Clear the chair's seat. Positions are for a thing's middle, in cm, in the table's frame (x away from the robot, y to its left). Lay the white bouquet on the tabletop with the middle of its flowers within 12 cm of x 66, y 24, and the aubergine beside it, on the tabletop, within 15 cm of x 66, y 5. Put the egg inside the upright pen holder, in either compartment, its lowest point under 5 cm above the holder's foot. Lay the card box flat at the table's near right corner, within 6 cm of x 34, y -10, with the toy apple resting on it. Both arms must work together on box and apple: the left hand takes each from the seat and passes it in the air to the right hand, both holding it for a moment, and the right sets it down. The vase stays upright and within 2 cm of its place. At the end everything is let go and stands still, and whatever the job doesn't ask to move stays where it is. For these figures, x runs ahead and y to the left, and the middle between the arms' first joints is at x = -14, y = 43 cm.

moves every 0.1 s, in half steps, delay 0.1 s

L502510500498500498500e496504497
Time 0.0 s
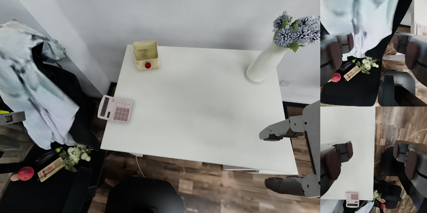C567 R563613259500600501487501401101e606568234 L356626296511586550599491494102e288588257

L503544492486498498500e487518490
R496500500 L506582483473494495500e475530477
L509618475463490492500e463542464
L508648465456486487500e454550449
L506670453450480484500e448554438
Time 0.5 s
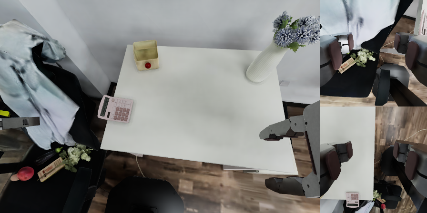C567 R563613259500600501487501401101e606568234 L359644294514593534599484502102e283594251

L499686440445472482500e449550430
L489692429445466482500e450544421
L476692418446460484500e454534417
L463688412450456488500e460526416
L453676409457454491500e464518420
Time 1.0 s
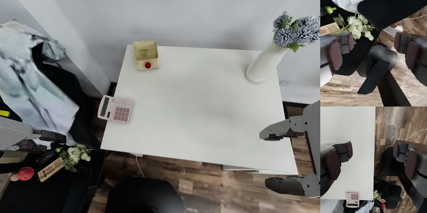C567 R563613259500600501487501401101e606568234 L359692279527596496589477539102e270605232

L445656410461456495500e471508427
L442628416468462498500e479502440
L449596430478472501500e484500454
L466556452486484502500e490498471
L485522476492494501500e497500490
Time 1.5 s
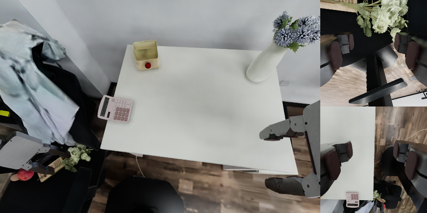C567 R563613259500600501487501401101e606568234 L347726261535592481570488570102e264607216

L497504492
L500500496
L499500494
L499500494
L499500494
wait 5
L515510510502510500500e509512523
L555530536506532497500e536542578
L594542545507546493500e562568611
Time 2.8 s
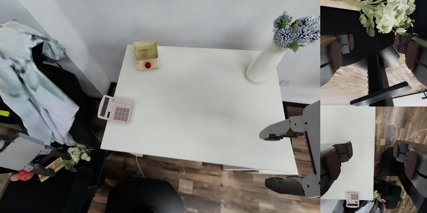C567 R563613259500600501487501401101e606568234 L349729261534592479573489567102e265609219

L592534531505538491500e559560590
L548516510501516494500e529530539
L512504501
hold
hold
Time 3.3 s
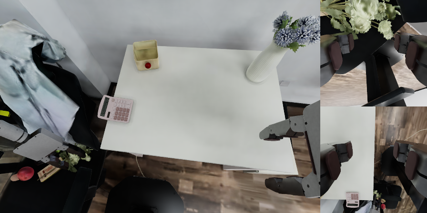C567 R563613259500600501487501401101e606568234 L362734267533591475585483550102e274619234

hold
L493508507
L488516516500498500500
L486520518
L488518516500498502500
L495522507
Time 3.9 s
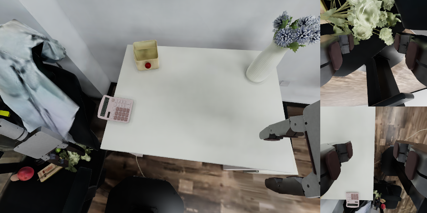C567 R563613259500600501487501401101e606568234 L359737270533591475584483551102e274619234

L500526502
L500530498
L500530498
L500518498
L500518498
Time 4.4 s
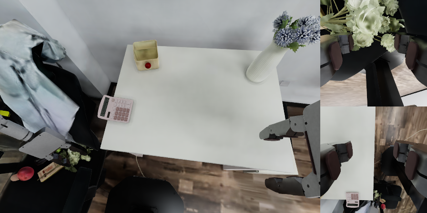C567 R563613259500600501487501401101e606568234 L359743270533591475584484552102e276622235

L500524500
L500530498
L500530500
L500518498
L500506498498500500460
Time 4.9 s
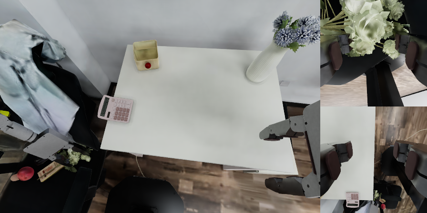C567 R563613259500600501487501401101e606568234 L359750271533591475584484552102e277624235

L502502500500500498460
L502500500500500500460
L500500500500500500460
L500500502500500500460
L500500498500500500460
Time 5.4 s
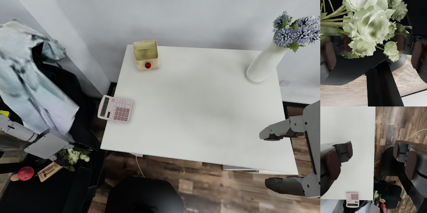C567 R563613259500600501487501401101e606568234 L359750271533591475584484552072e277624235

L500488500
L500476500
L500472502
L500472502
L500480502
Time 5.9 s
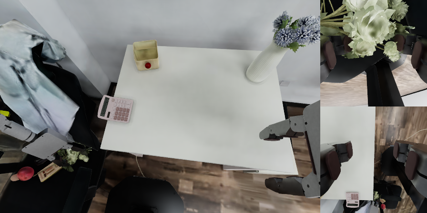C567 R563613259500600501487501401101e606568234 L359746270533591475584484551072e276623235

L500480500
L502476496
L502472496
L502472498
L502472498
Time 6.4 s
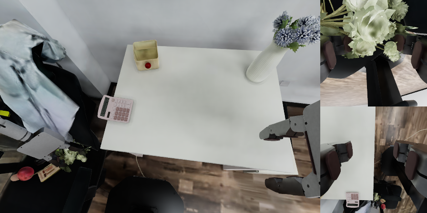C567 R563613259500600501487501401101e606568234 L360740269533591475584484551072e275620234

L502472498
L502472498
L502470496
L502482498
L502484500
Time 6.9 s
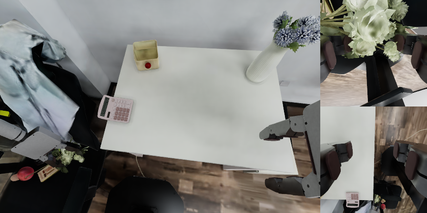C567 R563613259500600501487501401101e606568234 L360733268533591475584484551072e273618233

L502476498
L502472498
L502472496
L502472496
L502472498
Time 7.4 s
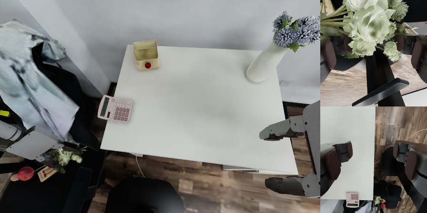C567 R563613259500600501487501401101e606568234 L360728268533591475584484551072e273616233

L502470498
L502470496
L502484498
L500496500
hold
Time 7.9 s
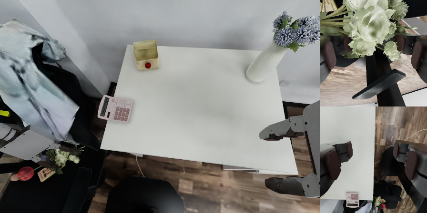C567 R563613259500600501487501401101e606568234 L360721267533591475584484551072e272615232

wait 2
L515488508e508500515
L553450524e530496551
L598402541498504502490e560482595
L622362546501508506490e590458628
L626334539505510511490e613426635
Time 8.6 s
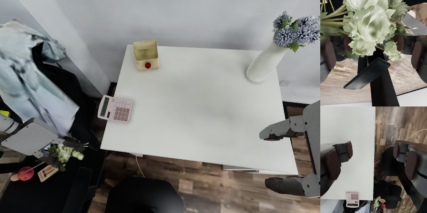C567 R563613259500600501487501401101e606568234 L374707272531591473585486551072e281610245

L610322523509510521490e630396625
L584330508513510527490e637374602
L558352495516508528490e625372567
L533386490515504526490e603392538
L517430494512502517490e564432516
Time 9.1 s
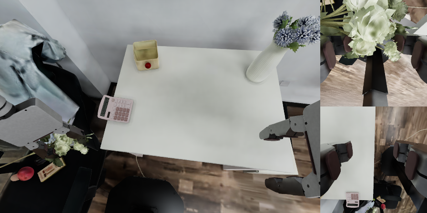C567 R563613259500600501487501401101e606568234 L396665274509598480589501546072e311586271

L508472497507502505490e523472503
L502494500
hold
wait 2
L513502508500496498490e506502503
L552504534503484494490e521504508
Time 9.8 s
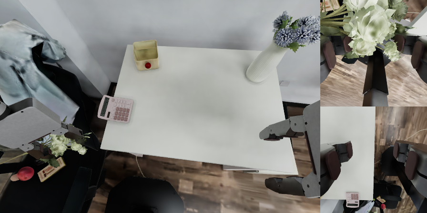C567 R563613259500600501487501401101e606568234 L397659273504599484589503545072e318578273

L605504566506470487490e542508515
L650504595506460479490e561514521
L684502619505450473490e575520523
L702500641505440471490e589524521
L712496654504434467490e601530518
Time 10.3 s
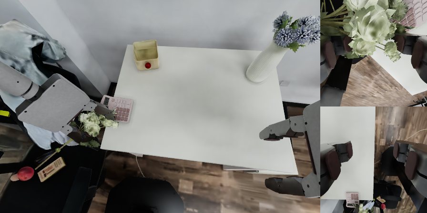C567 R563613259500600501487501401101e606568234 L433660298526596495565486575072e333582277

L711494660502432466490e606536513
L699494659498434464490e612538507
L680496655494434465490e611538499
L654502644494438465490e606538491
L628508626494444468490e593536487
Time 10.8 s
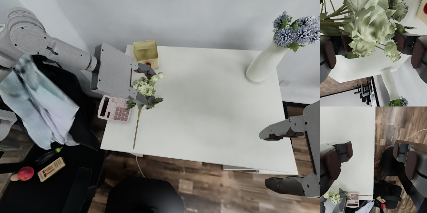C567 R563613259500600501487501401101e606568234 L481657338551584518507476597072e358589279

L599512603493452473490e586532481
L576512579493462479490e572526481
L553512554494472485490e552518484
L530508529497484490490e529512490
L511504511500496496490e508506497
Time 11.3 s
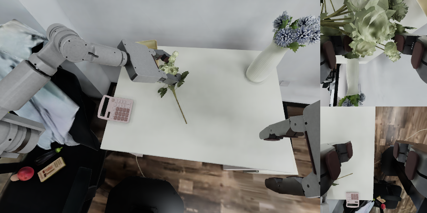C567 R563613259500600501487501401101e606568234 L506659364558572537461485591071e378597275

hold
hold
hold
hold
L498512500
L500524500
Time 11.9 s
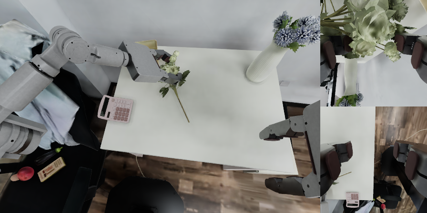C567 R563613259500600501487501401101e606568234 L507660365559572537460486590071e379598275

L500530498
L500530498
L500530500
L498530500
L498522500
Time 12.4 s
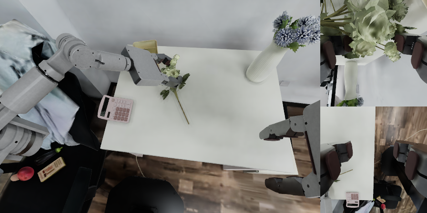C567 R563613259500600501487501401101e606568234 L508666365559572537460486590071e378602275

L500510500500500500540
L500502500500498500540
L500502500500500500540
hold
hold
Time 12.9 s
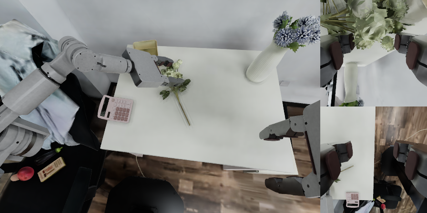C567 R563613259500600501487501401101e606568234 L508669365559572538460486590102e378603275

hold
hold
hold
hold
hold
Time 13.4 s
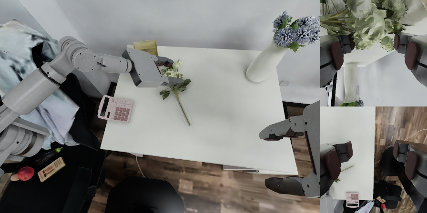C567 R563613259500600501487501401101e606568234 L507669365559572538460486590102e378603275

hold
hold
hold
hold
hold
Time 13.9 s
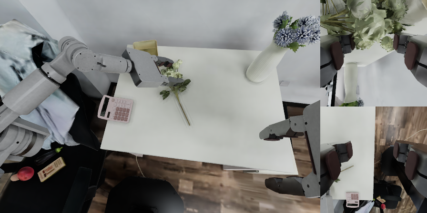C567 R563613259500600501487501401101e606568234 L507669365559572538460486590101e378603275

hold
hold
hold
hold
hold
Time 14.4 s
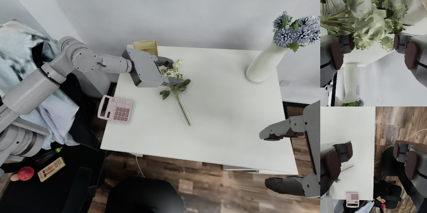C567 R563613259500600501487501401101e606568234 L507669365559572538460486590101e378603275

hold
hold
hold
hold
hold
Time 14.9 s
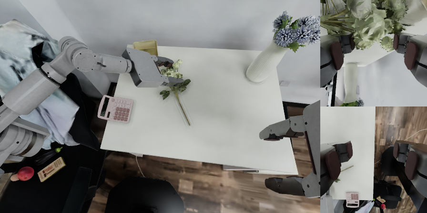C567 R563613259500600501487501401101e606568234 L507669365559572538460486590101e378603275

hold
hold
hold
hold
hold
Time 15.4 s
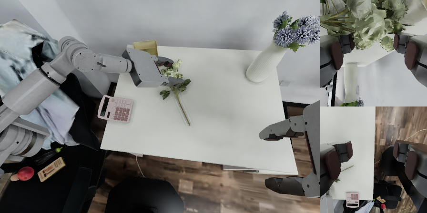C567 R563613259500600501487501401101e606568234 L507669365559572538460486590101e378603275

hold
hold
hold
hold
hold
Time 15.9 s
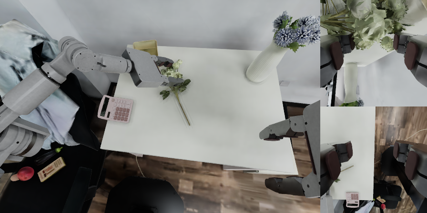C567 R563613259500600501487501401101e606568234 L507669365559572538460486590101e378603275

hold
hold
hold
hold
hold
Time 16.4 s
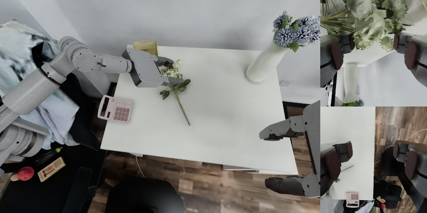C567 R563613259500600501487501401101e606568234 L507669365559572538460486590101e378603275

hold
hold
L500486500
L500476500
L500470500
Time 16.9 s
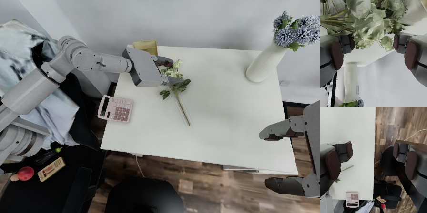C567 R563613259500600501487501401101e606568234 L507668365559572538460486590102e378602275

L500470500e498472502
L500470500e498472502
L495480505
L498478502
L500474500
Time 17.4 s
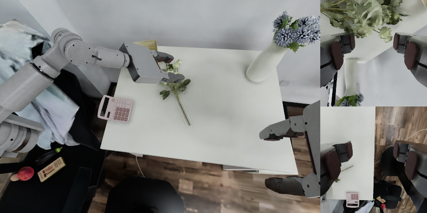C567 R563613259500600501487501401101e606568234 L507660365559571537460486590101e378597275

L500470502
L500470500
L502470500
L502476500
L500488500
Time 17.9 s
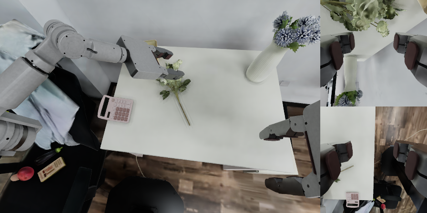C567 R563613259500600501487501401101e606568234 L507654365559572538460486590102e379593275

hold
hold
hold
hold
hold
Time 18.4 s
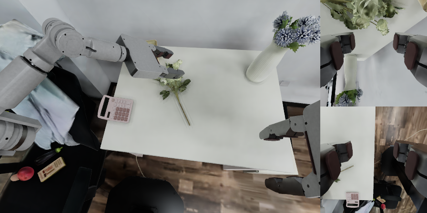C567 R563613259500600501487501401101e606568234 L507653365559572538460486590101e379592275

hold
hold
hold
hold
hold
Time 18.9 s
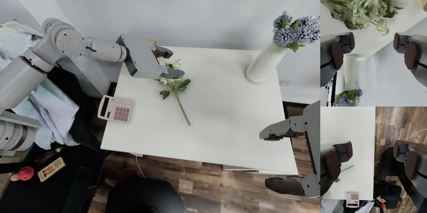C567 R563613259500600501487501401101e606568234 L507653365559572538460486590102e379592275

hold
hold
hold
hold
hold
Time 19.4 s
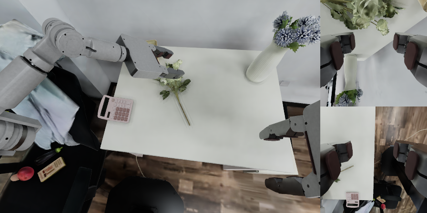C567 R563613259500600501487501401101e606568234 L507653365559572538460486590101e379592275

hold
hold
hold
hold
hold
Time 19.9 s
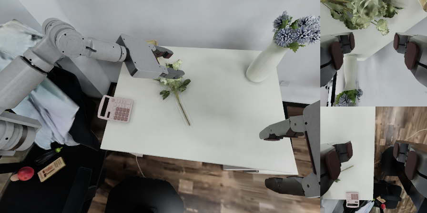C567 R563613259500600501487501401101e606568234 L507653365559572538460486590101e379592275

hold
hold
hold
hold
hold
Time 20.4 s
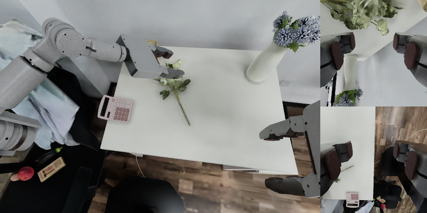C567 R563613259500600501487501401101e606568234 L507653365559572538460486590101e379592275

hold
hold
hold
hold
hold
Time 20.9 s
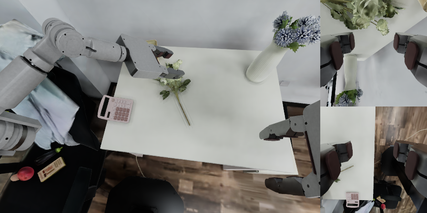C567 R563613259500600501487501401101e606568234 L507653365559572538460486590101e379592275

hold
hold
hold
hold
hold
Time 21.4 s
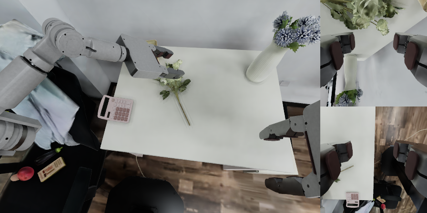C567 R563613259500600501487501401101e606568234 L507653365559572538460486590102e379592275

hold
hold
hold
hold
hold
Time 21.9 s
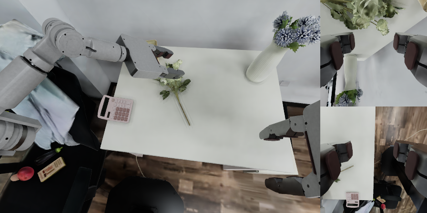C567 R563613259500600501487501401101e606568234 L507653365559572538460486590101e379592275

hold
hold
hold
hold
hold
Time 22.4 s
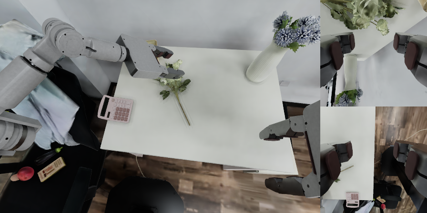C567 R563613259500600501487501401101e606568234 L507653365559572538460486590102e379592275

hold
hold
hold
hold
hold
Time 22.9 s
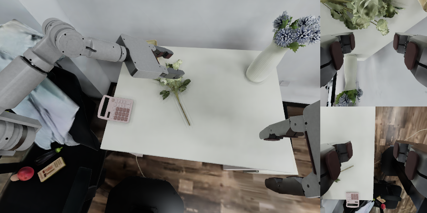C567 R563613259500600501487501401101e606568234 L507653365559572538460486590101e379592275

hold
hold
hold
hold
hold
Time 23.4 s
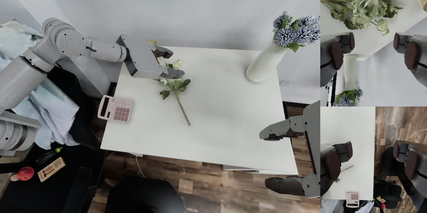C567 R563613259500600501487501401101e606568234 L507653365559572538460486590102e379592275

hold
hold
hold
hold
hold
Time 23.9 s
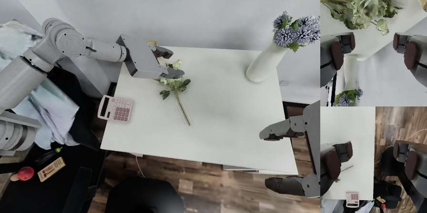C567 R563613259500600501487501401101e606568234 L507653365559572538460486590101e379592275

hold
hold
hold
hold
hold
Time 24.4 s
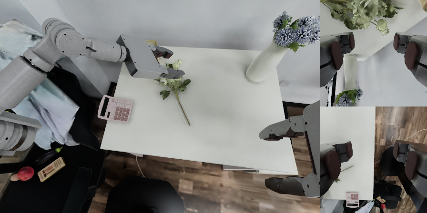C567 R563613259500600501487501401101e606568234 L507653365559572538460486590102e379592275

hold
hold
hold
hold
hold
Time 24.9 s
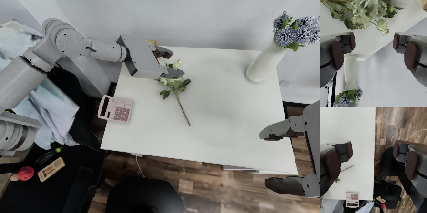C567 R563613259500600501487501401101e606568234 L507653365559572538460486590101e379592275

hold
hold
hold
hold
hold
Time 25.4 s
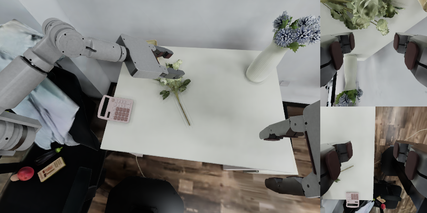C567 R563613259500600501487501401101e606568234 L507653365559572538460486590101e379592275

hold
hold
hold
L501504490498500500500e500500500
L498516464492504501500e490504503
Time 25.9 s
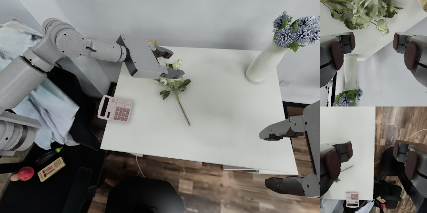C567 R563613259500600501487501401101e606568234 L507653365559572537460486590101e378593275

L493528424486512504500e479510507
L483534389478516505500e467518510
L473534358474520505500e455524513
L454528336472524505500e443530515
L432520321473528507500e435534514
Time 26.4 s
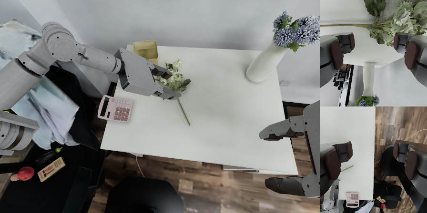C567 R563613259500600501487501401101e606568234 L502660337559579516473501596101e371597277

L409508316475532509500e429536511
L383498317479532511500e424540507
L356494324483532512500e420544504
L332494341488532516500e417544498
L312496362494530517500e417542494
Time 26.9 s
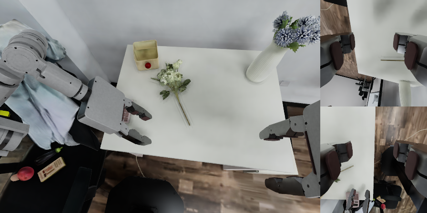C567 R563613259500600501487501401101e606568234 L471662288549585482501520598102e351607279

L299500383502528518500e414544488
L291510406506524519500e417542484
L294518430511520521500e421540479
L300522450515516522500e427536477
L310524465517510522500e435532476
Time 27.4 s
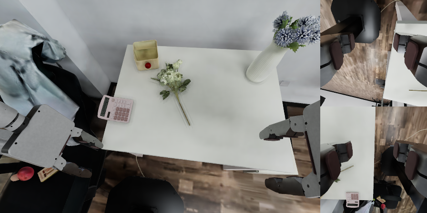C567 R563613259500600501487501401101e606568234 L417665261527594477520518596101e330617275

L328524477517506520500e441530475
L353520486516504518500e449524476
L380516492514502514500e459518481
L413512494509502511500e470514484
L451508496505500507500e483506492
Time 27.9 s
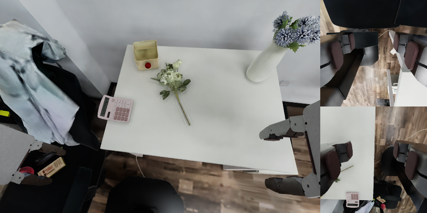C567 R563613259500600501487501401101e606568234 L377670256509599490523508597102e317624270

L484502500e494502497
hold
hold
hold
hold
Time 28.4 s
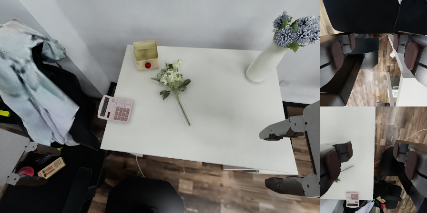C567 R563613259500600501487501401101e606568234 L373671256507599491522507597101e315625268

L500510502500496498500e491508493
L503538508496482498500e471528475
L502576514492462499500e448548452
L486614520490448501500e424564425
L457646525489440505500e407566400
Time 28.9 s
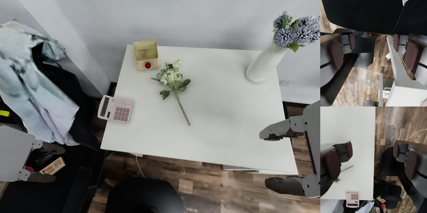C567 R563613259500600501487501401101e606568234 L374682259510599490503510599102e307631261

L418670522492436513500e401558381
L378680511494440521500e402540373
L344676495497448527500e408518372
L326658479500456530500e419500381
L331626466500468530500e436486401
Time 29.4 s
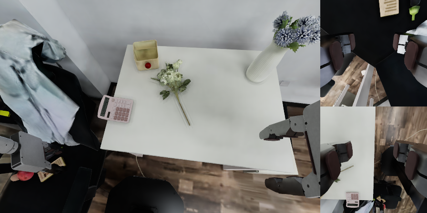C567 R563613259500600501487501401101e606568234 L346725265500600491451508587101e284642232

L358590463501480526500e455482427
L410550473500490516500e472486455
L466518486499496506500e490494483
L494504497
hold
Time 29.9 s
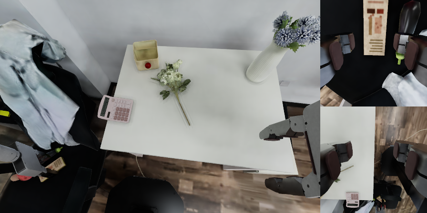C567 R563613259500600501487501401101e606568234 L322742259486599491439499579102e275639218

hold
hold
hold
hold
hold
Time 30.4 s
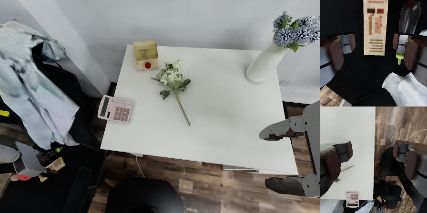C567 R563613259500600501487501401101e606568234 L322742259486599491439499579101e275639218

hold
hold
hold
hold
hold
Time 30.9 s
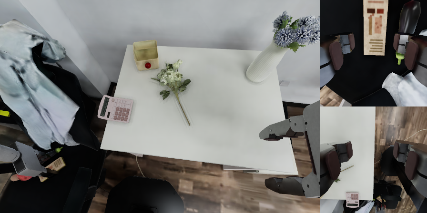C567 R563613259500600501487501401101e606568234 L322742259486599491439499579102e275639218

L503510506
L507520509
L509526509
L507520507
L502522502
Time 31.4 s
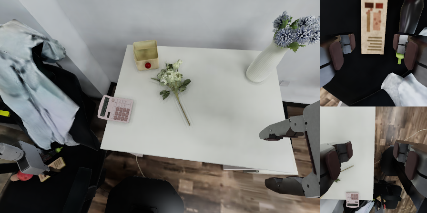C567 R563613259500600501487501401101e606568234 L323745261486599491438499579101e276641219

L500526500
L500528498
L500528498
L500530498
L500518498
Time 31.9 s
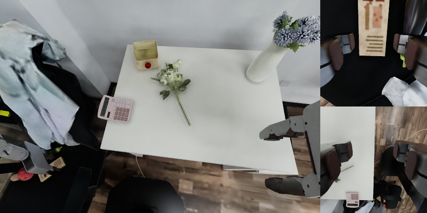C567 R563613259500600501487501401101e606568234 L323752262486599491438499579101e277642218

L502504498500500500460
L500500500500500500460
L500500500500500500460
L500500500500500500460
L500500500500500500466
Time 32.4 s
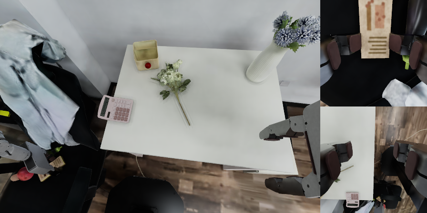C567 R563613259500600501487501401101e606568234 L323754261486599491438499579036e277643218

L500500500500500500478
L500500500500500500478
L500500500500500500478
L500488500
L500476500
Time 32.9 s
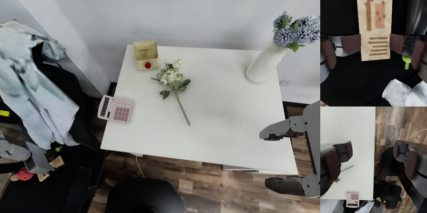C567 R563613259500600501487501401101e606568234 L323753261486599491438499579029e277643218

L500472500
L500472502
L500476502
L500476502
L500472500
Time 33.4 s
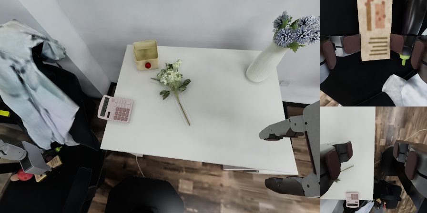C567 R563613259500600501487501401101e606568234 L323747261486599491439499579029e277641219

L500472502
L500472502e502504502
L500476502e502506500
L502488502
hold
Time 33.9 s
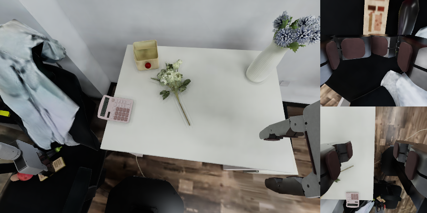C567 R563613259500600501487501401101e606568234 L323741261486599491438499579000e277641220

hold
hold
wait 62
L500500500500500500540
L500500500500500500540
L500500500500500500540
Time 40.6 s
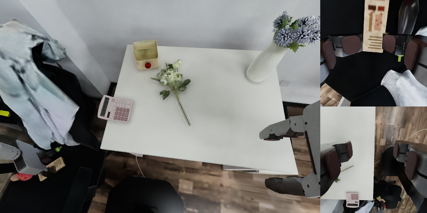C567 R563613259500600501487501401101e606568234 L323740261486599491438499579031e277641220

L500500500500500500540
L500500500500500500540
L500500500500500500527
L500500500500500500511
hold
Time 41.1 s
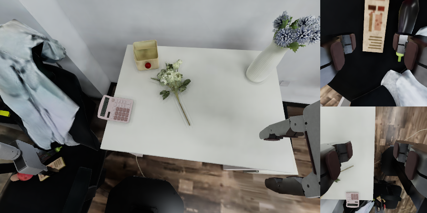C567 R563613259500600501487501401101e606568234 L323740261486599491438499579101e277641220

hold
hold
hold
hold
hold
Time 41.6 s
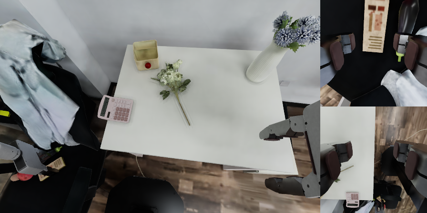C567 R563613259500600501487501401101e606568234 L323740261486599491438499579101e277641220

hold
hold
hold
hold
hold
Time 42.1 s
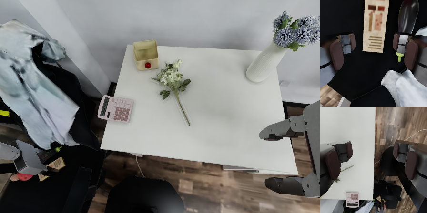C567 R563613259500600501487501401101e606568234 L323740261486599491438499579101e277641220

hold
hold
hold
hold
hold
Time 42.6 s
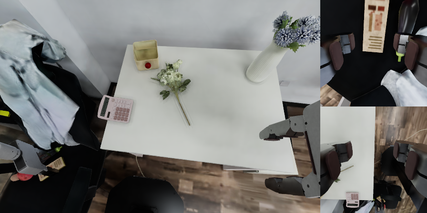C567 R563613259500600501487501401101e606568234 L323740261486599491438499579101e277641220

hold
hold
hold
hold
hold
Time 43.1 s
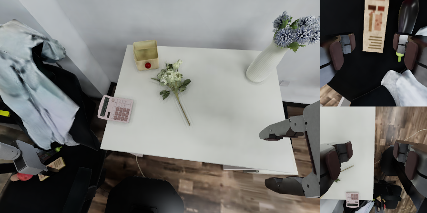C567 R563613259500600501487501401101e606568234 L323740261486599491438499579101e277641220

hold
hold
hold
hold
hold
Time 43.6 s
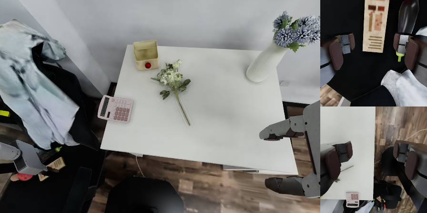C567 R563613259500600501487501401101e606568234 L323740261486599491438499579102e277641220

hold
hold
hold
hold
hold
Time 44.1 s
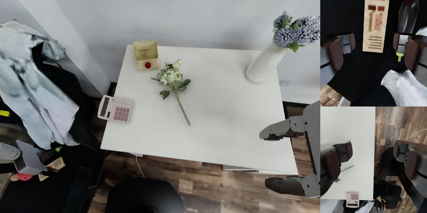C567 R563613259500600501487501401101e606568234 L323740261486599491438499579100e277641220

hold
hold
hold
hold
hold
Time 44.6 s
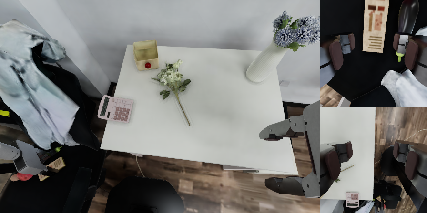C567 R563613259500600501487501401101e606568234 L323740261486599491438499579102e277641220

hold
hold
hold
hold
hold
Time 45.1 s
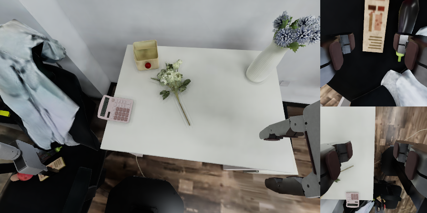C567 R563613259500600501487501401101e606568234 L323740261486599491438499579101e277641220

hold
hold
hold
hold
hold
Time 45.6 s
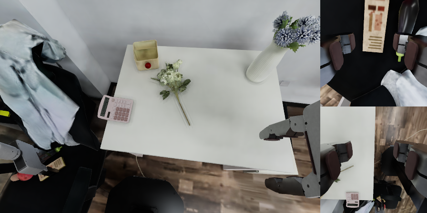C567 R563613259500600501487501401101e606568234 L323740261486599491438499579101e277641220

hold
hold
hold
hold
hold
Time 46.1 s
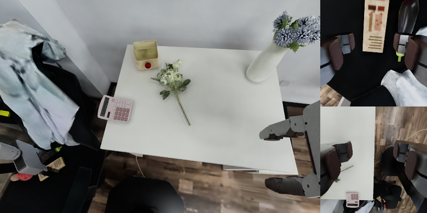C567 R563613259500600501487501401101e606568234 L323740261486599491438499579101e277641220

hold
hold
hold
hold
hold
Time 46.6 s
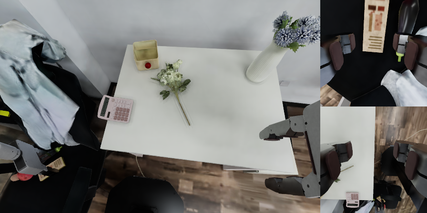C567 R563613259500600501487501401101e606568234 L323740261486599491438499579101e277641220

hold
hold
hold
hold
hold
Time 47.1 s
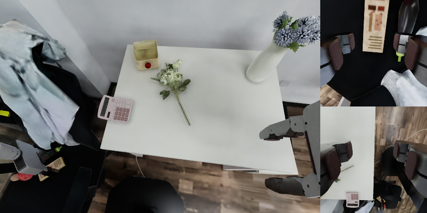C567 R563613259500600501487501401101e606568234 L323740261486599491438499579102e277641220

hold
hold
hold
hold
hold
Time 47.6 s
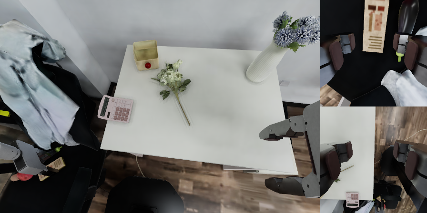C567 R563613259500600501487501401101e606568234 L323740261486599491438499579100e277641220

hold
hold
hold
hold
hold
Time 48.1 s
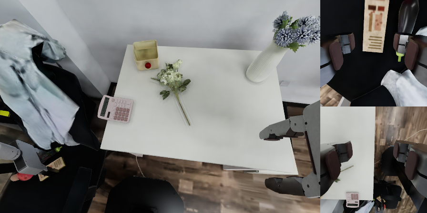C567 R563613259500600501487501401101e606568234 L323740261486599491438499579102e277641220

hold
hold
hold
hold
hold
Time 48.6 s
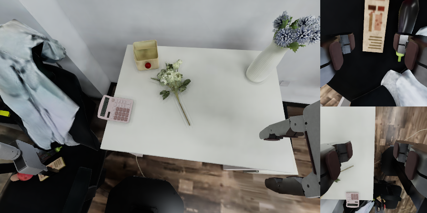C567 R563613259500600501487501401101e606568234 L323740261486599491438499579102e277641220

hold
hold
hold
hold
hold
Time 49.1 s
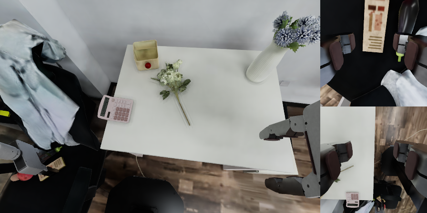C567 R563613259500600501487501401101e606568234 L323740261486599491438499579101e277641220

hold
hold
hold
hold
hold
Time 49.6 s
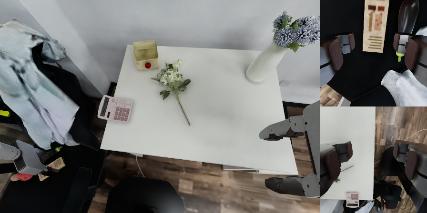C567 R563613259500600501487501401101e606568234 L323740261486599491438499579101e277641220

hold
hold
hold
hold
hold
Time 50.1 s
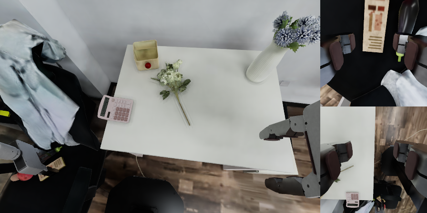C567 R563613259500600501487501401101e606568234 L323740261486599491438499579101e277641220

L500512500500502500483
L500520500500506500482
L500522498500506500500
L500520500500504500500
L500518500500504500500
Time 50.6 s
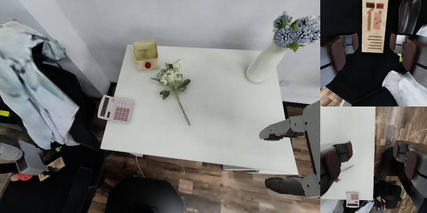C567 R563613259500600501487501401101e606568234 L323743261486599492441498581084e277641219

L500518498500504500500
L500512498
L500510498
L500512500
L500512500
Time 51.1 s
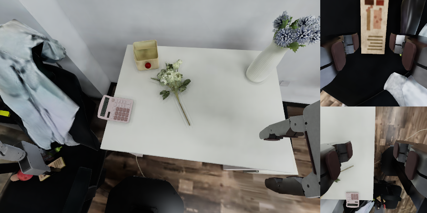C567 R563613259500600501487501401101e606568234 L323747261486599492443498582082e277642218

L500510500
L500510500
L500508498
L500508498
L500508500
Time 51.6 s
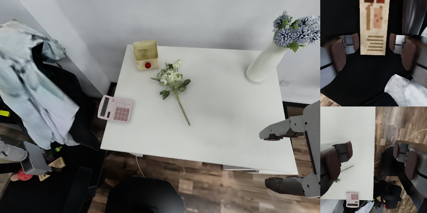C567 R563613259500600501487501401101e606568234 L323750261486599492443498582083e277643218

L500506500
L500506500
L500506500
L500504500e505512495
L500504500e505512495
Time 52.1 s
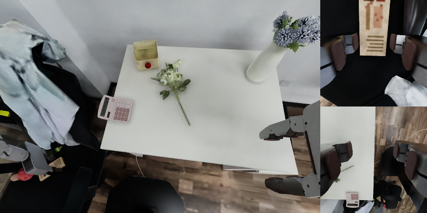C567 R563613259500600501487501401101e606568234 L323751261486599492443498582085e277643217

L502506500
L500506498
L500504498
L500504500
L500504500
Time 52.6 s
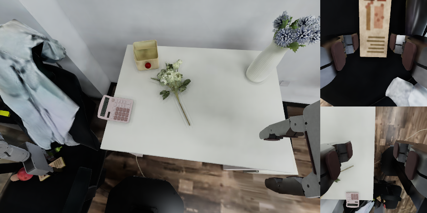C567 R563613259500600501487501401101e606568234 L323752261486599492443499582084e278645217

L500506500
L500506500
L500502500500502500460
L500500500500502500460
L500500500500500500460
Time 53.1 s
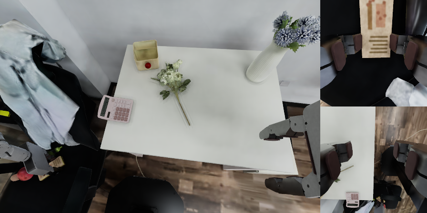C567 R563613259500600501487501401101e606568234 L323753261486599492443498582050e278645216

L500500500500500500472
L500500500500500500476
L500500500500500500476
L500500500500500500476
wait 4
L500488500
L500476500
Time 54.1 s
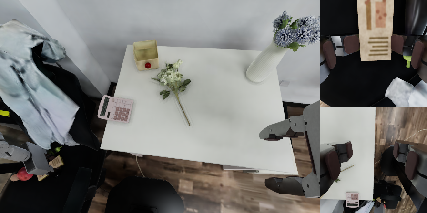C567 R563613259500600501487501401101e606568234 L323753261485599492443498582034e278645217

L502472502
L500472502
L500476502
L500476502
L500472500
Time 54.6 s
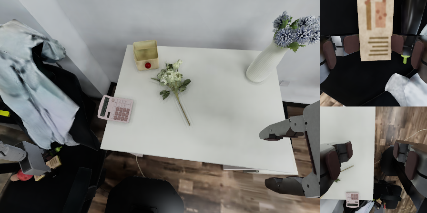C567 R563613259500600501487501401101e606568234 L323748261485599492444499583034e278644218

L500470502
L500472502
L500478502
L500488502
L500496502
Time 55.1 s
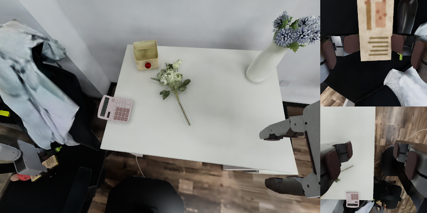C567 R563613259500600501487501401101e606568234 L323741261485599492444499583034e277642219

hold
hold
L521490493497506494490e505504507
L576462479490526483490e519510528
L632422460482550472490e539516558
L660382444481572462490e556518580
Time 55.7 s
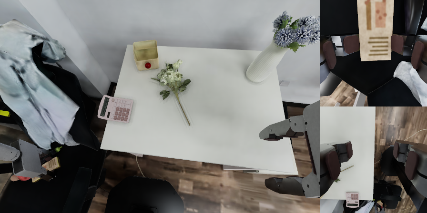C567 R563613259500600501487501401101e606568234 L333734257492599487456508589034e280643223

L651358429483590458490e565512589
L615352422485598460490e570502592
L570366427490596467490e567494587
L531396444497578476490e557488568
L510438469500548486490e535490540
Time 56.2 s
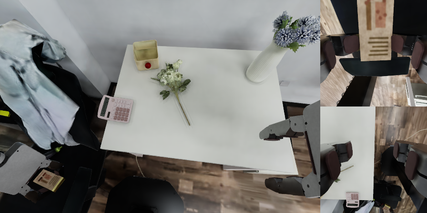C567 R563613259500600501487501401101e606568234 L362702238507596471534525591034e295645243

L503476492501520494490e514496516
L502496500
hold
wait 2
L508498503500502498490e507498507
L537490510499512492490e519492522
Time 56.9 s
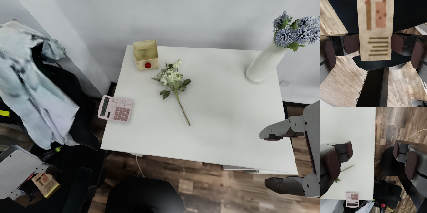C567 R563613259500600501487501401101e606568234 L363694234507595470555521581034e300643249

L572478515500528484490e540480544
L605466519503540477490e558468563
L629454519505550473490e576454575
L647442512507558473490e591436584
L658434505509562473490e605416584
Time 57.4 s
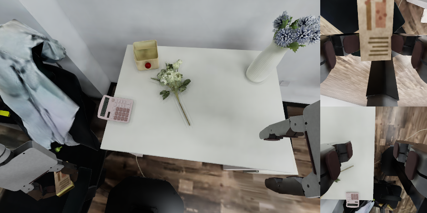C567 R563613259500600501487501401101e606568234 L385687238514594469578509562034e310638260

L661432497511566473490e614398577
L660432487513568476490e621382566
L655438479516566480490e629368551
L646450474518562484490e629362531
L636464475521558487490e624360509
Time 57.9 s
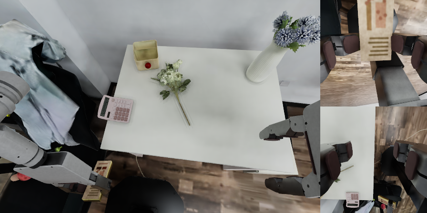C567 R563613259500600501487501401101e606568234 L431669234517594469598482498034e344607278

L627478481523552491490e620364492
L614492490523546493490e610374475
L598502498524540495490e596390464
L583508506522532497490e584408460
L568510510520524498490e568428460
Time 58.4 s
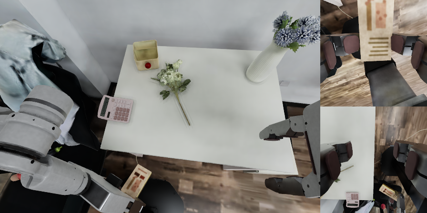C567 R563613259500600501487501401101e606568234 L462665230513597481585480451034e371576275

L550508512516516498490e548448468
L527506509510510499490e530470478
L511502505e513488490
hold
hold
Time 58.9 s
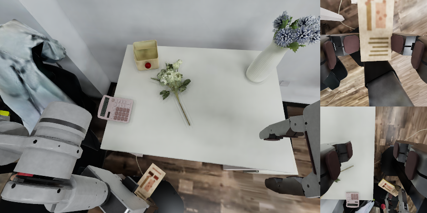C567 R563613259500600501487501401101e605568234 L471666232512599489579484441034e380566269

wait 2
R492506501498496500500e497504504
R470518506494488503500e488512514
R441534509491476507500e475522525
R415550510487466512500e462534537
R392564507486458514500e451544544
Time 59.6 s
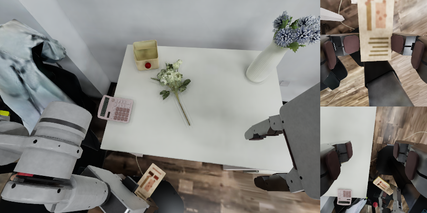C567 R554618260496600496500496400101e601572238 L471666232512599489579484441034e380566269

R373574503484452516500e441552547
R363582497482448518500e433560546
R357584487483446522500e429566543
R354584479485446524500e428570537
R358580473487450524500e427568531
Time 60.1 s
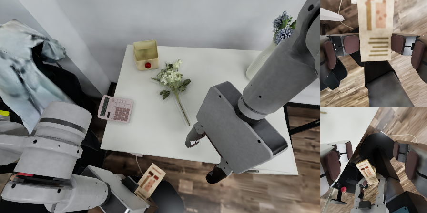C567 R519638259485596477548487413101e586586249 L471666232512599489579484441034e380566269

R367572468489454524500e430564523
R383562466491460523500e439560515
R403552465492468519500e451550510
R428538472496476515500e462538505
R458522483497486508500e478524503
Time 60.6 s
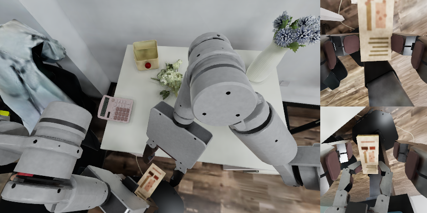C567 R489654252477590462578494438101e570600254 L471666232512599489579484441034e380566269

R483508492e492510501
R498502498
hold
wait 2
R491522491e500518498
R477564473498500498500e497548494
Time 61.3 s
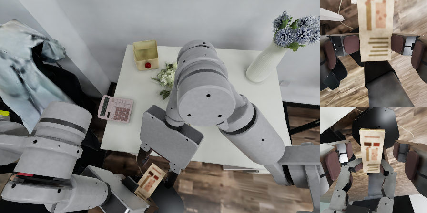C567 R485656250476589460581495441101e568603254 L471666232512599489579484441034e380566269

R476572467e495552493
R488538481e498528496
R497510494
hold
hold
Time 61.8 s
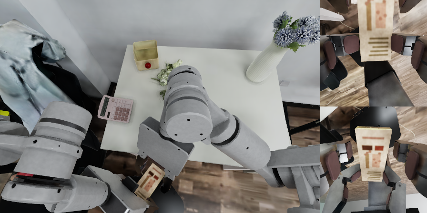C567 R482667245477588459581494441101e567611253 L471666232512599489579484441034e380565269

hold
R500500500498500500460
R500500500498500500460
R500498500500500500460
R500500500500500500460
R500500500500500500460
R500500500500500500465
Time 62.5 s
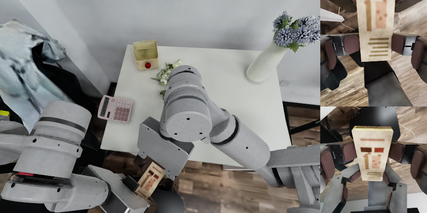C567 R482667245477588458581493441043e567611253 L472666233513599490579483441034e380565269

R500500500500500500468
R500500500500500500468
R500500500500500500468
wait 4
L500500500500500500540
L500500500500500500540
L500500500500500500540
L500500500500500500536
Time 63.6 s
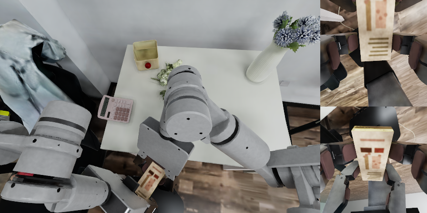C567 R482667245477588458581493441041e567611253 L472666233513599490579483441068e380565269

L500500500500500500537
L500500500500500500512
hold
hold
hold
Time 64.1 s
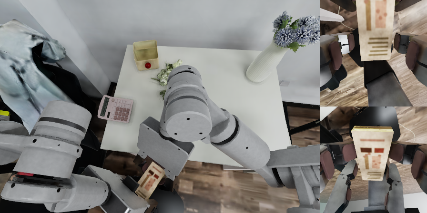C567 R482667245477588459581493441041e567611253 L472666233513599490579483441101e380565269

hold
hold
hold
hold
hold
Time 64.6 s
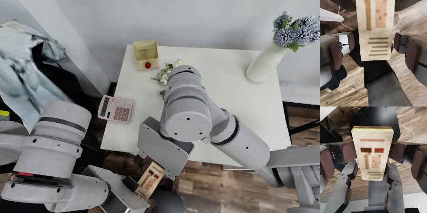C567 R482667245477588459581493441041e567611253 L472666232513599490579483441102e380565269

hold
hold
hold
hold
hold
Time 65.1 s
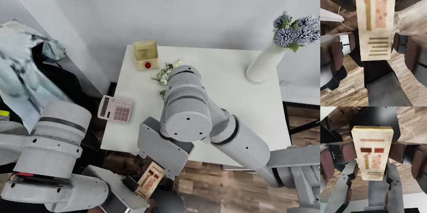C567 R482667245477588459581493441041e567611253 L472666232513599490579483441101e380565269

hold
hold
hold
hold
hold
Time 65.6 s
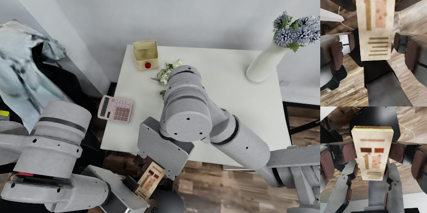C567 R482667245477588459581493441041e567611253 L472666232513599490579483441102e380565269

hold
hold
hold
hold
hold
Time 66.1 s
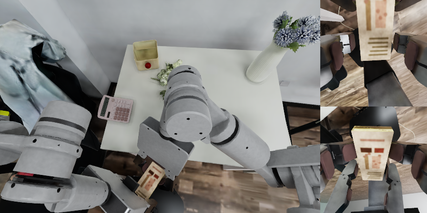C567 R482667245477588459581493441041e567611253 L472666232513599490579483441100e380565269

hold
hold
hold
hold
hold
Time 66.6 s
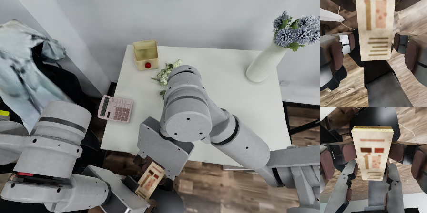C567 R482667245477588459581493441041e567611253 L472666232513599490579483441101e380565269

hold
hold
hold
hold
hold
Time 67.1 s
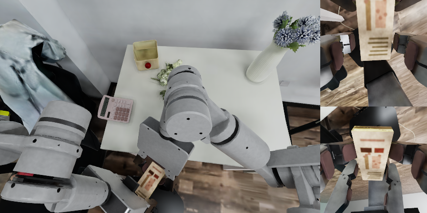C567 R482667245477588459581493441041e567611253 L472666232513599490579483441101e380565269

hold
hold
hold
hold
hold
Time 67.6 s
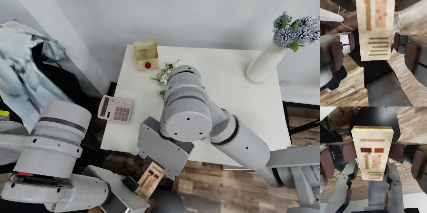C567 R482667245477588459581493441041e567611253 L472666232513599490579483441101e380565269

hold
hold
hold
L498476504e500488496
L493430509e495464489
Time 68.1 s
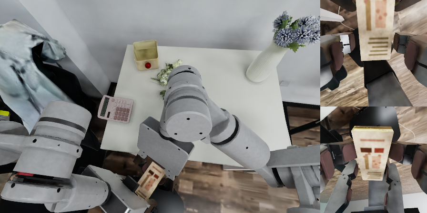C567 R482667245477588459581493441041e567611253 L471666232512599489579484441101e380565269

L493418511e494458485
L499456506e497478490
L500490502
hold
hold
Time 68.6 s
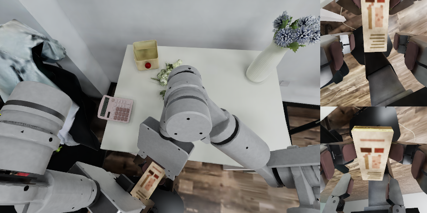C567 R482667245477588459581493441041e567611253 L470655234512599490579484441102e379559267

hold
hold
hold
hold
hold
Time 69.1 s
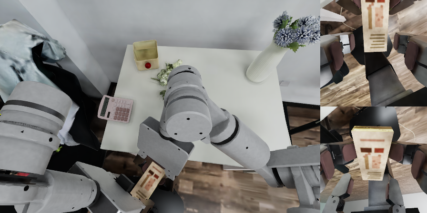C567 R482667245477588459581493441041e567611253 L470655234512599490579484441102e379559267

hold
hold
hold
hold
hold
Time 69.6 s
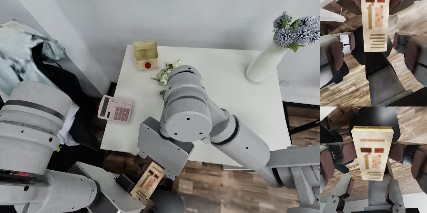C567 R482667245477588459581493441041e567611253 L470655234512599490579484441101e379559267

hold
hold
hold
hold
hold
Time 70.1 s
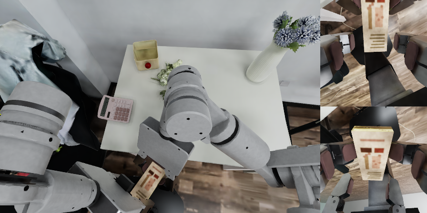C567 R482667245477588459581493441041e567611253 L470655234512599490579484441102e379559267

hold
R514502514500502500490e510498499
R553510556500510498490e540488495
R607518604502522496490e579476486
R668520637503532496490e611466472
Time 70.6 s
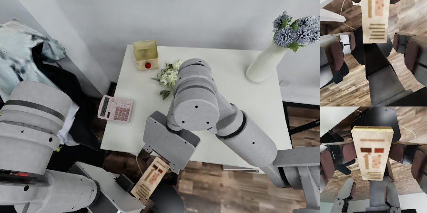C567 R485667250476588459579494440041e570610253 L470655234512599490579484441100e379559267

R725516646505538495490e632456458
R772508634507542495490e640450441
R803500604507546495490e638446423
R812492563508546497490e628448412
R796488518508542497490e611456406
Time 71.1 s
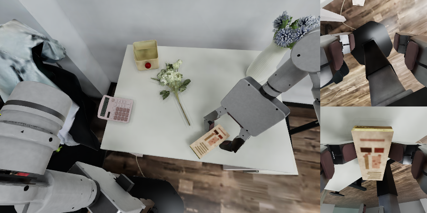C567 R554671286467591476552496415041e605598238 L470655234512599490579484441102e379559267

R754488485506538499490e590464411
R692490471504530500490e564474428
R616492476504518500490e537486453
R543496489502506500490e516496480
R508500497
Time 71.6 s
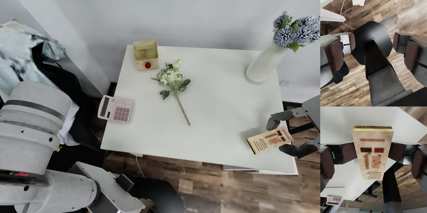C567 R604669283464593489529499404041e624591220 L470655234512599490579484441101e379559267

hold
hold
hold
hold
hold
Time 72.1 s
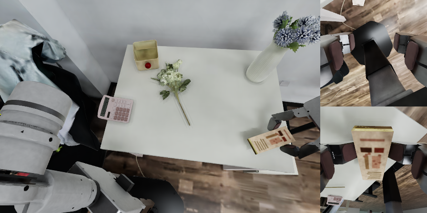C567 R605669283464593489529500404041e624590220 L470655234512599490579484441102e379559267

hold
R500512500
R500524500
R500530498
R502530498
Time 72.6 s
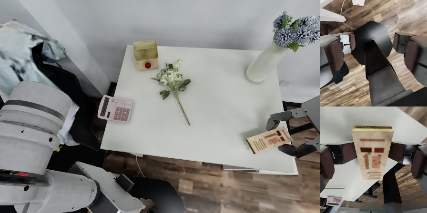C567 R604671283464593489529500404041e625592219 L470655234512599490579484441101e379559267

R500524498
R500512498500500500540
R500504500500500500540
R500502500500500500540
R500500500500500500530
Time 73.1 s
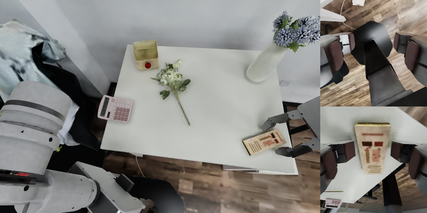C567 R604675283464593489529500404073e626593218 L470655234512599490579484441102e379559267

R500500500500500500528
R500500500500500500510
hold
hold
hold
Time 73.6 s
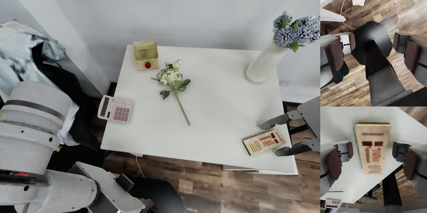C567 R604675283464593489529500404101e626594218 L470655234512599490579484441101e379559267

hold
hold
hold
hold
hold
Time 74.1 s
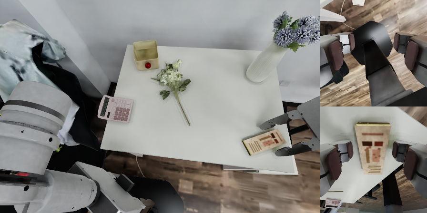C567 R604675283464593489529500404101e626594218 L470655234512599490579484441101e379559267

hold
hold
hold
hold
hold
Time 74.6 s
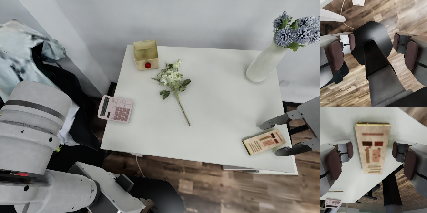C567 R604675283464593489529500404101e626594218 L470655234512599490579484441102e379559267

hold
hold
hold
hold
hold
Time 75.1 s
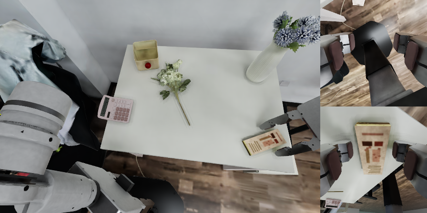C567 R604675283464593489529500404101e626594218 L470655234512599490579484441101e379559267

hold
hold
hold
hold
hold
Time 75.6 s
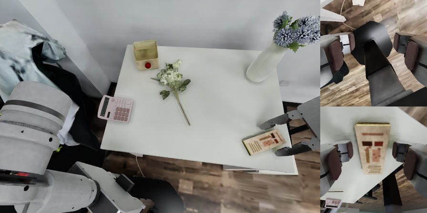C567 R604675283464593489529500404101e626594218 L470655234512599490579484441102e379559267

hold
hold
hold
hold
hold
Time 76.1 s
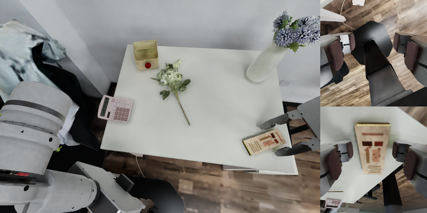C567 R604675283464593489529500404101e626594218 L470655234512599490579484441101e379559267

hold
hold
hold
hold
hold
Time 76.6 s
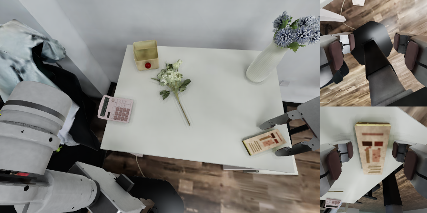C567 R604675283464593489529500404101e626594218 L470655234512599490579484441102e379559267

hold
hold
hold
R500488500
R500476500
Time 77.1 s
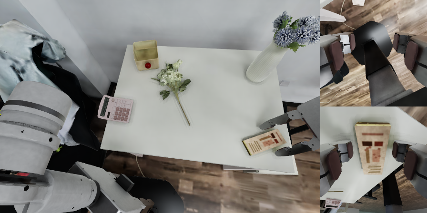C567 R604675283464593489529500404101e625593218 L470655234512599490579484441101e379559267

R500472502
R500470502
R500470500
R500472500
R498472502
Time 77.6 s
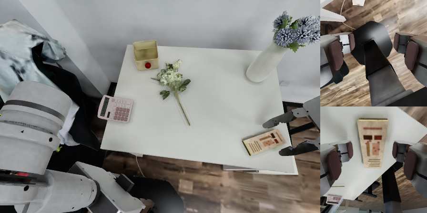C567 R604668283464592489530500404101e624590219 L470655234512599490579484441102e379559267

R498470502
R500480502
R500492502
hold
hold
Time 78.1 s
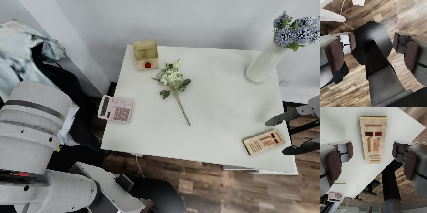C567 R604663283464593489529500404101e623588221 L470655234512599490579484441101e379559267

hold
hold
hold
hold
hold
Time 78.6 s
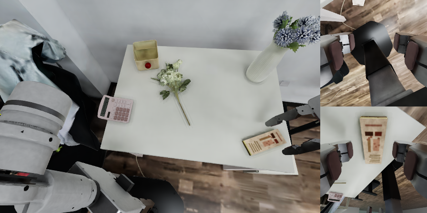C567 R604663283464593489529500404101e623588221 L470655234512599490579484441102e379559267

hold
hold
hold
hold
hold
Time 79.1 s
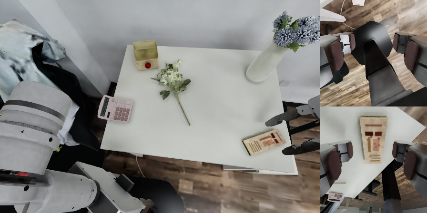C567 R604663283464593489529500404101e623588221 L470655234512599490579484441101e379559267

hold
hold
hold
hold
hold
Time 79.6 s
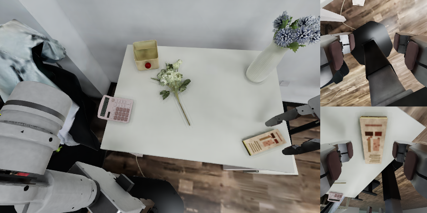C567 R604663283464593489529500404101e623588221 L470655234512599490579484441101e379559267

hold
hold
hold
hold
hold
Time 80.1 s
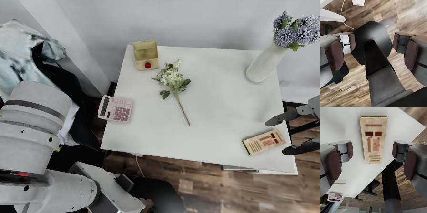C567 R604663283464593489529500404101e623588221 L470655234512599490579484441101e379559267

hold
hold
hold
hold
hold
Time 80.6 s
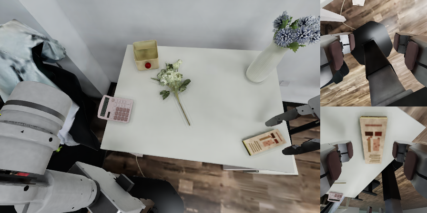C567 R604663283464593489529500404101e623588221 L470655234512599490579484441102e379559267

hold
hold
hold
hold
hold
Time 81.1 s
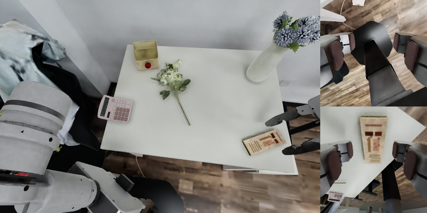C567 R604663283464593489529500404101e623588221 L470655234512599490579484441102e379559267

hold
hold
hold
hold
hold
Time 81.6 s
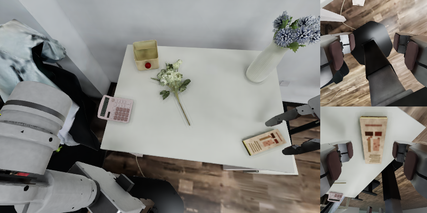C567 R604663283464593489529500404101e623588221 L470655234512599490579484441101e379559267

hold
hold
hold
hold
hold
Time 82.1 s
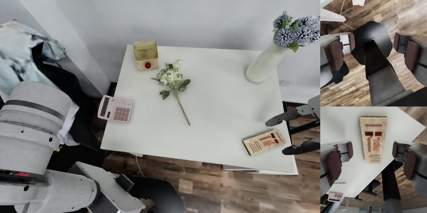C567 R604663283464593489529500404101e623588221 L470655234512599490579484441102e379559267

hold
hold
hold
hold
hold
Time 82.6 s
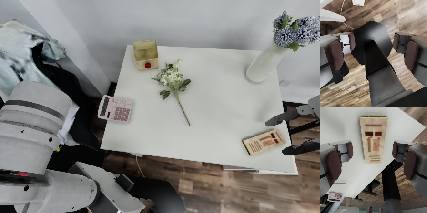C567 R604663283464593489529500404101e623588221 L470655234512599490579484441101e379559267

hold
hold
hold
hold
hold
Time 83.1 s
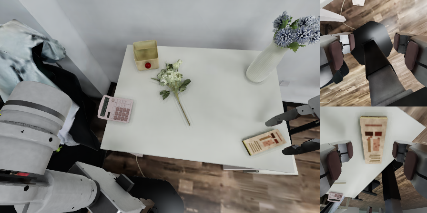C567 R604663283464593489529500404101e623588221 L470655234512599490579484441102e379559267

hold
hold
hold
hold
hold
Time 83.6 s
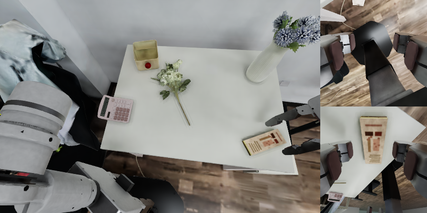C567 R604663283464593489529500404101e623588221 L470655234512599490579484441101e379559267

hold
hold
L496498502498498500500e496504502
L487496508494494499500e476516515
L472494516489490493500e446532533
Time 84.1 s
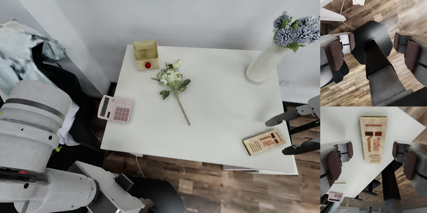C567 R604663283464593489529500404101e623588221 L470654234512599488580483442102e377561268

L457492525485486490500e415552545
L442496533482480488500e391570547
L426504539480474488500e372588542
L413516545478470489500e355604530
L399530547478466489500e340616511
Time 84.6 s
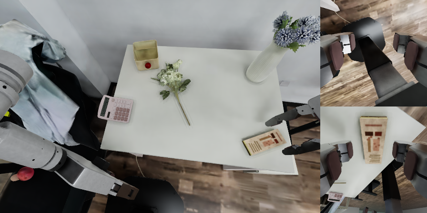C567 R604663283464593489529500404101e623588221 L455654242525594477586468460101e351578277

L384544544479462490500e331622486
L374558539481458494500e332618462
L367568530484456500500e339608437
L363574517486458504500e351594419
L366574504491460505500e364576406
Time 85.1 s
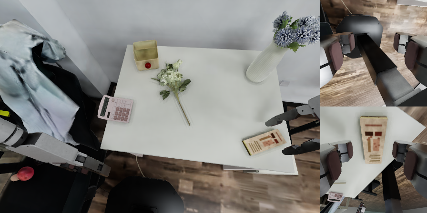C567 R604663283464593489529500404101e623588221 L423668252538589474592460499101e310606269

L371570496491462509500e381558400
L382564488493468511500e402538405
L401552484495474511500e423522417
L426538485497480508500e446512436
L456522489499488506500e471506461
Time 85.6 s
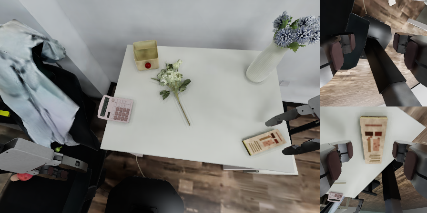C567 R604663283464593489529500404101e623588221 L393684251538590480590468529101e283619247

L483508496e490502487
hold
hold
hold
hold
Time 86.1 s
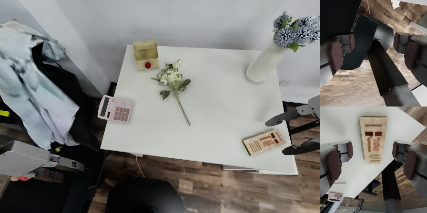C567 R604663283464593489529500404101e623588221 L390686249537591481590470532102e280619243

hold
hold
L494506503498496498500e493500491
L481524512492484499500e476500465
L459548525486466502500e456494433
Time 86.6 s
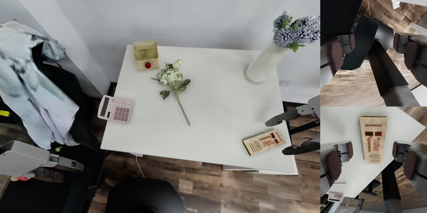C567 R604663283464593489529500404101e623588221 L389686249537591481590470533101e279619242

L427574533482452504500e438484401
L386598538481440506500e430470371
L339618534481432512500e432450355
L289628520485428522500e446426351
L246622497487430530500e461406358
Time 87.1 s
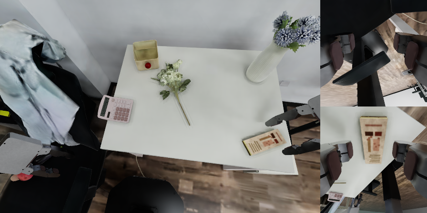C567 R604663283464593489529500404101e623588221 L360710261540591489561482577101e264611212

L220604469490438533500e479394374
L216576450492446537500e495394394
L241544439494456537500e506402419
L295520438495468529500e511418442
L376506459498482518500e510450467
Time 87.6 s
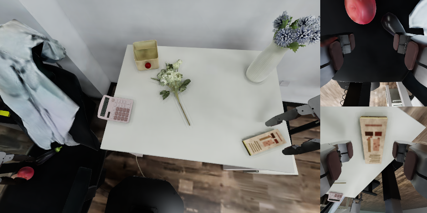C567 R604663283464593489529500404101e623588221 L293731252515599498518499598102e259587184

L451502480499494508500e505480487
L491500495
hold
hold
hold
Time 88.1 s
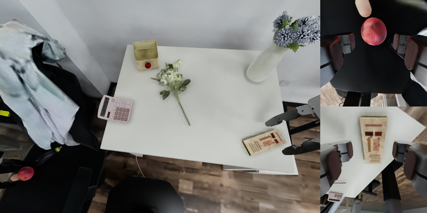C567 R604663283464593489529500404101e623588221 L282731249509600498513501599101e261581180

hold
hold
hold
hold
hold
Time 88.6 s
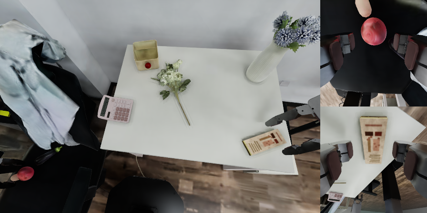C567 R604663283464593489529500404101e623588221 L282731249509600498513501599102e261581180

hold
hold
hold
hold
hold
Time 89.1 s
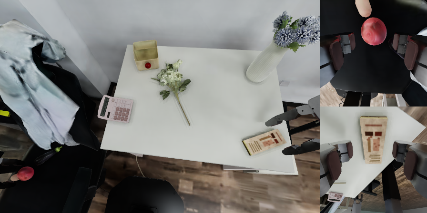C567 R604663283464593489529500404101e623588221 L282731249509600498513501599101e261581180

hold
hold
hold
hold
hold
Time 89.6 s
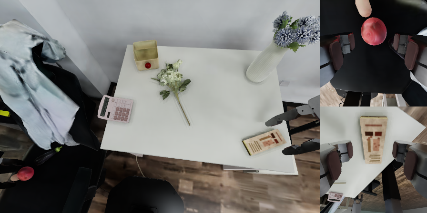C567 R604663283464593489529500404101e623588221 L282731249509600498513501599102e261581180

hold
hold
hold
hold
hold
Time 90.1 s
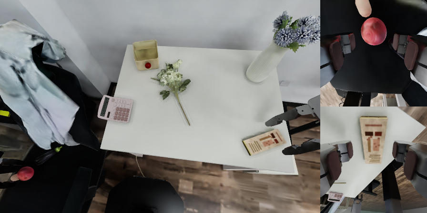C567 R604663283464593489529500404101e623588221 L282731249509600498513501599101e261581180

hold
hold
hold
hold
hold
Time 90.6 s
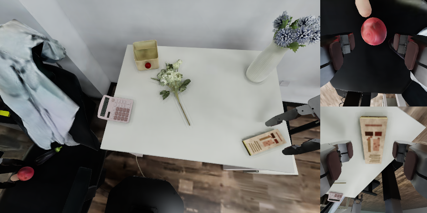C567 R604663283464593489529500404101e623588221 L282731249509600498513501599102e261581180

hold
hold
hold
hold
hold
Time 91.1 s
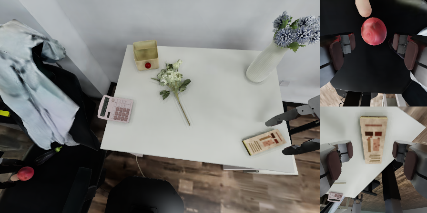C567 R604663283464593489529500404101e623588221 L282731249509600498513501599101e261581180

hold
hold
hold
hold
hold
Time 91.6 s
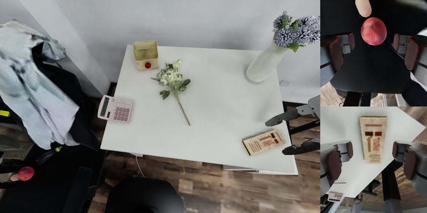C567 R604663283464593489529500404101e623588221 L282731249509600498513501599101e261581180

hold
hold
hold
hold
hold
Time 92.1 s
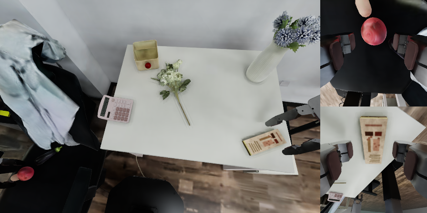C567 R604663283464593489529500404101e623588221 L282731249509600498513501599101e261581180

hold
hold
hold
hold
hold
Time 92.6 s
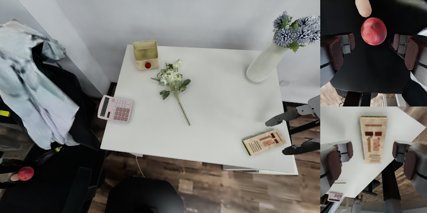C567 R604663283464593489529500404101e623588221 L282731249509600498513501599101e261581180

hold
hold
hold
hold
hold
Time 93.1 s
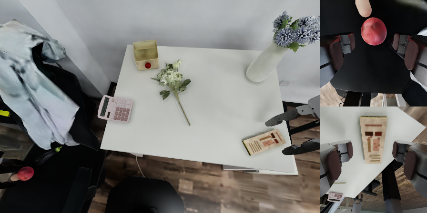C567 R604663283464593489529500404101e623588221 L282731249509600498513501599101e261581180

hold
L500512500500496500500
L500524500500492500500
L500528498500492500500
L500528498500492500500
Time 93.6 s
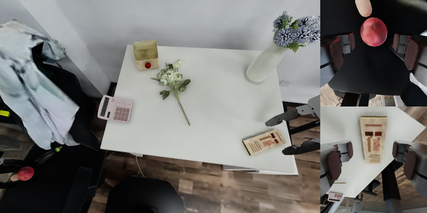C567 R604663283464593489529500404101e623588221 L282733249509600498510501599102e260582181

L500530498500492500500
L500528498500492500500
L500528498500492500500
L498528498500494500500
L500528498498494500500
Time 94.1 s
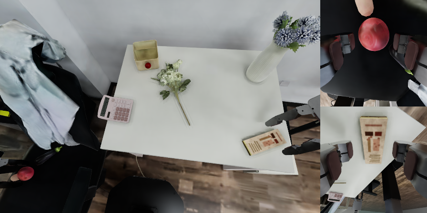C567 R604663283464593489529500404101e623588221 L281741249509600500503500600102e260584183

L500528498498492500500
L500528500500492498500
L500528498500492498500
L500516498500496500460
L500504498500500500460
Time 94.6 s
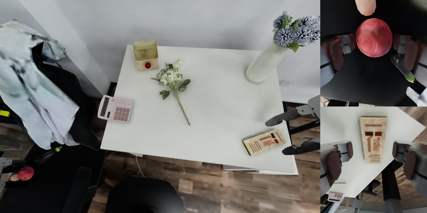C567 R604663283464593489529500404101e623588221 L281748248510599500496501600091e259587186

L500500500500500500460
L500500500500500500460
L500500500500500500460
L498500500500500500460
L500500500500500500460
L502488500
L502476500
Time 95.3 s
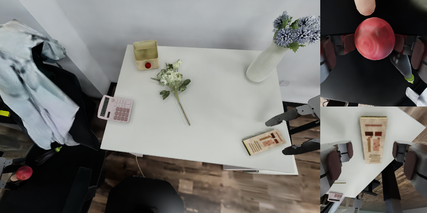C567 R604663283464593489529500404101e623588221 L281748248510599500496501600063e259587186

L502472502
L502472502
L502474500
L502474500
L502472502
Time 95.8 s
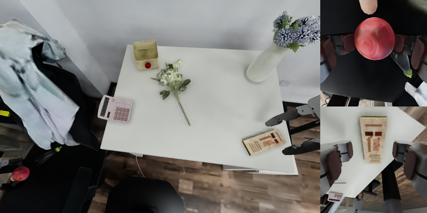C567 R604663283464593489529500404101e623588221 L282742248510599499495501600063e260584183

L502472502
L502472500
L502474500
L500486502
hold
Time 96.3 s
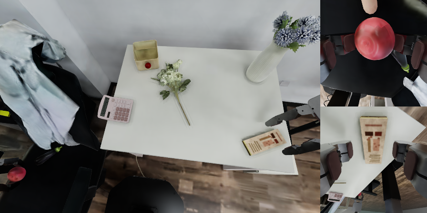C567 R604663283464593489529500404101e623588221 L282735248510600499496501600063e261581181

hold
hold
L535496522503506496490e499512506
L634478576511522478490e493542523
L756436632523544459490e488580550
L678450591519530472490e494556535
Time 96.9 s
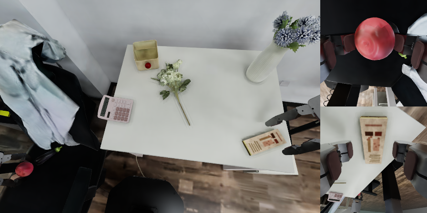C567 R604663283464593489529500404101e623588221 L302731258521598503507495600063e260586184

L717408593524542467490e498562553
L829328603538572451490e506592598
L730368573530550466490e507560572
L710352523531554470490e516552581
L766284488546580462490e528558617
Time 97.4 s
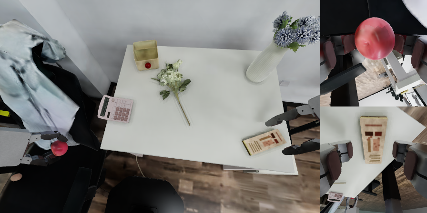C567 R604663283464593489529500404101e623588221 L365700279554584509544463582063e260604201

L676348487533552474490e522536580
L626374461528546482490e525520574
L631360434532554482490e533516587
L596390446526542485490e526508565
L534460478511516495490e511502527
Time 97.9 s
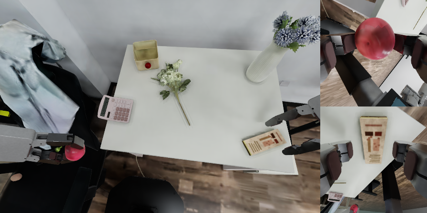C567 R604663283464593489529500404101e623588221 L408660269573568498564432536063e267612223

L506492497
hold
hold
hold
R483498512e495498507
R435496546504498503500e481496523
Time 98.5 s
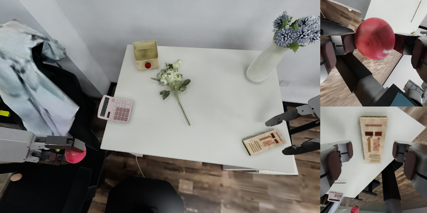C567 R604663284464593489529500404101e622587222 L411657268574567497565430531063e268612225

R365490585509496509500e461492543
R295482607510494513500e437484562
R231472609508490515500e415476577
R178460587506490517500e395470579
R301474540503494512500e437482544
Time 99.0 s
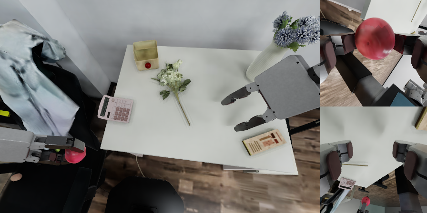C567 R554658308454589494532510406101e608584235 L411657268574567497565430531063e268612225

R288472512499492512500e426480541
R181456492492494519500e386468556
R274470479495492513500e418478538
R291476453491494511500e421478528
R212464416482498516500e385468532
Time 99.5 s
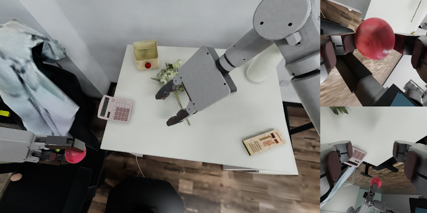C567 R495650309443582489536513408101e588578246 L411657268574567497565430531063e268612225

R304476427489494509500e418478520
R339488417487496506500e425480513
R293484384479500509500e401476512
R296488362478496505500e396476507
R362498394482498500500e420482502
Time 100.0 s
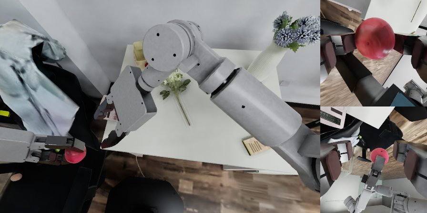C567 R432642283435572475535499406101e564572251 L411657268574567497565430531063e268612225

R420500435490498501500e454490500
R473502475e486496500
R498502496
hold
hold
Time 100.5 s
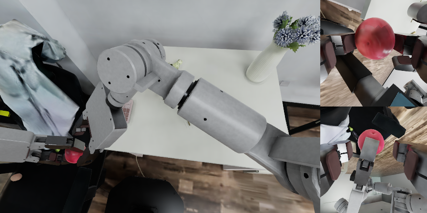C567 R418642271435569470536493407101e553570252 L411657268574567497565430531063e268612225

hold
R477526495e484512504
R434572484e455534508
R426582473e449540508
R461544481e472522503
R491510493
hold
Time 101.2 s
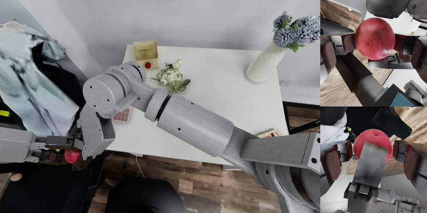C567 R407655268435570469536493407101e546576253 L411657268574567497565430531063e268612225

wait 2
R500500502500500500460
R500500500500500500460
R500500500500500500460
R500500502500500500460
R500500500500500500460
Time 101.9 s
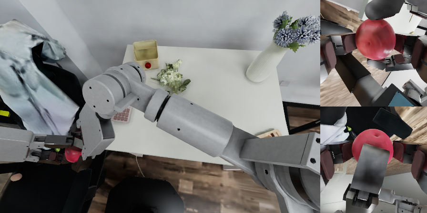C567 R407655268435569469536493407069e546576253 L411656268575566498564430531063e268612225

R500500500500500500460
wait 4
L500502498500500500540
L500502498500500500540
L498502498500502500540
L500500500500502500508
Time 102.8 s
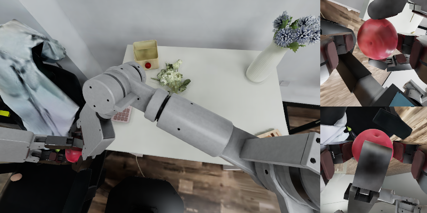C567 R407655268435570469536493407069e546576253 L411656268574567497564430531096e268612225

L500500500500500500507
hold
hold
hold
hold
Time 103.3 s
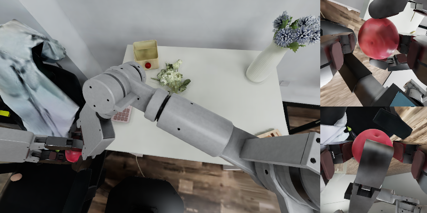C567 R407655268435569469536493407069e546576253 L411657268574567497564430531102e268612225

hold
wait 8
L472478505498500502500e495492495
L422432507e485478474
L414420508e482478464
L459454507e489490477
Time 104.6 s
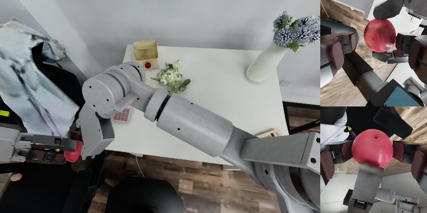C567 R406654268435569470536493407069e546576253 L401649268573568496566431532102e266610223

L492488503
hold
hold
hold
hold
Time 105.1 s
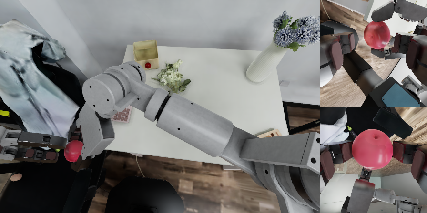C567 R406654268435569470536493407069e546576253 L398645269573568497565431531102e265608221

hold
hold
hold
hold
hold
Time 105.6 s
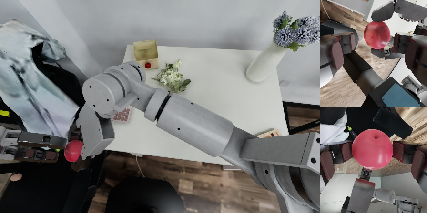C567 R406654268435569470536493407069e546576253 L398645269573568497565431531101e265608221

hold
hold
hold
hold
R509502505e508500501
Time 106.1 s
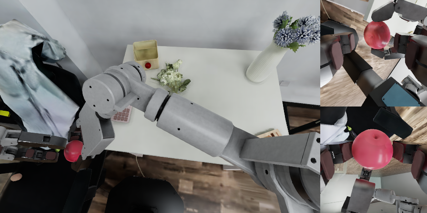C567 R406654268435569470536493407069e547576253 L398645269573568497565431531101e265608221

R532506516496502502490e527508503
R562510531491504505490e553516506
R594516543485508510490e577526505
R619520552484510514490e601534502
R646524557482512518490e616544494
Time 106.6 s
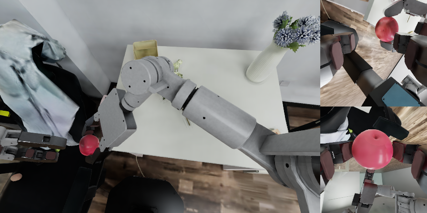C567 R419656274431565467534490407069e556578254 L398645269573568497565431531101e265608221

R664522555481516523490e631550482
R682522555481522528490e643554467
R698518553484526532490e647556450
R713518549488530534490e647556432
R725514541494536535490e643552414
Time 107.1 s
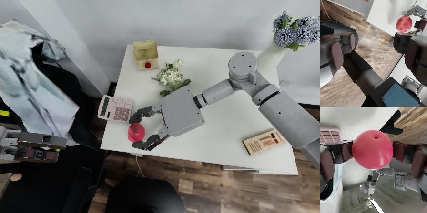C567 R468660288412538472522482404069e594592244 L398645269573568497565431531101e265608221

R736514534500542534490e638544395
R745512525506546530490e625536382
R749508512511548525490e610526374
R750504500517550520490e595516370
R742500487520552512490e579502370
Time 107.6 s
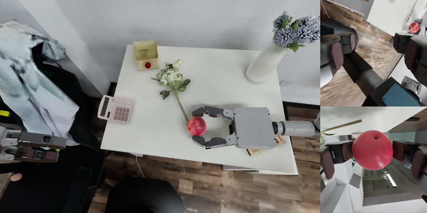C567 R530661294401510511488491401069e625602216 L398645269573568497565431531102e265608221

R728496472521550504490e565490373
R709492463520544500490e547488388
R680488460518538496490e533488405
R644488460515532494490e523484421
R605488467511522495490e513486442
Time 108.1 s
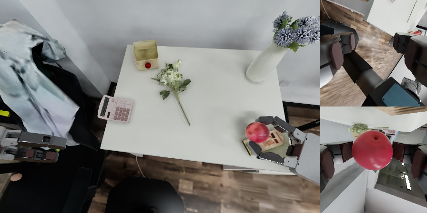C567 R584658287413501550450509414069e639600188 L398645269573568497565431531101e265608221

R562496478505512495490e506492467
R523498493502506498490e503496488
R504500498
hold
hold
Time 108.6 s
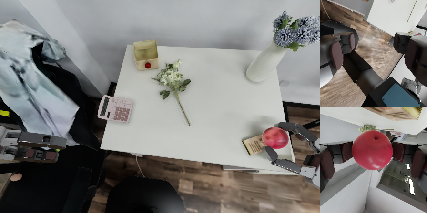C567 R595657283418502557444513418069e641598181 L398645269573568497565431531102e265608221

hold
hold
hold
hold
hold
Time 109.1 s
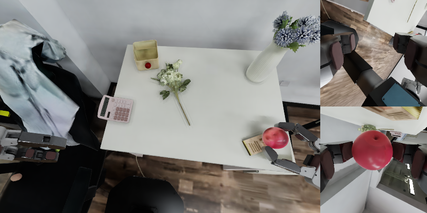C567 R595657283418501557444514418069e641598181 L398645269573568497565431531101e265608221

hold
hold
hold
hold
hold
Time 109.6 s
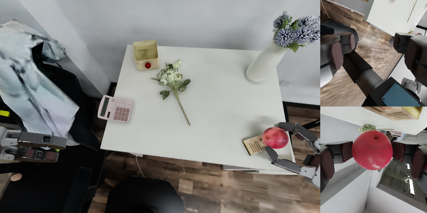C567 R595657283418501557444514418069e641598181 L398645269573568497565431531102e265608221

hold
hold
R500512500
R500522500
R500530500
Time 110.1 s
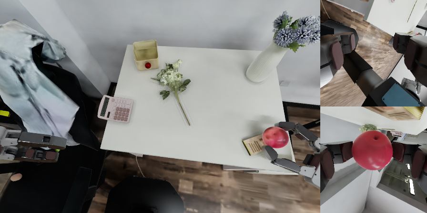C567 R595658283418501557443514419069e641599181 L398645269573568497565431531101e265608221

R500532500
R500528500
R498514500500500500540
R498504500500500500540
R500500500500500500540
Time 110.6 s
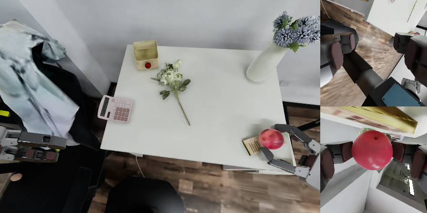C567 R595664283418501557444514419084e640603185 L398645269573568497565431531102e265608221

hold
hold
hold
hold
hold
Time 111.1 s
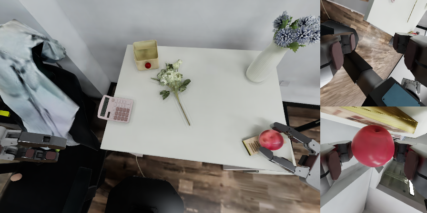C567 R595664283418501557444514419099e640603185 L398645269573568497565431531101e265608221

hold
hold
hold
hold
hold
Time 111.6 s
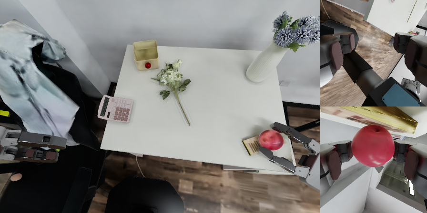C567 R595664283418501557444514419099e640603185 L398645269573568497565431531102e265608221

hold
hold
hold
hold
hold
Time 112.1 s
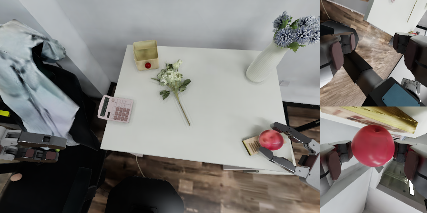C567 R595664283418501557444514419099e640603185 L398645269573568497565431531101e265608221

hold
hold
hold
hold
hold
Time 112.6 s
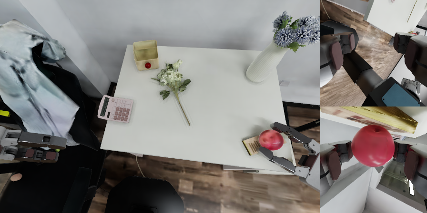C567 R595664283418501557444514419099e640603185 L398645269573568497565431531102e265608221

hold
hold
hold
hold
hold
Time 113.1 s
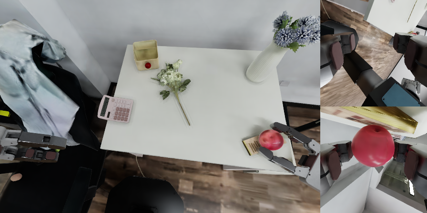C567 R595664283418501557444514419099e640603185 L398645269573568497565431531101e265608221

hold
hold
hold
hold
hold
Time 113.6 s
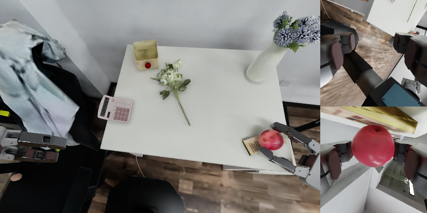C567 R595664283418501557444514419099e640603185 L398645269573568497565431531102e265608221

hold
hold
hold
hold
hold
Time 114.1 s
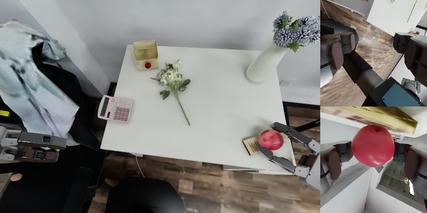C567 R595664283418501557444514419099e640603185 L398645269573568497565431531102e265608221

hold
hold
hold
hold
R509498493
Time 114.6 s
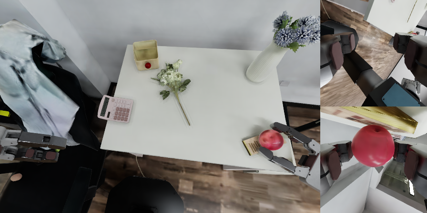C567 R595664283418501557444514419099e640603185 L398645269573568497565431531101e265608221

R518494486
R524494485
R524496485
R524496485
R522496485
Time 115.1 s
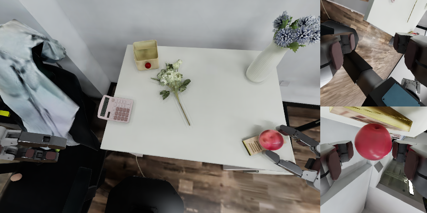C567 R599663280418501557444514419099e640604185 L398645269573568497565431531102e265608221

R519496488
R511498493
R509488495
R511478493
R511474493
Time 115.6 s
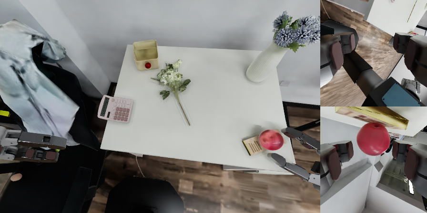C567 R603661277418501557444514419099e640604184 L398645269573568497565431531101e265608221

R511474493
R511474493
R513474492
R511474493
R508484497
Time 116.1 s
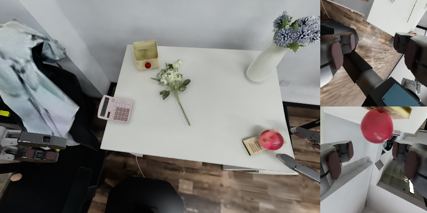C567 R607653275418501557443514419099e641601181 L398645269573568497565431531102e265608221

R502494500
hold
hold
hold
hold
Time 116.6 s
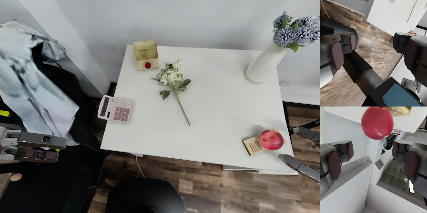C567 R607652275418501557443514419099e641600181 L398645269573568497565431531101e265608221

hold
hold
hold
hold
hold
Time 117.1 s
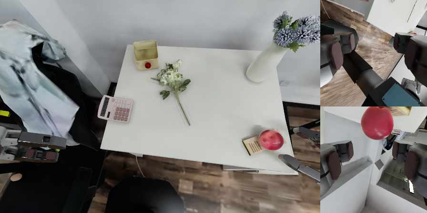C567 R607652275418501557443514419099e641600181 L398645269573568497565431531102e265608221

hold
hold
hold
hold
hold
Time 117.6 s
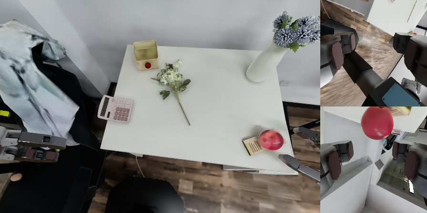C567 R607652275418501557443514419099e641600181 L398645269573568497565431531101e265608221

hold
hold
hold
hold
hold
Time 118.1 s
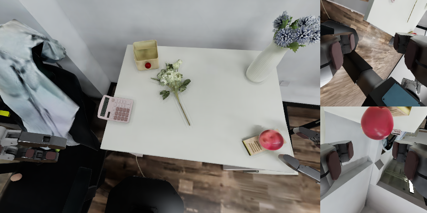C567 R607652275418501557443514419099e641600181 L398645269573568497565431531102e265608221

hold
hold
hold
hold
hold
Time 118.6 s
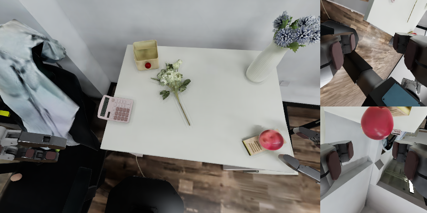C567 R607652275418501557443514419099e641600181 L398645269573568497565431531101e265608221

hold
hold
hold
hold
hold
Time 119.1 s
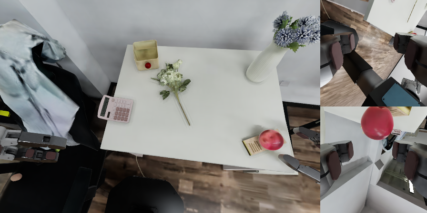C567 R607652275418501557443514419099e641600181 L398645269573568497565431531101e265608221

hold
hold
hold
hold
hold
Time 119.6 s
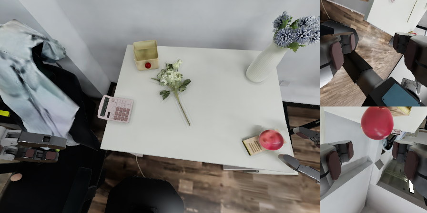C567 R607652275418501557443514419099e641600181 L398645269573568497565431531100e265608221

hold
hold
hold
hold
hold
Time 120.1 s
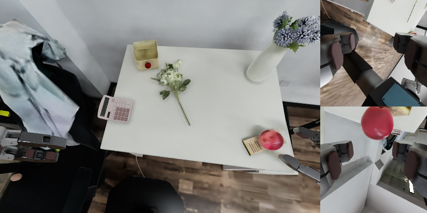C567 R607652275418501557443514419099e641600181 L398645269573568497565431531101e265608221

hold
hold
hold
hold
hold
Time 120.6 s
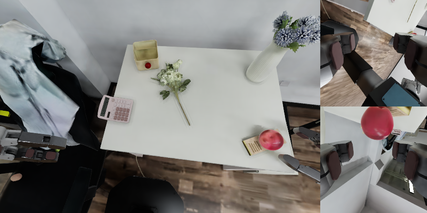C567 R607652275418501557443514419099e641600181 L398645269573568497565431531102e265608221

hold
hold
L483524508488488499500e491498477
L435588528454456506500e478492436
L367670534419420512500e470476399
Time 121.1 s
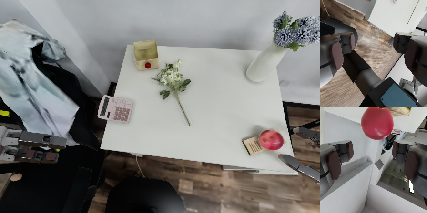C567 R607652275418501557443514419099e641600181 L395650270573568496562435543101e264607217

L304728512401398518500e470458373
L264746464398392524500e479442374
L357638463444438517500e492464431
L375604451460452515500e497464446
L383594448461452513500e498464454
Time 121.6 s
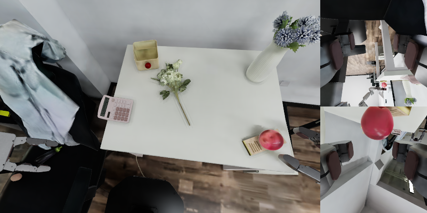C567 R607652275418501557443514419099e641600181 L352697268564577498508496600102e259599193

L429556462477476509500e501480474
L489508491496496500500
hold
hold
hold
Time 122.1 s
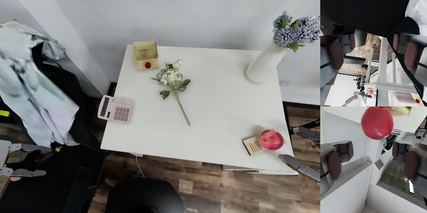C567 R607652275418501557443514419099e641600181 L340706263561579498492509599101e259595188

hold
hold
hold
L478520505499494506500e500498496
L425568515497476523500e502494480
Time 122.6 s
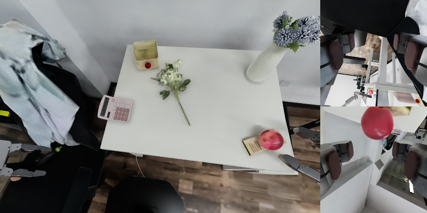C567 R607652275418501557443514419099e641600181 L339707263561579498491509599102e259595187

L367614520494456535500e503490461
L337624518497444539500e504494447
L338612510500444534500e505500443
L374584507505454524500e506504449
L426550501506470513500e504506465
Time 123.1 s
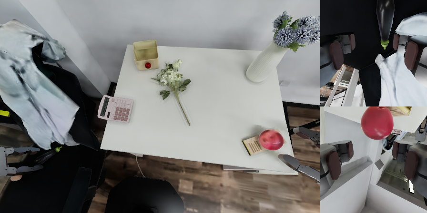C567 R607652275418501557443514419099e641600181 L304734268532593517448503586101e260594177

L474516499503490506500e502502486
L496502500
hold
hold
hold
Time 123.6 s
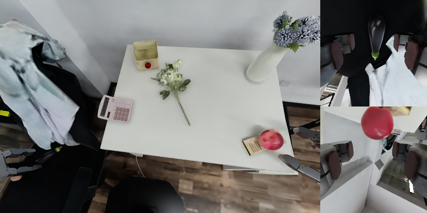C567 R607652275418501557443514419099e641600181 L297739267526594521441499581102e260594173

hold
hold
hold
hold
hold
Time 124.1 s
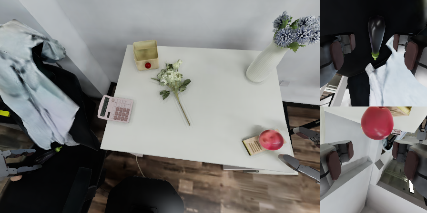C567 R607652275418501557443514419099e641600181 L297739267526594521441499581100e260594173

L499510506500498500476
L497520510500498500475
L499526510
L499524508
L500526504
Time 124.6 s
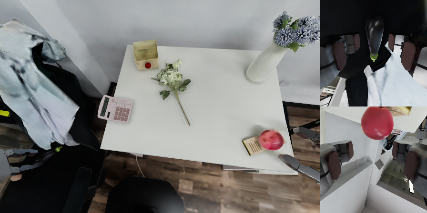C567 R607652275418501557443514419099e641600181 L297743269526594521441499580076e260595177

L500528500
L500528498
L500528500
L500530500
L500528500
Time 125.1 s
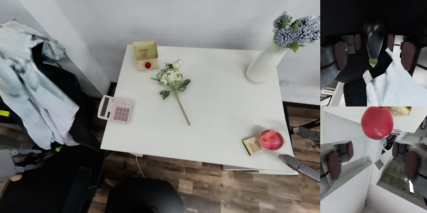C567 R607652275418501557443514419099e641600181 L297749270526594521441499580075e259597180

L500514498500498500460
L502504498500498500460
L500500500500500500460
L500500500500500500480
L500500500500500500485
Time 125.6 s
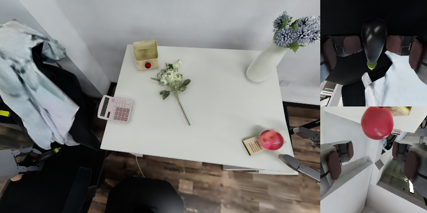C567 R607652275418501557443514419099e641600181 L297752270526594521440498580018e259598182

L500500500500500500489
L500500500500500500489
L500500500500500500489
L500488500
L500476500
L498470502
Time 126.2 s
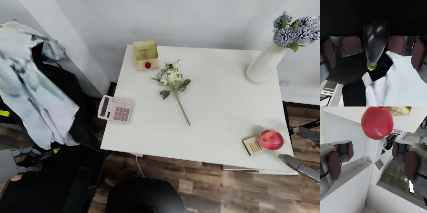C567 R607652275418501557443514419099e641600181 L297751270526594521440499580016e259597181

L500472502
L500482500
L500480500
L500474498
L500472500
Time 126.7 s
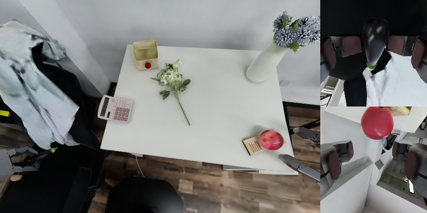C567 R607652275418501557443514419099e641600181 L297745270526594521440499580016e260596178

L500472498
L500472498
L500476500
L500476500
L500474498
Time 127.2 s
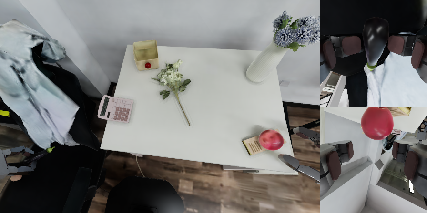C567 R607652275418501557443514419099e641600181 L297738269526594521440499580016e260594174

L500472498
L500472498
L500470498
L500476500e502486496
L500478500e502486498
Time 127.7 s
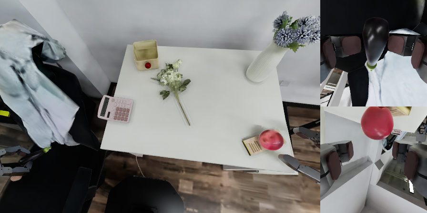C567 R607652275418501557443514419099e641600181 L297731268526594521440499580016e261593170

L499476494
L502472498
L500470500
L500472498
L500478498
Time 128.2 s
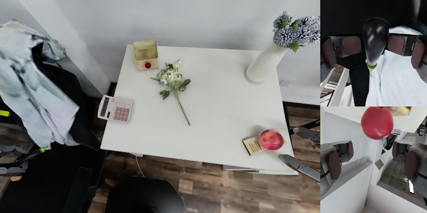C567 R607652275418501557443514419099e641600181 L298724268526594521440499580016e262590168

L500488500
hold
hold
hold
L517494508500502498490e497506510
L564474532499506490490e492522531
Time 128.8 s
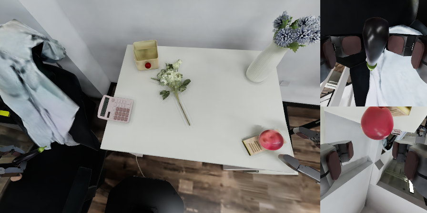C567 R607652275418501557443514419099e641600181 L298722267526594521440499580016e262591169

L626444557500514484490e487540560
L674410570502522482490e486548586
L699378563502528482490e490548614
L701354544502534486490e498538637
L682340518503538496490e511520656
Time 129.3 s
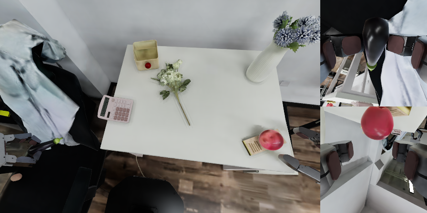C567 R607652275418501557443514419099e641600181 L337700279542590513454508589016e260599189

L646338492505540507490e524496664
L606348475510538519490e538470663
L563364470515532526490e548446647
L527380473518524532490e556428626
L500396480520518534490e559418604
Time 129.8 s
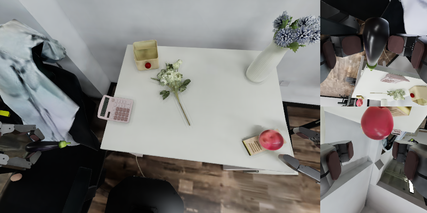C567 R607652275418501557443514419099e641600181 L365662274532595506482499598016e267594227

L485416490522514530490e554424576
L482436498519508524490e542440549
L490462499512504515490e528460529
L498484500507502505490e511484511
hold
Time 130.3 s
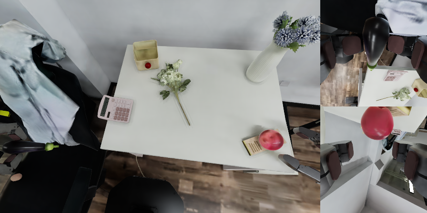C567 R607652275418501557443514419099e641600181 L362646272512598518492483598016e278579243

hold
hold
hold
L510500503498500498490e504500503
L541498509495502493490e516494518
L585494516490504487490e533488536
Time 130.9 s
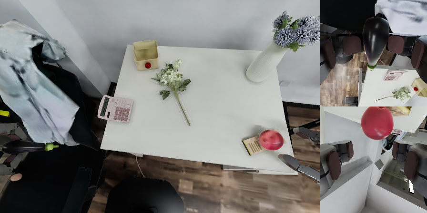C567 R607652275418501557443514419099e641600181 L364645272513597518492483598016e280578245

L626494523486504484490e553480554
L663494533481504480490e573478568
L693498543479502476490e590482576
L716506554479498474490e606488578
L731516565481494474490e624494576
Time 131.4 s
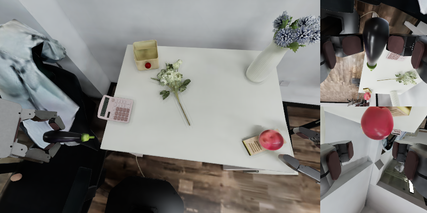C567 R607652275418501557443514419099e641600181 L405643281533594504492499600016e298574260

L743530577485488476490e640502572
L751544591489486477490e653510564
L750556599493484479490e663520551
L740566604498482480490e666528536
L728570603504480481490e664534520
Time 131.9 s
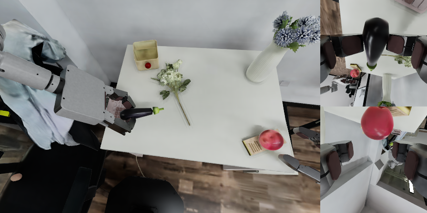C567 R607652275418501557443514419099e641600181 L471652306554584500481512597016e336576276

L713566599512480482490e659538503
L696554589516484484490e650540490
L675540578518486484490e639542479
L655524564520488485490e621540471
L631508549519490488490e605534467
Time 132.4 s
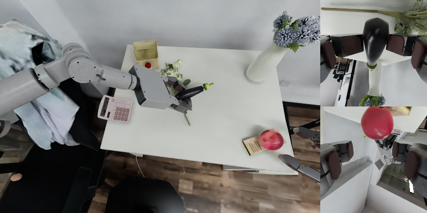C567 R607652275418501557443514419099e641600181 L523664332566572520467504594016e374586276

L607496531517492488490e583526468
L577492519513496490490e555520475
L543494509507498495490e532512484
L515498504e513504494
hold
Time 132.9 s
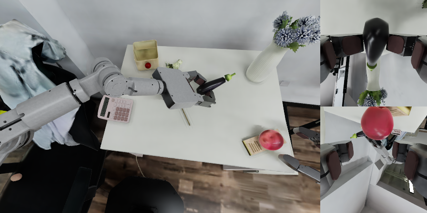C567 R607652275418501557443514419099e641600181 L544663338570564531462497592016e391591269

hold
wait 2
L500512500
L502524500
L500532498
L500530498
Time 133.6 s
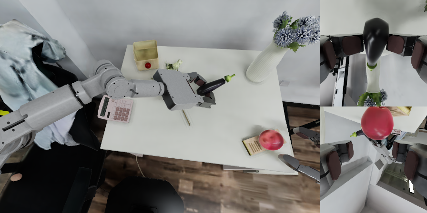C567 R607652275418501557443514419099e641600181 L545666339570563532461497592016e392593269

L498530500
L500530500
L500528500
L500522500
L500510500500500500540
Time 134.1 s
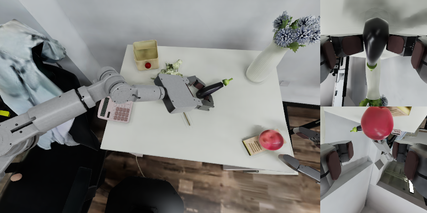C567 R607652275418501557443514419099e641600181 L545673338570564532461497592016e392597269

L500502500500500500540
L500500498500500500540
L500500500500500500540
L500502500500500500540
L500500498500502500519
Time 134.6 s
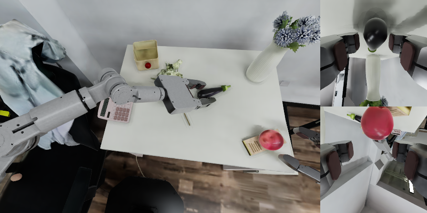C567 R607652275418501557443514419099e641600181 L545675338570564532461497592091e392598269

hold
hold
hold
hold
hold
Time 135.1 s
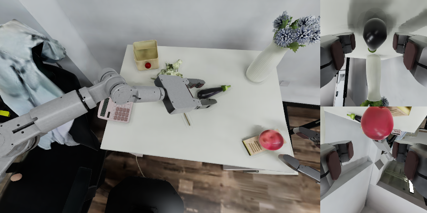C567 R607652275418501557443514419099e641600181 L544675338570564531462496592102e392598269

hold
hold
hold
L500488500
L500478500
L500470502
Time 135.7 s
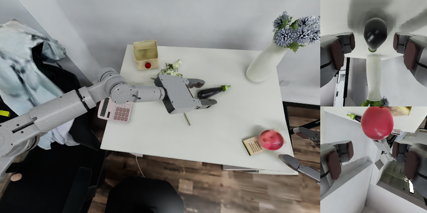C567 R607652275418501557443514419099e641600181 L544674338570564531462496593102e392597269

L500470502
L502480500
L500480500e500476500
L500476500e500472500
L498472504
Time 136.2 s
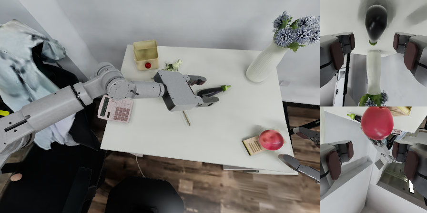C567 R607652275418501557443514419099e641600181 L545667338571564531462497592102e392593269

L500470502
L500482500
L500492500
L500500500
hold
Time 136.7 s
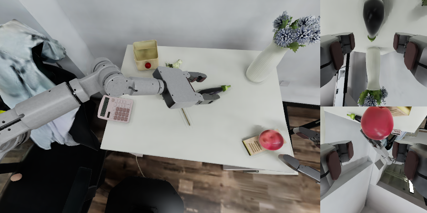C567 R607652275418501557443514419099e641600181 L544663339570564532462496592102e392589269

hold
hold
hold
hold
hold
hold
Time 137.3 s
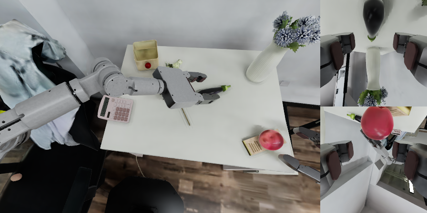C567 R607652275418501557443514419099e641600181 L544663339570564532462496592102e392589269

hold
hold
hold
hold
hold
hold
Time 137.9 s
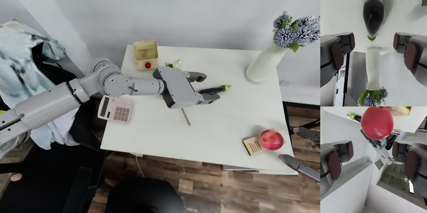C567 R607652275418501557443514419099e641600181 L544663339570564532462496592102e392589269

hold
hold
hold
hold
hold
hold
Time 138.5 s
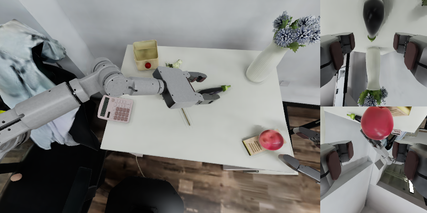C567 R607652275418501557443514419099e641600181 L544663339570564532462496592102e392589269

hold
hold
hold
hold
hold
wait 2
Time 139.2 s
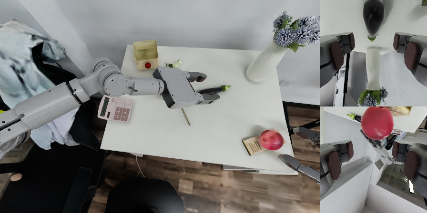C567 R607652275418501557443514419099e641600181 L544663339570564532462496592102e392589269

hold
hold
hold
hold
hold
hold
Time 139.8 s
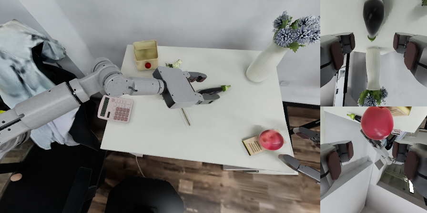C567 R607652275418501557443514419099e641600181 L544663339570564532462496592102e392589269

hold
hold
hold
hold
hold
hold
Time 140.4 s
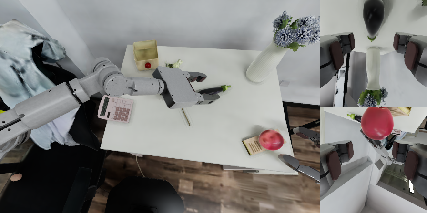C567 R607652275418501557443514419099e641600181 L544663339570564532462496592102e392589269

hold
hold
hold
hold
hold
hold
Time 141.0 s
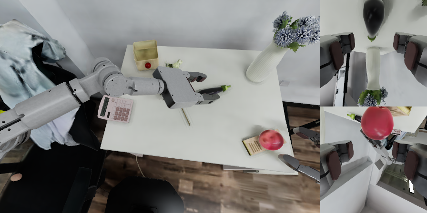C567 R607652275418501557443514419099e641600181 L544663339570564532462496592102e392589269

hold
hold
hold
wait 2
L493502495496498500500e494496503
L477506481488498501500e479492511
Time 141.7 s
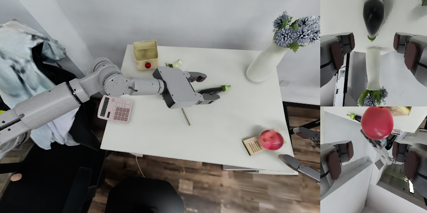C567 R607652275418501557443514419099e641600181 L544663338570564531462497592102e390589270

L455510459476498501500e458490519
L432506438464494500500e435486528
L409494416456494501500e417482530
L391474396450496504500e399480530
L371452381448496504500e384480526
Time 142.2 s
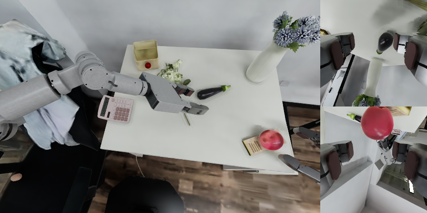C567 R607652275418501557443514419099e641600181 L527664321568572512458525587102e375586275

L351430365450496506500e366480522
L326412360455496510500e354482512
L304404361461496513500e349484498
L282406367472496516500e343488485
L264420380482494518500e343494471
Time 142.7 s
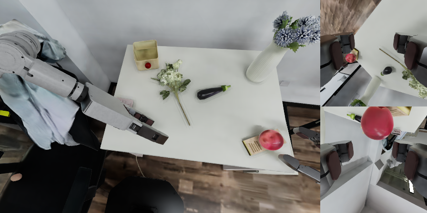C567 R607652275418501557443514419099e641600181 L481645283560578482450554568102e340582278

L252442397491490523500e348500458
L248466416499486526500e357504447
L255488437507480527500e368508437
L265506458516474528500e379514432
L281518474519472528500e395516430
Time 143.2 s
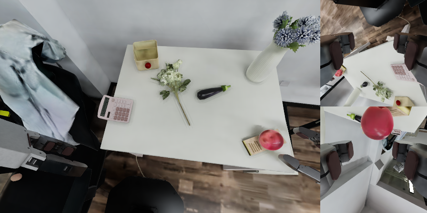C567 R607652275418501557443514419099e641600181 L415636259542590486429542557102e303582266

L303522488521470524500e409520432
L330522496521468522500e426520436
L363520500518472518500e443516448
L402514502514480512500e461514460
L444508503509488507500e477510475
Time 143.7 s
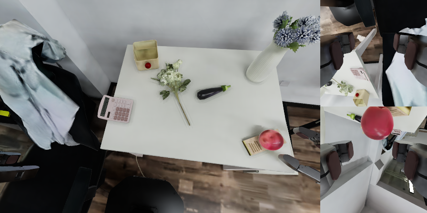C567 R607652275418501557443514419099e641600181 L370642256523597511410517540102e283586251

L478504501504496502500e491506489
L496500500
hold
hold
hold
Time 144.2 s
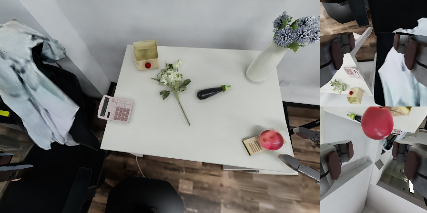C567 R607652275418501557443514419099e641600181 L365642256521597514408514537102e280587248

hold
L502504500498498498500e498504498
L510510499493492495500e493514495
L522518499489486489500e488524487
L532528502484480484500e481538478
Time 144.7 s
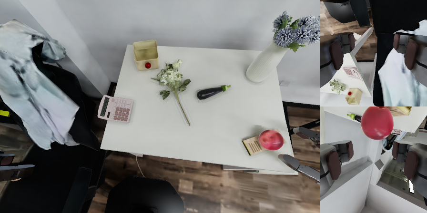C567 R607652275418501557443514419099e641600181 L367644256523597512408518534102e279590247

L537538506477472481500e476548471
L537546510473464479500e471554459
L536554516471458477500e467556448
L529566523467452480500e464556436
L516578530466444482500e465550426
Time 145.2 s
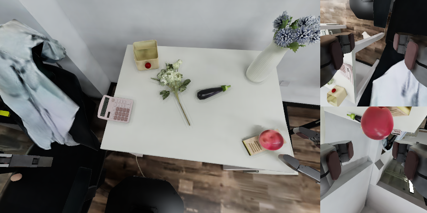C567 R607652275418501557443514419099e641600181 L377654260540592501408540498102e272602236

L498590536466440484500e463542414
L478606537466438488500e462530404
L454622536465434494500e466512399
L427636529466432500500e470496401
L399646518468432506500e474480400
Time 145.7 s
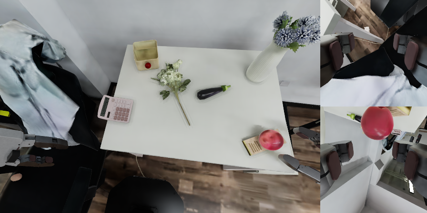C567 R607652275418501557443514419099e641600181 L373681271550586501433540437102e264609214

L373652499471434512500e479462406
L350654480474438517500e484446415
L332646462477444523500e489434429
L318632445479448527500e495428442
L313610440485454528500e500422454
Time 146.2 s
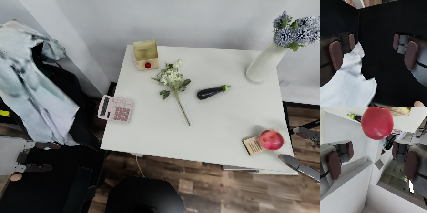C567 R607652275418501557443514419099e641600181 L337719269535593506478515404102e259597193

L313594420485462530500e504414469
L318574413485468530500e508418485
L331552418489474527500e511426495
L350536424491478525500e512434501
L371520433493484523500e513444506
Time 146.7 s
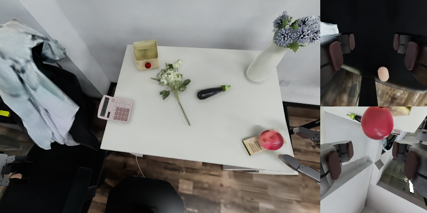C567 R607652275418501557443514419099e641600181 L291739252509599504507504400102e260578187

L399510446494490519500e511456509
L427504463498492514500e509468509
L457502479499496508500e505482505
L483500490e502494504
hold
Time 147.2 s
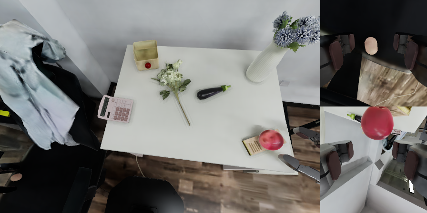C567 R607652275418501557443514419099e641600181 L271741242496600502515502401102e263569188

hold
hold
hold
hold
hold
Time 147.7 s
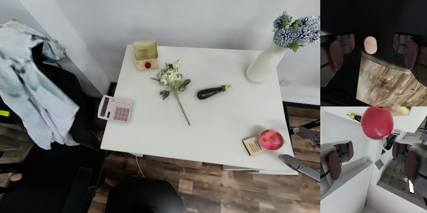C567 R607652275418501557443514419099e641600181 L271741242496600502515502401102e263569188

hold
hold
hold
L492510503
L483518506
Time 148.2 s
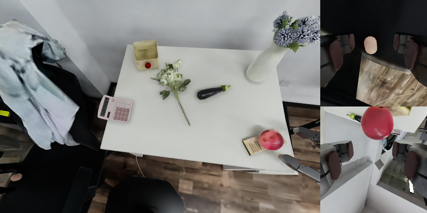C567 R607652275418501557443514419099e641600181 L270741242495600502515502401102e263569188

L481520506
L481520506
L483518506
L492522503
L498526500
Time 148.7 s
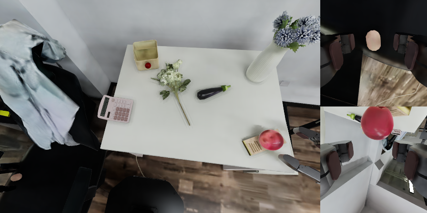C567 R607652275418501557443514419099e641600181 L266746244495600502515502401102e261574189

L502530500
L502530500
L502528500
L502516500
L502506500500500500460
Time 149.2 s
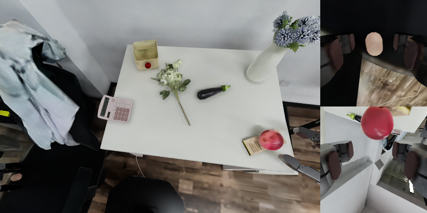C567 R607652275418501557443514419099e641600181 L266753244496600502515502401102e260579190

L500502498500500500460
L500500500500500500460
L500500500500500500460
L500500500500500500471
L500500500500500500491
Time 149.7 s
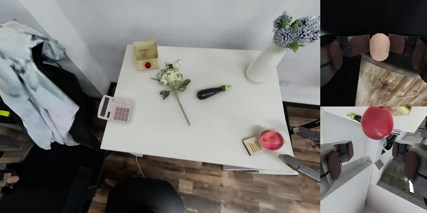C567 R607652275418501557443514419099e641600181 L266754244495600502515502401010e260580190

L500500500500500500495
L500500500500500500495
L500500500500500500495
L500488500
L500476500
L498472500
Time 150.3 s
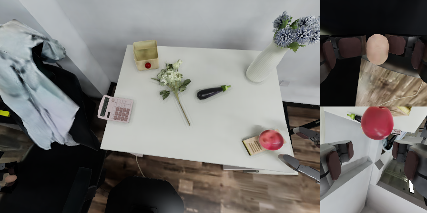C567 R607652275418501557443514419099e641600181 L265752244495600502515502401005e260579190

L498470500
L500480500
L504482498
L512478497
L512476497
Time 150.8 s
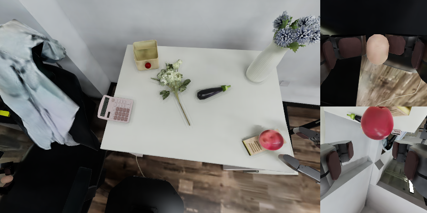C567 R607652275418501557443514419099e641600181 L266746243495600501515502401005e261573189

L512476497
L511474495
L508484497
L502496500
hold
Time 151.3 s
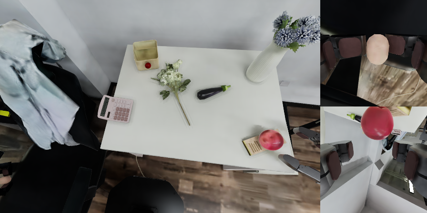C567 R607652275418501557443514419099e641600181 L269741242495600501515502401005e263569188

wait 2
L508500501500504498495e498504498
L535506510499510494495e494520497
L574510525501518488495e490540497
L613512537502530482495e486558498
L645508551505540477495e484576502
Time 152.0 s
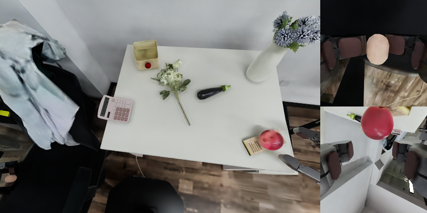C567 R607652275418501557443514419099e641600181 L280743245502600501504501400005e261575188

L673498562509552473495e487592510
L692482571511562473495e491602525
L705464582517570472495e498610547
L712442587523580473495e506608564
L707424578526588479495e516608585
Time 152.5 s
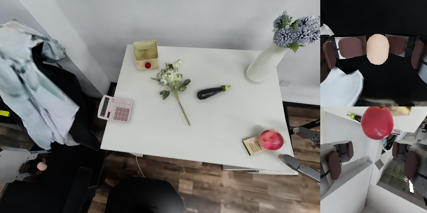C567 R607652275418501557443514419099e641600181 L327738261526596502451515414005e260599195

L698404575532594484495e529596605
L682388573539600489495e541574622
L659378565544602495495e555552634
L634372560549602502495e565528639
L609370553550602512495e574500644
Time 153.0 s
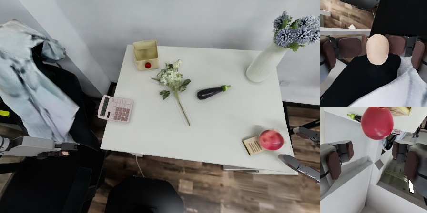C567 R607652275418501557443514419099e641600181 L373712277536593502407536495005e270618224

L587370552553598518495e584474643
L565372553553592524495e586452627
L546374549552584528495e588434614
L532378548550576532495e586422596
L522384546547566535495e582416579
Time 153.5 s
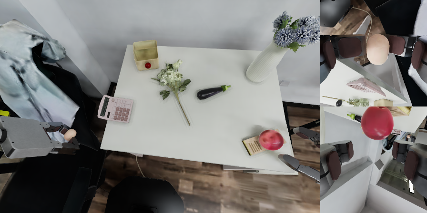C567 R607652275418501557443514419099e641600181 L389679289524595520437499578005e290609256

L515392540542556533495e576416559
L508404535536546530495e564424543
L505420528529536525495e550436528
L504440520520524518495e536452518
L501466512511514511495e523470509
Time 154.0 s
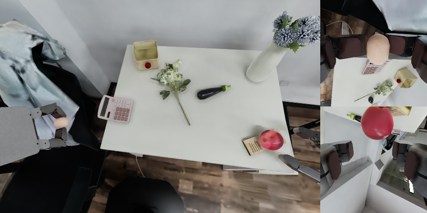C567 R607652275418501557443514419099e641600181 L391655298512590543481460590005e307591269

L500488504505506505495e508488503
hold
hold
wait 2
L507500507e504498502
L525502527504506503495e517494506
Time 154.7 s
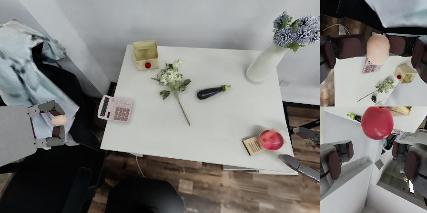C567 R607652275418501557443514419099e641600181 L392652300511588546487456589005e310587271

L551508554511514509495e534488514
L572512582516522514495e551480518
L587514606521528520495e565476520
L596514627527532525495e579474523
L602514645534538534495e591470519
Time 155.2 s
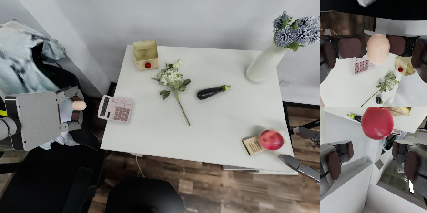C567 R607652275418501557443514419099e641600181 L409654321510582557510443581005e322583275

L604508657539542542495e601468516
L604498663544546549495e606470509
L604484663549548556495e609472503
L605470652552550562495e608476497
L607456636552550566495e602478492
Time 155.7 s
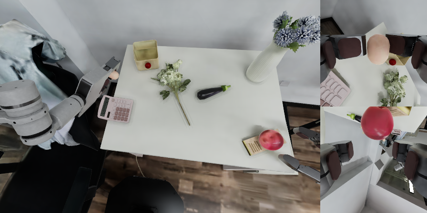C567 R607652275418501557443514419099e641600181 L435653359508560580560433544005e346576278

L608448614552548566495e597482486
L606444590550544564495e587486483
L597448567543538559495e574490483
L584456546536530550495e560492483
L564466531527522537495e545496487
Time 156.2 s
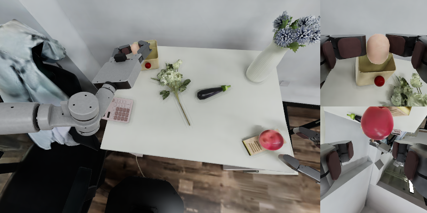C567 R607652275418501557443514419099e641600181 L465639389522524595597481483005e371572274

L538482516515514522495e525498491
L513492505507504507495e510498497
hold
hold
hold
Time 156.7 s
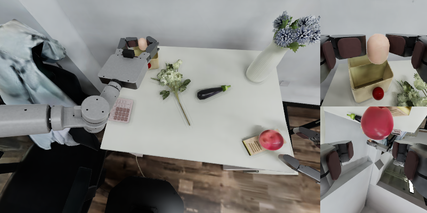C567 R607652275418501557443514419099e641600181 L473635391527518595596496473005e376571272

hold
L501510506
L501522512
L501528512
L501528512
L501526512e518506496
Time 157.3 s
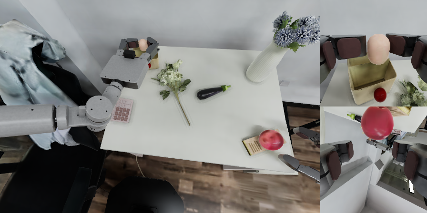C567 R607652275418501557443514419099e641600181 L472639394526517595596496474005e378574273

L501518508e519496494
L502518502
L500524502
L500530500
L500530500
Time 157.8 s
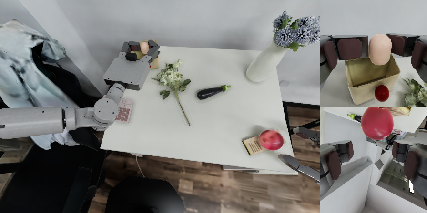C567 R607652275418501557443514419099e641600181 L473645395527518595596496474005e381577272

L500528498e515504494
L500514500500500500540e513496494
L502500500500500502540
L500500500500500500540
L500500500500500500519
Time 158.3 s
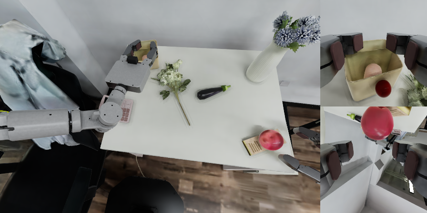C567 R607652275418501557443514419099e641600181 L473649395526518595596496474050e383578272

L500500500500500500514
hold
hold
hold
hold
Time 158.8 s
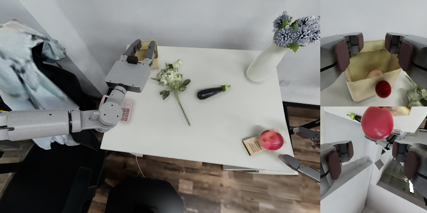C567 R607652275418501557443514419099e641600181 L473649395526518595596496474064e384578272

hold
hold
hold
hold
hold
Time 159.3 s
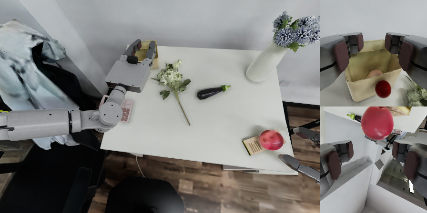C567 R607652275418501557443514419099e641600181 L473649395526518595596496474064e384578272

hold
hold
hold
hold
hold
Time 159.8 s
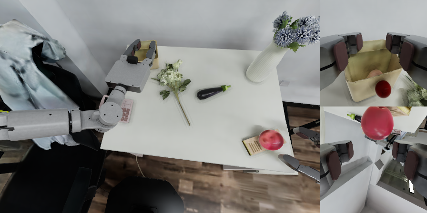C567 R607652275418501557443514419099e641600181 L473649395526518595596496474066e384578272

hold
hold
hold
hold
hold
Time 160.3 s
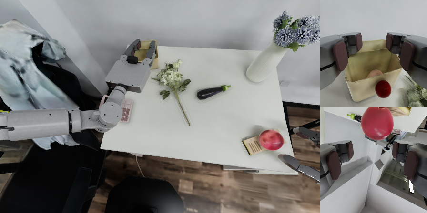C567 R607652275418501557443514419099e641600181 L473649395526518595596496474066e384578272

hold
hold
hold
hold
hold
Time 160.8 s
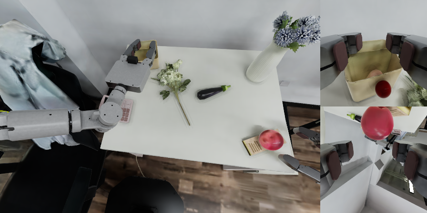C567 R607652275418501557443514419099e641600181 L473649395526518595596496474065e384578272

hold
hold
hold
hold
hold
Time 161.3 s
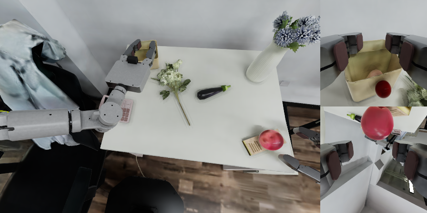C567 R607652275418501557443514419099e641600181 L473649395526518595596496474063e384578272

hold
hold
hold
hold
hold
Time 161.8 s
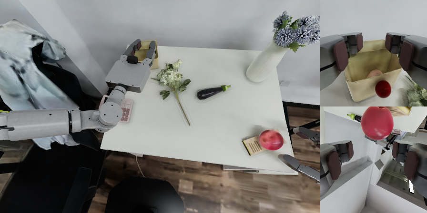C567 R607652275418501557443514419099e641600181 L473649395526518595596496474065e384578272

hold
hold
hold
L500490496
L499478492
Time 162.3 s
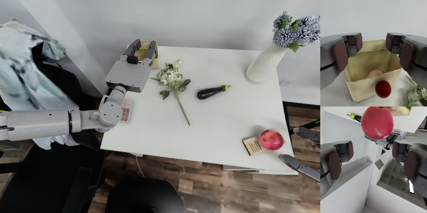C567 R607652275418501557443514419099e641600181 L473649395527518595596497474066e383578272

L499472492
L497470494
L497470492
L499470492
L500482496
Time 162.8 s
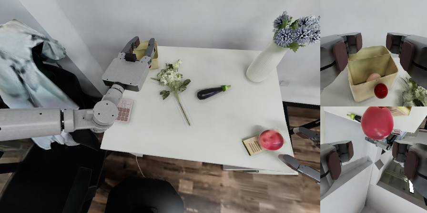C567 R607652275418501557443514419099e641600181 L472642393527518595596497473066e382573271

L497486490500500500537
L494484483500500500539
L493482479500500500512
L495484476e497472492
L495482478e497472492
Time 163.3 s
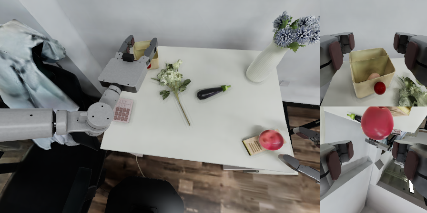C567 R607652275418501557443514419099e641600181 L471639390527518595596497473102e380569270

L495480478
L495482478
L496486486
L497494494
hold
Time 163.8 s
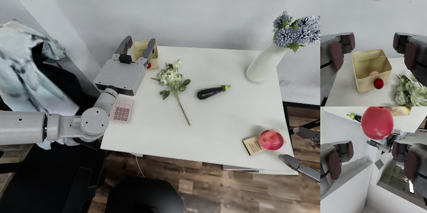C567 R607652275418501557443514419099e641600181 L470635385527518595596497473101e379563269

hold
hold
hold
hold
hold
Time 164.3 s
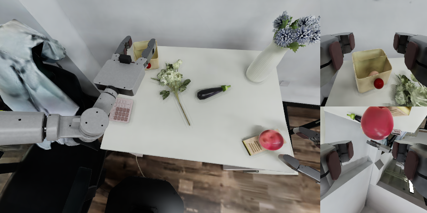C567 R607652275418501557443514419099e641600181 L470634384527518595596497473101e379563269

hold
hold
hold
hold
hold
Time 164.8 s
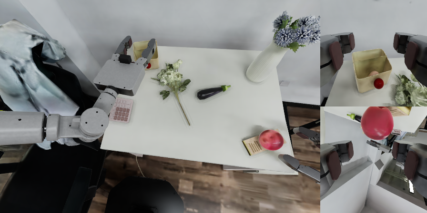C567 R607652275418501557443514419099e641600181 L470634384527518595596497473102e379563269

hold
hold
hold
hold
hold
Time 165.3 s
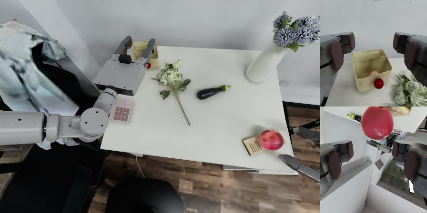C567 R607652275418501557443514419099e641600181 L470634384527518595596497473101e379563269

hold
hold
hold
hold
hold
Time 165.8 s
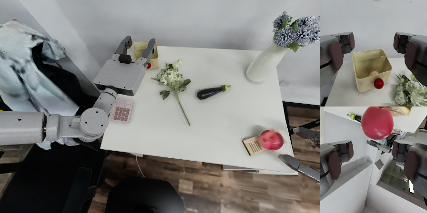C567 R607652275418501557443514419099e641600181 L470634384527518595596497473102e379563269

hold
hold
hold
hold
hold
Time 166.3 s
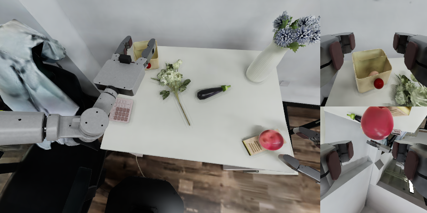C567 R607652275418501557443514419099e641600181 L470634384527518595596497473101e379563269

hold
hold
hold
hold
hold
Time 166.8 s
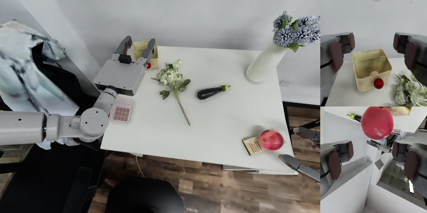C567 R607652275418501557443514419099e641600181 L470634384527518595596497473102e379563269

hold
hold
hold
hold
hold
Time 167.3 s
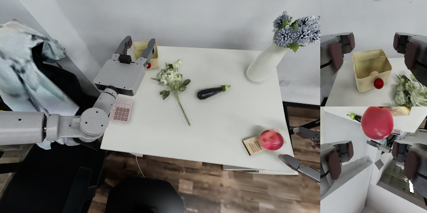C567 R607652275418501557443514419099e641600181 L470634384527518595596497473102e379563269

hold
hold
hold
hold
hold
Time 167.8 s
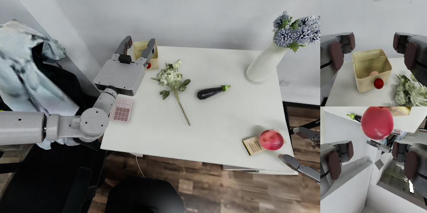C567 R607652275418501557443514419099e641600181 L470634384527518595596497473101e379563269

hold
hold
hold
hold
hold
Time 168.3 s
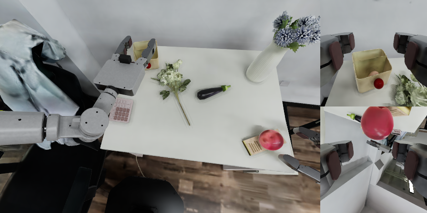C567 R607652275418501557443514419099e641600181 L470634384527518595596497473102e379563269

hold
hold
hold
hold
hold
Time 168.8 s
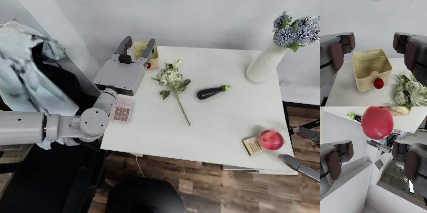C567 R607652275418501557443514419099e641600181 L470634384527518595596497473101e379563269

hold
hold
hold
hold
hold
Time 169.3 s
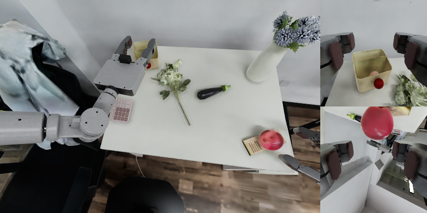C567 R607652275418501557443514419099e641600181 L470634384527518595596497473102e379563269

hold
hold
hold
hold
hold
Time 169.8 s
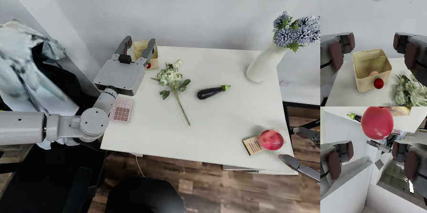C567 R607652275418501557443514419099e641600181 L470634384527518595596497473102e379563269

hold
hold
hold
hold
hold
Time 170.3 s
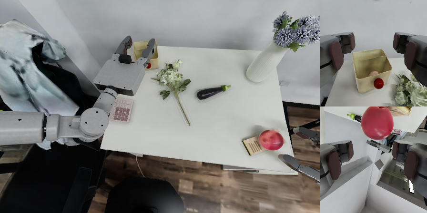C567 R607652275418501557443514419099e641600181 L470634384527518595596497473101e379563269

hold
hold
hold
hold
hold
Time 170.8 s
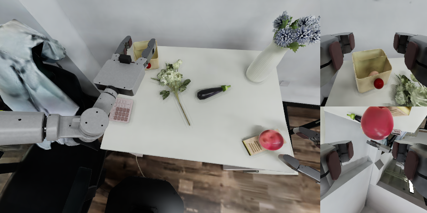C567 R607652275418501557443514419099e641600181 L470634384527518595596497473102e379563269

hold
hold
hold
hold
hold
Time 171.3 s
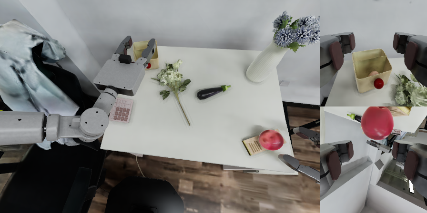C567 R607652275418501557443514419099e641600181 L470634384527518595596497473101e379563269

hold
hold
hold
hold
hold
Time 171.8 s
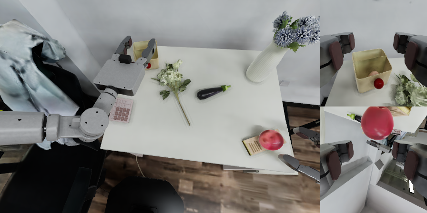C567 R607652275418501557443514419099e641600181 L470634384527518595596497473101e379563269

hold
hold
hold
hold
hold
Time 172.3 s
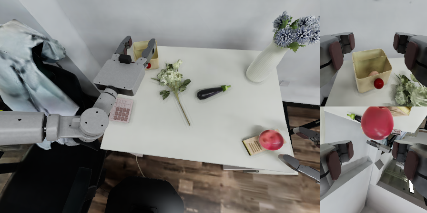C567 R607652275418501557443514419099e641600181 L470634384527518595596497473102e379563269

hold
hold
hold
hold
hold
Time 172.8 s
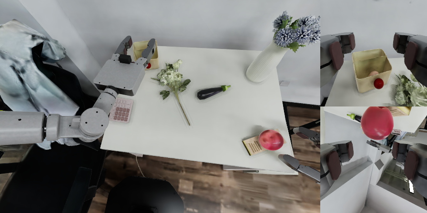C567 R607652275418501557443514419099e641600181 L470634384527518595596497473101e379563269

hold
hold
hold
hold
hold
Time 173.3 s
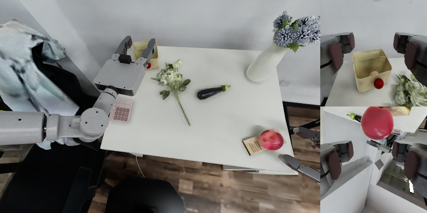C567 R607652275418501557443514419099e641600181 L470634384527518595596497473102e379563269

hold
hold
hold
hold
hold
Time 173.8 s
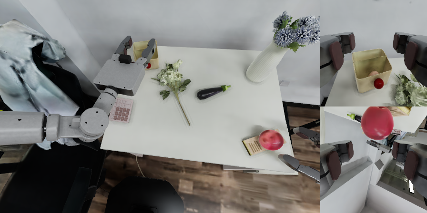C567 R607652275418501557443514419099e641600181 L470634384527518595596497473101e379563269

hold
hold
hold
hold
hold
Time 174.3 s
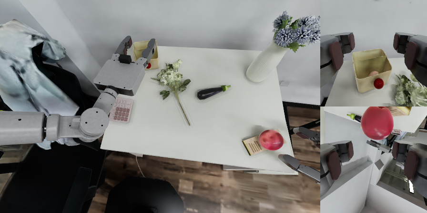C567 R607652275418501557443514419099e641600181 L470634384527518595596497473101e379563269

hold
hold
hold
hold
hold
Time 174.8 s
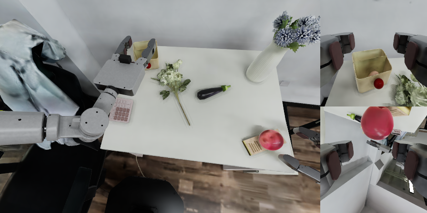C567 R607652275418501557443514419099e641600181 L470634384527518595596497473102e379563269

hold
hold
hold
hold
hold
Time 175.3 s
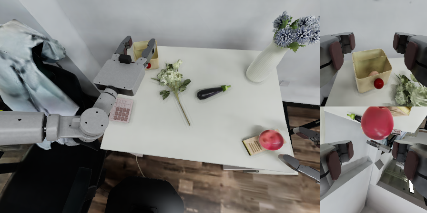C567 R607652275418501557443514419099e641600181 L470634384527518595596497473101e379563269

hold
hold
hold
hold
hold
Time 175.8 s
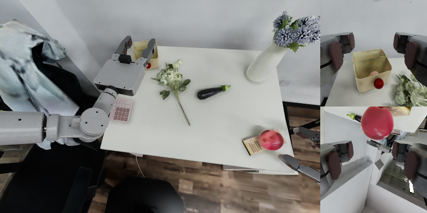C567 R607652275418501557443514419099e641600181 L470634384527518595596497473102e379563269

hold
hold
hold
hold
hold
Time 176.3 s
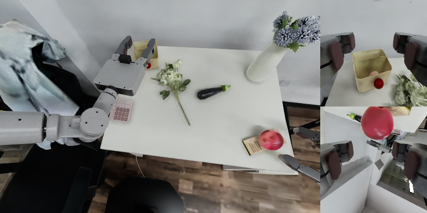C567 R607652275418501557443514419099e641600181 L470634384527518595596497473101e379563269

hold
hold
hold
hold
hold
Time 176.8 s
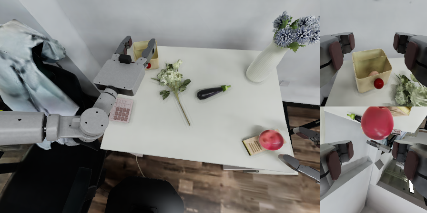C567 R607652275418501557443514419099e641600181 L470634384527518595596497473101e379563269

hold
hold
hold
hold
hold
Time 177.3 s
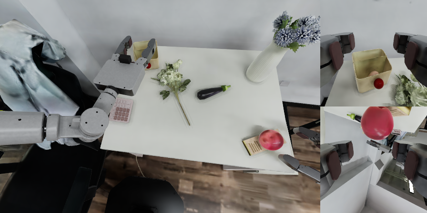C567 R607652275418501557443514419099e641600181 L470634384527518595596497473102e379563269

hold
hold
hold
hold
L500500500500500500491
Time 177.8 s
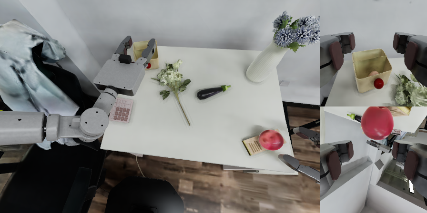C567 R607652275418501557443514419099e641600181 L470634384527518595596497473101e379563269

L502500500500500500492
hold
hold
hold
hold
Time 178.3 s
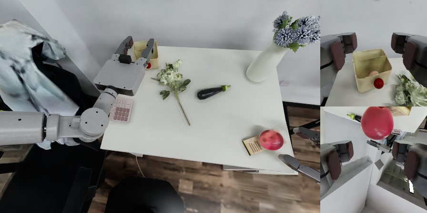C567 R607652275418501557443514419099e641600181 L470635384527518595596497473091e379563269

hold
hold
hold
hold
hold
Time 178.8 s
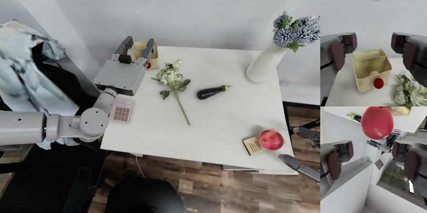C567 R607652275418501557443514419099e641600181 L470635384527518595596497473091e379563269

hold
hold
hold
hold
hold
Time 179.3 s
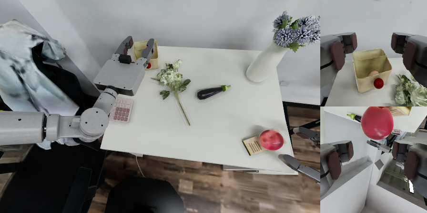C567 R607652275418501557443514419099e641600181 L470635384527518595596497473091e379563269

done
